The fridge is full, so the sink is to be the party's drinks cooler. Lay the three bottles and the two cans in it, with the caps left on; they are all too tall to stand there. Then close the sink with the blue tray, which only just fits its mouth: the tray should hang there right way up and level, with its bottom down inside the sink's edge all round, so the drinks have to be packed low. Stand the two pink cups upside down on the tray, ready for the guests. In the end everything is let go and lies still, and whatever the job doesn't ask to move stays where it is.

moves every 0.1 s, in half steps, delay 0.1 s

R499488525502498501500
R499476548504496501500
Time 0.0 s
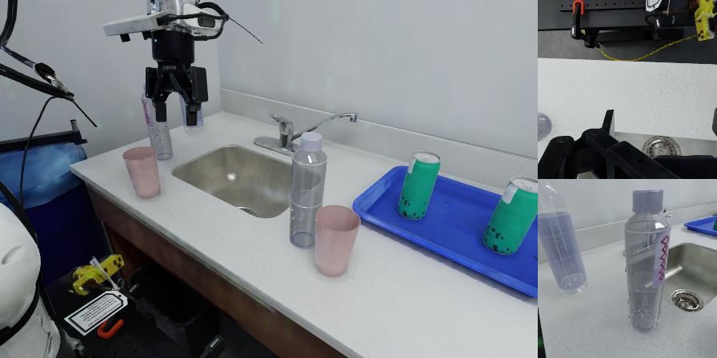C531 R455556391495596473419512557087e419461300

R499472593519486507500
R497474630531474515500
R495484650544464521500
R496490657552458523500
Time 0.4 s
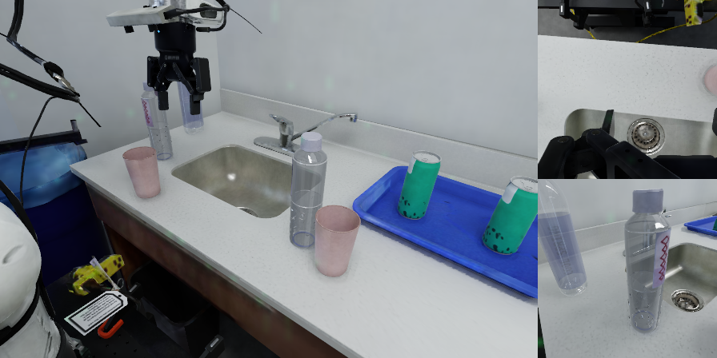C531 R455552402494598482415505552087e421461303

R500496656556454524500
R501500654560452523500
R501506652561452519500
R502510650562452515500
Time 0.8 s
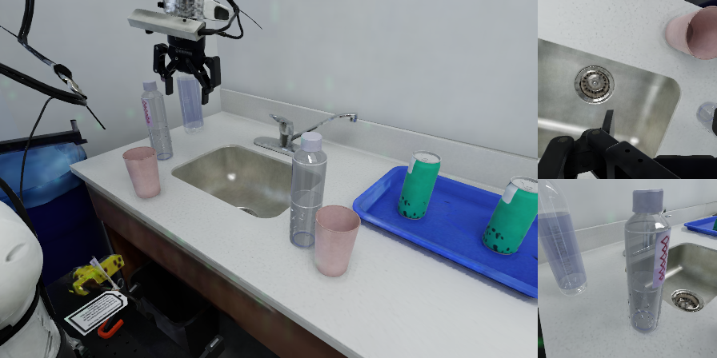C531 R454552424484598508406483531087e425461308

R502518648565454514500
R503522646565454512500
R503528644566456508500
R505530645567458504500
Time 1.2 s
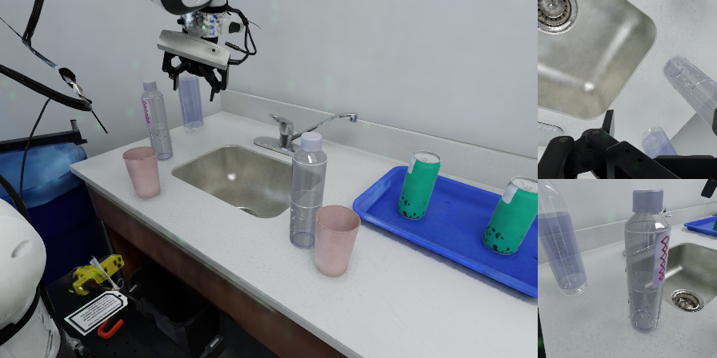C531 R453555444472590534405470501087e429463316

R501532646570460503500
R498534647570462501500
R496534646573464500500
R494536648573468498500
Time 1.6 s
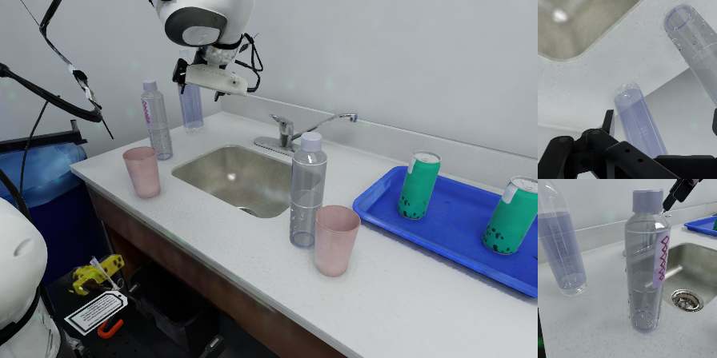C531 R452560462459573555409470472087e435467327

R492536647576470496500
R494536646576474494500
R489536644572478495500
R480534644567480498500
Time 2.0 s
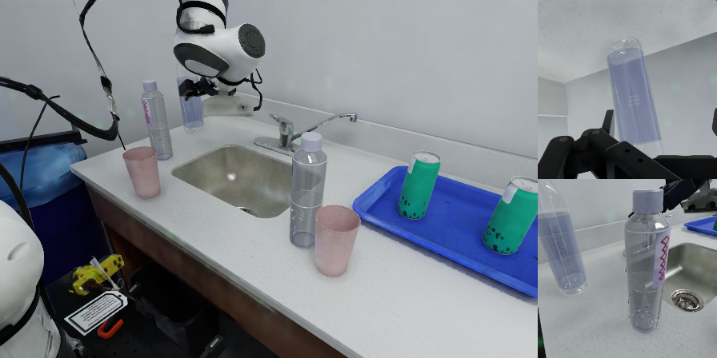C531 R449567480451551571414485451087e442475341

R472526631550486499500
R467522619535492501500
R478506587521496500500
R488494559515498500500
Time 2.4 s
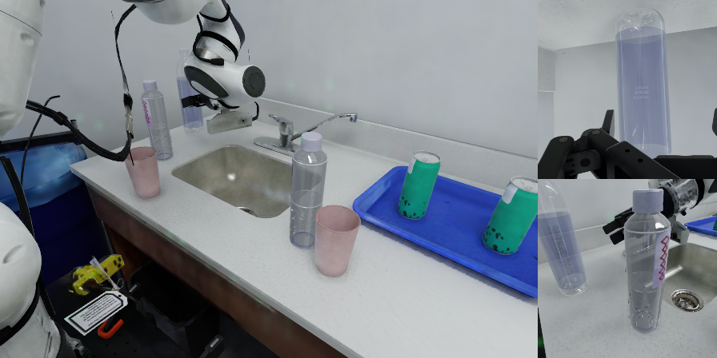C531 R444574495446535576418496443087e448486353

R500486537511500499500
R504484524509500498500
R503486518507500498500
R502490515507500498500
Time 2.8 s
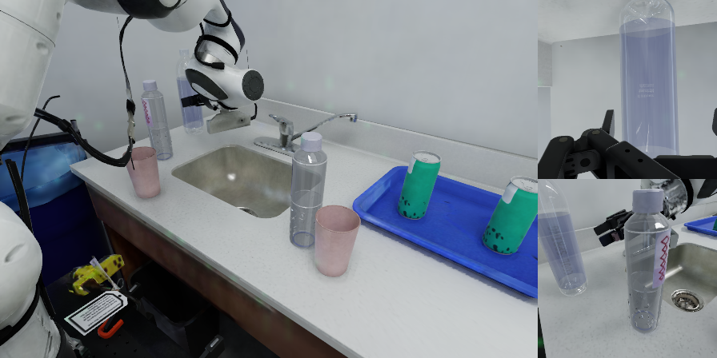C531 R443574500445533577418498442087e449489356

R501494513
R500498508
R499502504
hold
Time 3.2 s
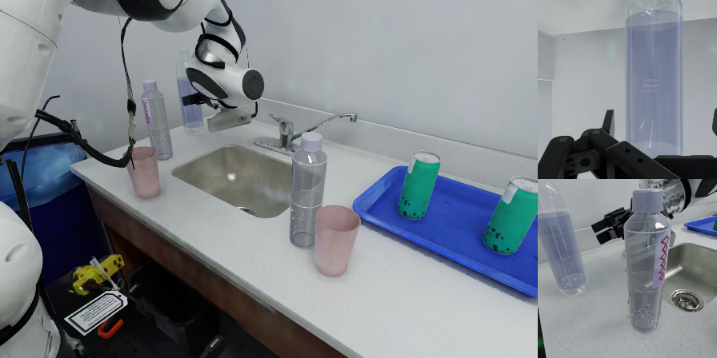C531 R443572501445531578418500442087e449490356

hold
hold
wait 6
R481506524
R463514550
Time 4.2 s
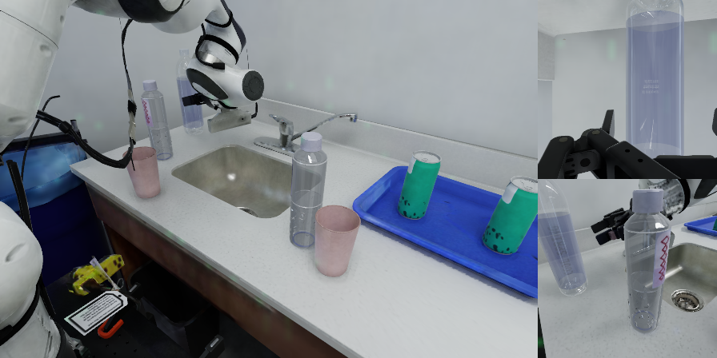C531 R443573502445531578418500442087e449491357

R451524569
R451534580
R459538578496506501500
R471536573496506501500
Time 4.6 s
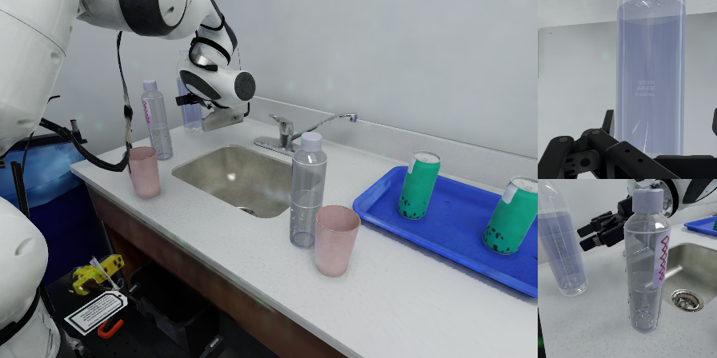C531 R435574509443530577420501440087e448495361

R483528562496506501500
R491522554496506501500
R499516539494506500460
R503512526494506500460
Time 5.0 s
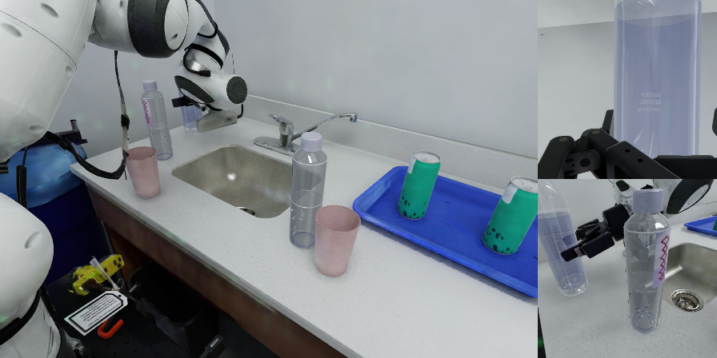C531 R430578516444529577419501441086e446501367

R508510517494504500460
R506510510494504500460
R505510505494502498460
R505508505494502498460
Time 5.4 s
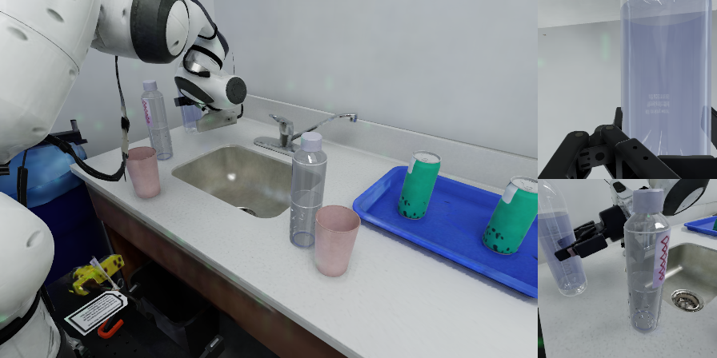C531 R431578518444529578419500442071e446503368

R505508504494502498460
R506508502
R506508500
R507508498
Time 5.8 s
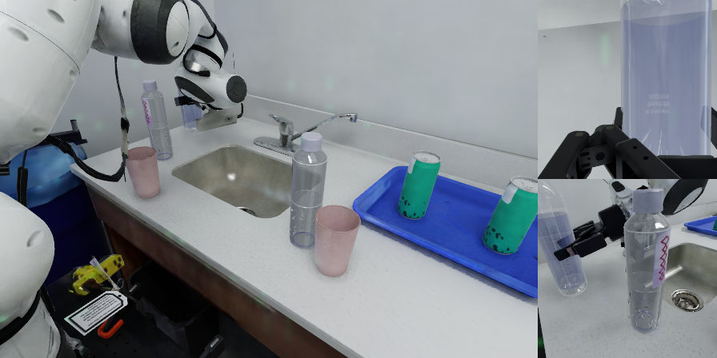C531 R431578518444530578419500442071e445503368

R510486493
R512464487
R530452452488502497490
R548440418482504497490
R569436374464506496490
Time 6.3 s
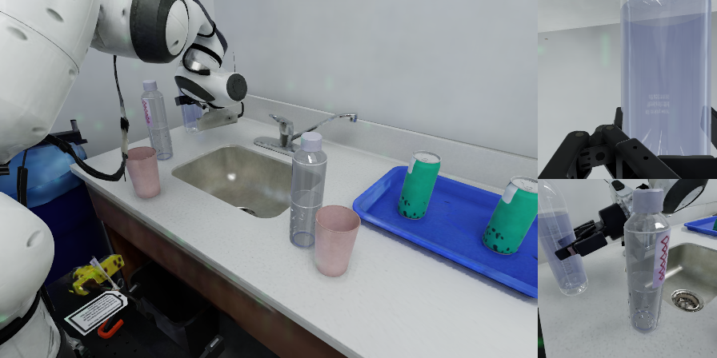C531 R432578517445532577418499442071e445502367

R582434340452508495490
R584444320441506490490
R577456308437506487490
R565474304438502485490
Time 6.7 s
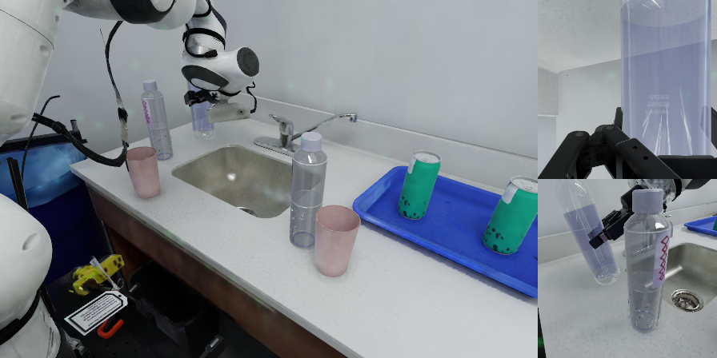C531 R445577501450553568416490446071e445490358

R556492306438500483490
R550506313439496479490
R548514322441494475490
R546516334443488474490
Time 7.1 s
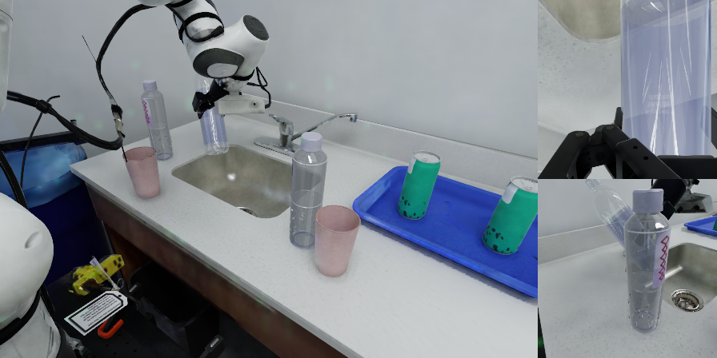C531 R456581477458577547415485449071e443480348

R546516343445486472490
R549516354447480473490
R551516361447478473490
R555516370447474475490
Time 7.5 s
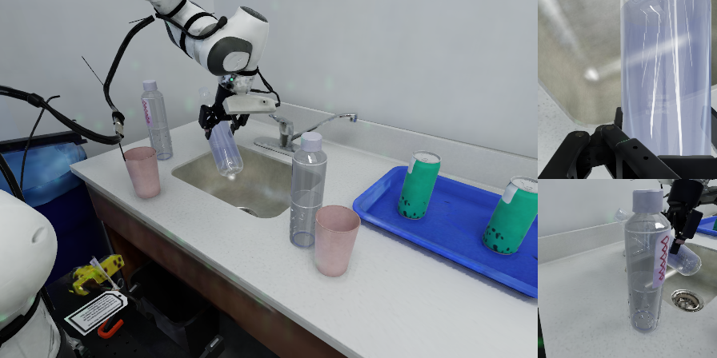C531 R465590456469593519418484445071e441478346

R557518379446470477490
R561522394448466479490
R566528406447464481490
R564538418446462485490
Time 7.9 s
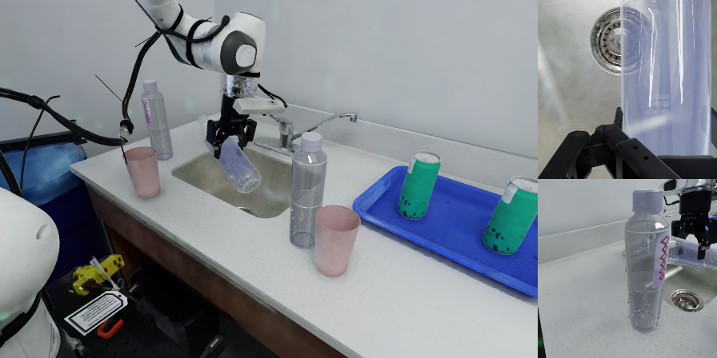C531 R473597438481598489426478437071e442479348

R561544424445460489490
R547552436448462492490
R535558448451464497490
R520558460463472500490
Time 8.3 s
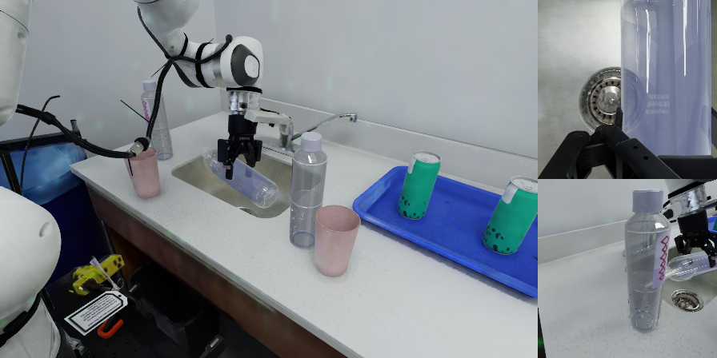C531 R481609427493592462436467431071e444488357

R509556469471480500490
R504548472481488501490
R500538471487492503490
R498530470491494502490
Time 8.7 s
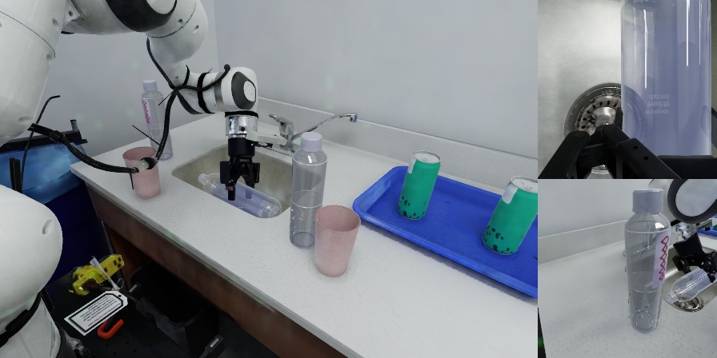C531 R481623423498587450442459430071e444497364

R495524472495496503490
R494520471
R490518468
R488512468
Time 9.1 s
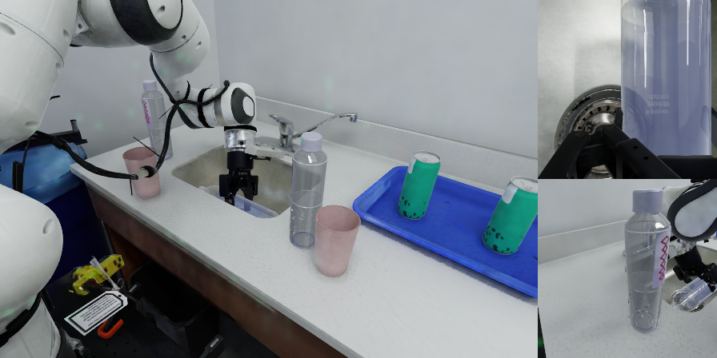C531 R480631421498586449443457430071e445501367

R488508468
R490502470
R491498473
R494488476
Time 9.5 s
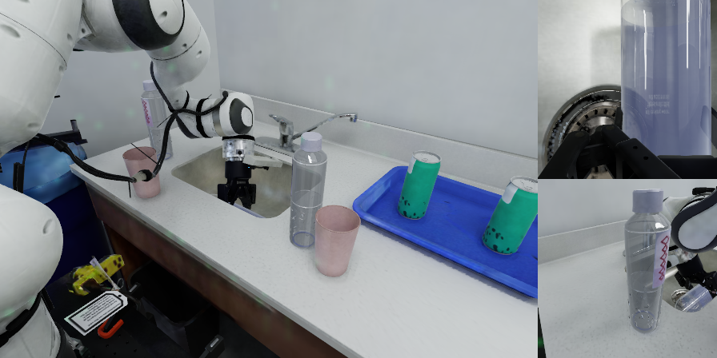C531 R478636419498586449444457429071e445503368

R494488476
R494488476
R494488476
R494488476
R494488478
R493490479
R496490486
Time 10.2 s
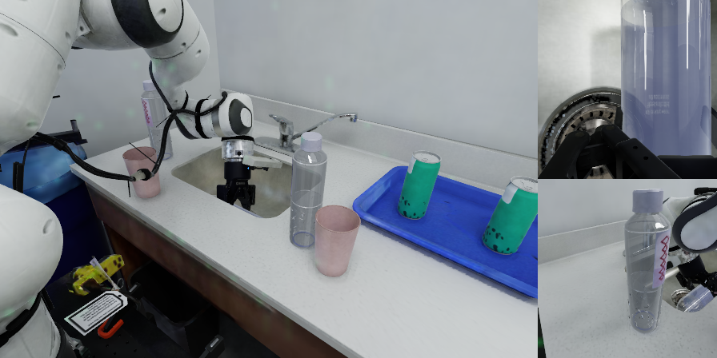C531 R478636418499585448444456429071e445502367

R499490496
R501490502
R502490507
R504490507
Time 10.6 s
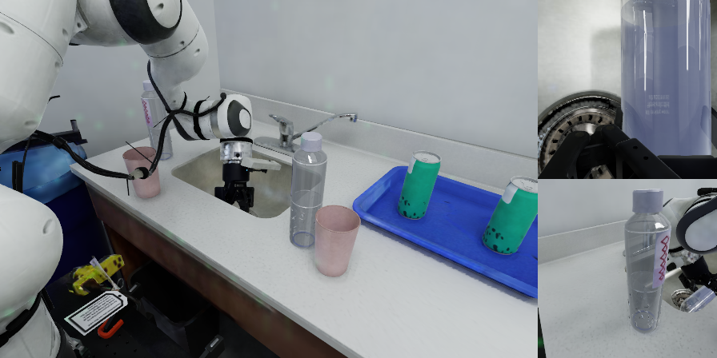C531 R477636415498585447445455430071e444501367

R504490507
R505492505
R503496503
hold
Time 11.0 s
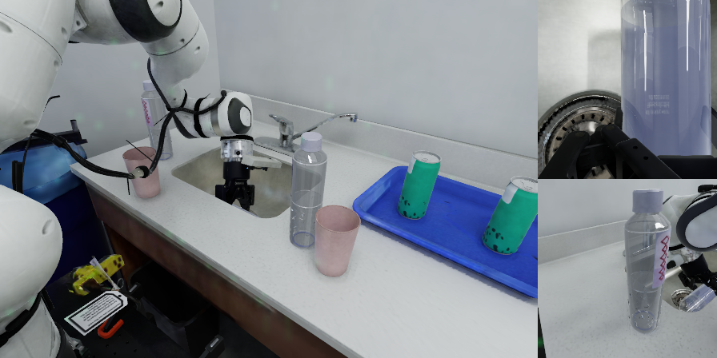C531 R477635416498586448444456430071e445500366

hold
hold
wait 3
R500500500498500499514
R499500502498500499511
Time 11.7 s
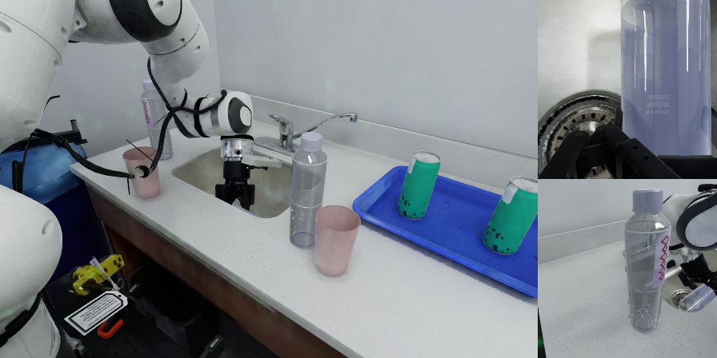C531 R478635416498586448444456430071e445500366

R499486510498500499511
R499472518500500500506
R499450535
R498432545
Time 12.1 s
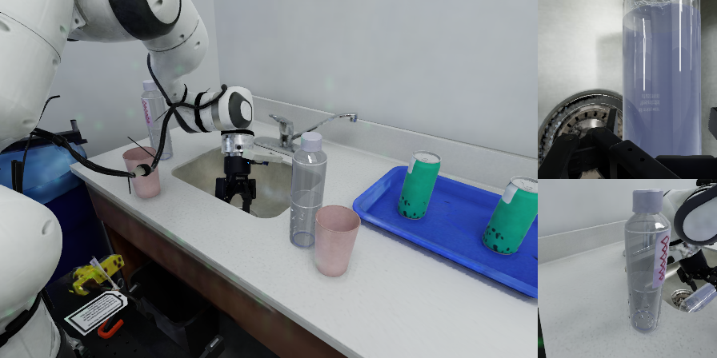C531 R478631418499585448444456430082e444499365

R504420538505518483505
R511418528510534463505
R514432510514548450500
R514446496516554444500
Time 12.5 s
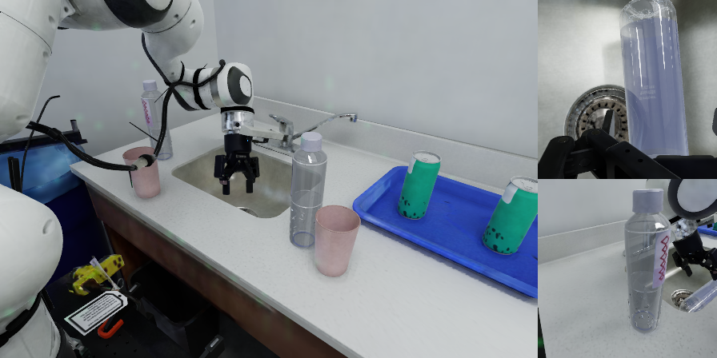C531 R480617425502587451433465435087e443494363

R510458486521558441500
R511468484523558440500
R511472482527560441500
R512472480529560442500
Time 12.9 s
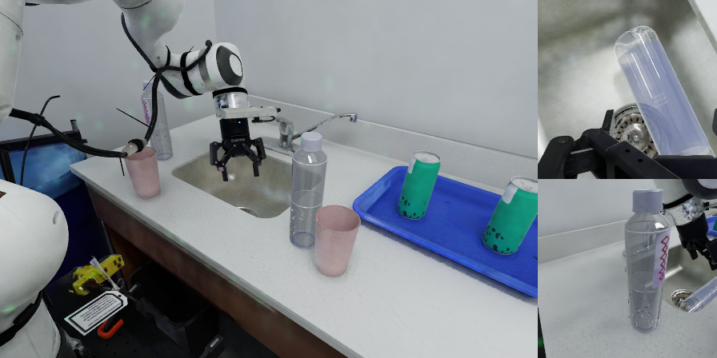C531 R483606424515588455410493458087e437487358

R513470477530560444500
R513470475532560445500
R512472470534560445500
R511472468536560446500
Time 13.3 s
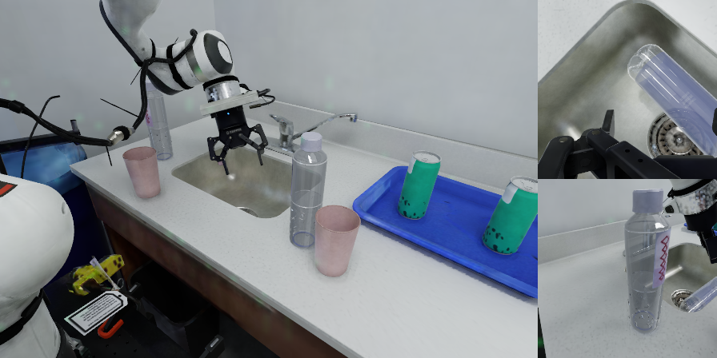C531 R486598422528586458404526489087e432480352

R508476463538560446500
R507476460538558446500
R506478456537558448500
R506480456539556449500
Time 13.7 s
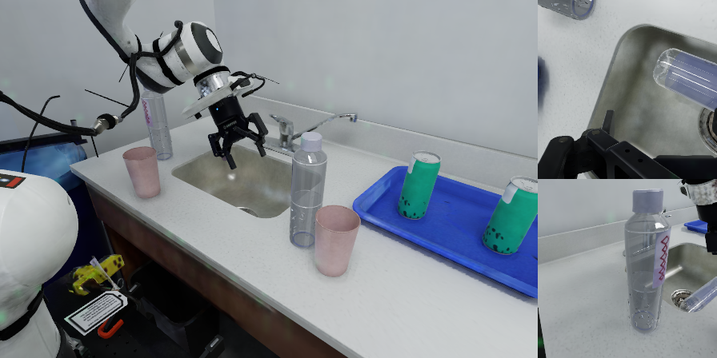C531 R489590417541582460418552525087e429475345

R505482454541556449500
R506484450541556449500
R504486447541554449500
R503484445539554449500
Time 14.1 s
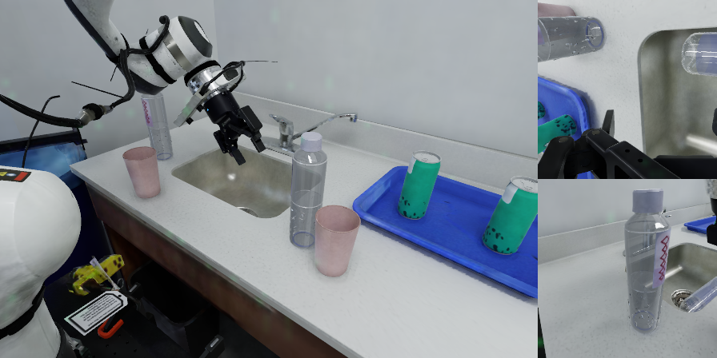C531 R492584411552576462449564557087e428471338

R502484440539554449500
R503482438537554448500
R503482438538552446500
R505484437538550446500
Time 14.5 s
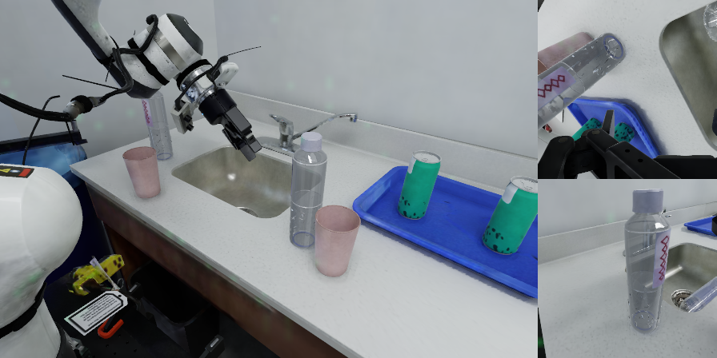C531 R495578403562567459488560579087e427468333

R505486437538546444500
R508488436538546444500
R508492434538542444500
R510496434537542442500
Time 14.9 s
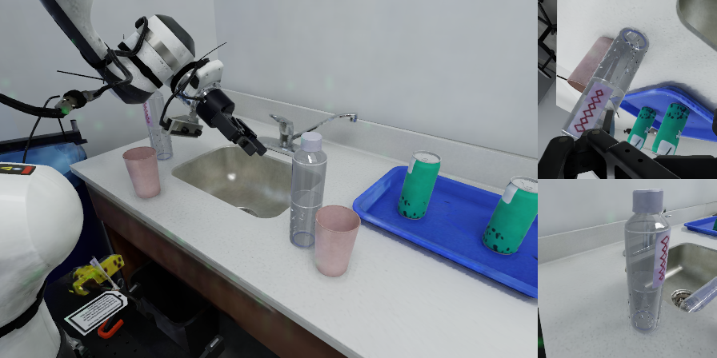C531 R498573395570555454526540588087e427467330

R514500427537538442500
R520502422535536441500
R530514423526526458500
R540526424516516473500
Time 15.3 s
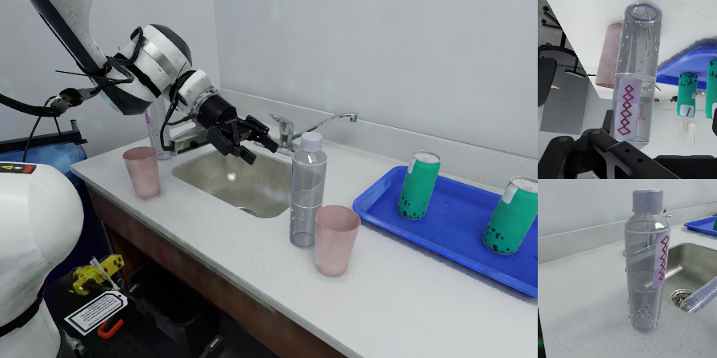C531 R502569385575541448553509584087e427466329

R528528445507506490500
R514526464
R499526481
R494526492500496506500
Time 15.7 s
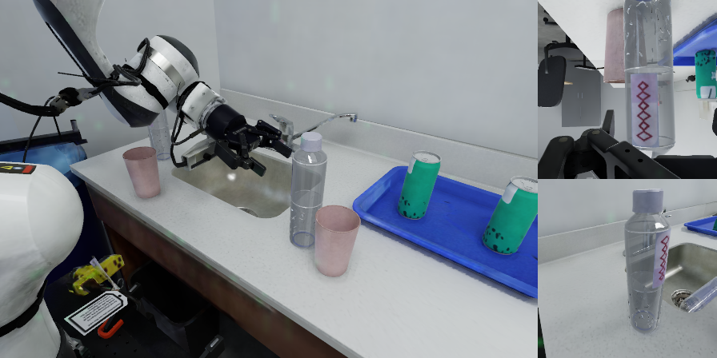C531 R507570378576535446559498581087e428466329

R491526493498496508500
R491526493498496508500
R493526496498496508500
R494520500500496506500
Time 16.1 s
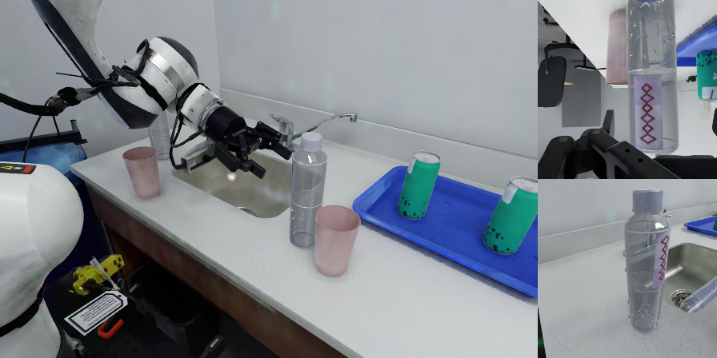C531 R506571377576535446558498581087e428466328

R498512501
R499506502
hold
hold
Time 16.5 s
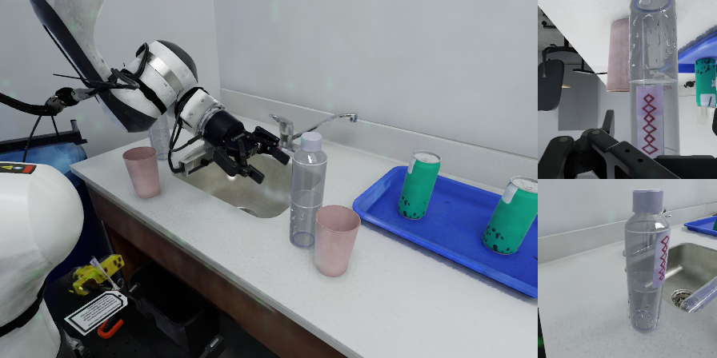C531 R506573377576537447557499582087e428466328

hold
hold
hold
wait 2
R523514486
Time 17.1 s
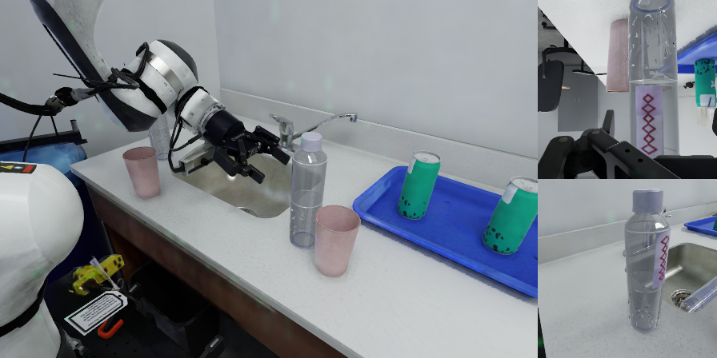C531 R506573377576537447557499582087e428466328

R544530469
R562538455
R572542450
R567538454
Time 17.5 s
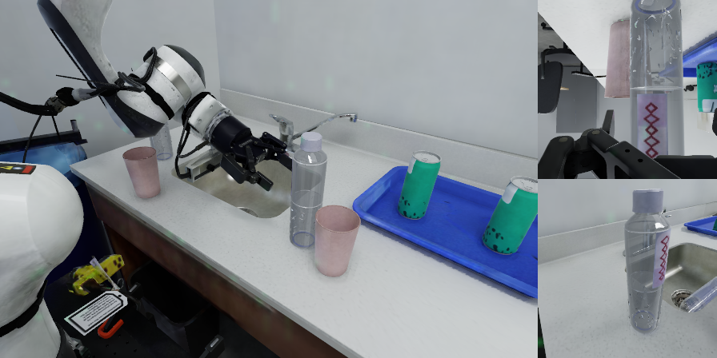C531 R511576373576538447557501582087e429466328

R560534463
R547528472
R539524480
R529518487500502494460
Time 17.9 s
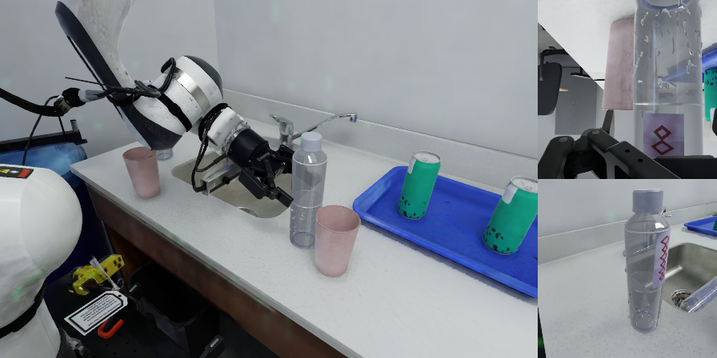C531 R519580367575539447557502582087e432466328

R520512495502502494460
R513510499502502494460
R510508501502502494460
R510506503502502494460
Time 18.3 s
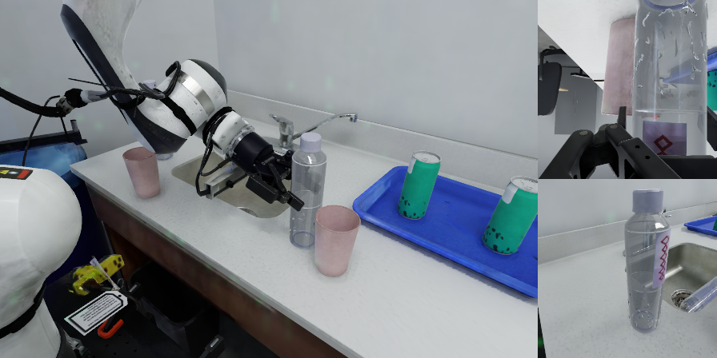C531 R520581366575539447557502582064e432467328

R508506502502502494460
R505506504502502494460
R505504504502502494460
R503482511
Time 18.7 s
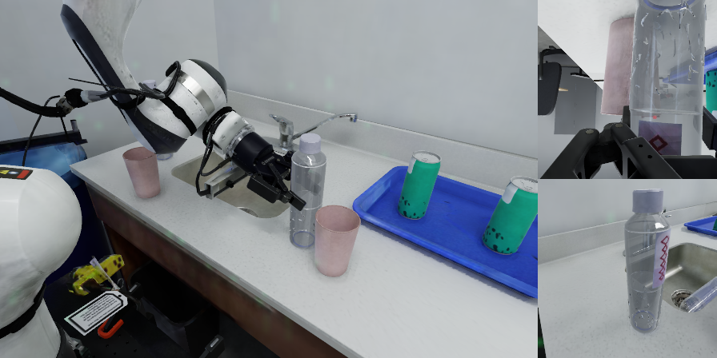C531 R520581366575539447556502582060e432466328

R500458516
R488446549509502511490
R475436580516502525490
R465440596523504544490
R463452602528502556490
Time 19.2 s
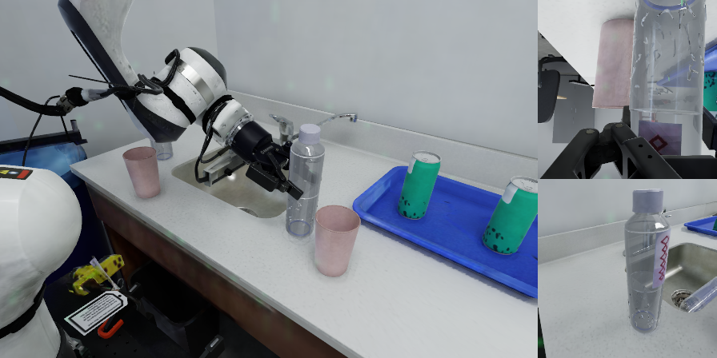C531 R519577372573546449556502583060e432466326

R466472600531498561490
R470488600535496562490
R472506600537496560490
R475518603538496558490
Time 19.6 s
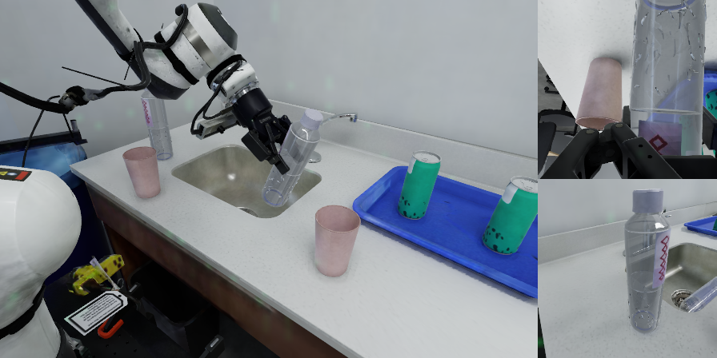C531 R512575387555573460555505584060e434464320

R478530608541494555490
R481540613544492552490
R482552617547492546490
R481560619548492543490
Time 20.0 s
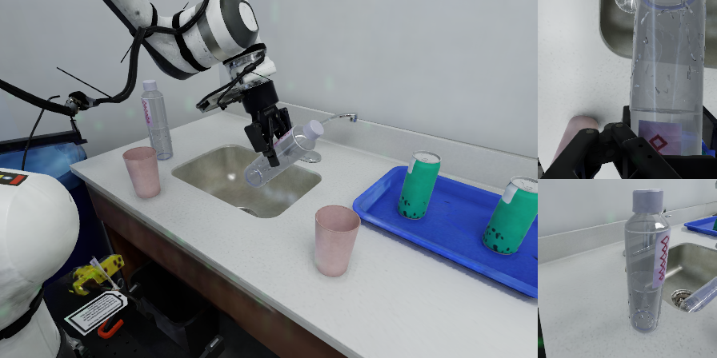C531 R507580402531593481551501586060e435465321

R480568623552494537490
R475574626555494534490
R471582625556496528490
R467586619558496524490
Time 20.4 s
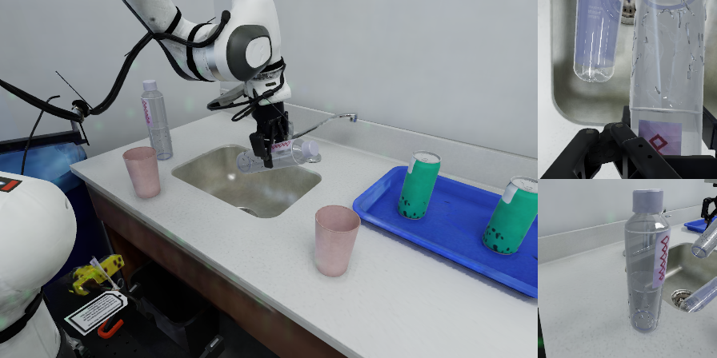C531 R503589420511599510549486586060e436467329

R467586609557498518490
R478564577540500511490
R480558571537502508490
R486536558528502506490
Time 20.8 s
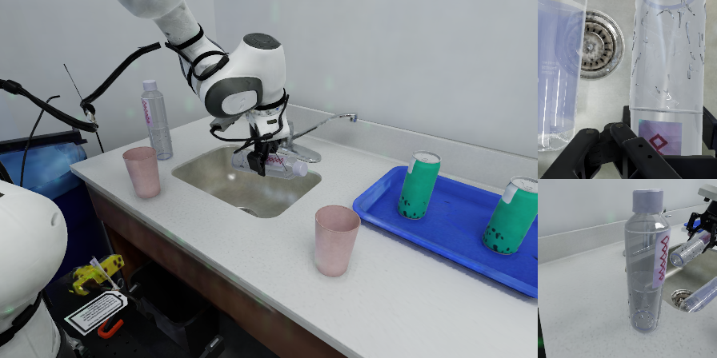C531 R499601433502593536550468581060e439472339

R485536568534502505490
R490528559528502504490
R488538565532502503490
R492536558526504503490
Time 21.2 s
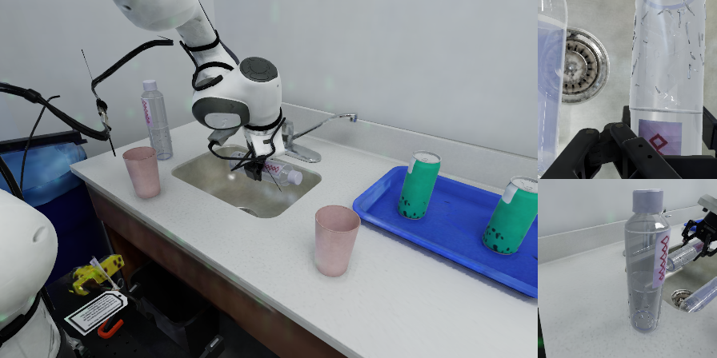C531 R496606439501588548550458575060e443476343

R494550565526504503490
R498564568526504503490
R503574565522504502490
R510582561516504502490
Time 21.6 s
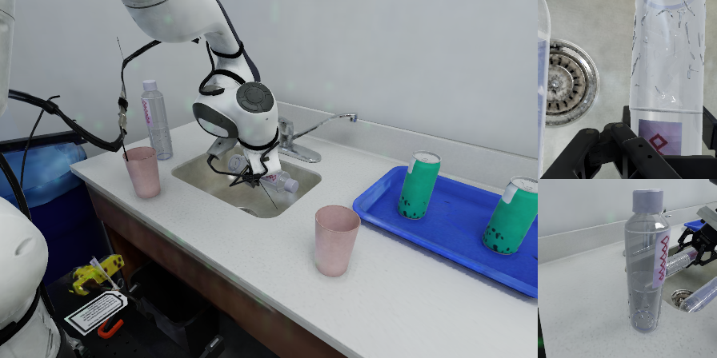C531 R495613443502582558551450570060e447481348

R513580558512502503490
R513574558509502505490
R511564557509502505490
R512556555509502507490
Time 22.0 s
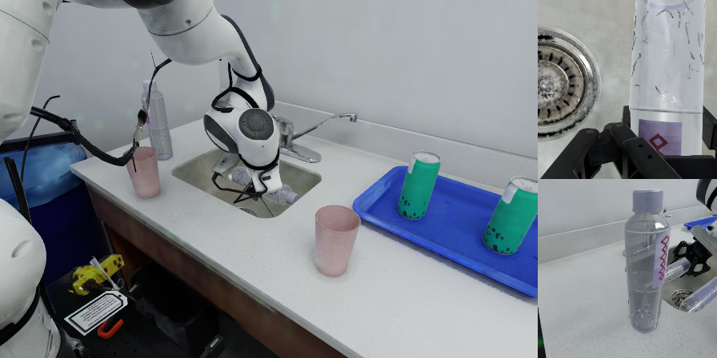C531 R497626447503581559551448569060e452489355

R511546551510502507490
R512540547511502505490
R508534544511502505490
R505528541511502505490
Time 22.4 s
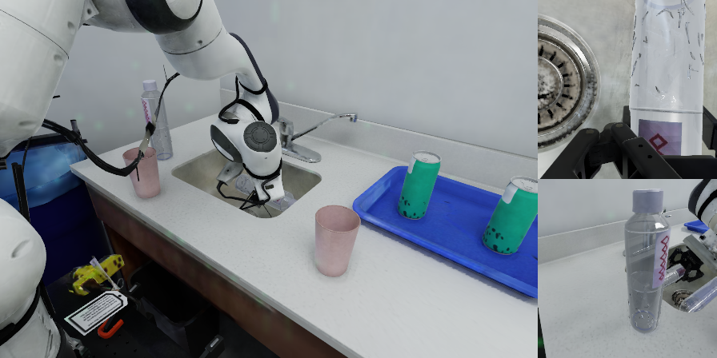C531 R499633449503581559550448569060e454496359

R502516538510502507490
R499506535510502507490
R495500534510502507490
R493496531510502507490
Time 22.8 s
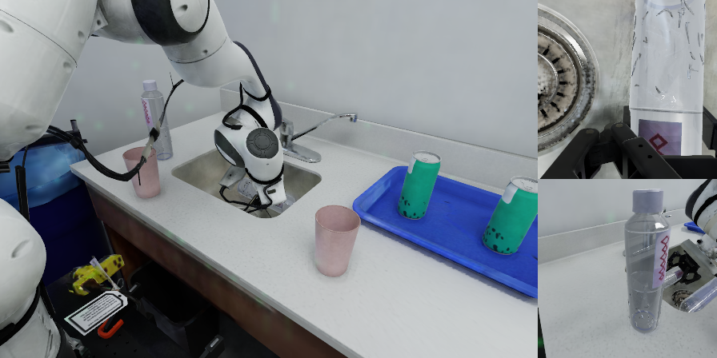C531 R500637450504581559550448569060e455499361

R494496529510502507490
R492496529510502507490
R494498523509502507490
R498500514505500504490
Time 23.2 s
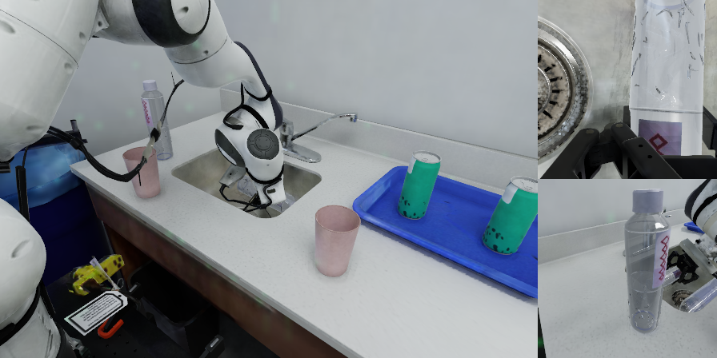C531 R499636453502579561552447567060e455500361

R500500506
hold
hold
hold
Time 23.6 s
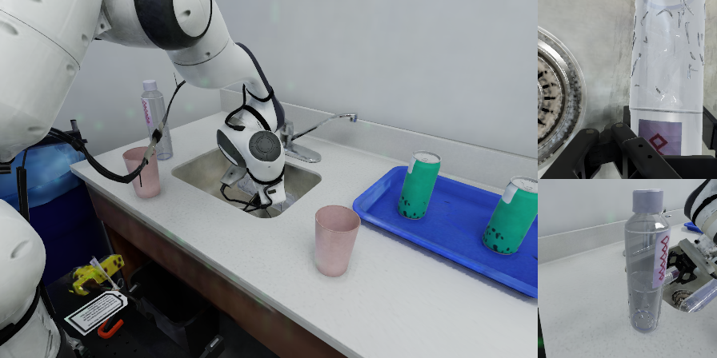C531 R499636454502578562552446566060e456500362

hold
R496498501
R496498499
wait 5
R501498498500500500514
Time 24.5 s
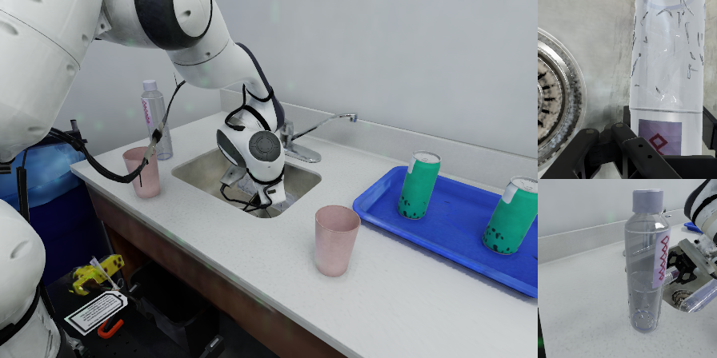C531 R499636454501578562552446566060e456500362

R501498498500500500510
R499486487500500500510
R498472477500500500505
R496448453
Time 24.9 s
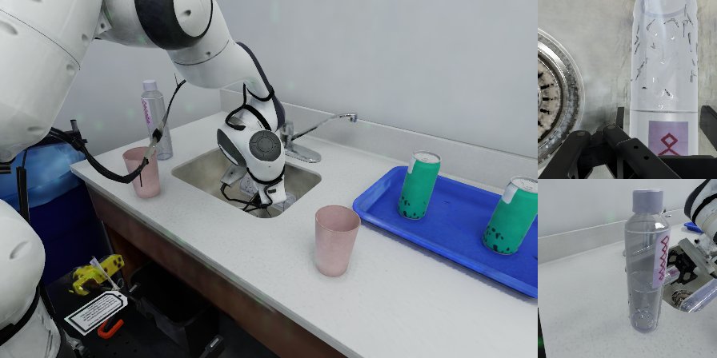C531 R500635455502578563552446566070e456499361

R492430431
R501404409498498501518
R511384395498498501518
R529374388497498503515
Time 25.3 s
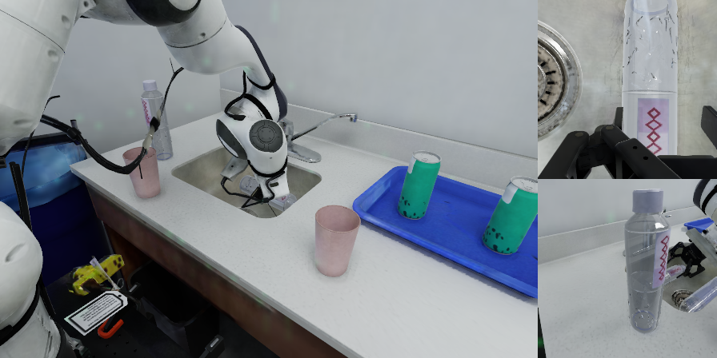C531 R502626448503578563552445565076e455491355

R543370385498500506507
R553374386498496493500
R561380386499492483500
R565392385496484463500
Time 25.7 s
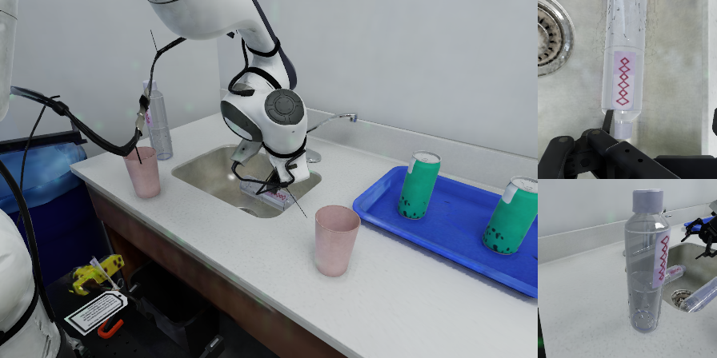C531 R513606435506577563548442566087e452478341

R569402386496478449500
R577416380490474439500
R587426375485476434500
R595438369482478433500
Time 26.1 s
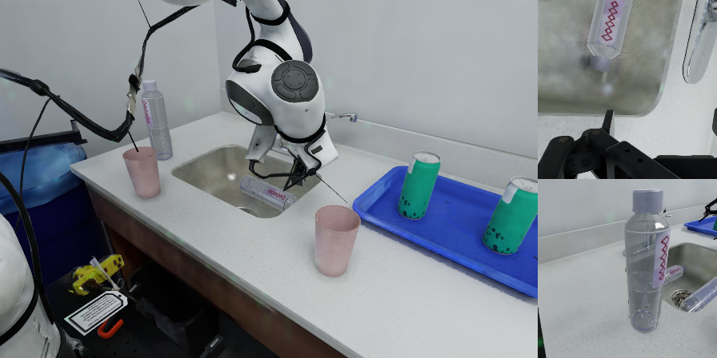C531 R526590420519574564525433570087e447470329

R599444368479480434500
R604454367477482435500
R606460366472484436500
R610468367469484439500
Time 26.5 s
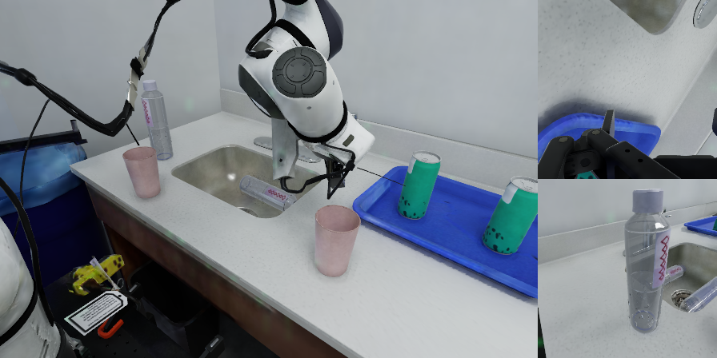C531 R542581402537569561495435576087e445467321

R611470369465486440500
R618474375462488444500
R625476379459490445500
R632484385456494448500
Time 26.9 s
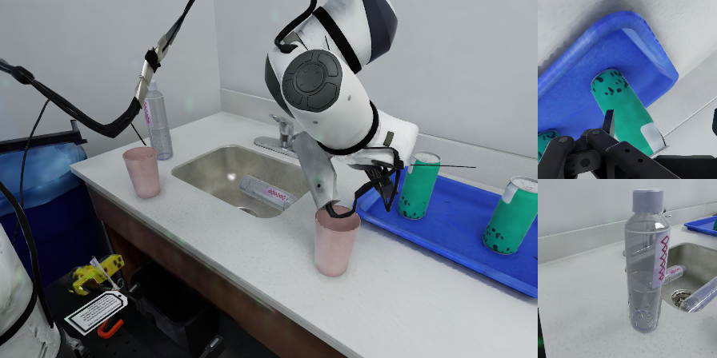C531 R559575383554564555471452583087e447466317

R639494389453496452500
R647510398452498455500
R653524406449498459500
R651532422455500467500
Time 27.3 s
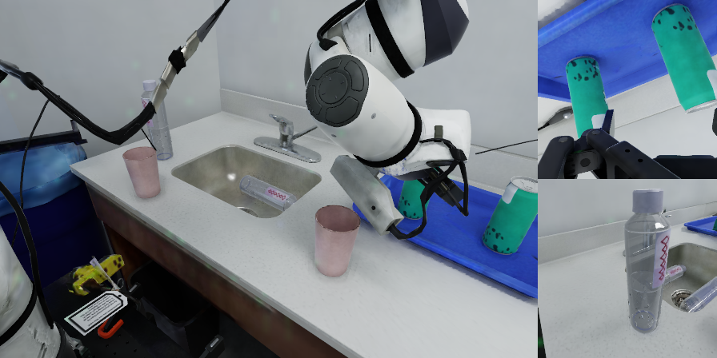C531 R577570366568557546460477589087e451468317

R644538437463500475500
R628544465473498484500
R614550486482498491500
R581544500487498496500
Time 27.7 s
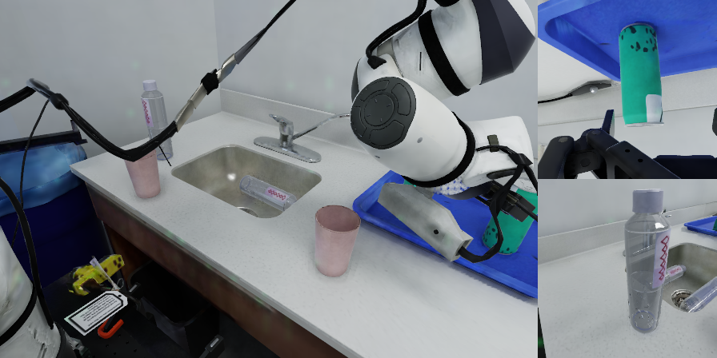C531 R595573356575554537458495591087e460474324

R553534502490498499500
R532524503494500500500
R520514503
R515510500
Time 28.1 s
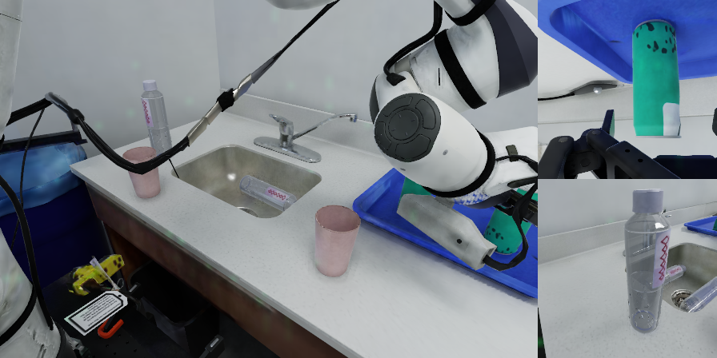C531 R602576356576554536457500590087e466478328

R513510499
R509510498
R506510500
R502508501
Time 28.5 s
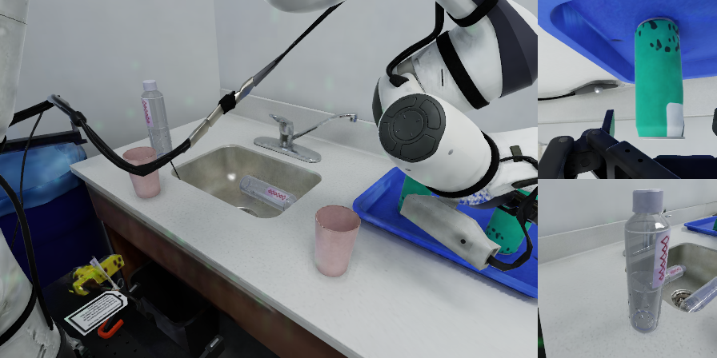C531 R603577356576554536458500591087e467479328

R499504502
hold
R498498501
R498496499
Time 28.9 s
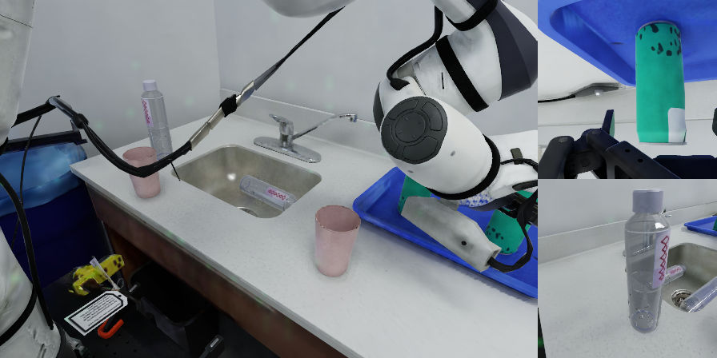C531 R604578356576555535458500591087e467480330

R499498498
R497498497
R497498497
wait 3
R517518515
R535538531
R553554540
R567564544
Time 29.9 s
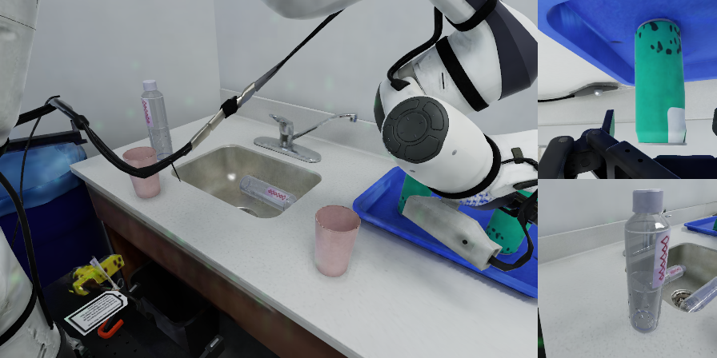C531 R605579358576555535458500591087e468482331

R570564540
R569558536
R563548526
R555538519
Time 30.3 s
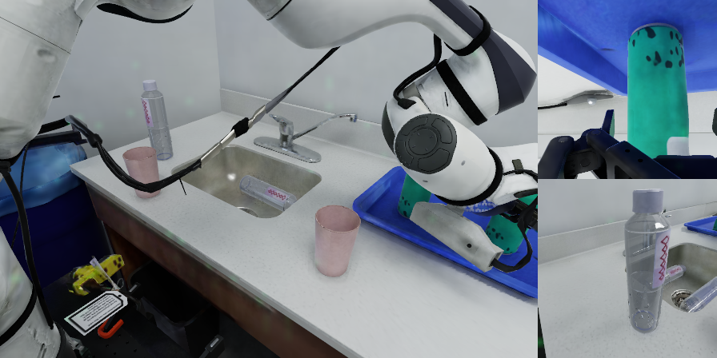C531 R612586363576555535458501591087e474490336

R543526510502500501460
R530516504502500501460
R520510502502502501460
R515506500502502499460
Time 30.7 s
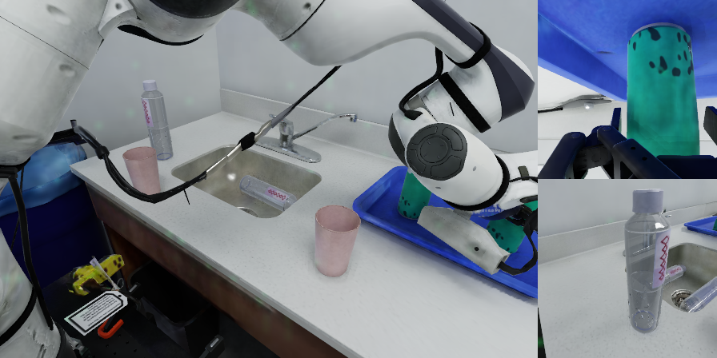C531 R617589365575555535457501590071e477495339

R509506498502502501460
R507506498502502501460
R505504497502502501460
R503504497500500500460
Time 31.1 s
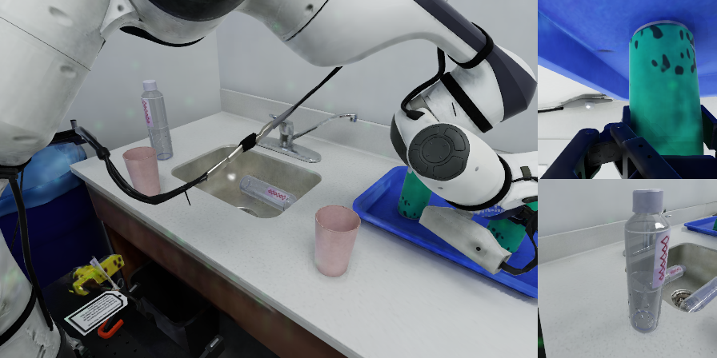C531 R618589365576555535458500591060e478495338

R499502496
R499502496
R490480497
R482458497
R440442500501500502490
R401428505507498506490
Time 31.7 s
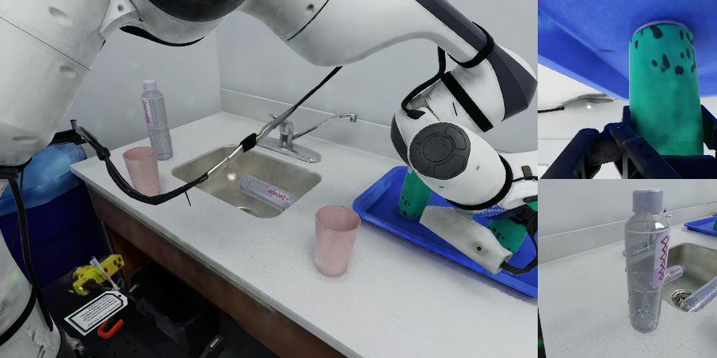C531 R617589365576556535458501591060e477494338

R347418513515494519490
R308414517521490529490
R280420521528490541490
R265426523533490547490
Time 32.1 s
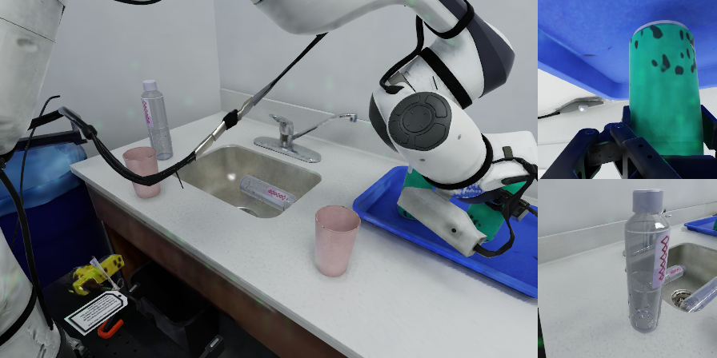C531 R603582367570561537458493590060e469483333

R259442536534492551490
R258458547532494555490
R266480565530496556490
R271496583529498560490
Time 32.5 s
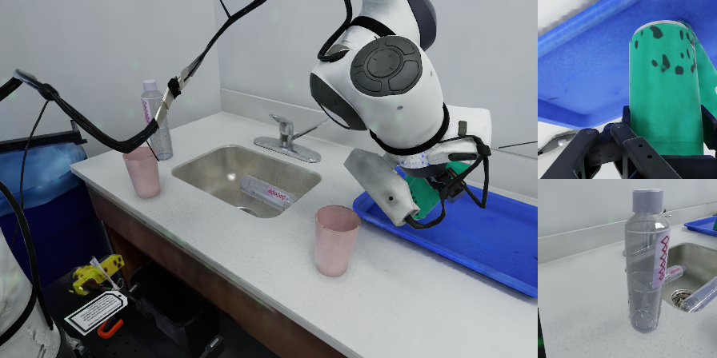C531 R575576373554570547461471588060e453470321

R281514599526502563490
R294526606523506565490
R307536612519510566490
R319542613514512568490
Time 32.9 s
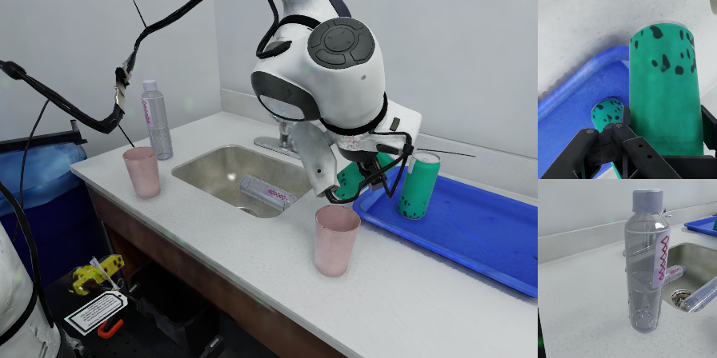C531 R547579389533578554475452584060e443465316

R329546614510514569490
R338548612505518570490
R346552611500520568490
R353556608495522569490
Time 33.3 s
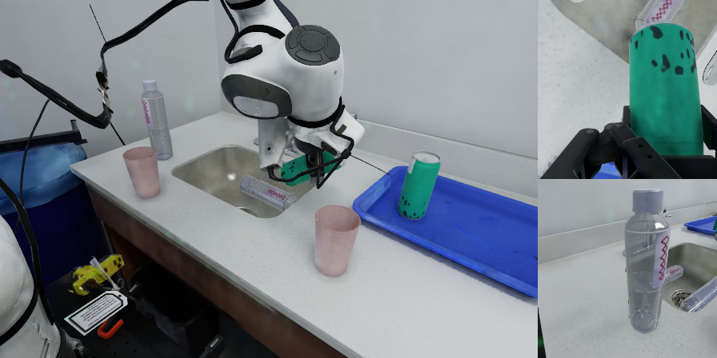C531 R523586407512583555499444583060e442465319

R365556610490524566490
R374556608488524565490
R382556604482526564490
R387556601481526561490
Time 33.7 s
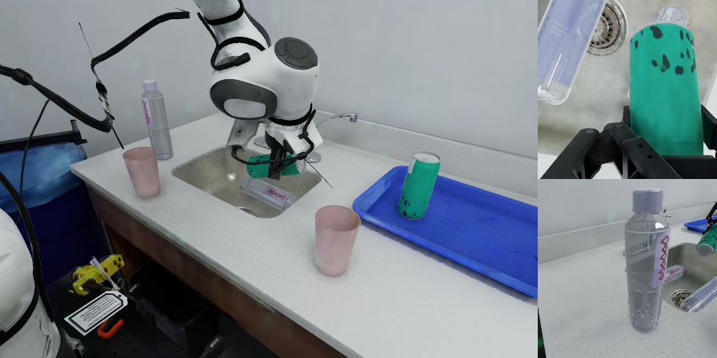C531 R503594422492586551526452584060e443468327

R392554596477526558490
R395552593476524558490
R400550588474524555490
R406548584473522551490
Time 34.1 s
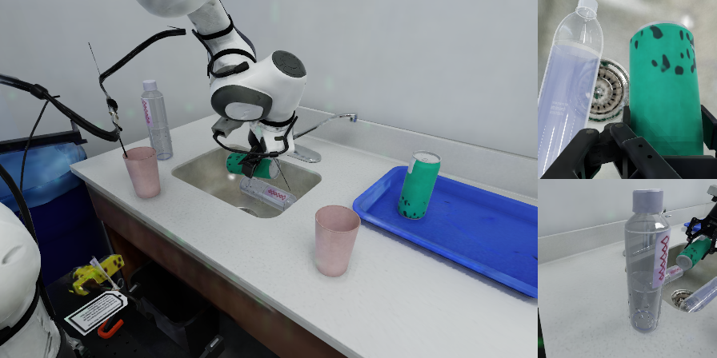C531 R488603436475587544547471583060e446474337

R414548578475520545490
R417546574477516539490
R424550564481512530490
R430554557485508525490
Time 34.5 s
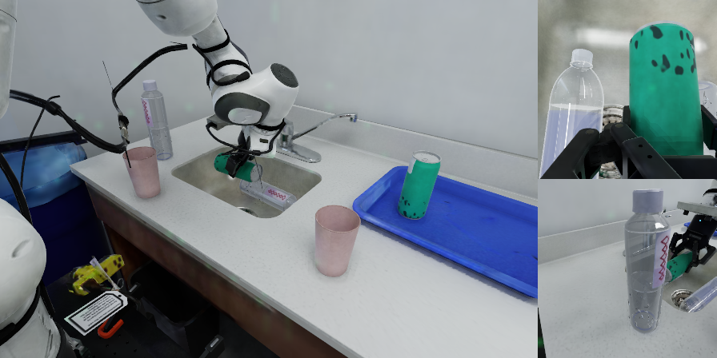C531 R476611448464585537560491580060e449481347

R446560539489504518490
R460566524494500515490
R474566511497500512490
R482564505500500508490
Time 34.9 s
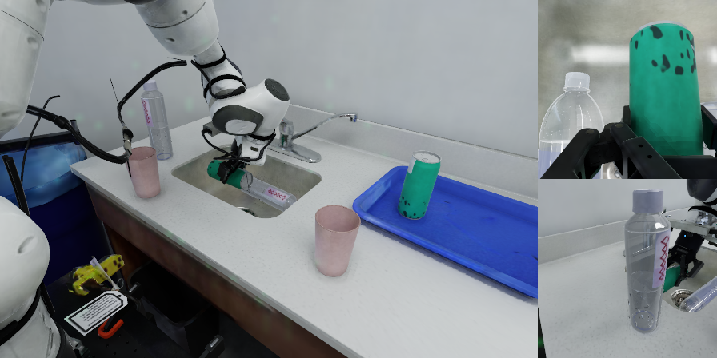C531 R470621453460585533562499579060e450488355

R484556504502502507490
R484548504505500505490
R486540504505500505490
R487534503505498505490
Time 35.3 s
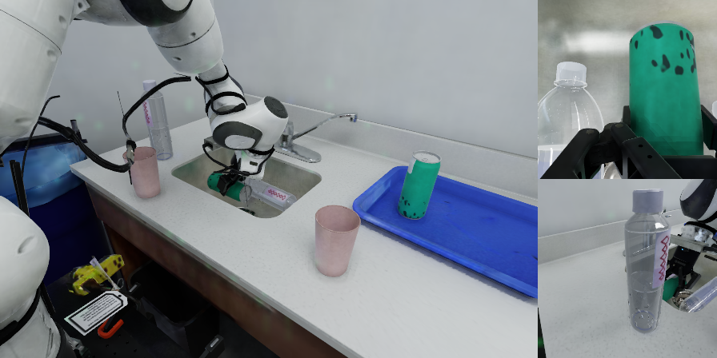C531 R469631452459586532563501578060e452494359

R489526503505498505490
R489522503507498506490
R488510505507498506490
R488500505507498506490
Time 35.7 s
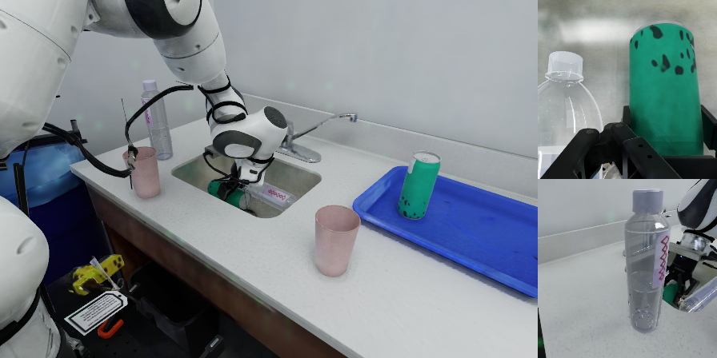C531 R468637452459586531563502578060e453497361

R488494505507498506490
R488490505505500505490
R489490503505500505490
R487490503505500505490
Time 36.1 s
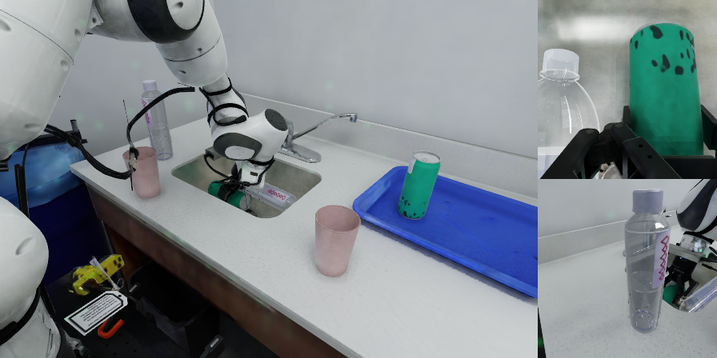C531 R469637452459585532563501578060e453498361

R489490501505498504490
R490492499
R493494496
R495494495
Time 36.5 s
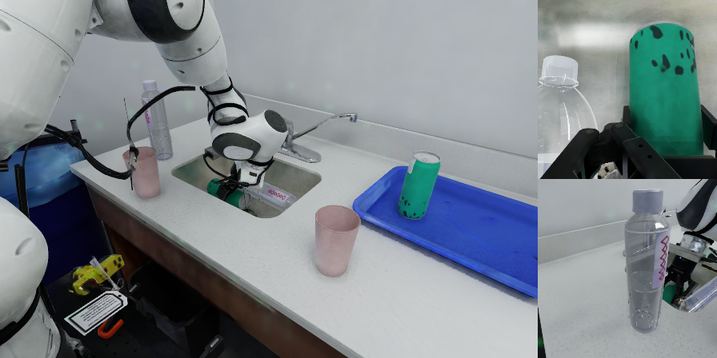C531 R468637454458584534563500578060e453498361

R496494493
R496494493
R496496493
R495494495
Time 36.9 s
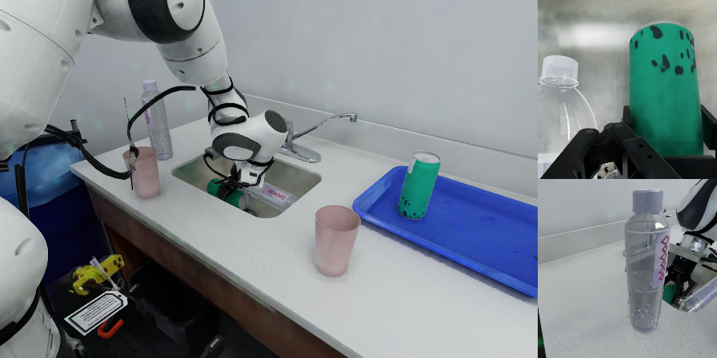C531 R468637453458584534562500578060e454498361

R495494495
R497494495
R499496498
hold
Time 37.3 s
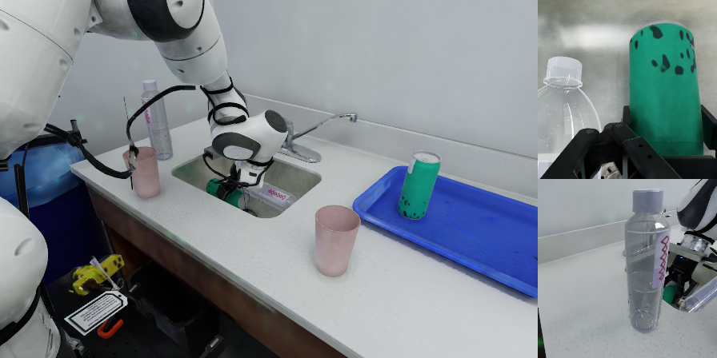C531 R467636453457584534562501578060e453498361

hold
hold
hold
R502502501500500500514
R502500501500500500510
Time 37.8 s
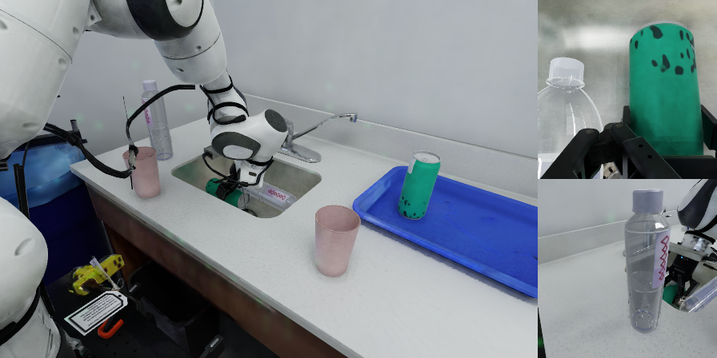C531 R467636453457584534562501578060e453497361

R508488494500500500510
R515474490500500500505
R528452475
R536434460
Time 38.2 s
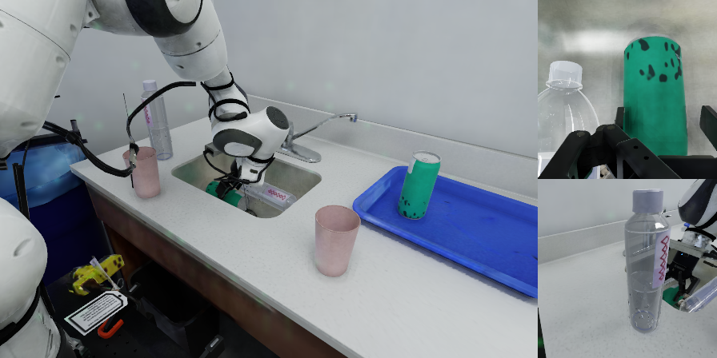C531 R468633453457583535562500578070e453495359

R524410430493498488517
R506394406488494478518
R500390390480490461515
R503390387475490447507
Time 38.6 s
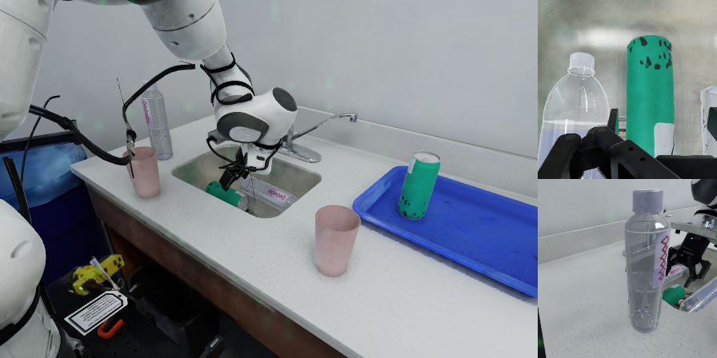C531 R473620446460585533560497580084e450486351

R534402393474490437500
R559414402476492431500
R587428412476492431500
R605438421478492431500
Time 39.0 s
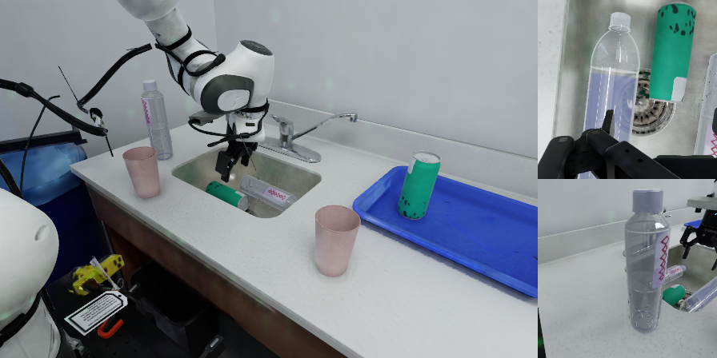C531 R478604431483597518552493585087e440472338

R618446435477492433500
R621448447479490434500
R622450457479490434500
R621452461479490436500
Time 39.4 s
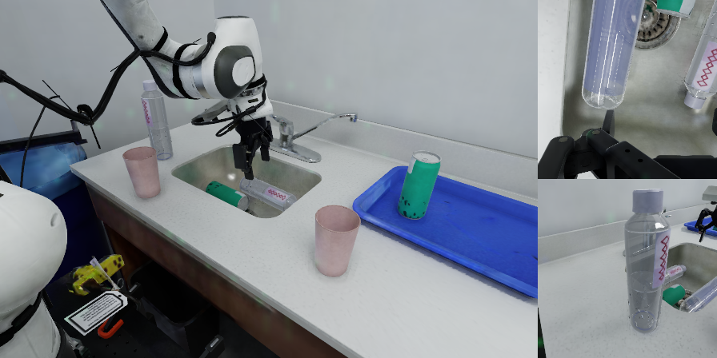C531 R496595418515599504543490590087e437468329

R622452464476490437500
R624450464474490439500
R630448468472490436500
R634448473472490436500
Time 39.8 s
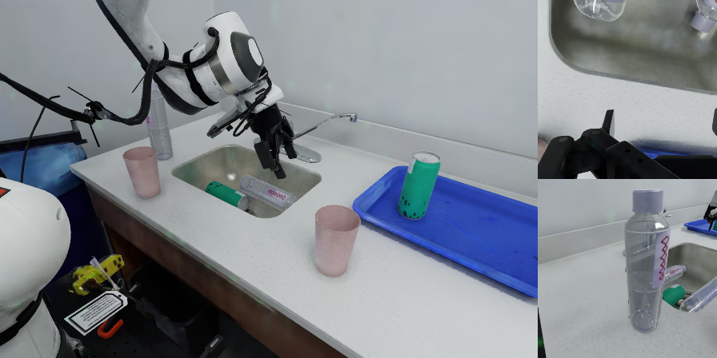C531 R515589408544589492535491593087e437467327

R636452480473492434500
R641458486473492434500
R645468493471492434500
R649478500471492434500
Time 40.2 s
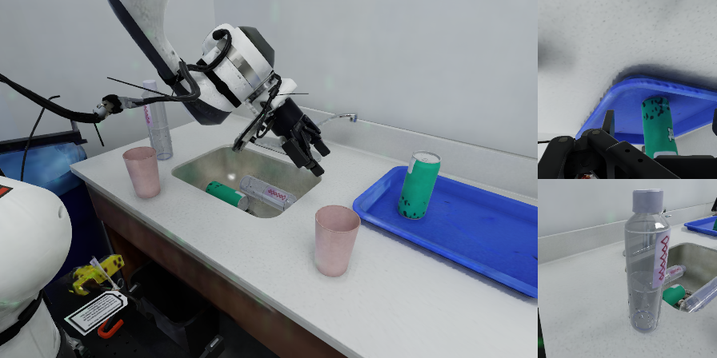C531 R535581398569570481530495595087e438468328

R643488507474492443500
R637496514480492453500
R623508522486492467500
R609516524492492477500
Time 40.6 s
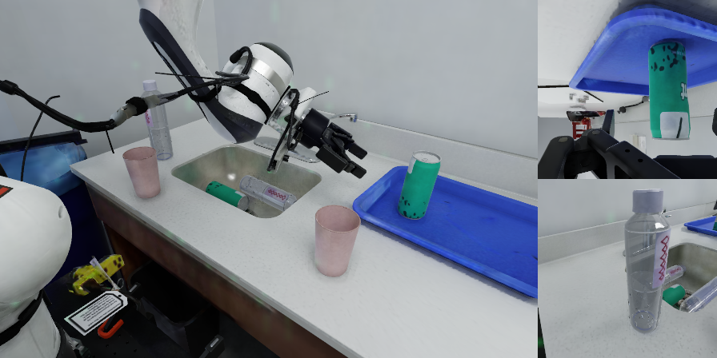C531 R555578391583549474530500595087e441472337

R576518532496490484500
R546518542500488492500
R524518548502488494500
R511516551503488497500
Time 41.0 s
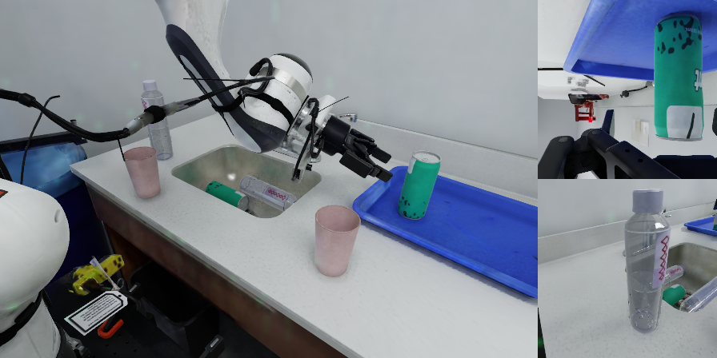C531 R565578388586542471531502595087e443476343

R509514550503488497500
R507516548502488499500
R506514539502490499500
R503512528501492498500
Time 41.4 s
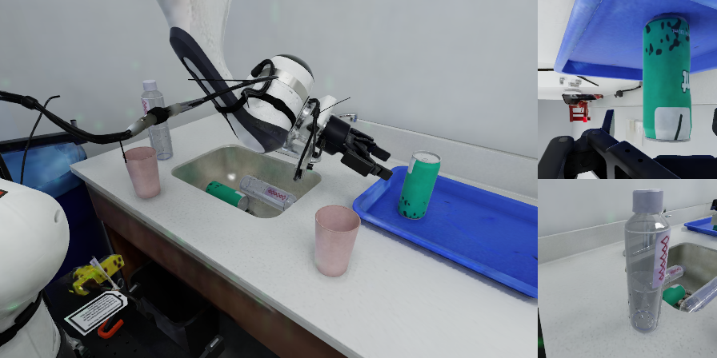C531 R566579392587541474529501596087e444478345

R502506515
R500500506
hold
R499494496
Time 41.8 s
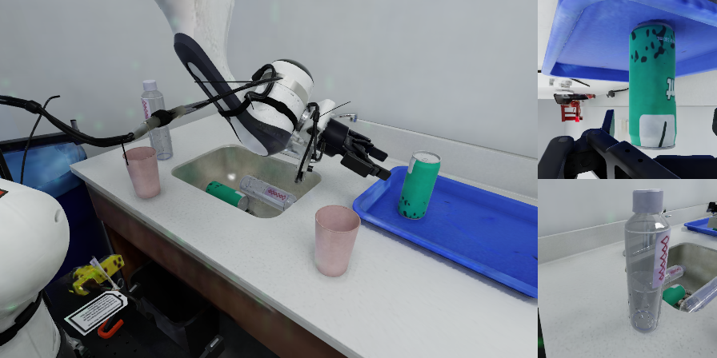C531 R567581395588541476526501597087e444479347

R497496495
R497498495
R497498497
R495498496
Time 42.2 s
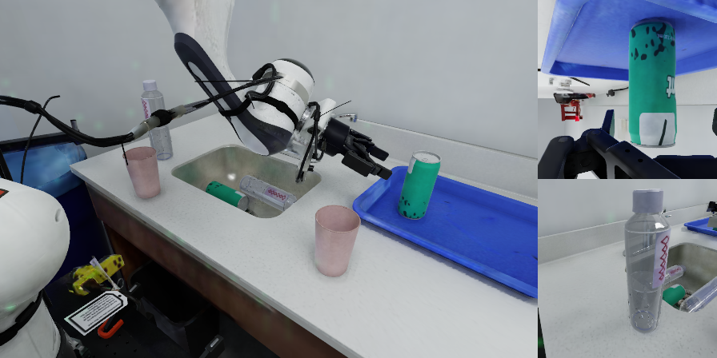C531 R567580395588540476526501597087e444480348

R495498496
R495498496
R495498496
R524514488
R553528480
R575540475
R592548476
R592548484
R585546493
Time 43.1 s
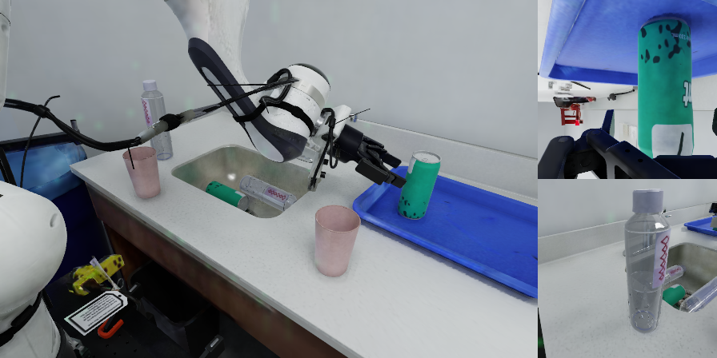C531 R575583390588542476526501597087e448482349

R570540501
R560534507
R545526510501500498460
R532520511501500498460
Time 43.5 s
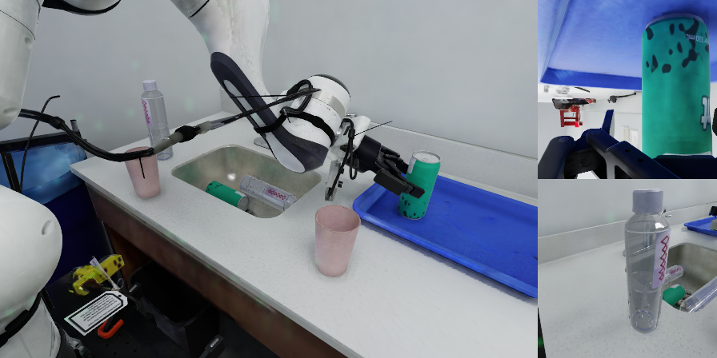C531 R583587388588542476526501597086e452487352

R522516510502500499460
R516514509502500499460
R513516506500500500460
R512516503500500500460
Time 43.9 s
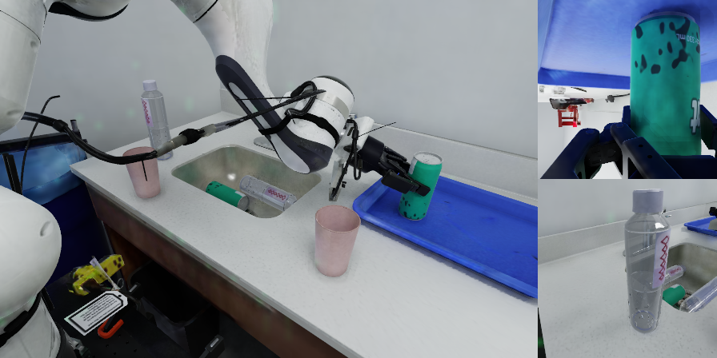C531 R584587389588541477526500597059e453488353

R510514503500500500460
R505514504500502500460
R501514502
R499512504
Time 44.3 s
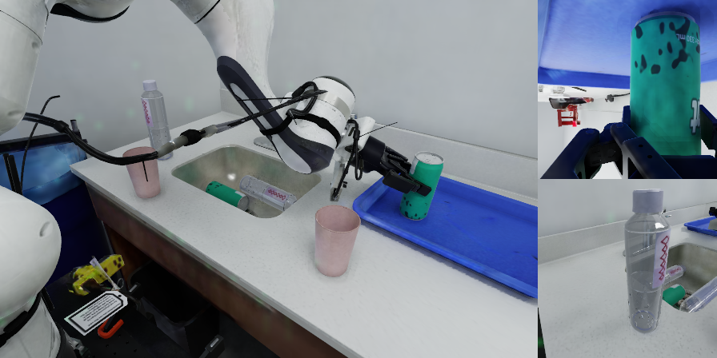C531 R585587389588541477525500597059e453488352

R496488505
R492466508
R459440522507500510490
R428416534515500519490
R391408546525500536490
R364412547532500548490
R345436548536500558490
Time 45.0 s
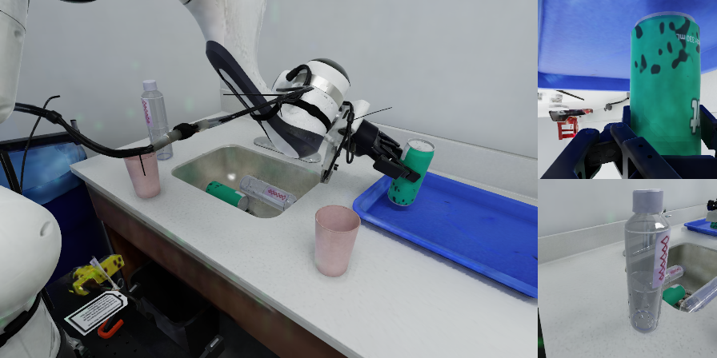C531 R578581395584550480527493596059e451482347

R340460546537500562490
R338486546536500564490
R339500548536500566490
R343512549534502565490
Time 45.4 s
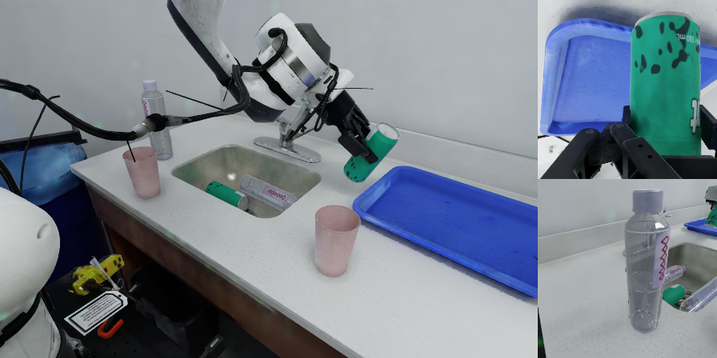C531 R557577405565575491533483593059e446473335

R346516552532502565490
R348522555532502565490
R348528555530504564490
R352536552527506566490
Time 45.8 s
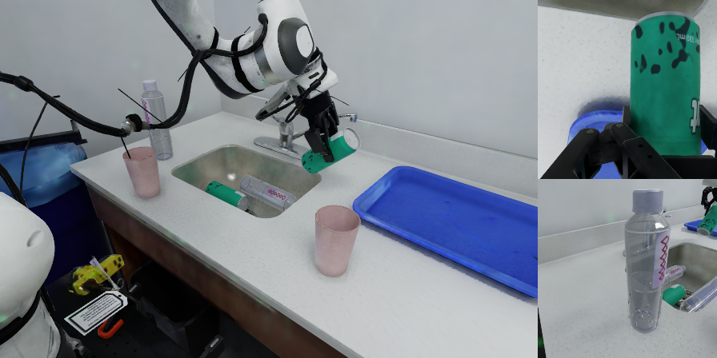C531 R536582414537593504543479588059e445470331

R354544548523506565490
R363554543520506564490
R374566542518504563490
R392578538514504562490
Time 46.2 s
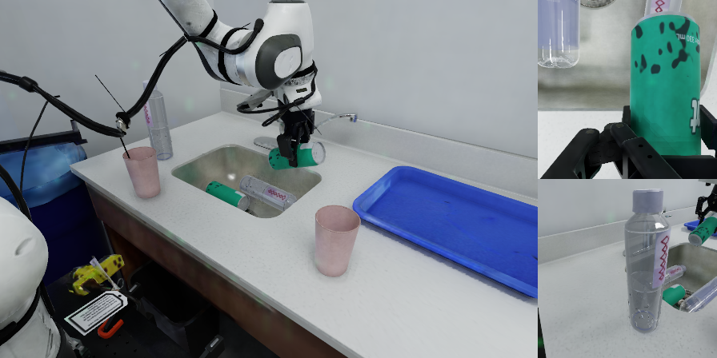C531 R517590422508598516554482582059e445471332

R407586536514504560490
R428588534512502555490
R443588534511502551490
R458584532509500542490
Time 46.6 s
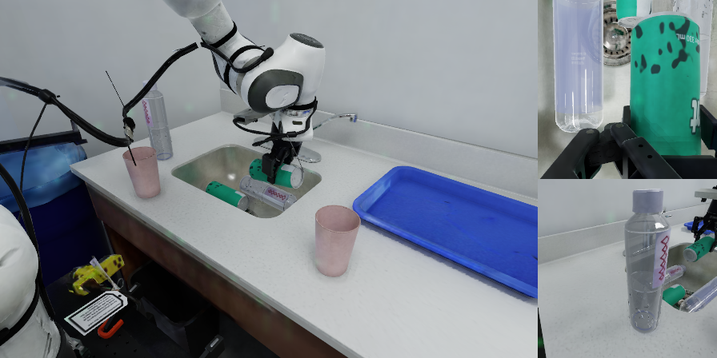C531 R505604425483596521562493578059e450475337

R469580531507498533490
R475574528508496523490
R478566527508496517490
R477558525507496512490
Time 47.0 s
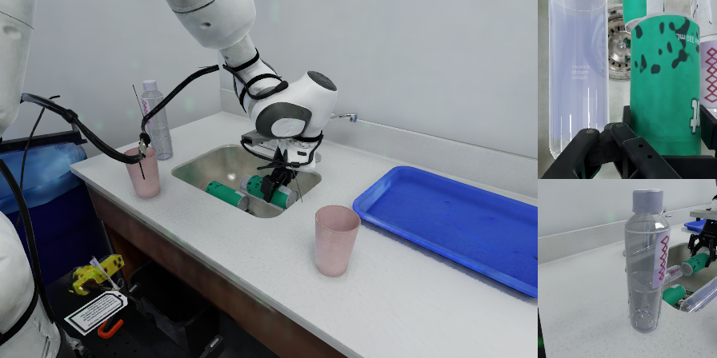C531 R503619425472593522564501577059e458483344

R479552523508496508490
R481546524509496507490
R483542522509496505490
R484536520509496505490
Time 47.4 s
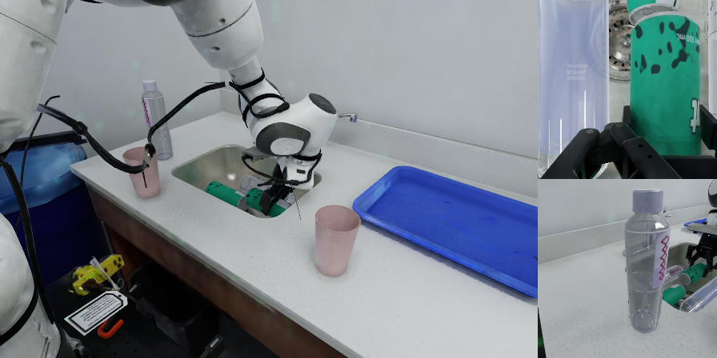C531 R501630425470593522563502577059e461489348

R486532519509498505490
R486524519509498505490
R486518521509498505490
R486506521507498504490
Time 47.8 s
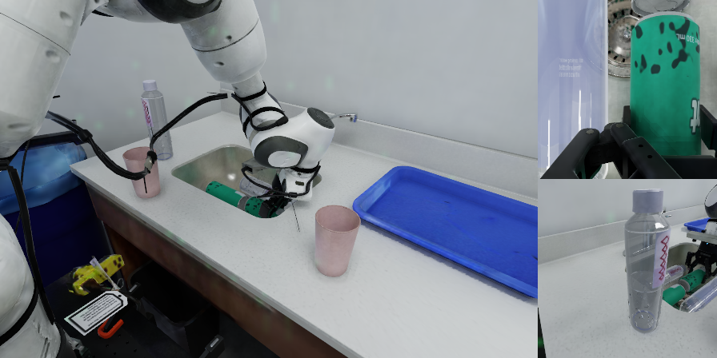C531 R501636424470593522563502577059e463492350

R487496523507498504490
R486490521507498504490
R486488521507498506490
R484488520507498506490
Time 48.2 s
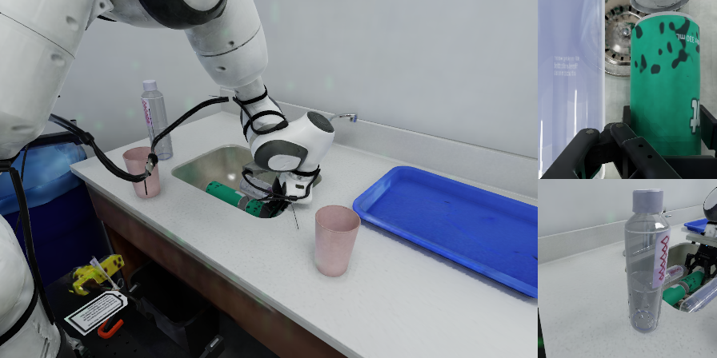C531 R501638425470593522563502577059e464494351

R484488520507498506490
R485488517507498506490
R489490509505498504490
R493492502
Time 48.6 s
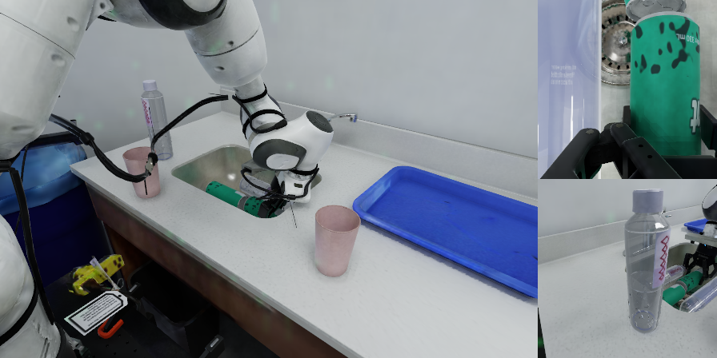C531 R500637427469592525563501578059e464494351

R496494499
R497494497
R497496497
R497496497
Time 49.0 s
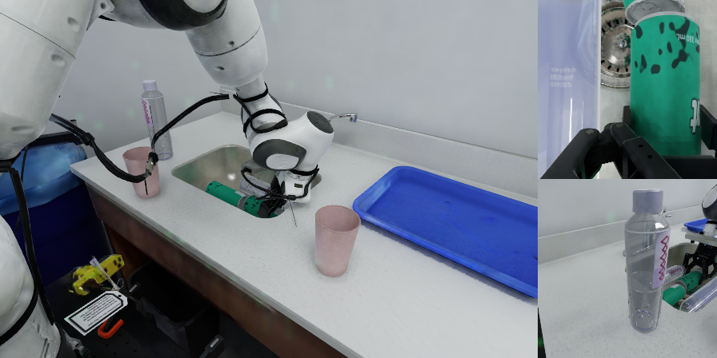C531 R500637427468591525563500578059e464494351

R496496499
R498496499
R498496499
R498496499
R499496498
hold
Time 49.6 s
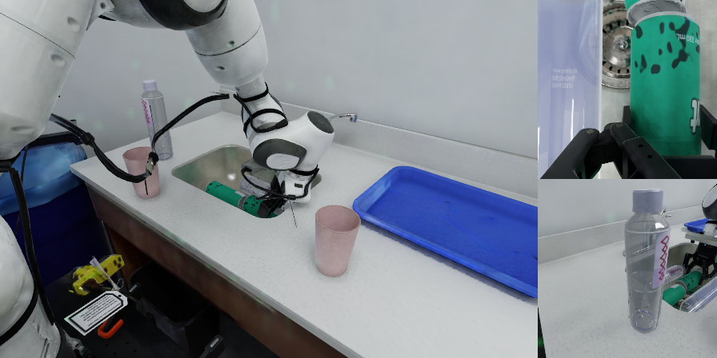C531 R499637427468591525562500578059e464493351

hold
hold
hold
hold
R499500498498500499514
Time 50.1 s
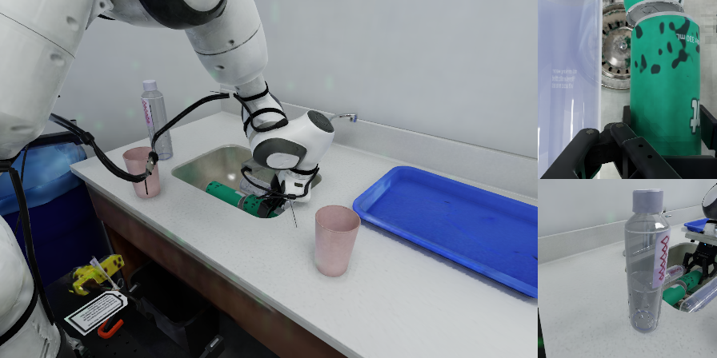C531 R499636428468591526562500578059e464493351

R499500498500500500510
R506484493500500500510
R511470489498500499505
R516442482
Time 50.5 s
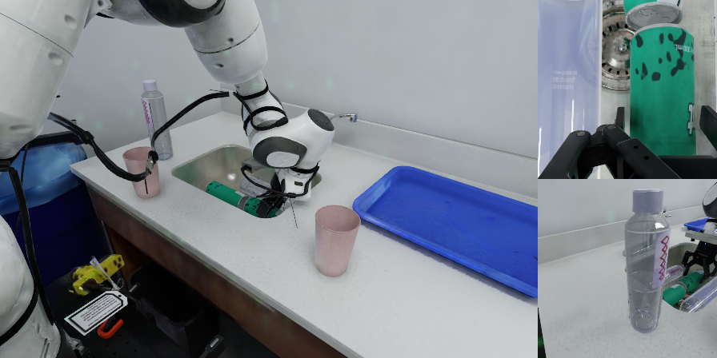C531 R500635428468591526562500578070e464492350

R520420472
R492408483510480494518
R463404498522464489518
R444420507532446484515
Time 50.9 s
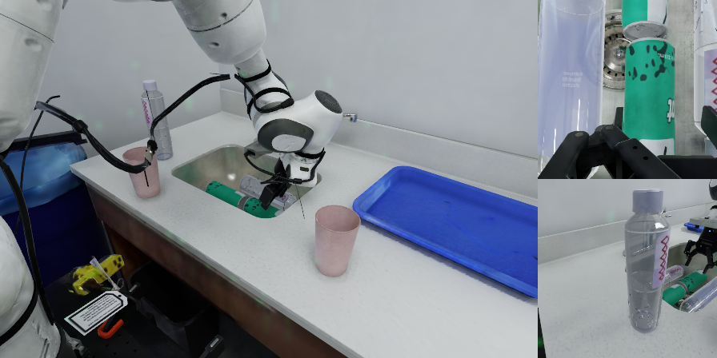C531 R501622428467590529559496580076e461486345

R437434511539436480507
R440448512544432477500
R449454513547432474500
R454458514547432472500
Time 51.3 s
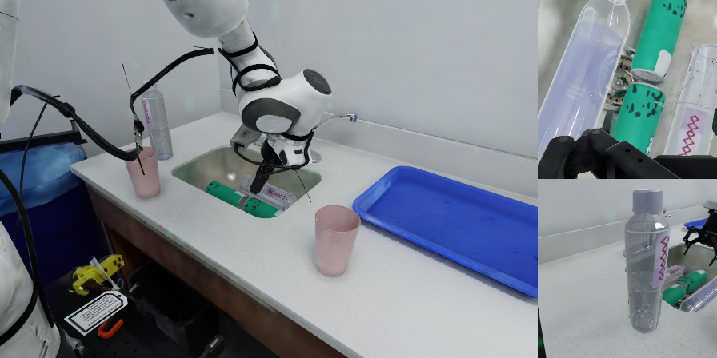C531 R491610431464586536530474592087e456478338

R456458515548432470500
R456456517548432468500
R455456519547432465500
R453454518547432465500
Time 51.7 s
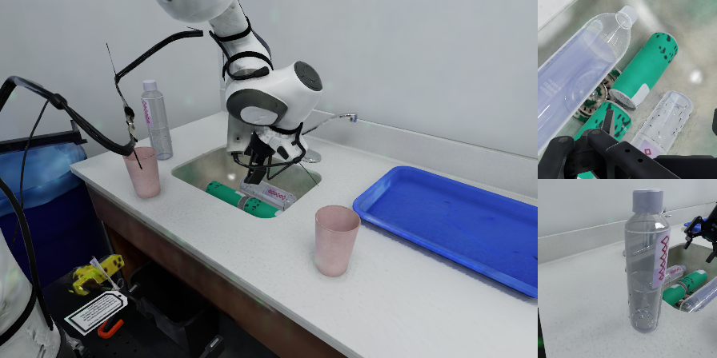C531 R483601434461581545493449586087e453474333

R451452519547432465500
R451452519548432468500
R453452518549432466500
R453454518549432466500
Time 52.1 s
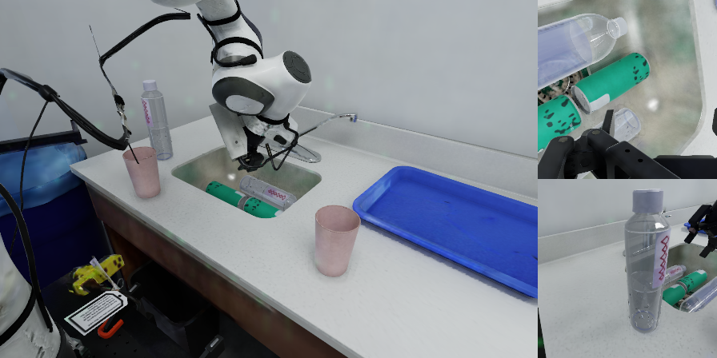C531 R475593438457575550457434562087e449471330

R453454518549434466500
R453454518549434466500
R453454518550434464500
R454454516551436465500
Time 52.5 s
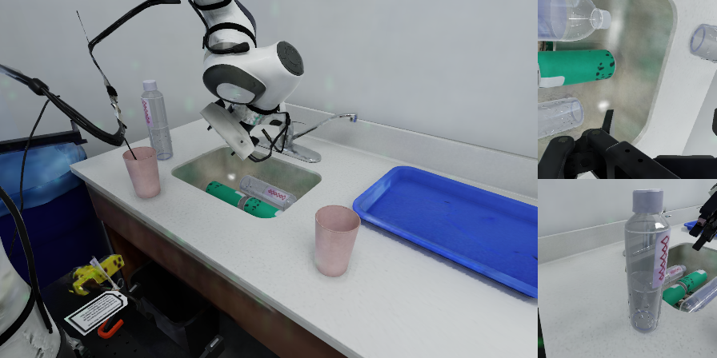C531 R466584442451570553430433524087e446469327

R452454516553436465500
R450456515553436467500
R450460515553438467500
R447464518555438468500
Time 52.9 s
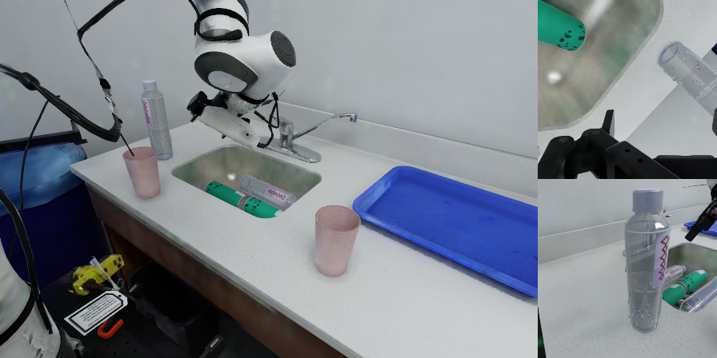C531 R457576444445564553419445482087e443467325

R445468524557438468500
R444476530559440469500
R442482536561440469500
R436490544559442473500
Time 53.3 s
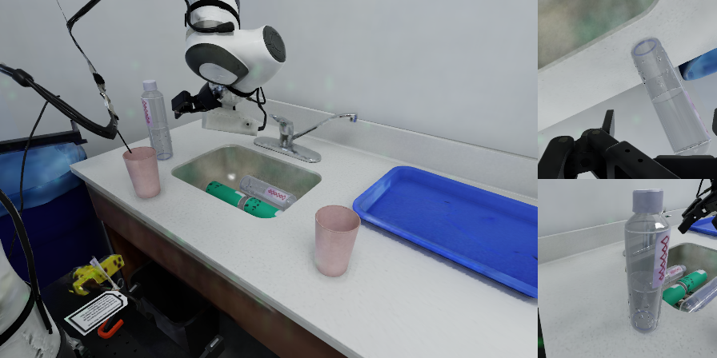C531 R447570446437558552424468443087e441467325

R427496552559444475500
R429512561542460483500
R432528566527476491500
R457532557516488496500
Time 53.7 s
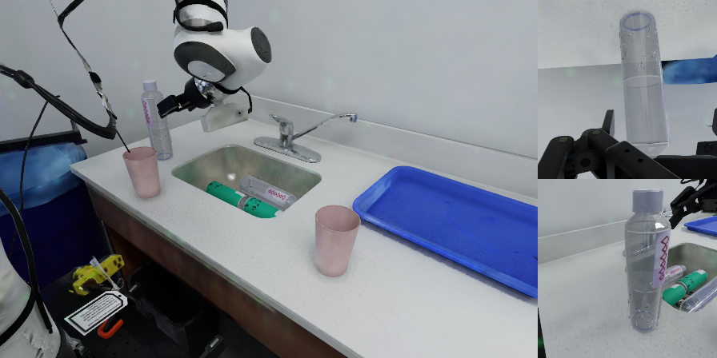C531 R435567450430553549440494420087e440467326

R485532546509496496500
R508528538505502497500
R517522534503504497500
R520520533503504497500
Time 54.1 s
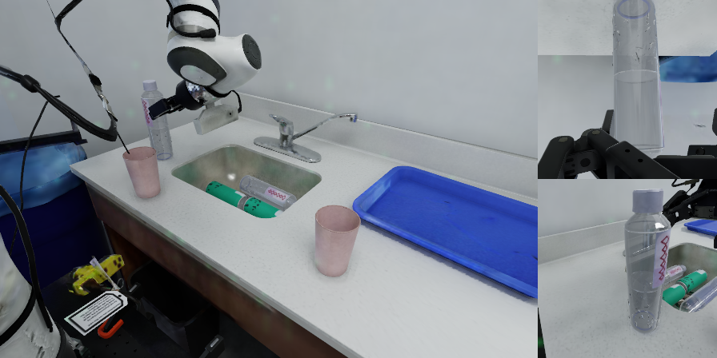C531 R429568453428551547444498417087e442469329

R519520530501504496500
R514520525
R508516517
R502510509
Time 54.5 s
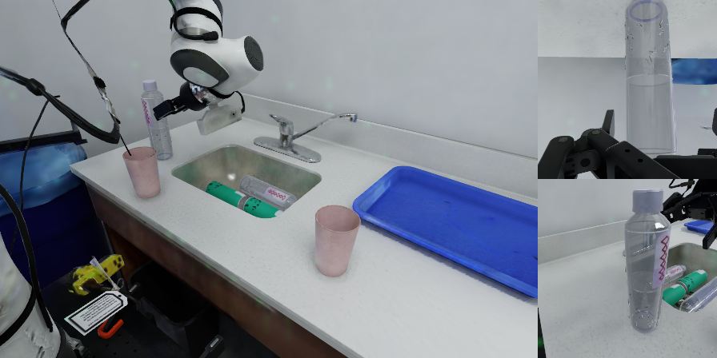C531 R431570456429551549443499418087e443470331

R499504502
hold
R499498496
R502498494
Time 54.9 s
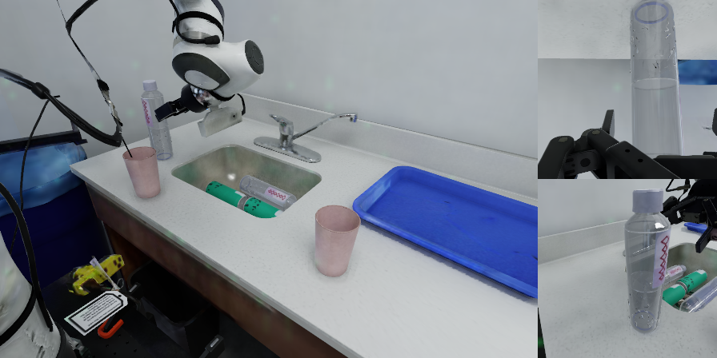C531 R431571457429551549443499418087e445471332

R502498494
R502498494
R502498494
R502498494
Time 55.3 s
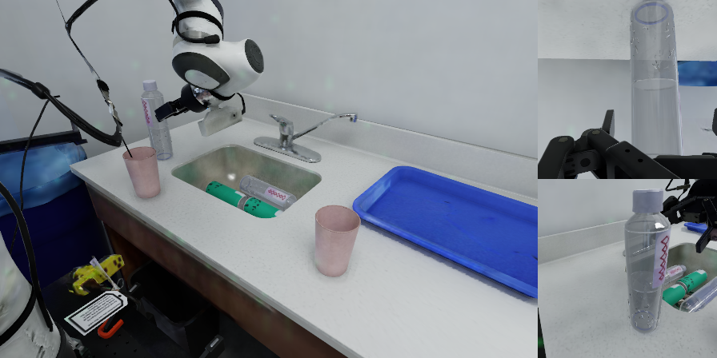C531 R431571457429551549443499418087e445471332

R502498494
R502498494
R500498494
R499498496
R497500495
R497502495
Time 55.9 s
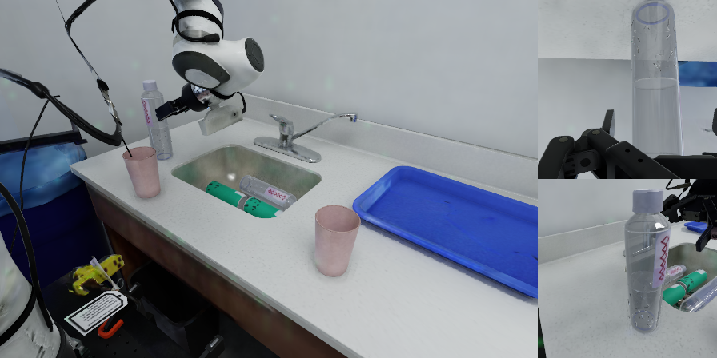C531 R431571457430551549443500418087e445471332

R497502495
R499500498
R499500498
hold
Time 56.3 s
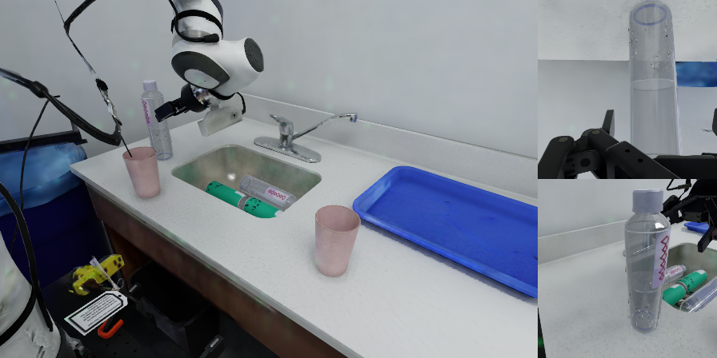C531 R431571457430552549443499418087e444470332

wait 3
R474514518
R449530534
R433542548
R428552559
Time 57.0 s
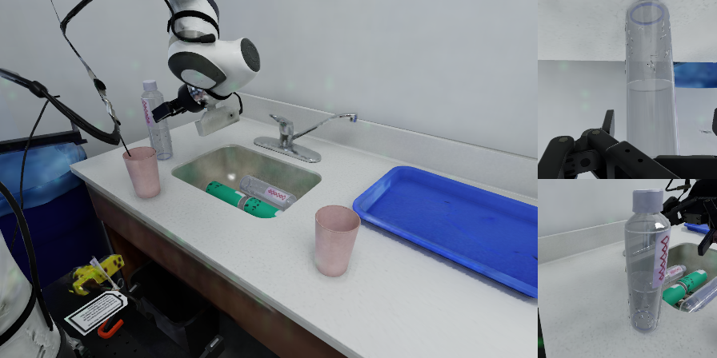C531 R428572457430553547444499417087e444471333

R435550561503504503500
R447544564505506504500
R463536558505506504500
R472528555507504504500
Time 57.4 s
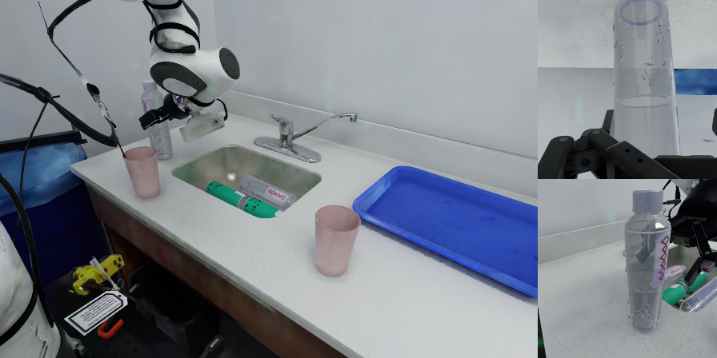C531 R418579461430554546444498417087e444473338

R483518545507504504460
R492512537507502504460
R497506532507502504460
R499506527507502504460
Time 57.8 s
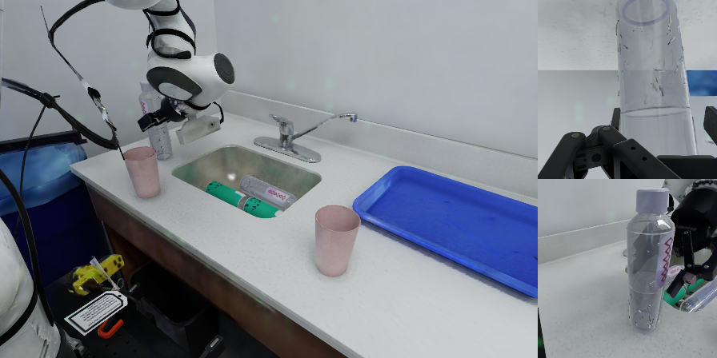C531 R415581464430554547443498418071e445475341

R498506522507502504460
R498506520505502504460
R499504518506502502460
R502504515506500502460
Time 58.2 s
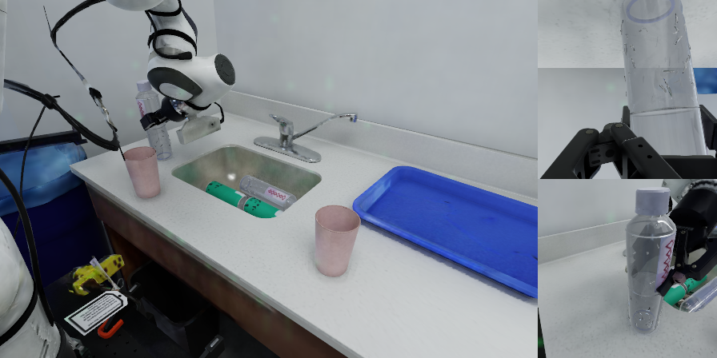C531 R415581466430553548443498418060e445476341

R507482510
R512458508
R546442500495500488490
R577426492486500477490
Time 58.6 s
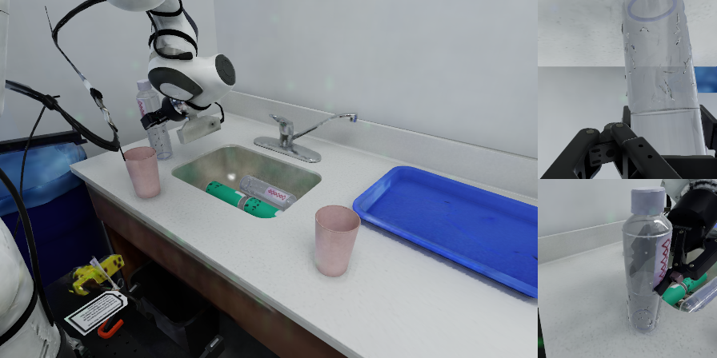C531 R416580466430553548443498418059e445476341

R603432481475500464490
R614442472467502455490
R612464465462502452490
R608486464458504451490
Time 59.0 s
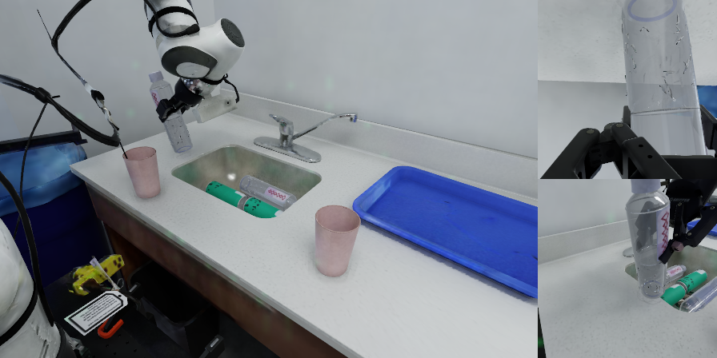C531 R431575465442570541443501418059e443473338

R603506465456504450490
R605518467456504448490
R606526470456504448490
R607532474456506448490
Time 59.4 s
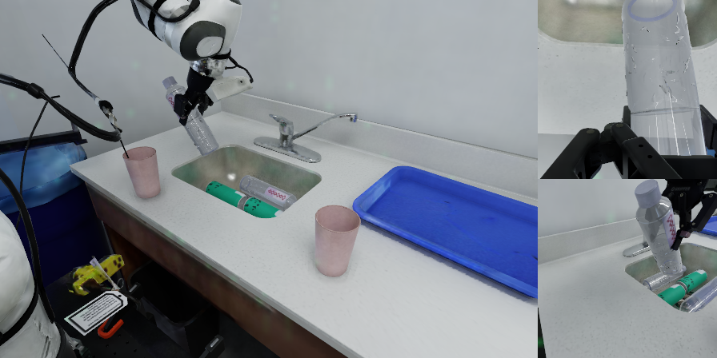C531 R446577460464590525443500418059e442473338

R610538479456506448490
R611544481456508448490
R611548483457508446490
R610550485457508444490
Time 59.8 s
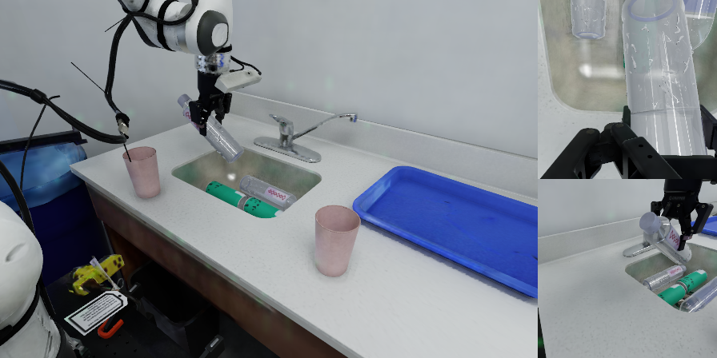C531 R461585455490599506442499418059e442476343

R608554487457508444490
R605558488458510443490
R599560488460510443490
R594562491464510444490
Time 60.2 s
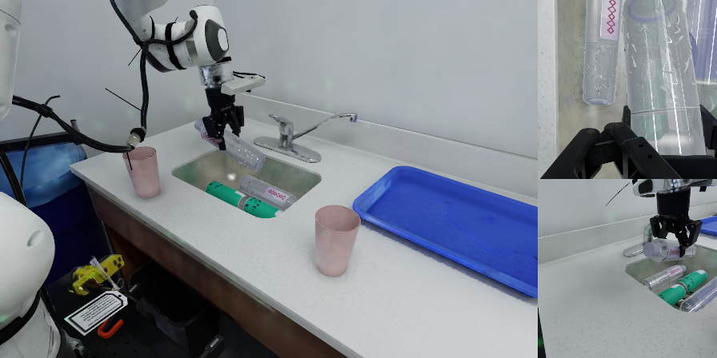C531 R475595452517598485441498419059e442484353

R585560493469508454490
R578556495476508460490
R563552497483508472490
R552550498489508480490
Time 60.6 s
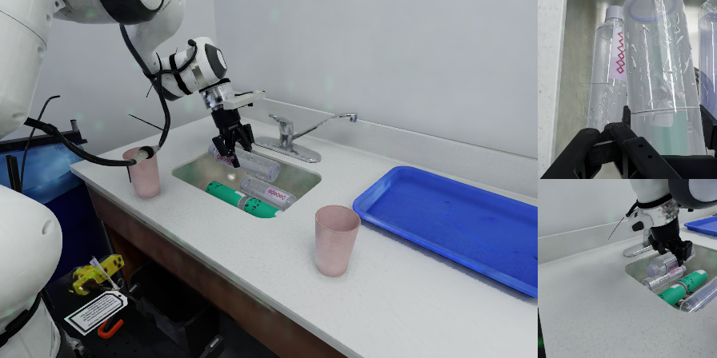C531 R484608450535589472440498420059e441494363

R536546498494508486490
R528542497497506489490
R521536498499506489490
R518534501501504490490
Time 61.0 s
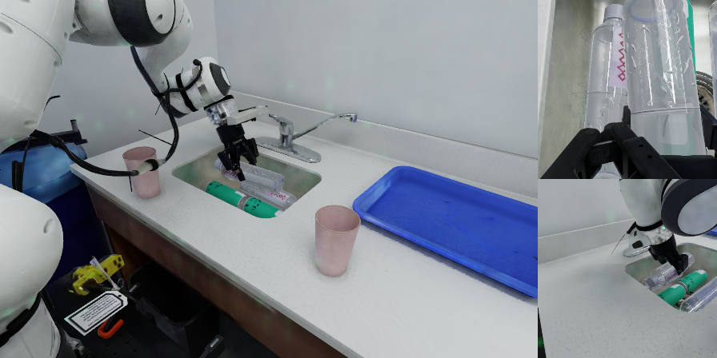C531 R486618449537587468439497421059e441501368

R518528503501504490490
R518526503503504490490
R520520503503504490490
R520514503503504490490
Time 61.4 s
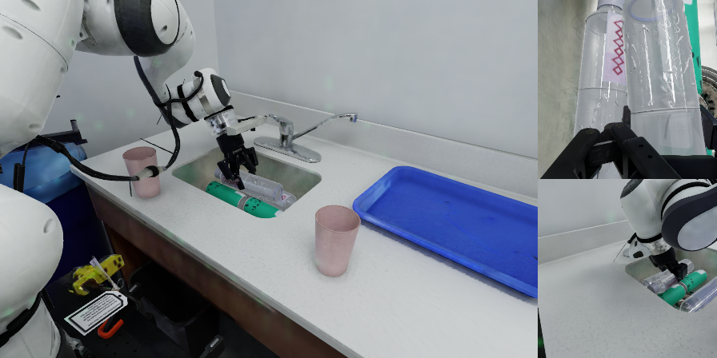C531 R486625448537587467439496421059e442504369

R520504503503504490490
R518504503503504490490
R518504503502504492490
R518502501502502492490
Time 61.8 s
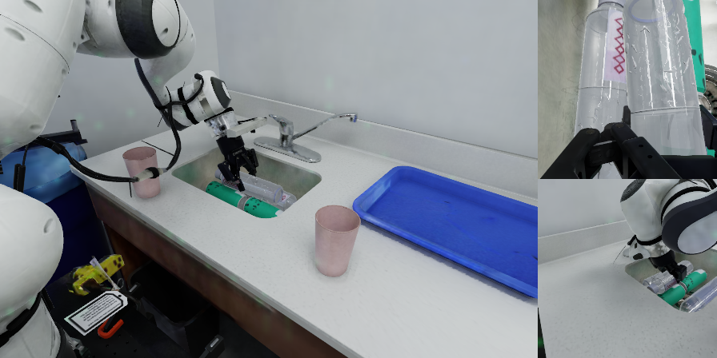C531 R486625448538587468439497421059e442505370

R518502501502502492490
R518502501500502492490
R515502500500504494490
R511502499
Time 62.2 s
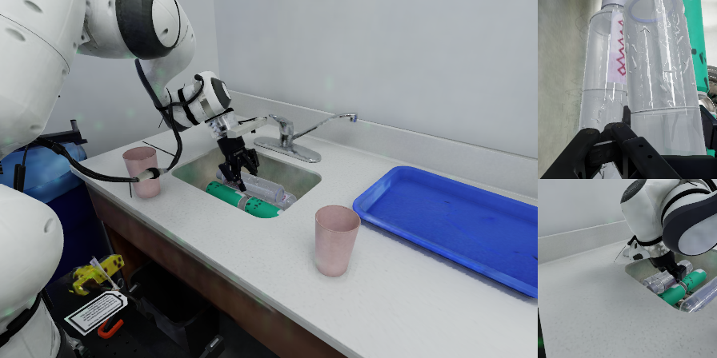C531 R487626449539586468439499421059e442505370

R507500498
R505498497
R503496497
R501496496
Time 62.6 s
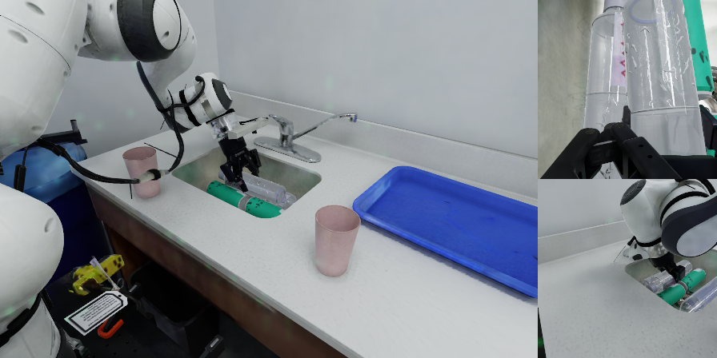C531 R488626449540586468438500422059e442506370

R499496496
R499496496
R499496496
R499496496
R499496496
R499496498
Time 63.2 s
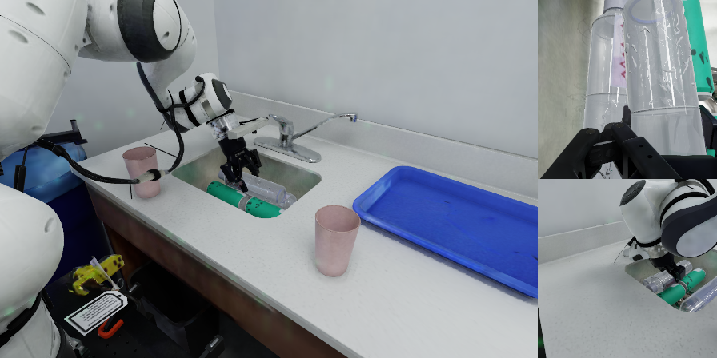C531 R488626449540586468437500422059e442506370

hold
hold
hold
hold
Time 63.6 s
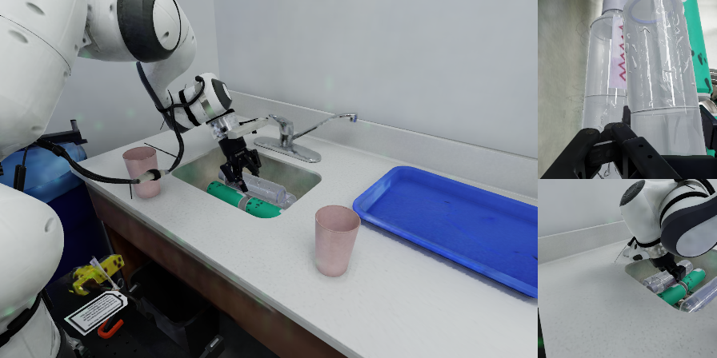C531 R488626449540585467437499422059e442506371

R499496502500498500514
R499496502502498501511
R492482506502498501511
R484470512502500501506
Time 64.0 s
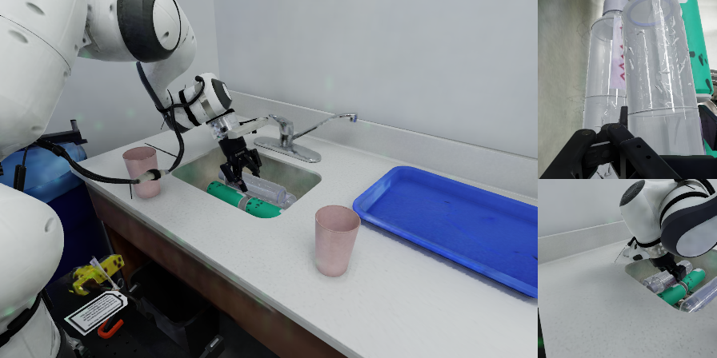C531 R489626449541585467438500422067e442506370

R470440519
R458416524
R459398497507518491517
R467390468510534480517
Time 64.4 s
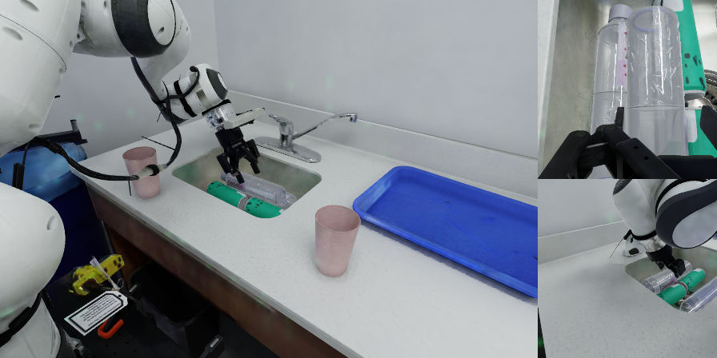C531 R486618451543584467437501422071e440504370

R478404446517552469515
R487422434520562460506
R498440427523566456500
R504452426526568453500
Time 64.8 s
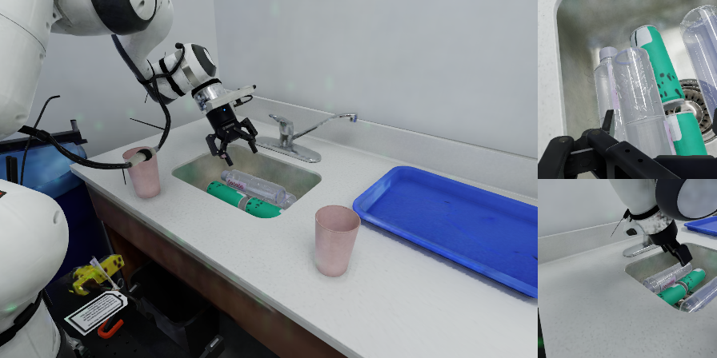C531 R484602447547579461422518440087e435497366

R513462425528566452500
R520464422529566450500
R525468420531566448500
R527470420531564448500
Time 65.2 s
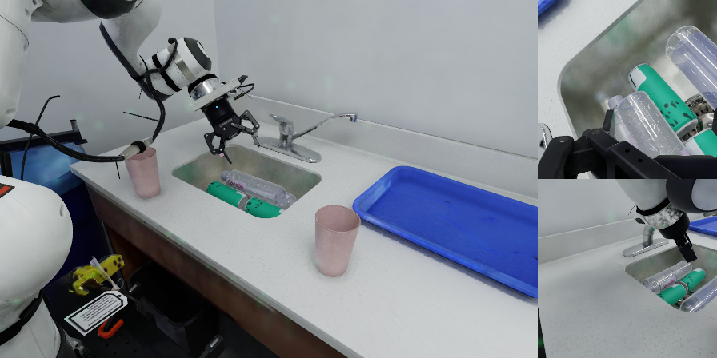C531 R487595437552571454415545473087e431493364

R527476420533564449500
R528478421533562449500
R529482419534562447500
R531484419534562447500
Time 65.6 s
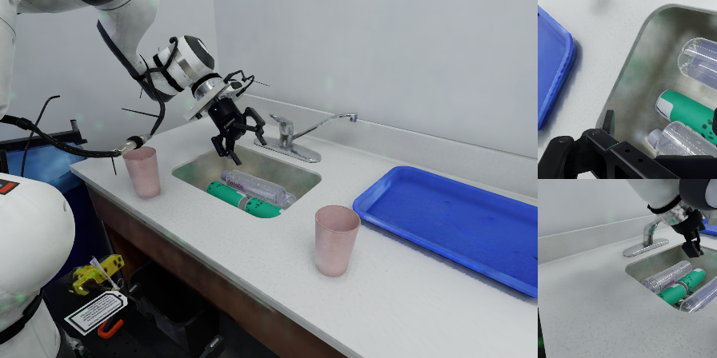C531 R492590428555564446427568508087e430490362

R531486419534562447500
R530488421534560447500
R532490422534560445500
R530492421534558445500
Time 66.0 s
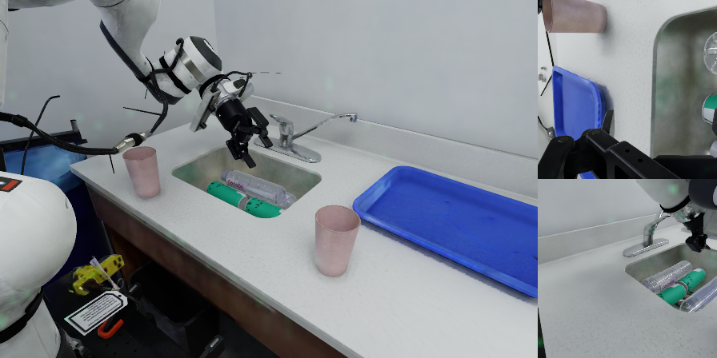C531 R498587417554558439457581539087e430488360

R530494421534558445500
R530494421534558445500
R528496421534558445500
R528498421532558445500
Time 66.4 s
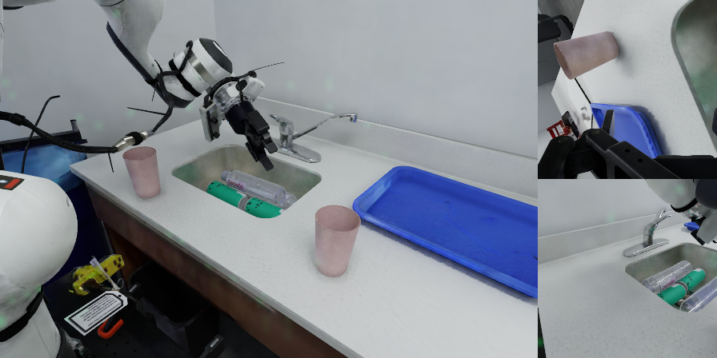C531 R505584408551552432497580560087e430487359

R524500422532558445500
R522504421532560445500
R520508422530560444500
R519510424530560446500
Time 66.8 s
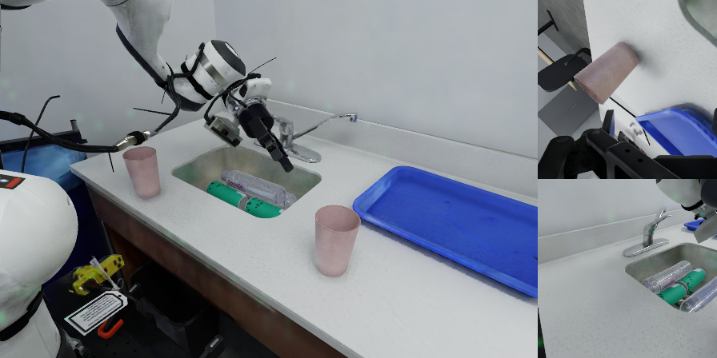C531 R511582398547548425539564566087e431487359

R519514424526560445500
R520518427524560442500
R520526427523560442500
R522530429519560441500
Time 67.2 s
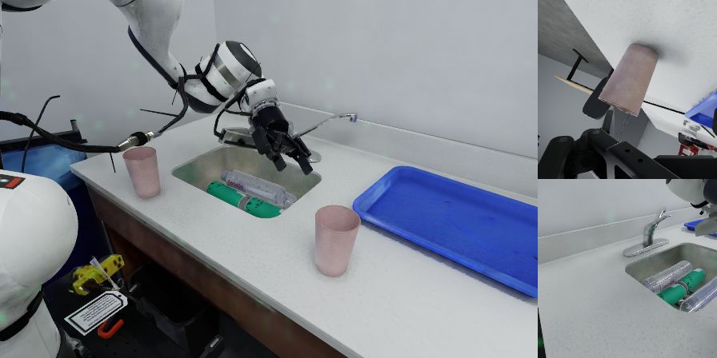C531 R516580387538544419574538556087e432487359

R526534422516558442500
R532536415514554444500
R531542413509540459500
R527548412506528477500
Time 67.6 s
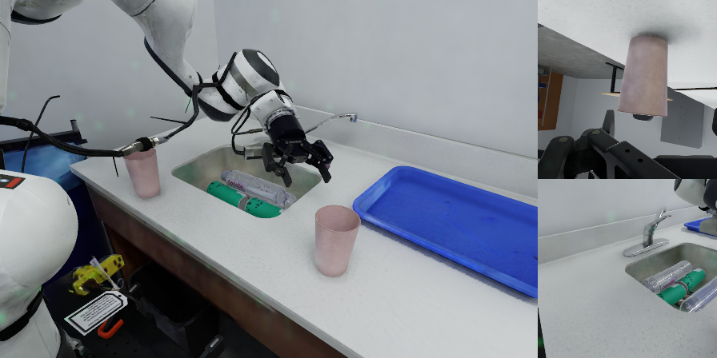C531 R522581376529540413593508535087e434489361

R513546437507516491500
R506542464509508498500
R500538485510502501500
R497534495512500503500
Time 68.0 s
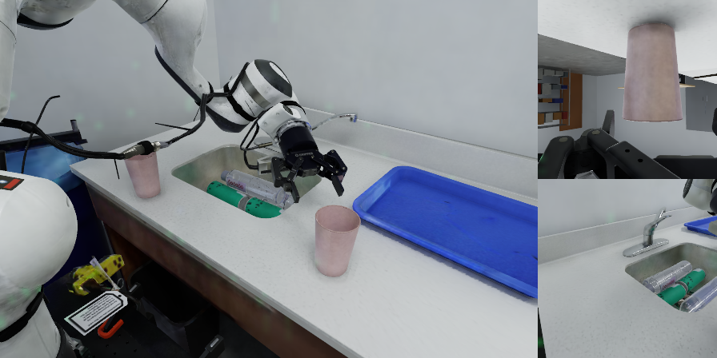C531 R525583367524536410597500526087e435490361

R497534497511500505500
R497534495509500505500
R495528495509500505500
R497520495507500504500
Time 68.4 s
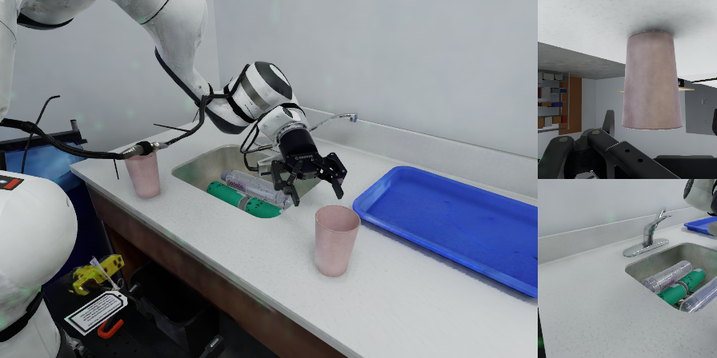C531 R525585367524538411596499526087e436490361

R499510498
hold
hold
R498496499
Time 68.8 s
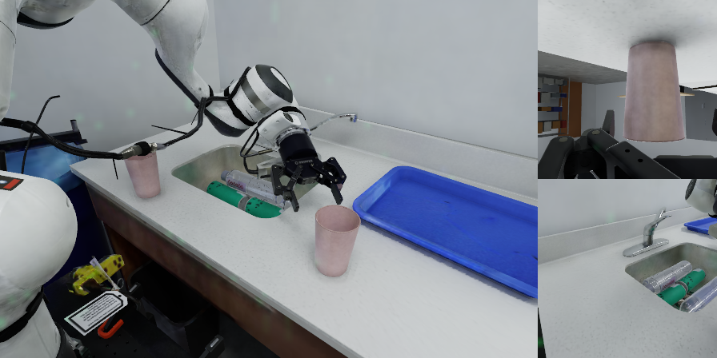C531 R525587367524541412597500526087e436490361

hold
hold
hold
hold
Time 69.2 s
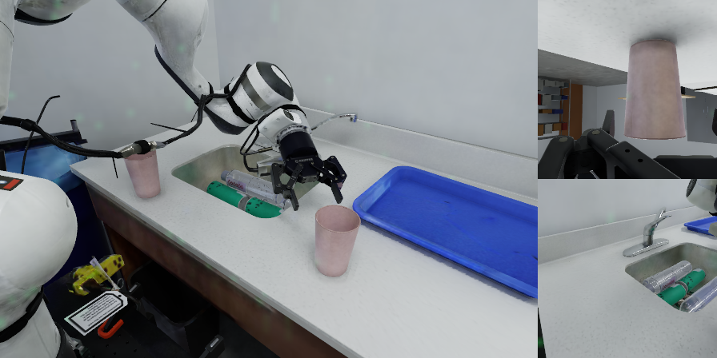C531 R524587366524542412597500526087e436489360

hold
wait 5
R510514472
R518530445
R524538422
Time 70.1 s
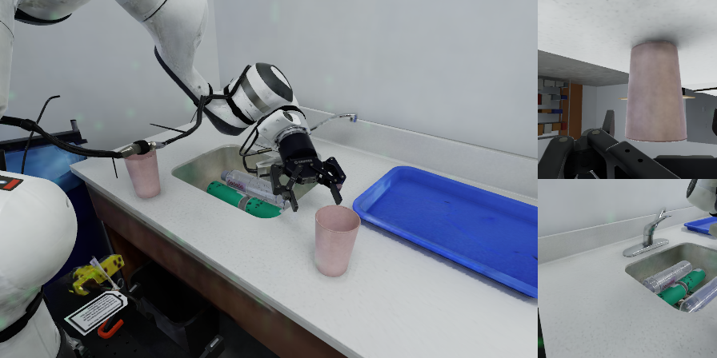C531 R524588365523542412597501526087e436489360

R529536412
R527528418
R522520429
R515512446
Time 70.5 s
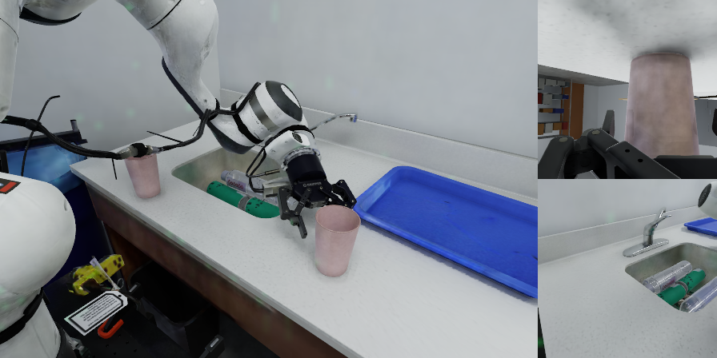C531 R528595354522541412597502525087e439489359

R512506458
R508498473499498496460
R507494483499498496460
R507490491499498496460
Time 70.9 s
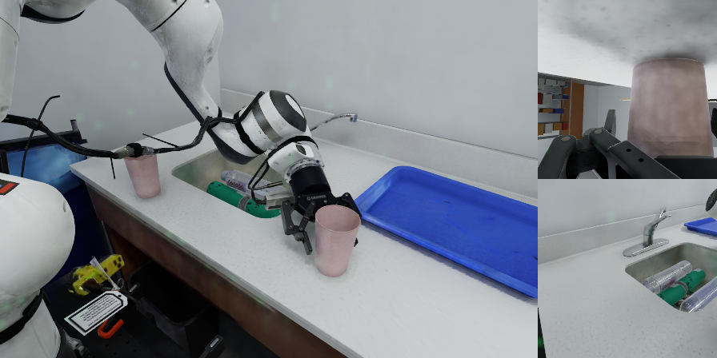C531 R529598348522541412597502525080e440488359

R508490494499498496460
R507488496499498496460
R507488498499498496460
R506488500499498498460
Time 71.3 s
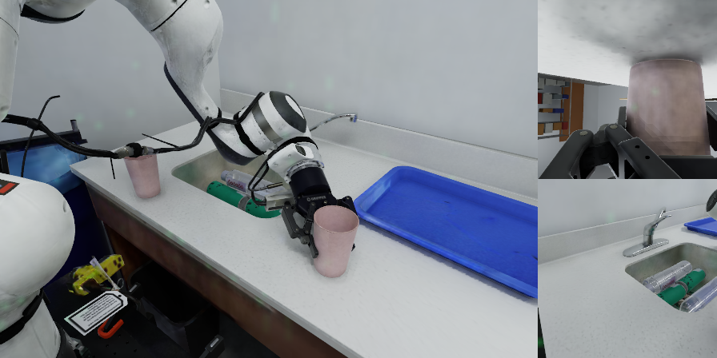C531 R529598348523541412597501525067e440488359

R503488503
R506468500502498501490
R512446495505498504490
R523440486520496518490
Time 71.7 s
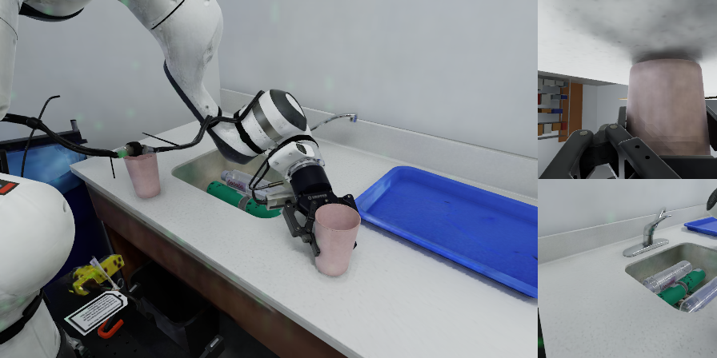C531 R530596348523541412597500526067e440487357

R529440477534496534490
R533452470547492546490
R535462464556490551490
R531476463562488553490
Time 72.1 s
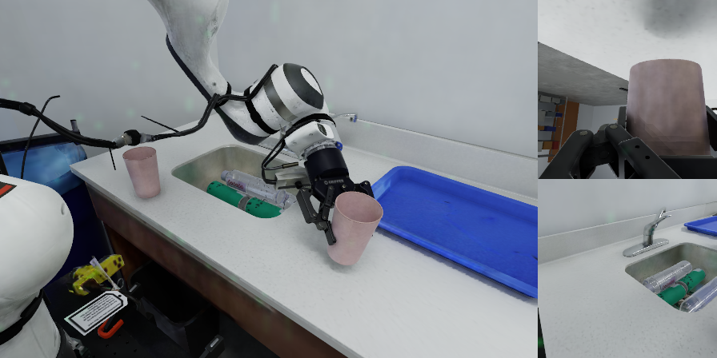C531 R536589346520555419595508529067e442479347

R526486466563488551490
R523496469564486547490
R523502471564484545490
R525506472565480541490
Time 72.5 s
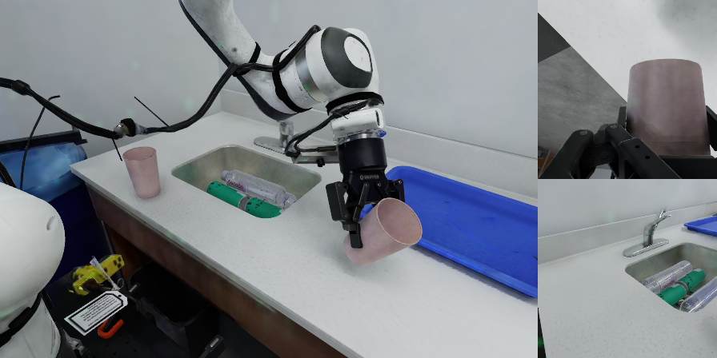C531 R542586339507580441591519537067e447470330

R527508470564480539490
R530512469565480535490
R533514472566480531490
R535520472567478527490
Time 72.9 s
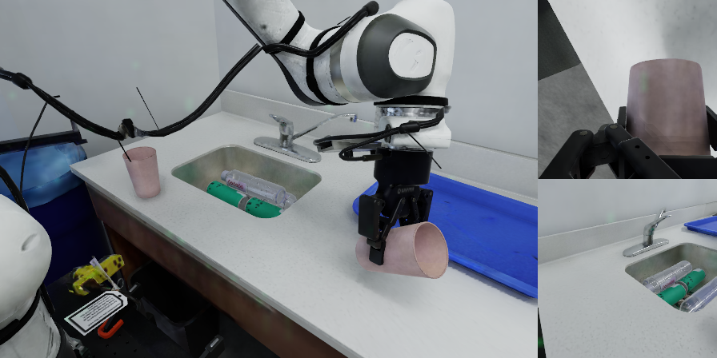C531 R546587333494595471583521551067e450468319

R538522475566478525490
R539530478565478520490
R541538480565478520490
R535550485551482518490
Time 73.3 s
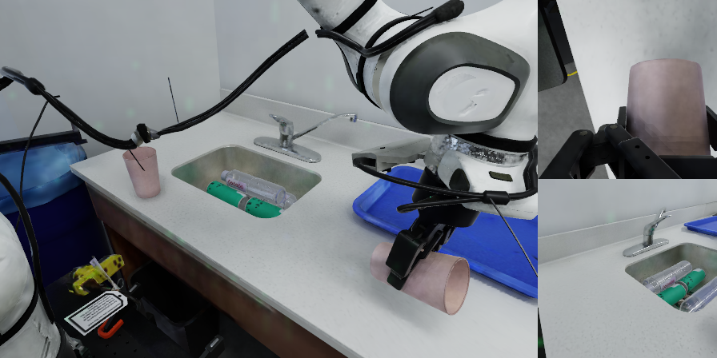C531 R550589327484599505577509563067e454469315

R532558490539484515490
R527560501522488510490
R519560514512490508490
R513552520506492508490
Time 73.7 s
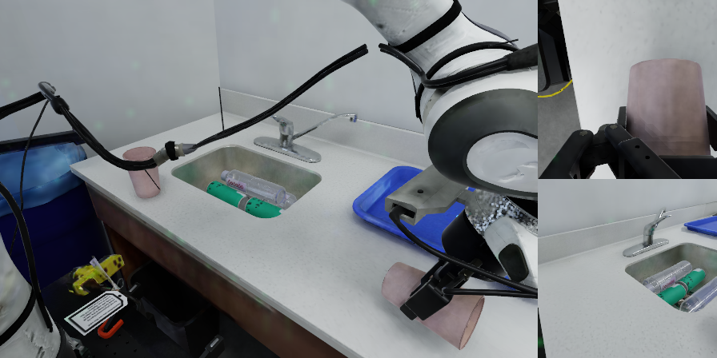C531 R553596322479595522574500567067e463473316

R511544520505492505490
R512530516503494505490
R513520512503496503490
R514512510
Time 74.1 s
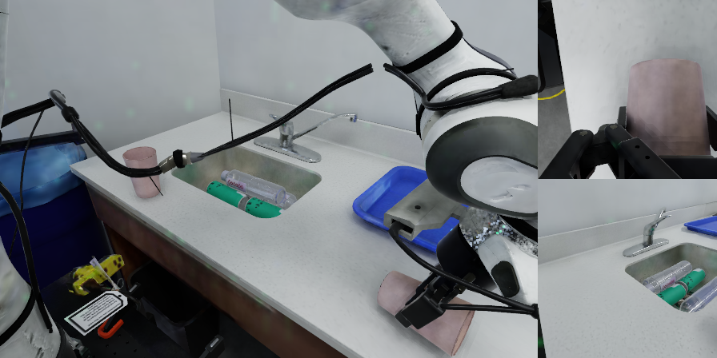C531 R553601324477595522573501568067e466475319

R514508510
R514508510504496501490
R514508510504496501490
R510510507
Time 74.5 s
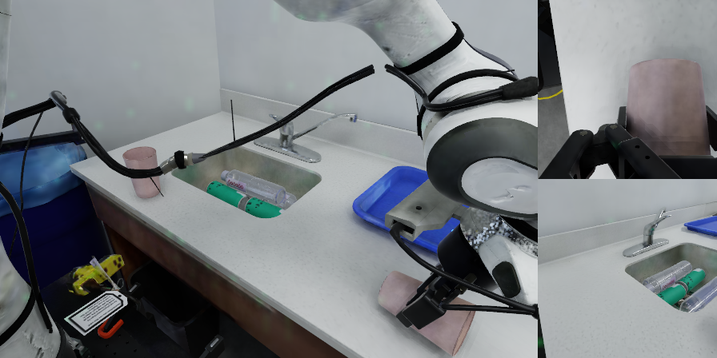C531 R553601324477595523573501569067e467476319

R505508504
R501504502
hold
R498496501
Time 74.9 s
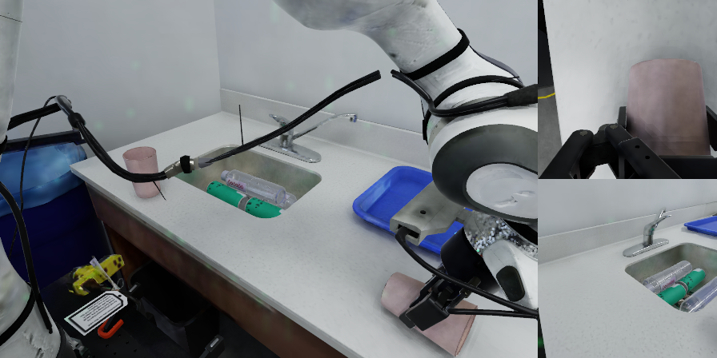C531 R555603325477594523572501570067e468477320

R498496501
R496496499
R496496499
R496496499
R498498501
R498498501
R498498501
R498496501500500500521
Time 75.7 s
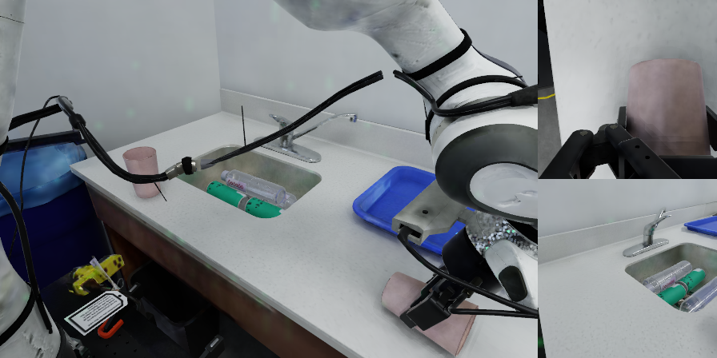C531 R555603325476594523572501570067e469478320

R498496501500500500521
R501482496500500500521
R504466493500500500515
R513438483500500500507
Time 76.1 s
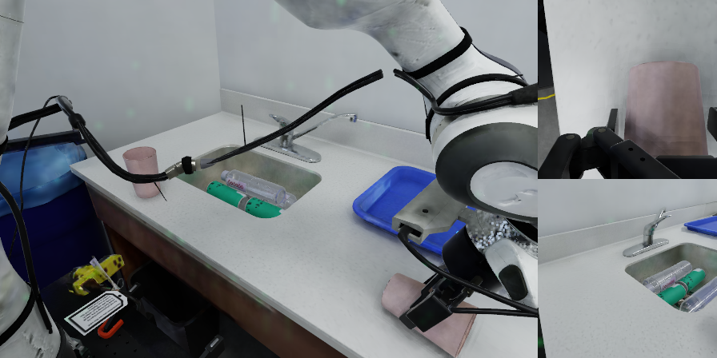C531 R555602325476594524572500570084e468477320

R520412472
R526386491496494499500
R527370516493488496500
R525376559489468489460
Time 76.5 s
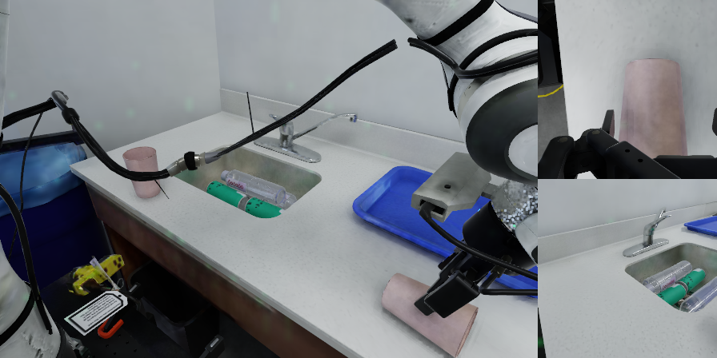C531 R558590324477594526570498572087e466475317

R522390591484450483460
R515420623481436478460
R511444638481428478468
R508466641481422478477
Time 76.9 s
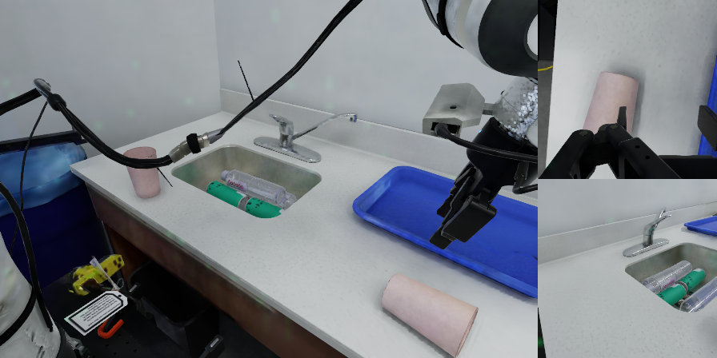C531 R561572338480597517550495586062e460472317

R511478640481420478486
R513486639482418476495
R519492640482418476500
R526500644482416476500
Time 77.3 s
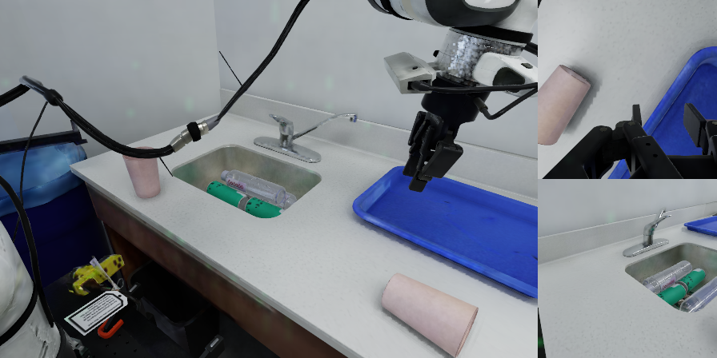C531 R559566361485599504512497599043e458472323

R531506650482416474500
R536514653482416474500
R537520658480416474500
R539534656480416474500
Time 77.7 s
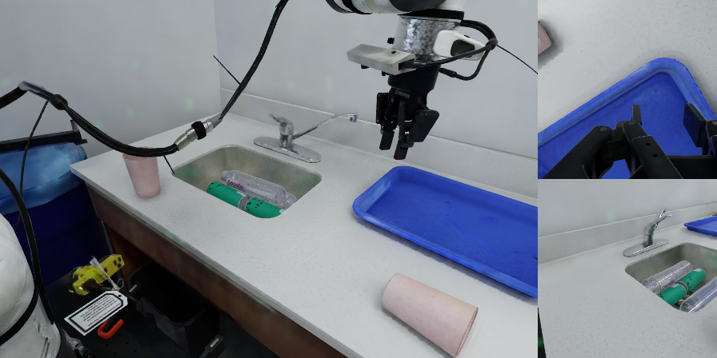C531 R558564383495600495471504596043e458475330

R541546657480418474500
R544566641483428479500
R546582625485440481500
R548592588488460484500
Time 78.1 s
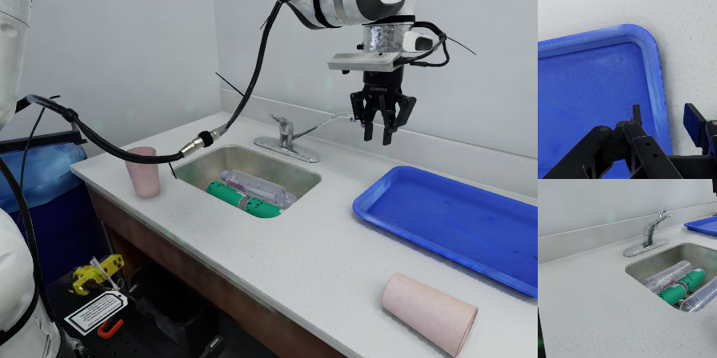C531 R559569404507599488438514577043e460482340

R549594562492474485500
R542568537495486488500
R535540524496490491500
R528516520498492491500
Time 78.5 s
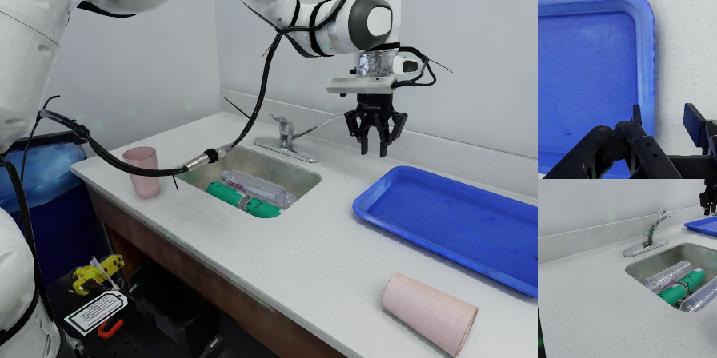C531 R562581412511598485430518569043e464490347

R524506517500494492500
R523504515500494492500
R519508514498494491500
R518510511498496493500
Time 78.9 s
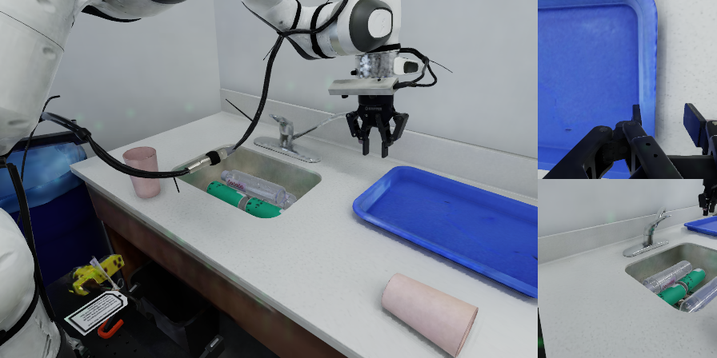C531 R564581413512598486429519568043e464491348

R512512510
R506508508
R501504504
hold
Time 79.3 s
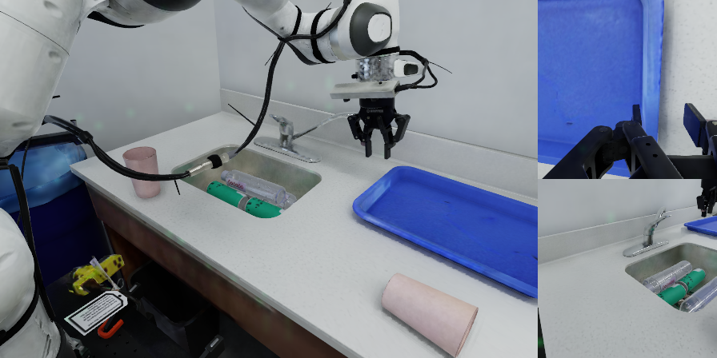C531 R566583414515598485428521567043e465492349

R496496501
R496496499
R496496499
R497498497
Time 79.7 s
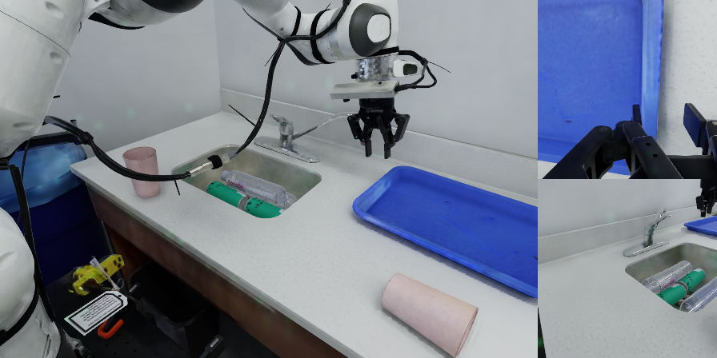C531 R566583414515598485428521566043e465493350

R497498497
R497498497
R497498497
R497498497
R500530492
R506562487
R511588484
R515602483
R516598486
R516586488
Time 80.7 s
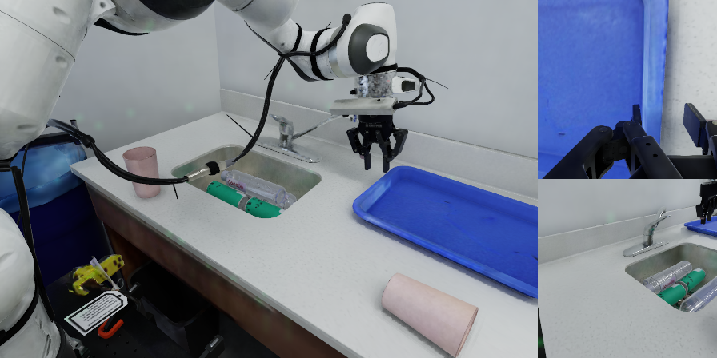C531 R566593412515598484428522566043e466495351

R514566494
R511552497
R508534500506502502460
R503522503506502502460
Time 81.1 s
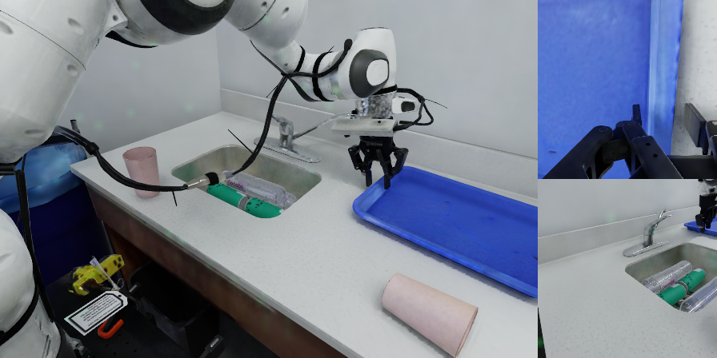C531 R568602410516597483428523566042e468498352

R503514505506502502460
R500510506506502502468
R500510506506502502476
R500508506506502502480
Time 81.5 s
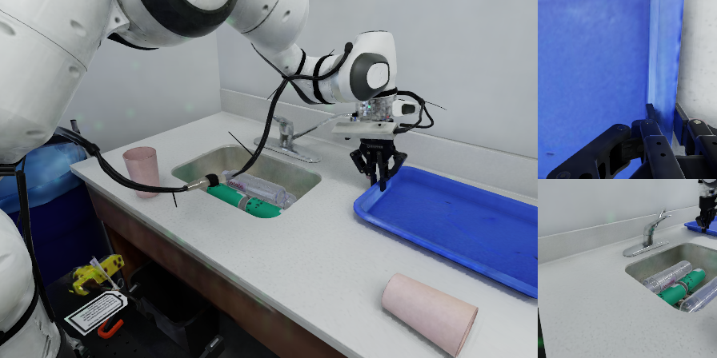C531 R568603410516597483428523566020e468499352

R500508506506502502480
R498506506506502502480
R496504505
R495504503
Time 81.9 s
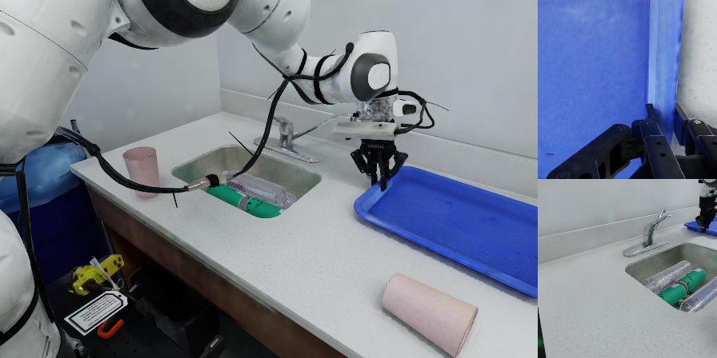C531 R569603410516597484429523566020e469499352

R479490502503496503490
R462474502501494502490
R424468504501486502490
R389462502501480502490
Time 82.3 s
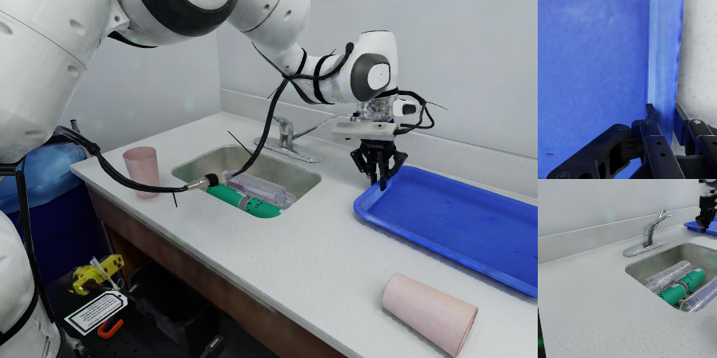C531 R568603411516598485429522567020e468497351

R361466500499476502490
R345470496498474501490
R340476493496476501490
R341480491496480499490
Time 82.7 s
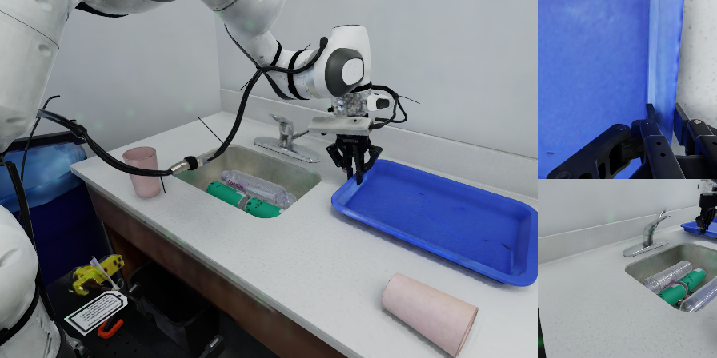C531 R552600415516598489422520560020e460489349

R344482492496484499490
R348482495496488499490
R352482502498492499490
R357484508499494498490
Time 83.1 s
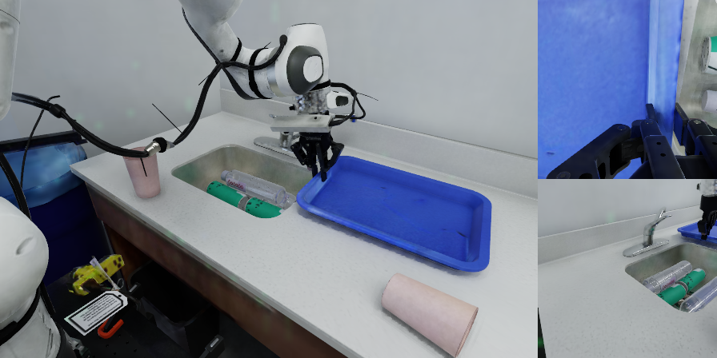C531 R530600418516598489417520553020e451480345

R363484516
R367486523497500497490
R374486533497504497490
R380486543497508497490
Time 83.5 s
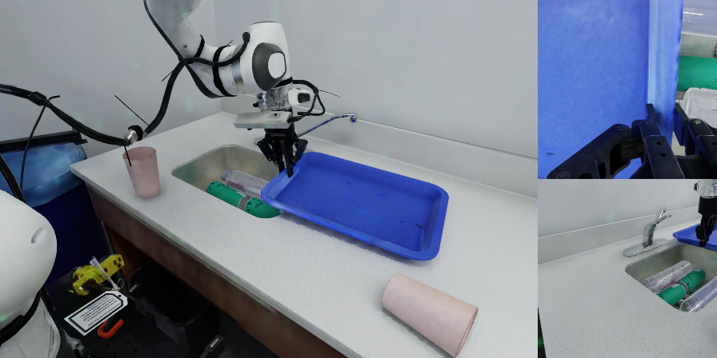C531 R509600423516598490416519551020e444476343

R388486552497512497490
R393484555495514496490
R398484561492516498490
R400484568490516497490
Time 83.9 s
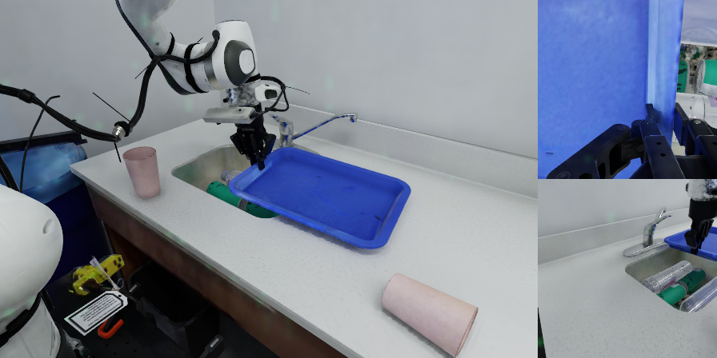C531 R491599433516598492418518555020e439476344

R407490572490514497490
R411494575490514497490
R418498570490512497490
R423498568492510498490
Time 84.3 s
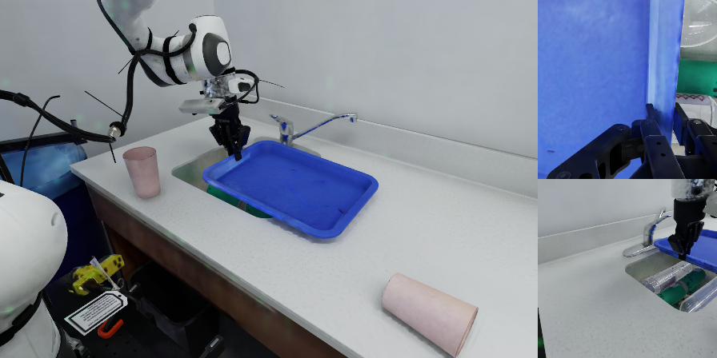C531 R475598444515598491422518560020e436478348

R429498561492508498490
R434496556492506498490
R442496550492504498490
R448494544492504498490
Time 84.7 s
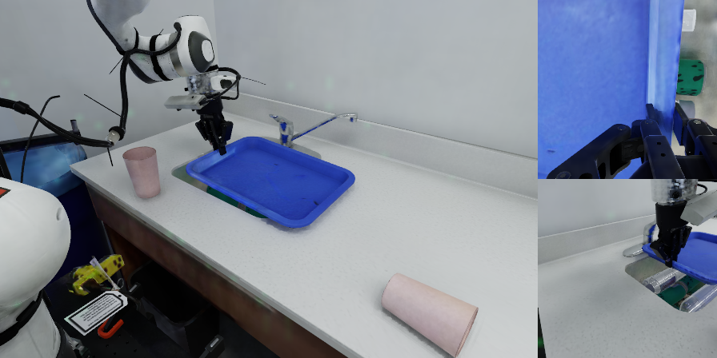C531 R464599453516598490423518561020e433482354

R458494538492504498490
R464494532492504500490
R478494521492504500490
R487494509492504500490
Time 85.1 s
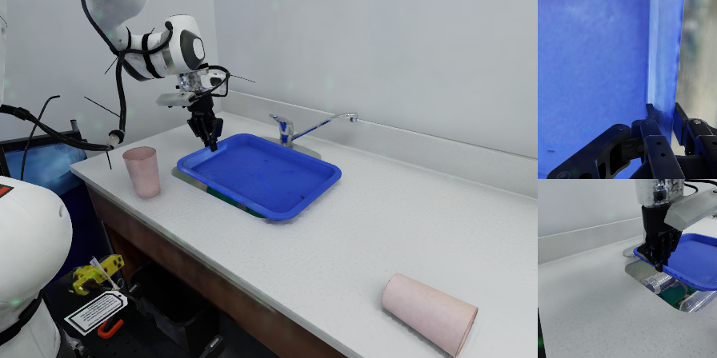C531 R457599459516598490423518561020e431485357

R495494503492502498490
R497494497492502498490
R497494497492502498490
R497494497492502498490
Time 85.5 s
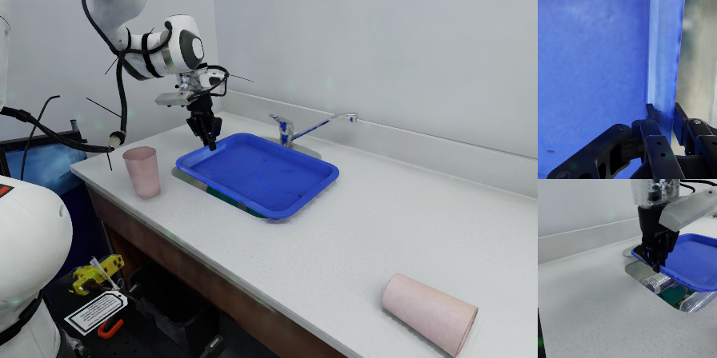C531 R457599460516598490424519562020e431486358

R497494495492502498490
R499494496
R504496495
R505498495
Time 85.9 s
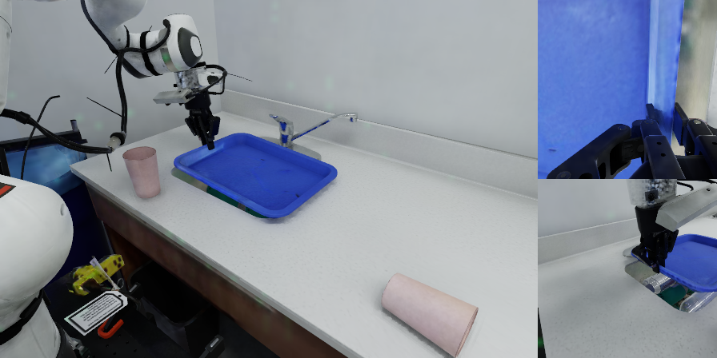C531 R456598460516598487424521561020e430487359

R505500495
R505500497
R503500497
hold
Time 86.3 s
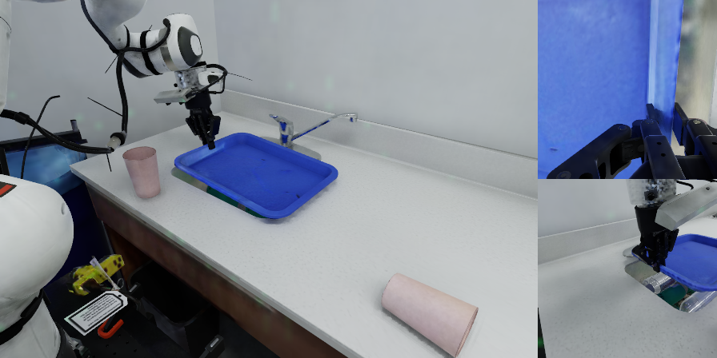C531 R456598460516598486424522562019e430487359

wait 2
R488502505
R476502512502498501490
R463504521
R455508527502496499490
R453514533
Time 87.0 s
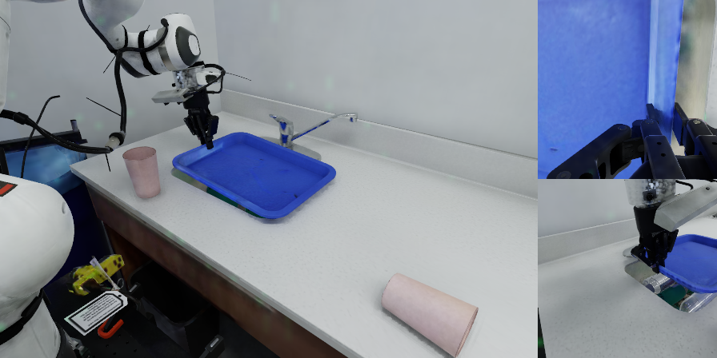C531 R454598461517598486424522562019e429488360

R455520533
R466526532
R477530529
R487530525
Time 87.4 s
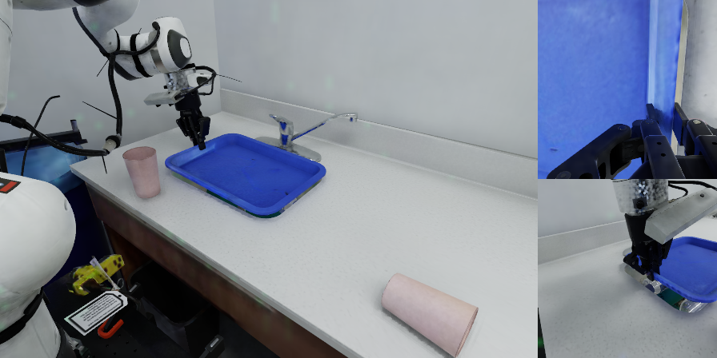C531 R448600463517597486424522560019e427490362

R493530519
R496522515
R496514515
R496510513
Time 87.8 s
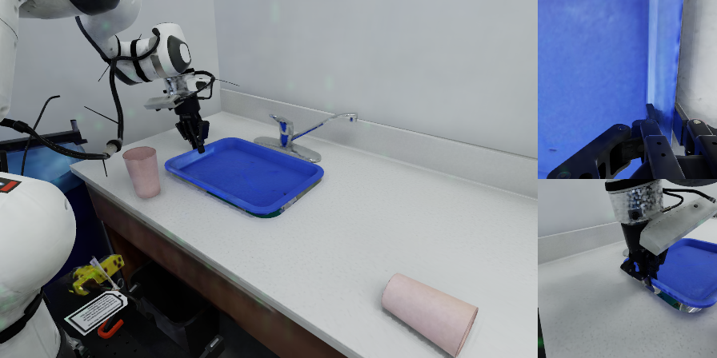C531 R447603464518597485423523560019e427492364

R496508513
R496508513
R496508513
R497506512
R499506512
R499504510
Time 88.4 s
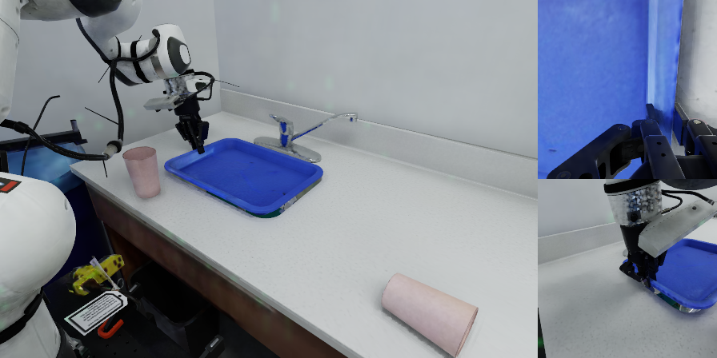C531 R446604465517597486423522560020e427493364

R503502503
R503502503
hold
hold
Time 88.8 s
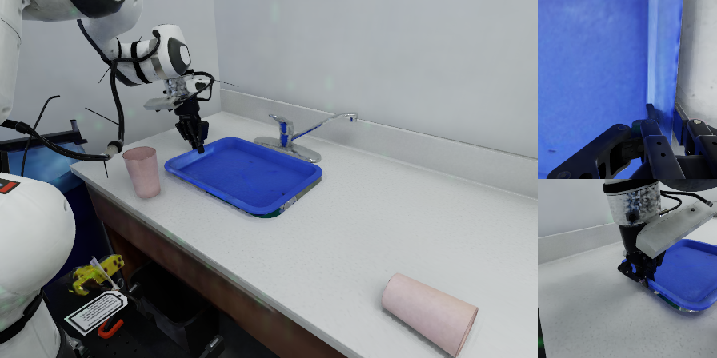C531 R446604466517598487424521561020e427493364

hold
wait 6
R502500499500500500522
R502498499500500500522
R499484502500500500522
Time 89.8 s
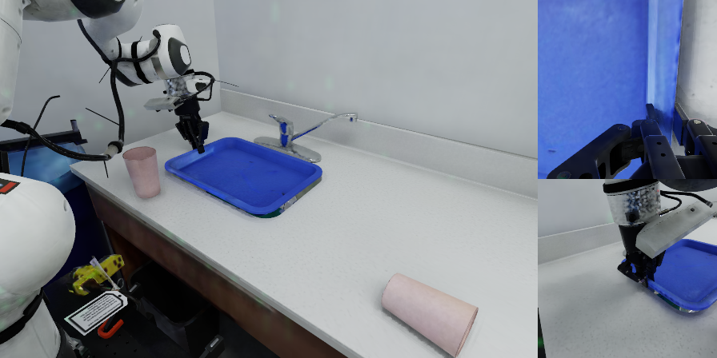C531 R447604467517598488424521561023e427493364

R494466500500500500515
R485428494498500499540
R479396488498500499540
R472374444504502485540
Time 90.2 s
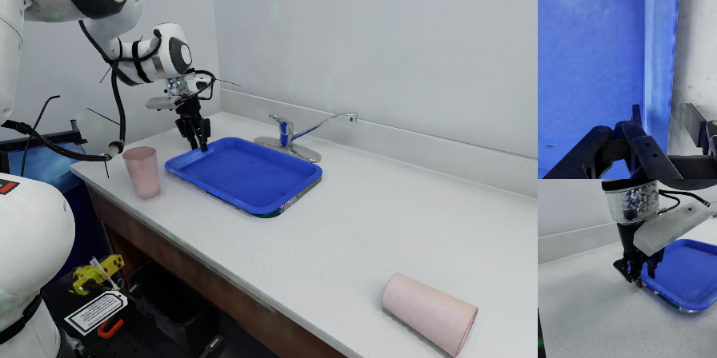C531 R447602469517598490424520562048e427492363

R469360402511504470535
R460364360519510455526
R453374335527512447518
R439394323534516445509
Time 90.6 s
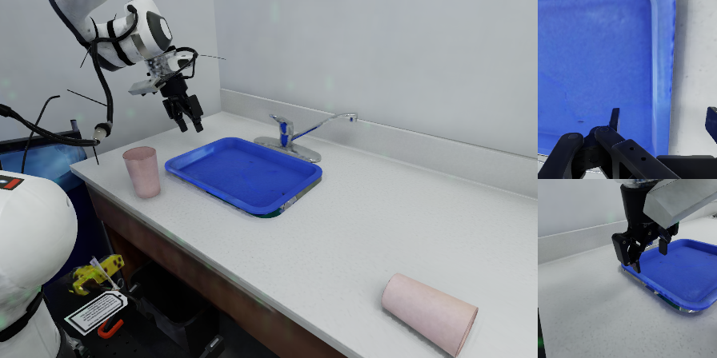C531 R443586463532595497429526566082e423481353

R431414317538518446500
R417440323541520449500
R410458332543524450500
R403474342546528453500
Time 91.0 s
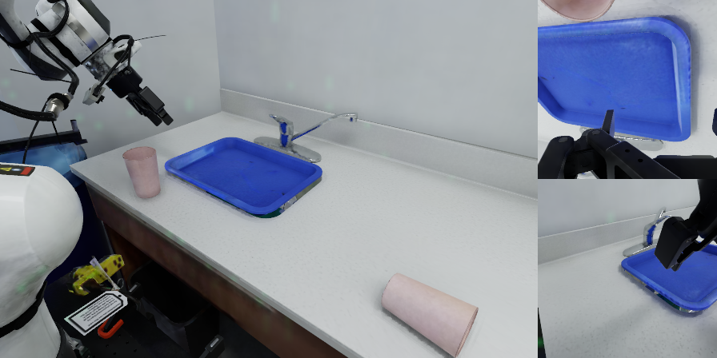C531 R430575444557581511443530577087e418468333

R399482355549530451500
R402494369555530453500
R408500377557530452500
R435524392554528457500
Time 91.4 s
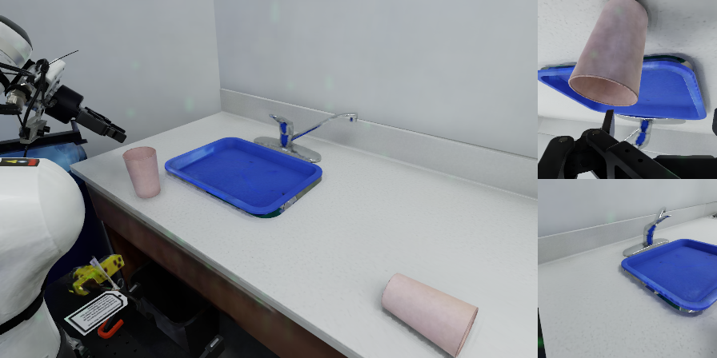C531 R411576424575563521460519590087e412466326

R459548408550526462500
R507556440535520472500
R543552466522514479500
R549522487511510484500
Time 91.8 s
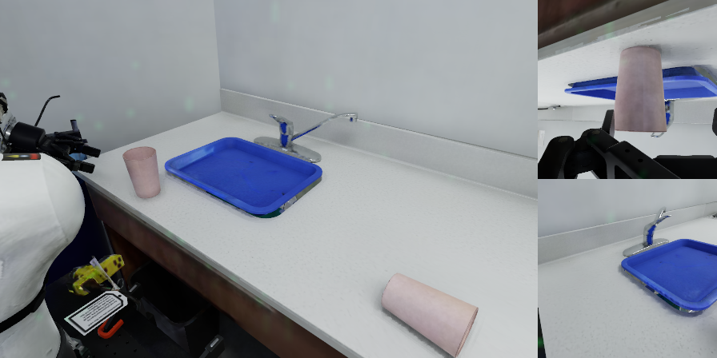C531 R402586411585547525470502596087e403470330

R543496495506508487500
R528478497503506490500
R519470497502504492500
R518470497502502492500
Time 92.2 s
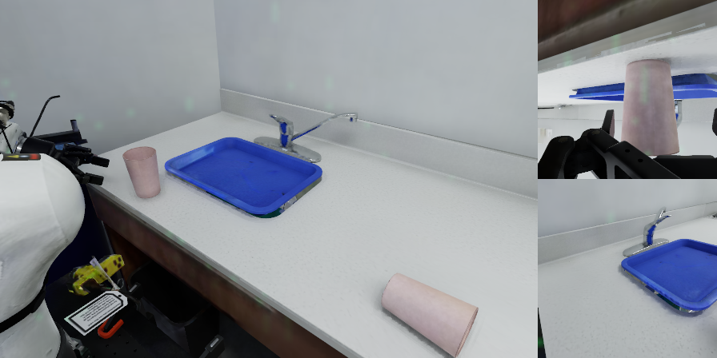C531 R406591410586544524473500596087e402472334

R518470497502502492500
R516472496502502492500
R512476495
R505484495
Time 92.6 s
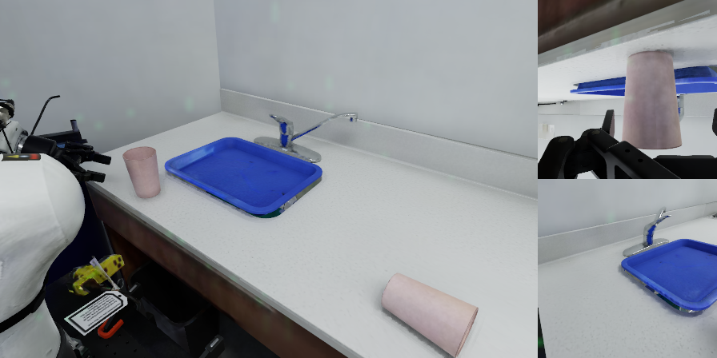C531 R408589410588542524474499597087e402471333

R502492494
R500498494
R502502494
R501502496
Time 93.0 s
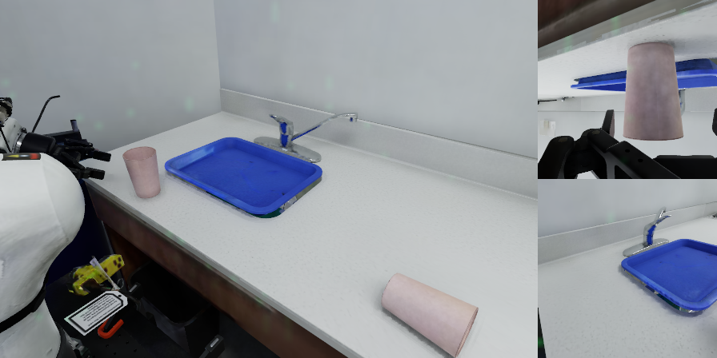C531 R408587410588540524474499597087e402471333

hold
hold
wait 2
R528514510
R557528520498500501500
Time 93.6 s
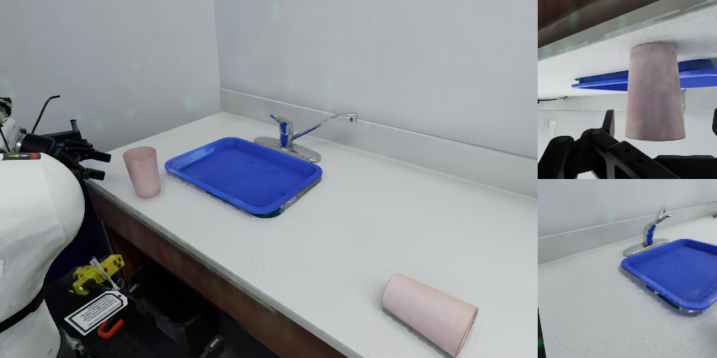C531 R408587410588540524474499597087e402471333

R576538525
R584550528
R574550525496500505500
R562550522498500506500
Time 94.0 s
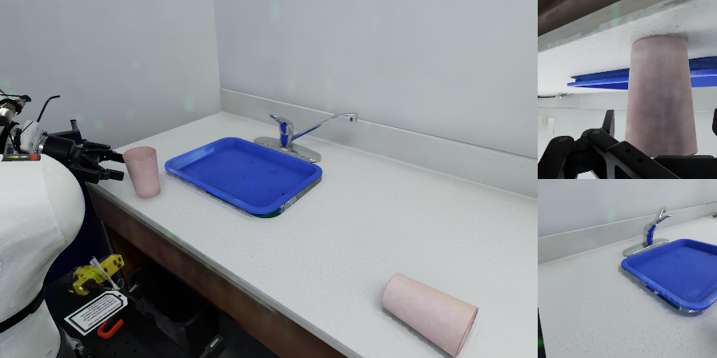C531 R419589412589539524474500597087e404471334

R545546519
R533542515
R517536513500500506460
R507532510502500507460
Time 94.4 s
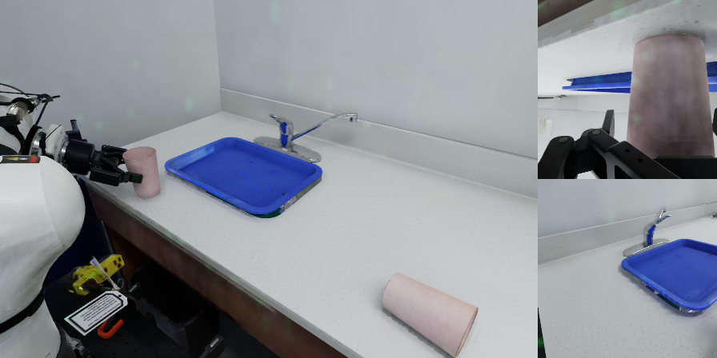C531 R427592414589539523474502597086e406471336

R500528508502500507460
R498526508503500505460
R496526505503500505460
R495524505503500505460
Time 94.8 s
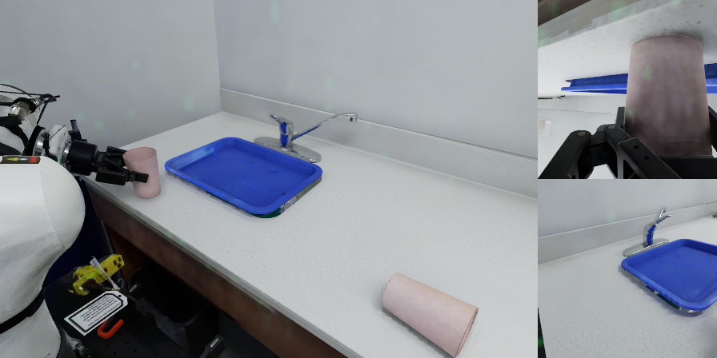C531 R428593415589539523474502597069e406471336

R493524504503500505460
R493524504
R496500505502500507490
R502478507502502509490
R521462514505508528490
R540448521508516546490
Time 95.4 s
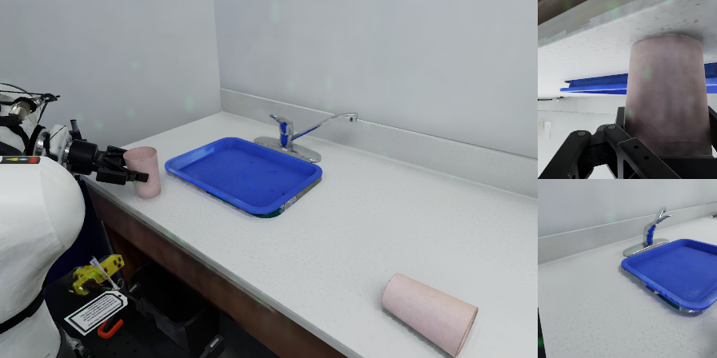C531 R428593415588540523474500597069e408471335

R557444520510522561490
R568442517510526567490
R568454511510528569490
R564466510512528570490
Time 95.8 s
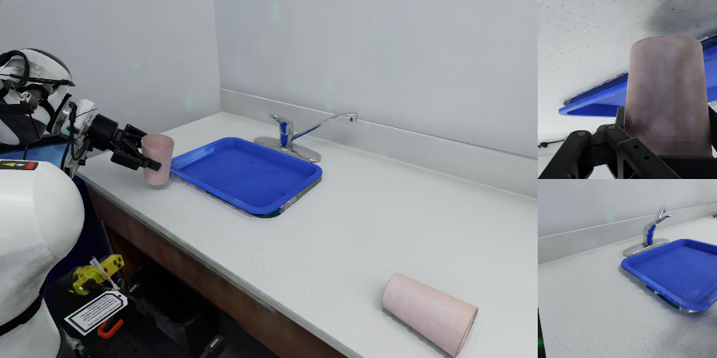C531 R436587421577562517487489598069e417466327

R559480510512528568490
R556490514512530568490
R556496516513532566490
R555500519513532566490
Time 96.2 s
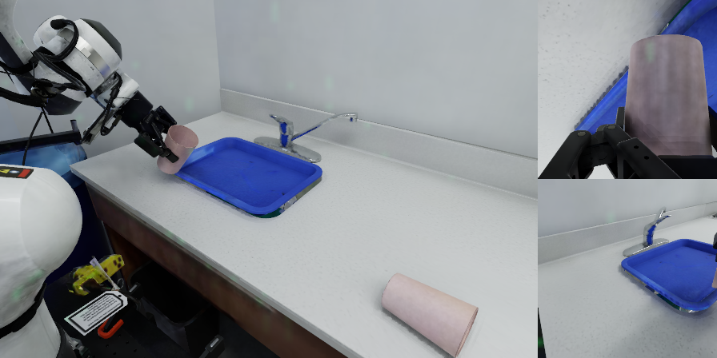C531 R447584424554583512508481598069e424463318

R555504526515532564490
R556504530515532564490
R557508535515534564490
R556514538514534562490
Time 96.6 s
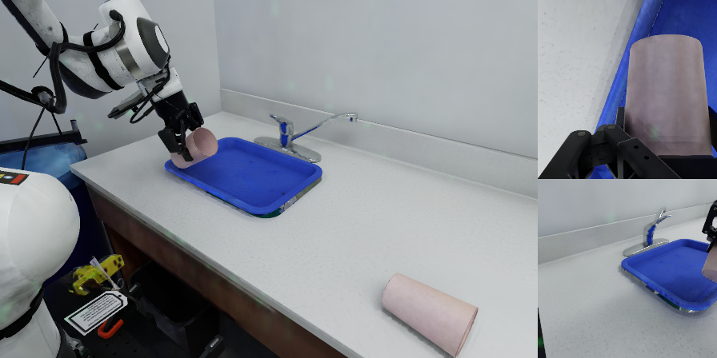C531 R456586425525596511533481593069e429463318

R555526542514534562490
R552536544512532561490
R548546543512530560490
R544552542509528557490
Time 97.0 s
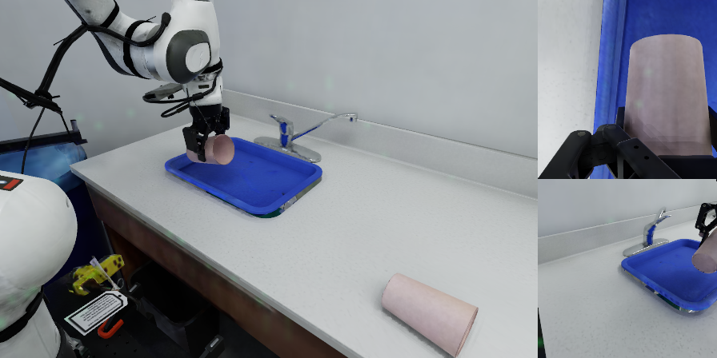C531 R464589428495599516555489583069e431465323

R532554536505520543490
R521552535503512532490
R503548532500504521490
R490544528500498515490
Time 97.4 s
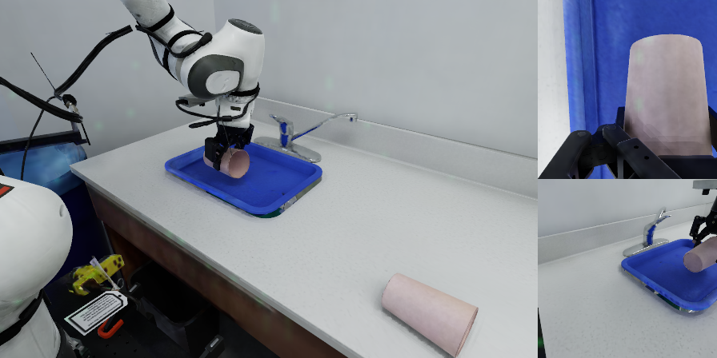C531 R472597430479595521566497575069e434469332

R483536524501496511490
R481530522502496509490
R484516520502498509490
R488506520504498507490
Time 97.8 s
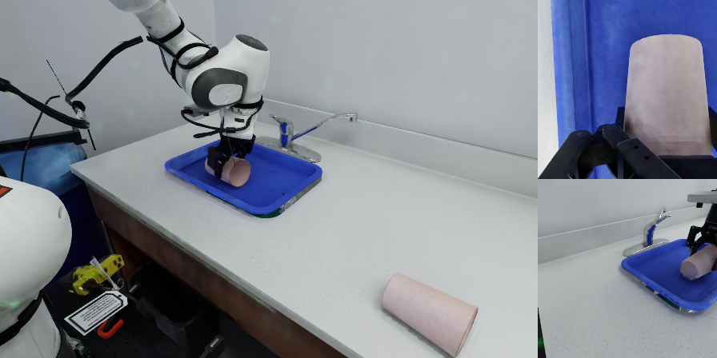C531 R472603431477595520566500575069e435471338

R490500520504498507490
R491496518505498505490
R489498518503500505490
R489498518503500505490
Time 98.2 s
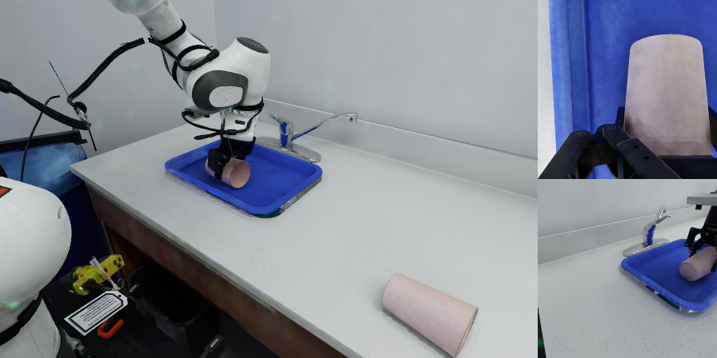C531 R472604431476595520566500575069e435472338

R489498516503498505490
R495500511
R497500503
hold
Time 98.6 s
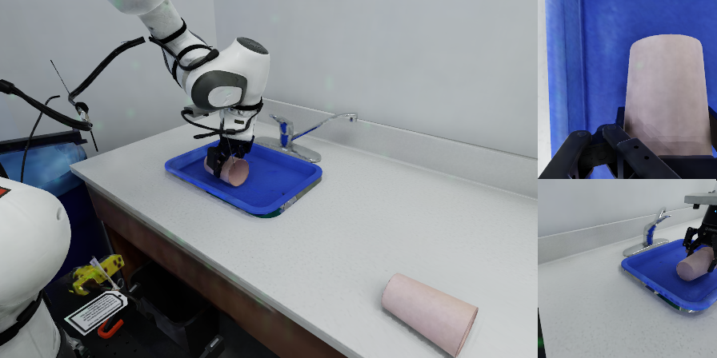C531 R471604434475594522565500576069e436472339

R497498497
R497498497
hold
hold
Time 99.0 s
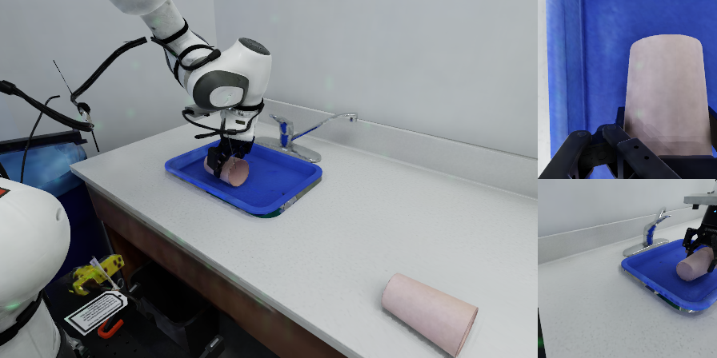C531 R471604434474594522565501576069e436472340

hold
R501498498500500500518
R501498498500500500518
R501498498500500500518
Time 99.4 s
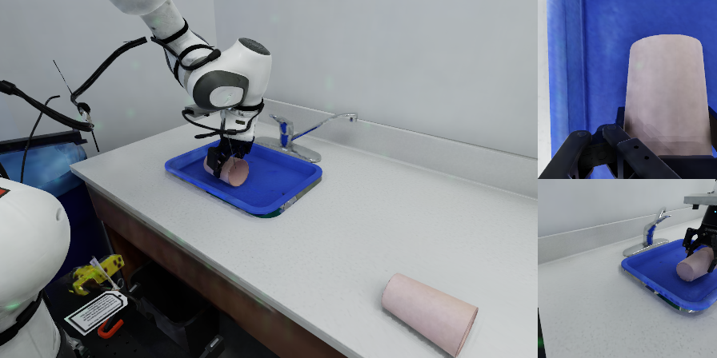C531 R470604434474594522565501576072e436472340

R501498498500502500513
R501498498500500500505
hold
hold
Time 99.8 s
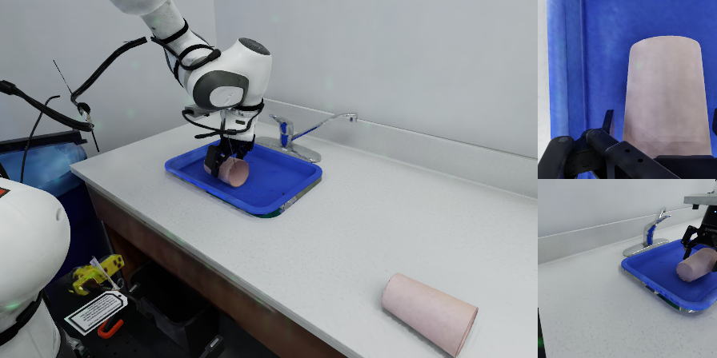C531 R471604434474594522565501576087e436472340

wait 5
R498498499494500492500
R498498499487500486500
R498498499478502475500
R495498503472504467500
R494500507469504462500
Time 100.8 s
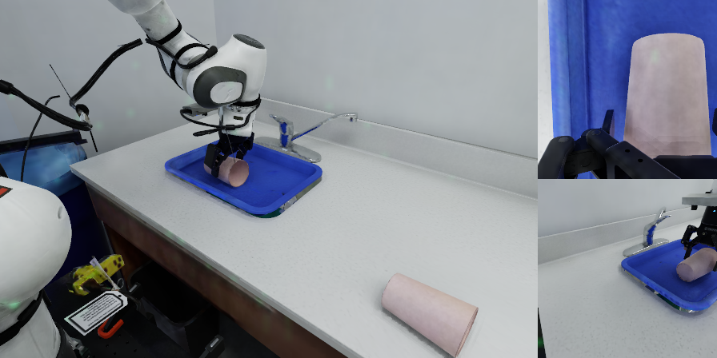C531 R471603433479597515564501577087e435472339

R495502509468504460500
R498506508468504460500
R504510509466504457500
R507516512466504457500
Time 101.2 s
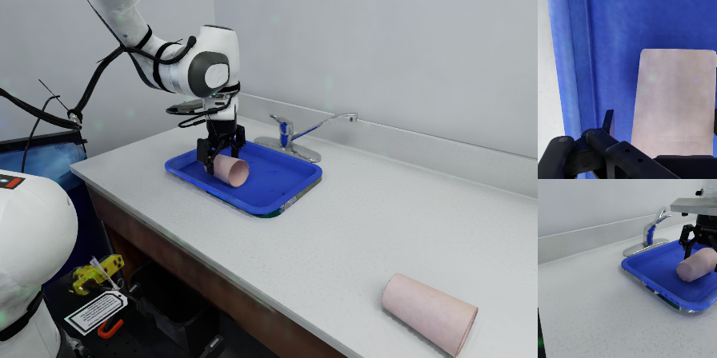C531 R469602432497600500564502577087e430472341

R508518515467504455500
R509520519472504459500
R509518521475504462500
R509516521481502470500
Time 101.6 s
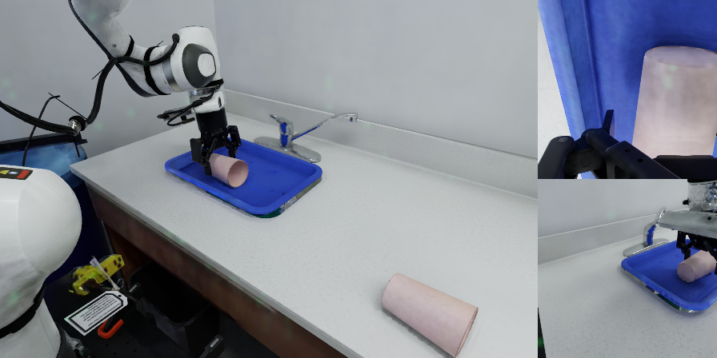C531 R469603431514598484565503576087e425475346

R511512520486502475500
R512512518493502481460
R510510515496502486460
R509508513499500489460
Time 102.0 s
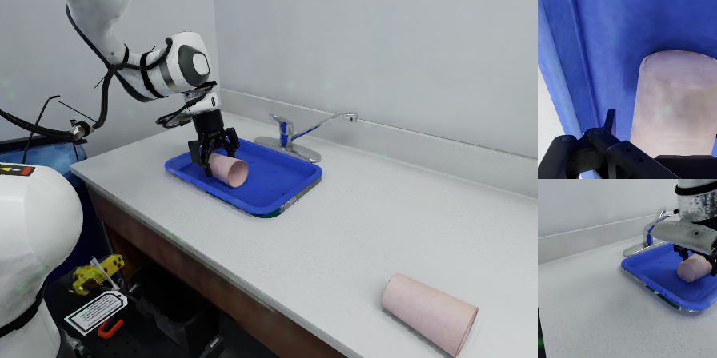C531 R469605432521595477565503576080e422478350

R504506514499500489460
R503504513501500490460
R501502513501500490460
R500502515500500492460
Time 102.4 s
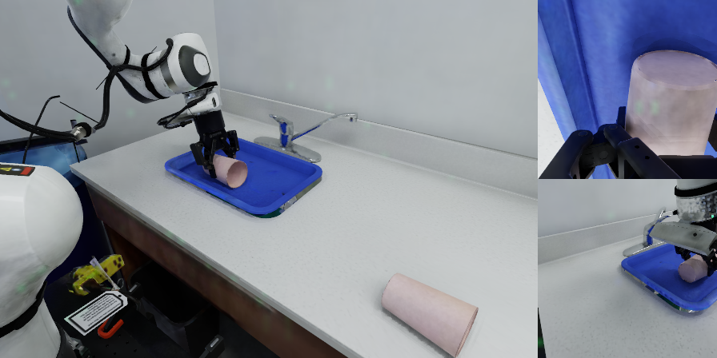C531 R470605432522595477566503575067e422479351

R498502514500500492490
R501480511503500497490
R504460509506500502490
R502452507516500517490
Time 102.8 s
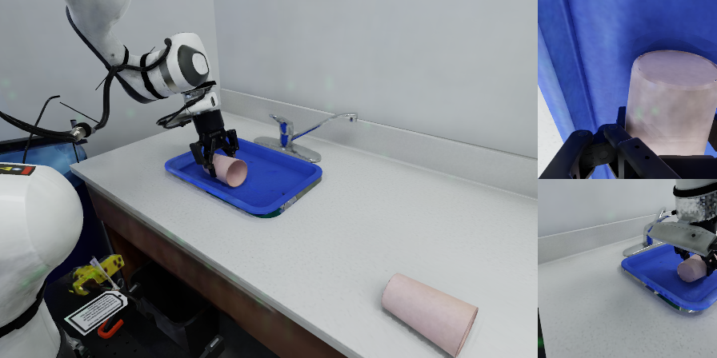C531 R470604433523595477566502575067e422479350

R496448505528498533490
R491450502537496548490
R490456499543494554490
R487460501547494555490
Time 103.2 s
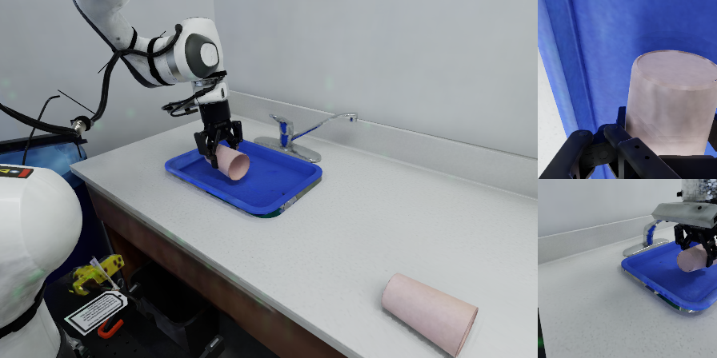C531 R471598434509599486566504575067e426475346

R483464501549494553490
R480466505550496551490
R481468507549496549490
R483470510549496547490
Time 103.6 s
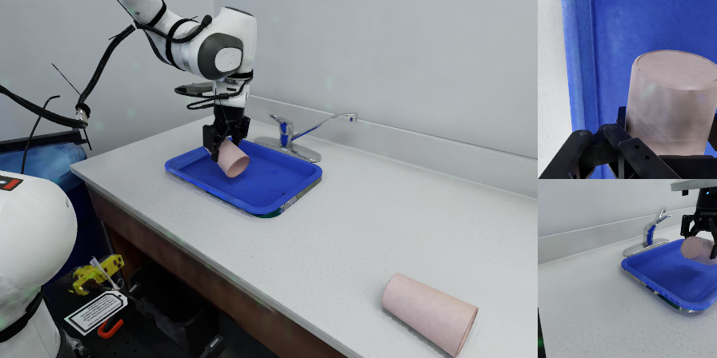C531 R470593434480598508564507577067e433471338

R483470510547496546490
R478472506545496548490
R477474508544498550490
R476476510544498550490
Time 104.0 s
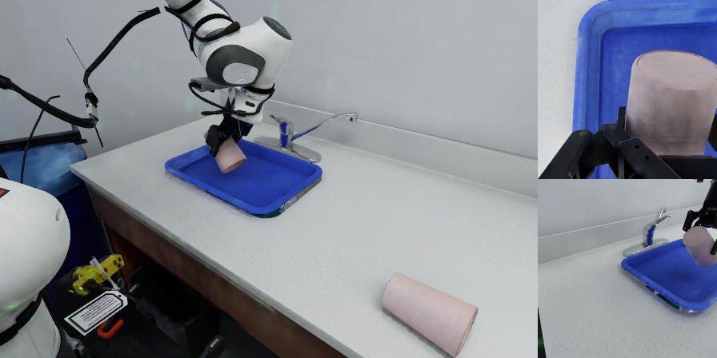C531 R468589436456585528561506579067e437470335

R480482511543498547490
R482494514543498547490
R483504516543500547490
R484514520542500549490
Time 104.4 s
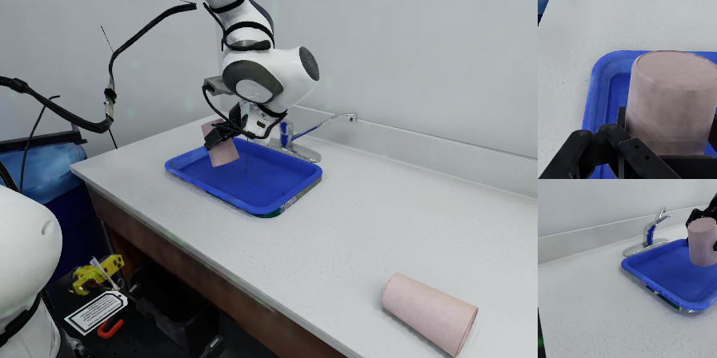C531 R464583437435562544559504581067e442472336

R488520521540500549490
R492534523534500541490
R495546524526502532490
R498554520515502519490
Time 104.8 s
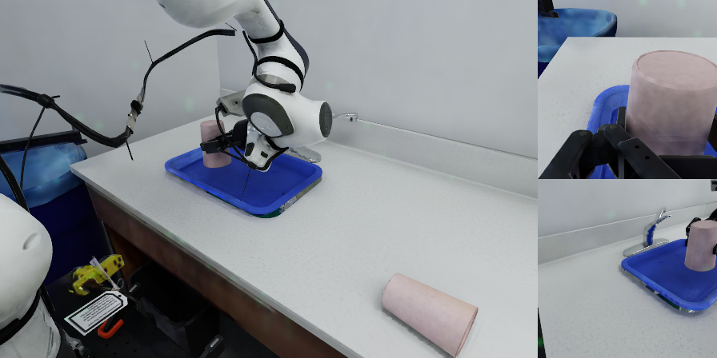C531 R461584438423535554558501581067e449478342

R500554516507502510490
R503546513
R503536511
R504526507
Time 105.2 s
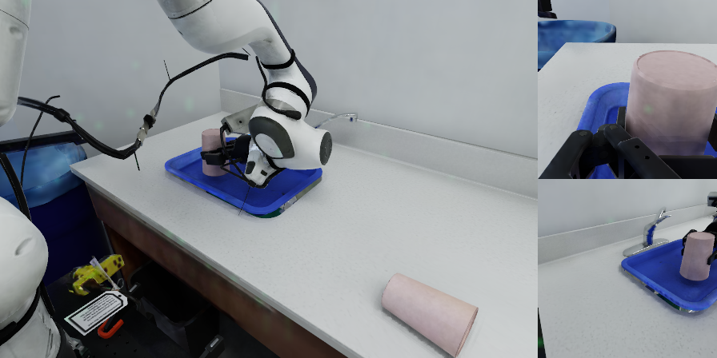C531 R460590440422528555558501582067e454483347

R505520505
R505516504
R505514504
R505514504
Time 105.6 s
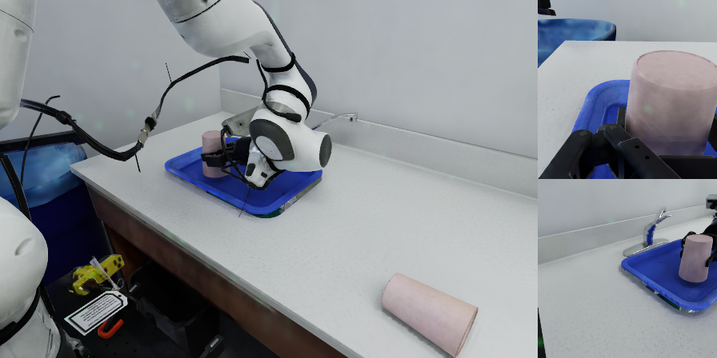C531 R460591440422528555558500582067e454484348

R505514504
R503512503
R501506502
hold
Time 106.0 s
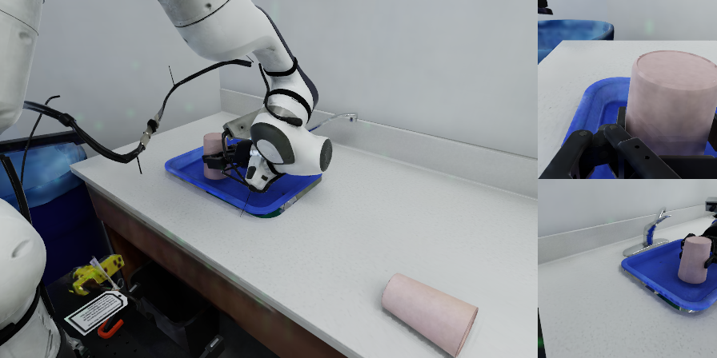C531 R461593441422527556559501581067e455485348

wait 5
R499504498
R499508498
R501508498501500498520
R501508498501500498520
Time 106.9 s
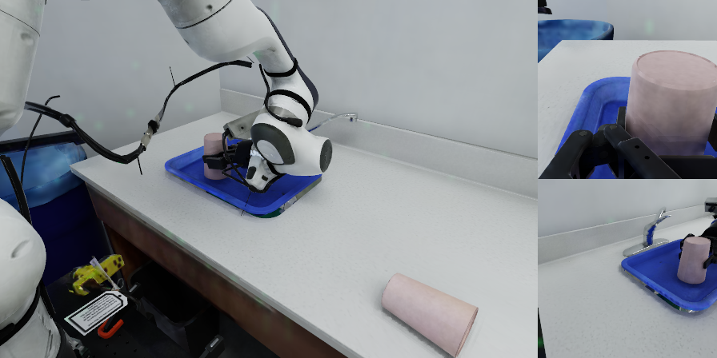C531 R461593441422527556559501581067e455486349

R513504489498500499520
R527500478498500499514
R553490459498500499506
R572480441
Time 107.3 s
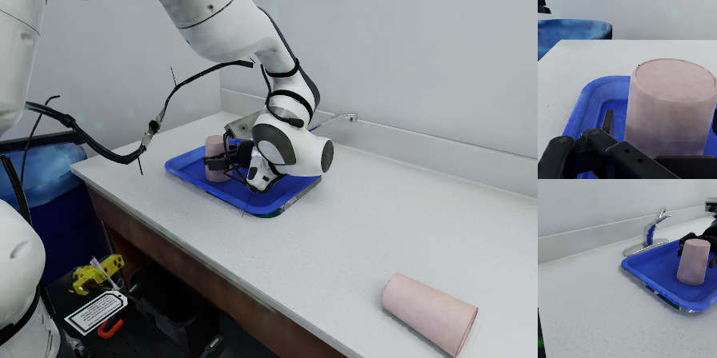C531 R463593440422527557559501580087e456485348

R591470411493496494500
R604464390487496488500
R600462381474496474500
R590460380462498464500
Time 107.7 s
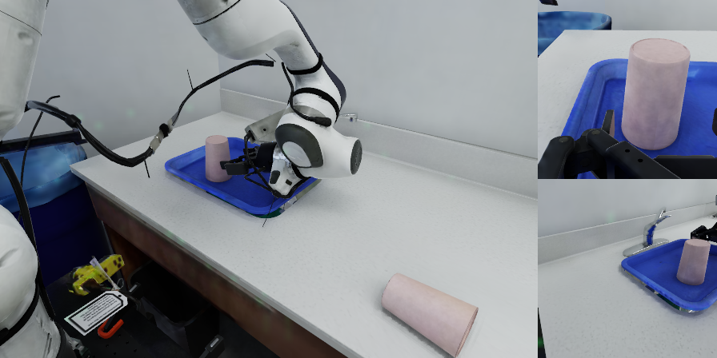C531 R477591429424532557560500580087e459484344

R578460385454500458500
R569466388449502452500
R562470389448504448500
R561474386448504448500
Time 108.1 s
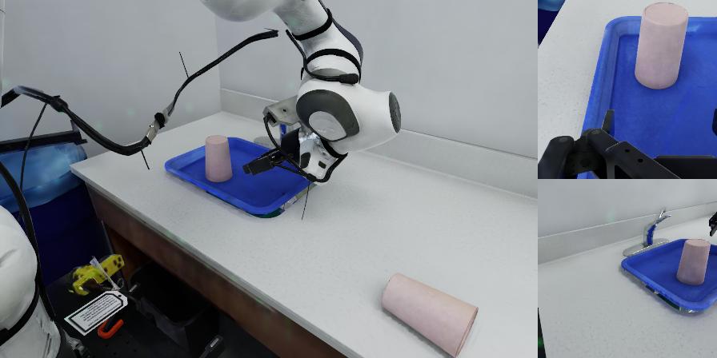C531 R492587413432557547559504581087e455476334

R561476384451506447500
R564476383452508447500
R566478383454508448500
R566476383454508448500
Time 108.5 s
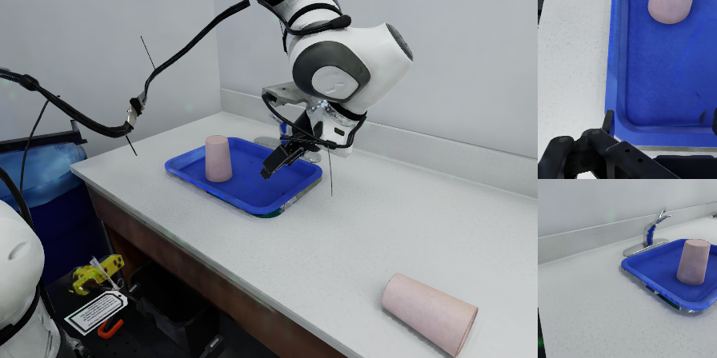C531 R504583397451582529561508579087e448468323

R565478385457508446500
R567476388457508446500
R566478390459506445500
R566478390459506445500
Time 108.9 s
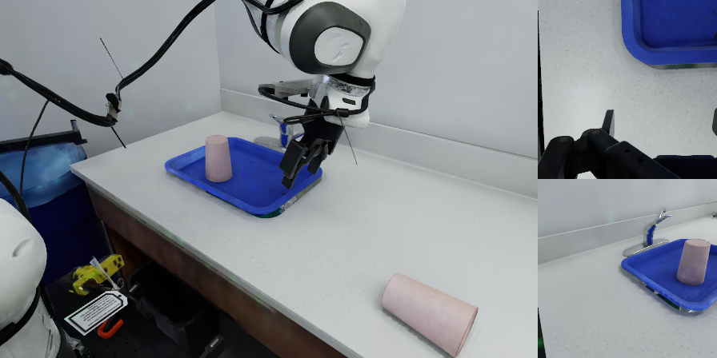C531 R516580379475597508565510576087e442464314

R568482390461506446500
R568484392461506446500
R570488391464504444500
R570492391464504444500
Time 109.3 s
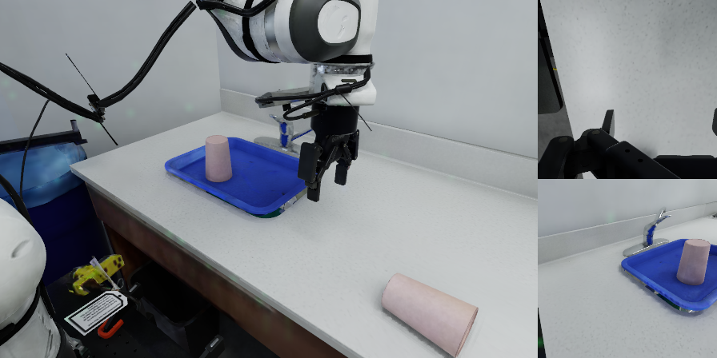C531 R527578362502599485569509572087e439463307

R569502393464502444500
R569510395464502444500
R565522400470500450500
R564532406476498458500
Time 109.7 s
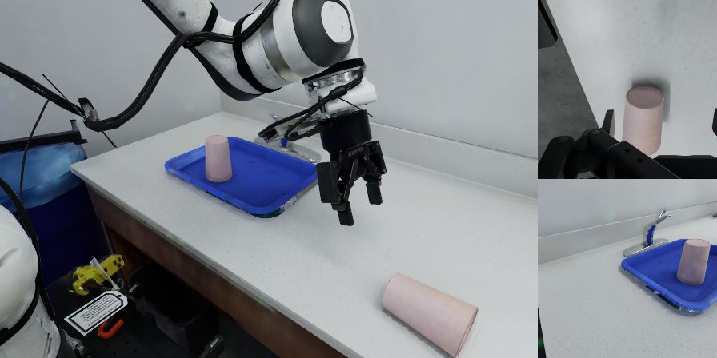C531 R539577345528589464572505569087e438462304

R557544423487498473500
R551554437494498484500
R534544466498498491500
R522530488
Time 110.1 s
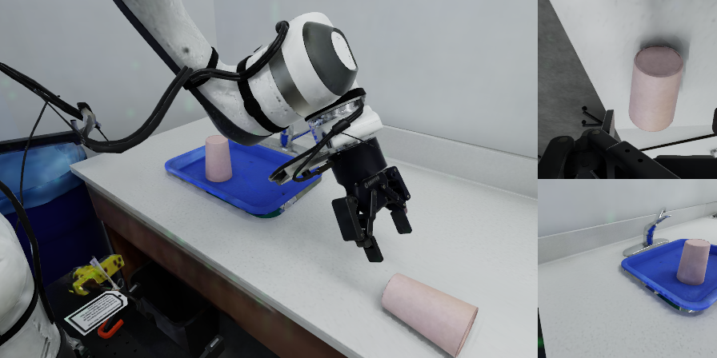C531 R547582331539581456573502568087e439463305

R512518503
R510508509503496497500
R510504509503496497500
R508502508501496496500
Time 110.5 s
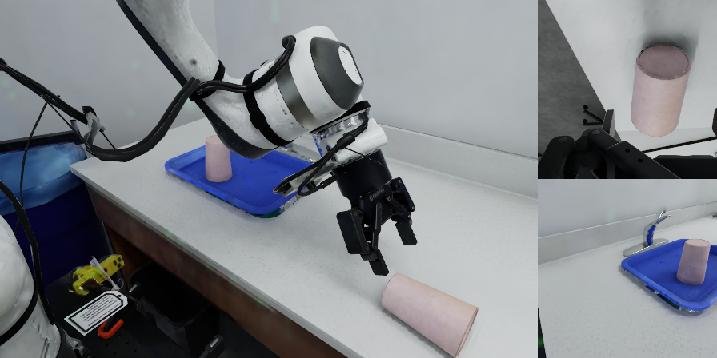C531 R548585330539581456573502568087e441463307

R507502504
R505504504
R501504502
hold
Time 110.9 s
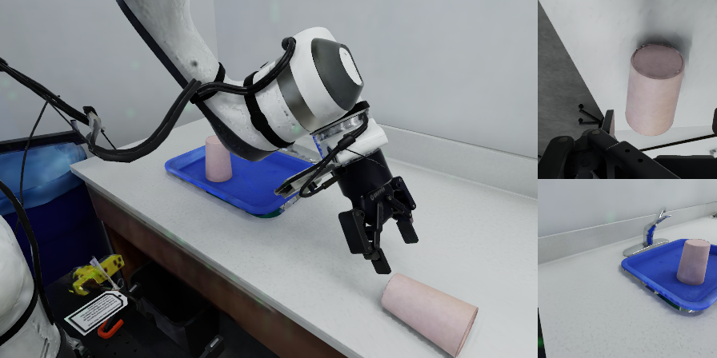C531 R549585331541580457572500569087e442463307

hold
hold
hold
hold
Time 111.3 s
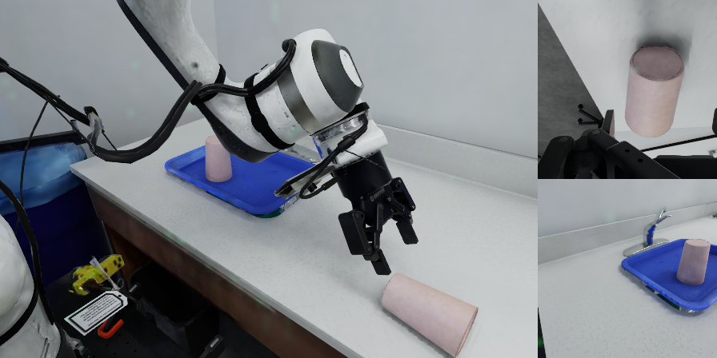C531 R549586331541580457572500569087e442463307

hold
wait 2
R515524483501500502500
R529550471
R538570461
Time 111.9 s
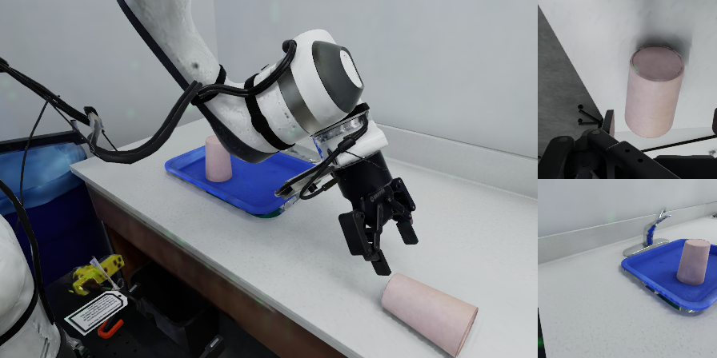C531 R549586330541581457572500569087e443464308

R543582456501500502500
R544578462
R542570468
R536554477
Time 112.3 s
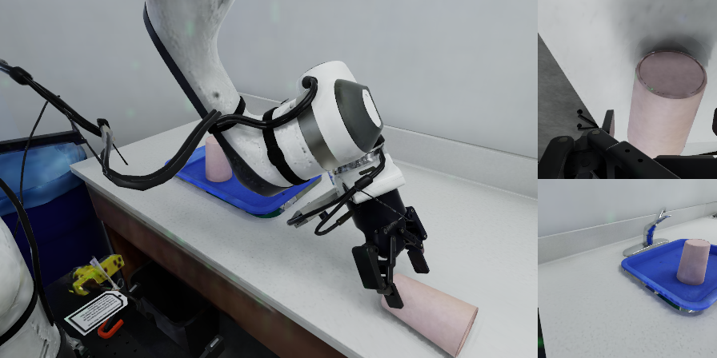C531 R554597324540582458572500569087e449466313

R530544481
R524528490500500500460
R516516494500500500460
R513508497502500499460
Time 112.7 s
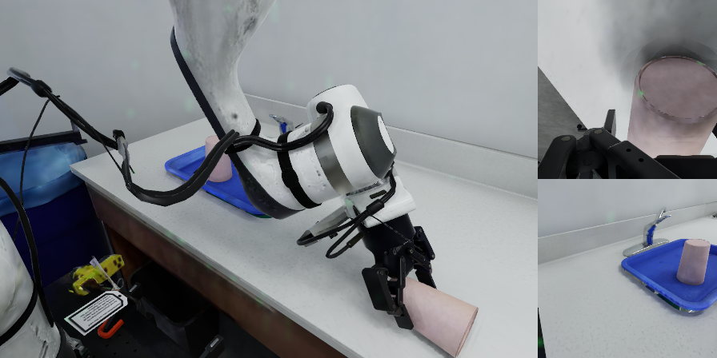C531 R557603322539581457572501569080e454469318

R508504500502500499460
R504502499502500499460
R504500499502498501460
R502498501502498501460
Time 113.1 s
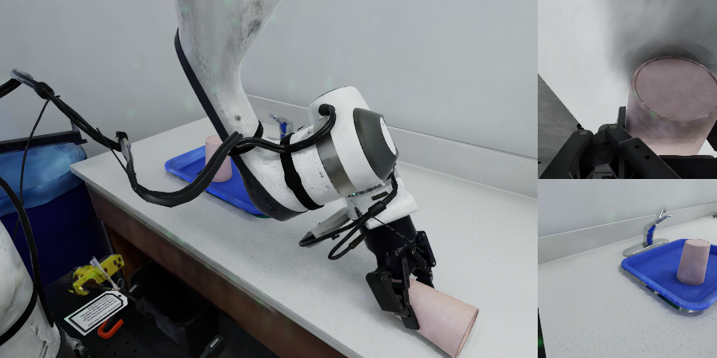C531 R558603322540581457572501569067e455469318

hold
R496474505
R493452510
R472426534507498510490
R449404554511496520490
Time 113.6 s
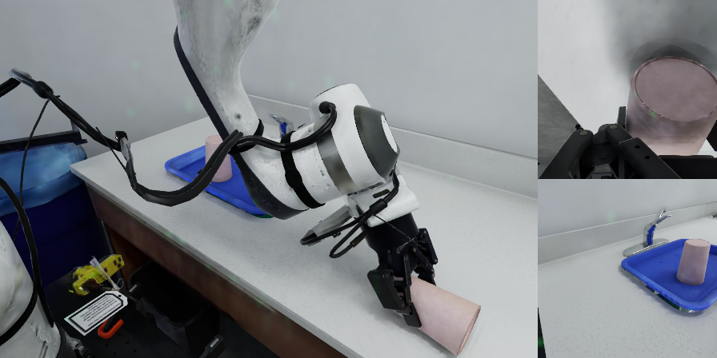C531 R558601323541582459572499569067e454469317

R423396576519494536490
R404396590526490549490
R392410603534488557490
R392424611537486560490
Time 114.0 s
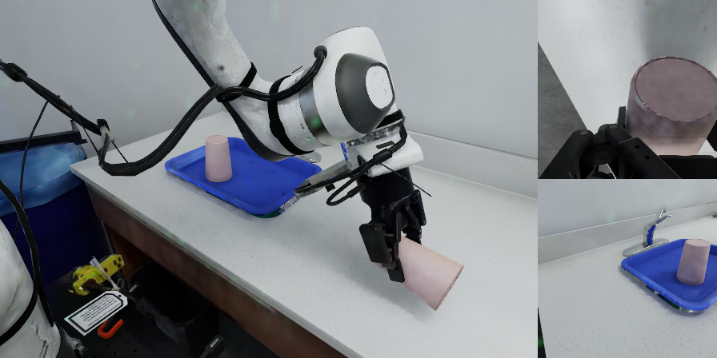C531 R552589334528590468572502570067e446465311

R394442620539486561490
R396452627539484561490
R398462633542484559490
R401466638542484559490
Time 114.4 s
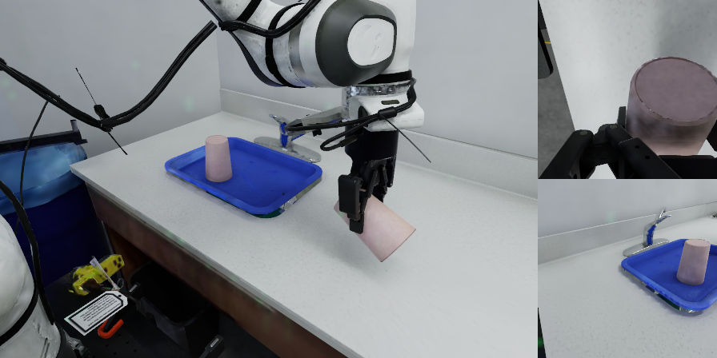C531 R538580351503599488568506573067e441463308

R404472643544486558490
R408476644544486558490
R411484646545486556490
R414486644545488554490
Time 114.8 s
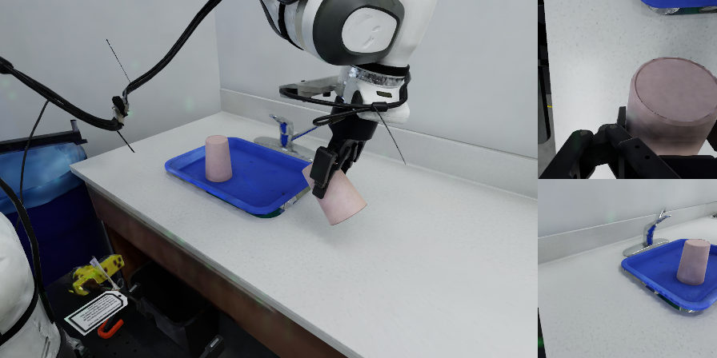C531 R525577371477597510563507577067e443464311

R417492641544488552490
R419494635544490550490
R423500626543492547490
R427502619541492545490
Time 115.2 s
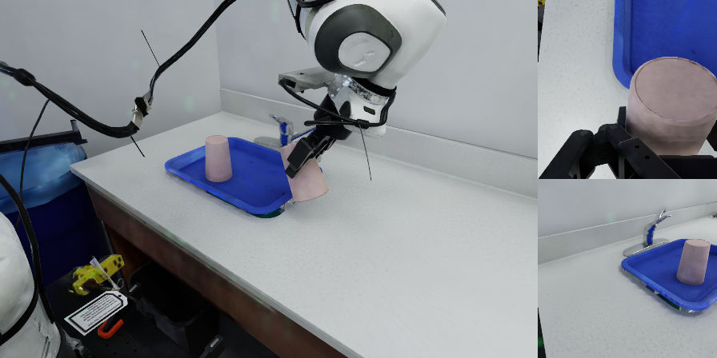C531 R513577390455585528560506580067e448467319

R433508606540494542490
R437510599539494540490
R442514590535494537490
R445514584534496534490
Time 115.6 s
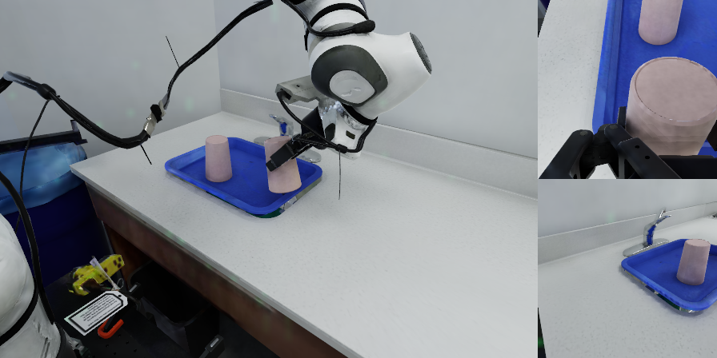C531 R503581404440570540559504581067e454472327

R451512578528496527490
R455510572525496522490
R462508562520496516490
R466508555517496513490
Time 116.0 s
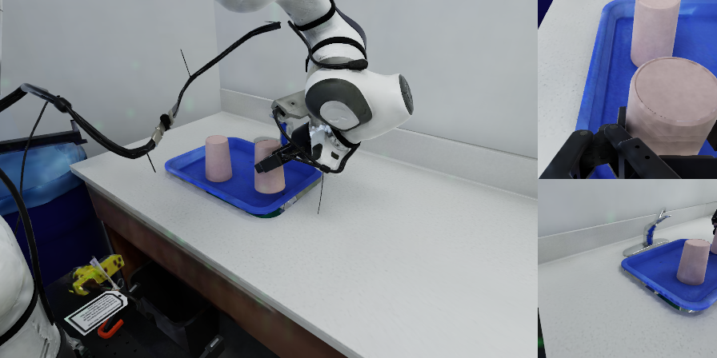C531 R496587414433559545558504581067e458476333

R477512539514498510490
R486516529512498508490
R494514523513498506490
R497512520513500504490
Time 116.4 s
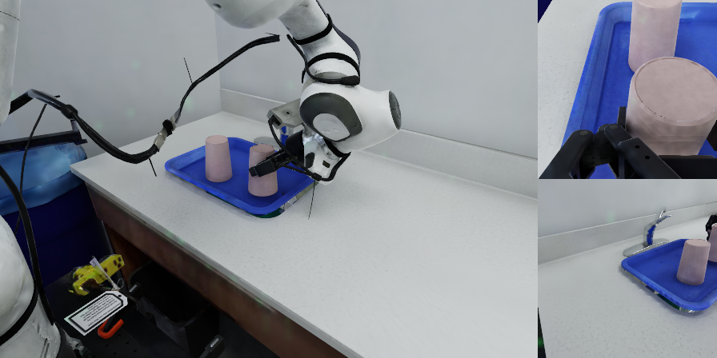C531 R493592417431556545557504582067e460479336

R498502520512500503490
R498492520512500503490
R498486520512500503490
R498484520512500501490
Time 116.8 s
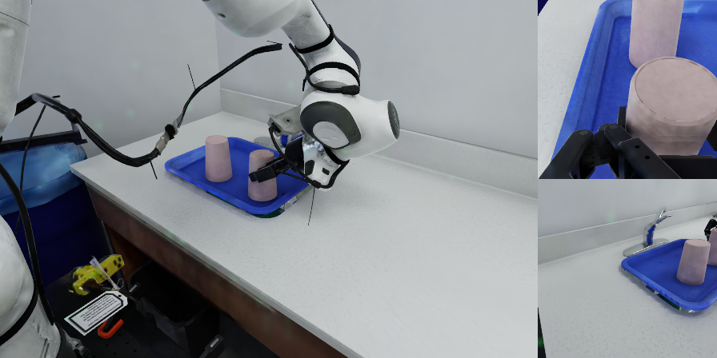C531 R493595417430556545557504582067e461481338

R497484520512500503490
R497484520512500503490
R498486516510500503490
R498490508506500502490
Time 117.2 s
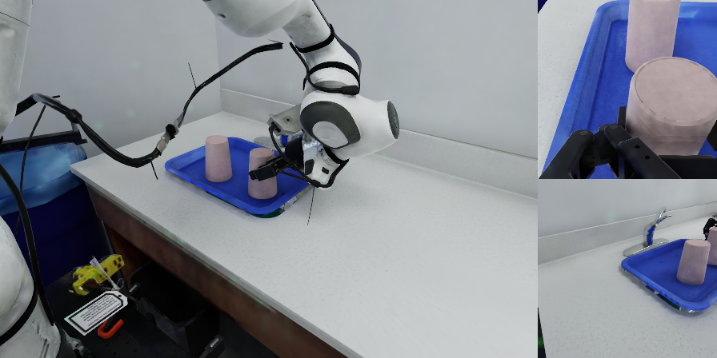C531 R493594419430554547557502582067e462481337

R499492504
R498494499
R496496499
R496496499
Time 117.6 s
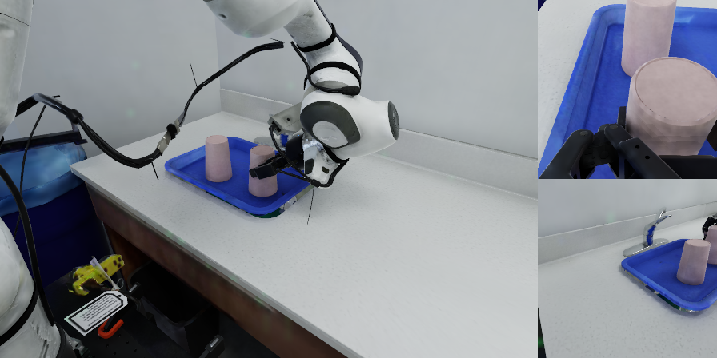C531 R493593420430553548557500582067e462481337

R496496499
R499498498
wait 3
R501506498
R500514500
R501514498500500500520
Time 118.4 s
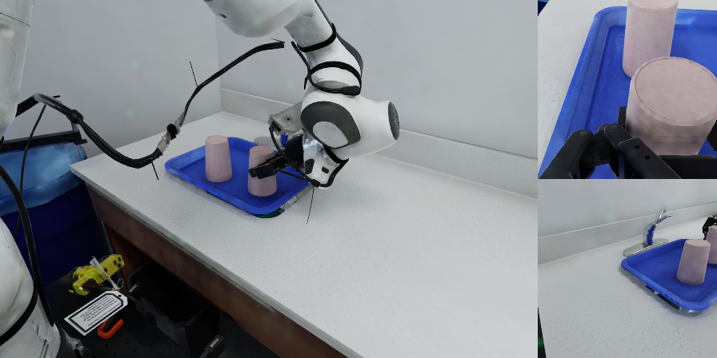C531 R493593420430553548557500582067e462481337

R501512498500500500520
R510502494500500500520
R520494489500500500515
R536478477500500500506
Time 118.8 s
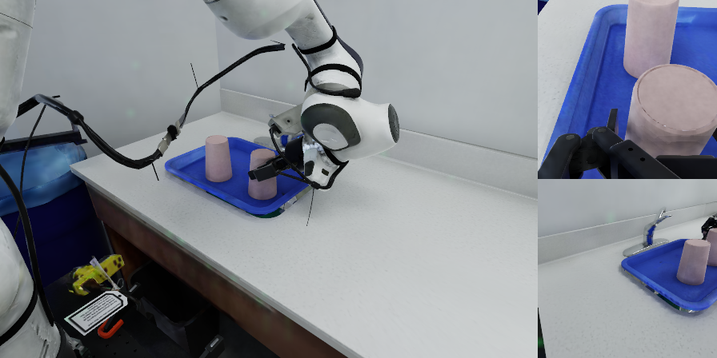C531 R493593419430553548557501582084e462481337

R549468466
R560452455
R565440447
R553428452
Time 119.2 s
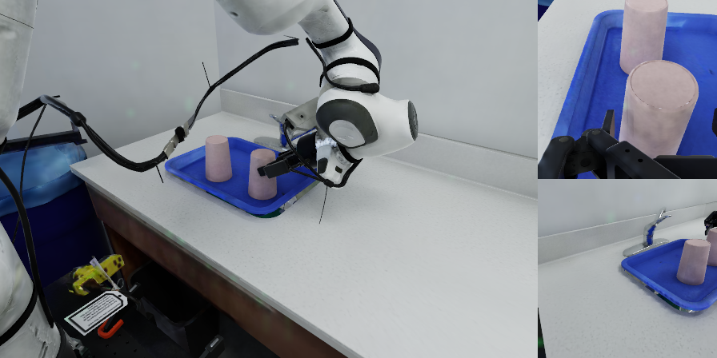C531 R500588416430551550558499582087e464481335

R540420461494498498500
R525422472492498498500
R515428477490498497500
R507454483490500499500
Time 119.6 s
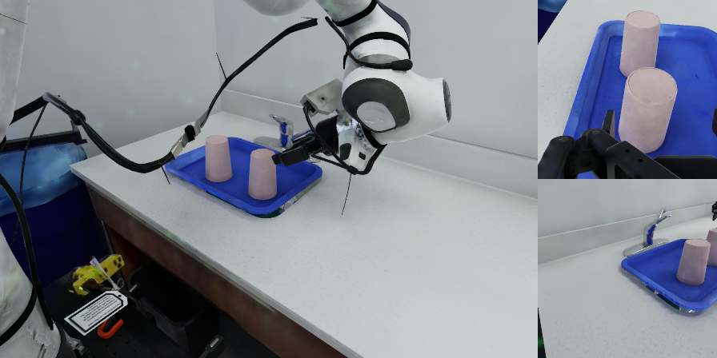C531 R507577411430550550557497582087e465479331

R500476485490500499500
R497494487490500499500
R495502488490500499500
R495504488489500501500
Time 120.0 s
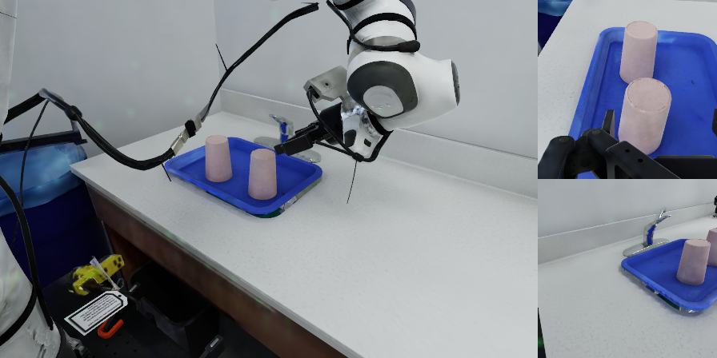C531 R508572411430551550557497582087e463478330

R497502489491500502500
R496500491494500500500
R497498495
R499498498
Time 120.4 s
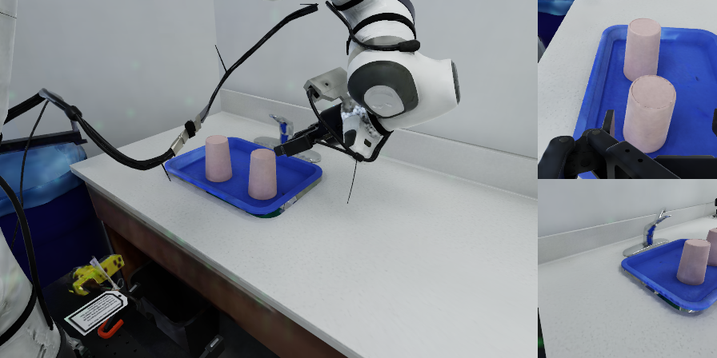C531 R508573410430552548557500582087e463478330

hold
hold
hold
hold
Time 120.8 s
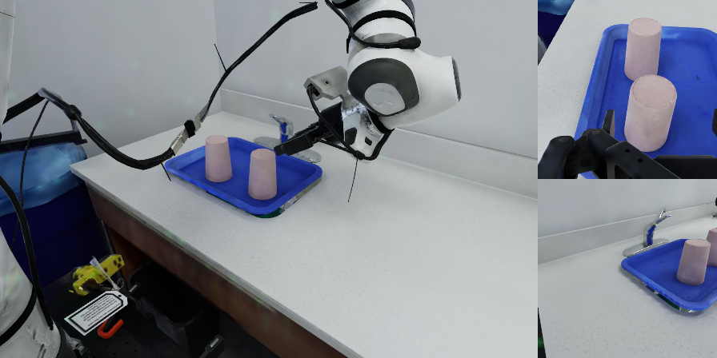C531 R508572409430553548557500582087e463478330

hold
hold
hold
hold
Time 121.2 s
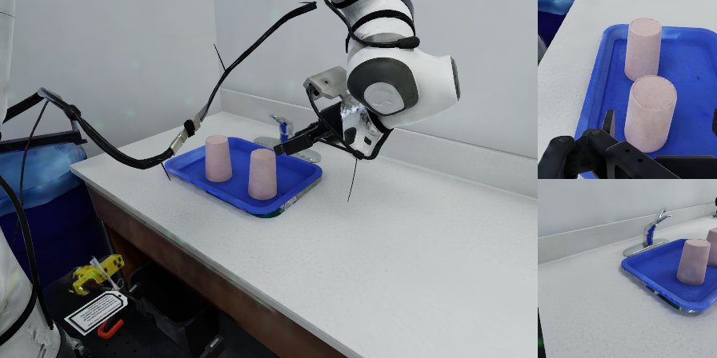C531 R508572410430553548557500582087e463478330

hold
hold
hold
hold
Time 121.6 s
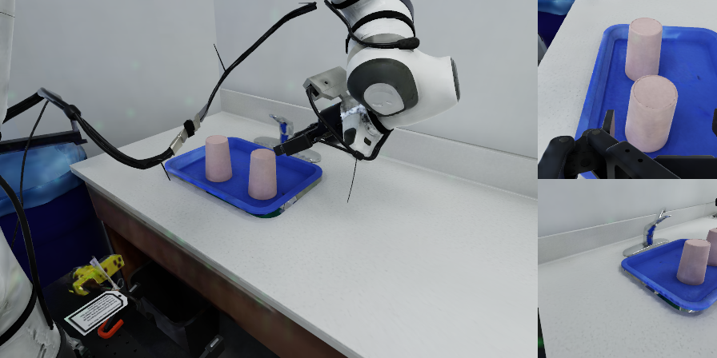C531 R508573409430553548557501582087e463478330

hold
hold
hold
hold
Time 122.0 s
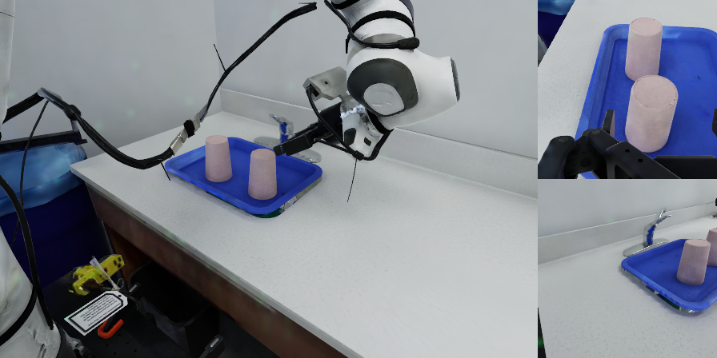C531 R508573409430553548557501582087e463478330

hold
hold
hold
hold
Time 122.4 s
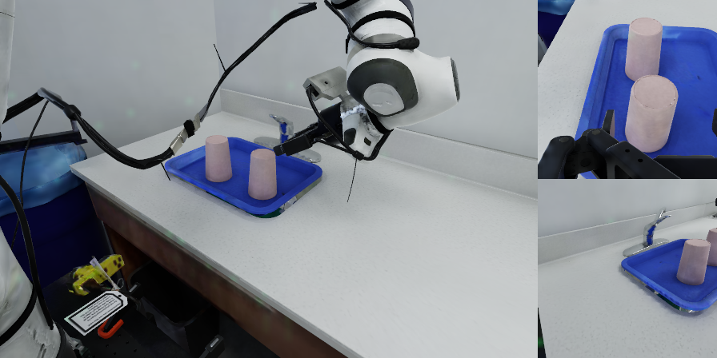C531 R508573409430553548557501582087e463478330

done
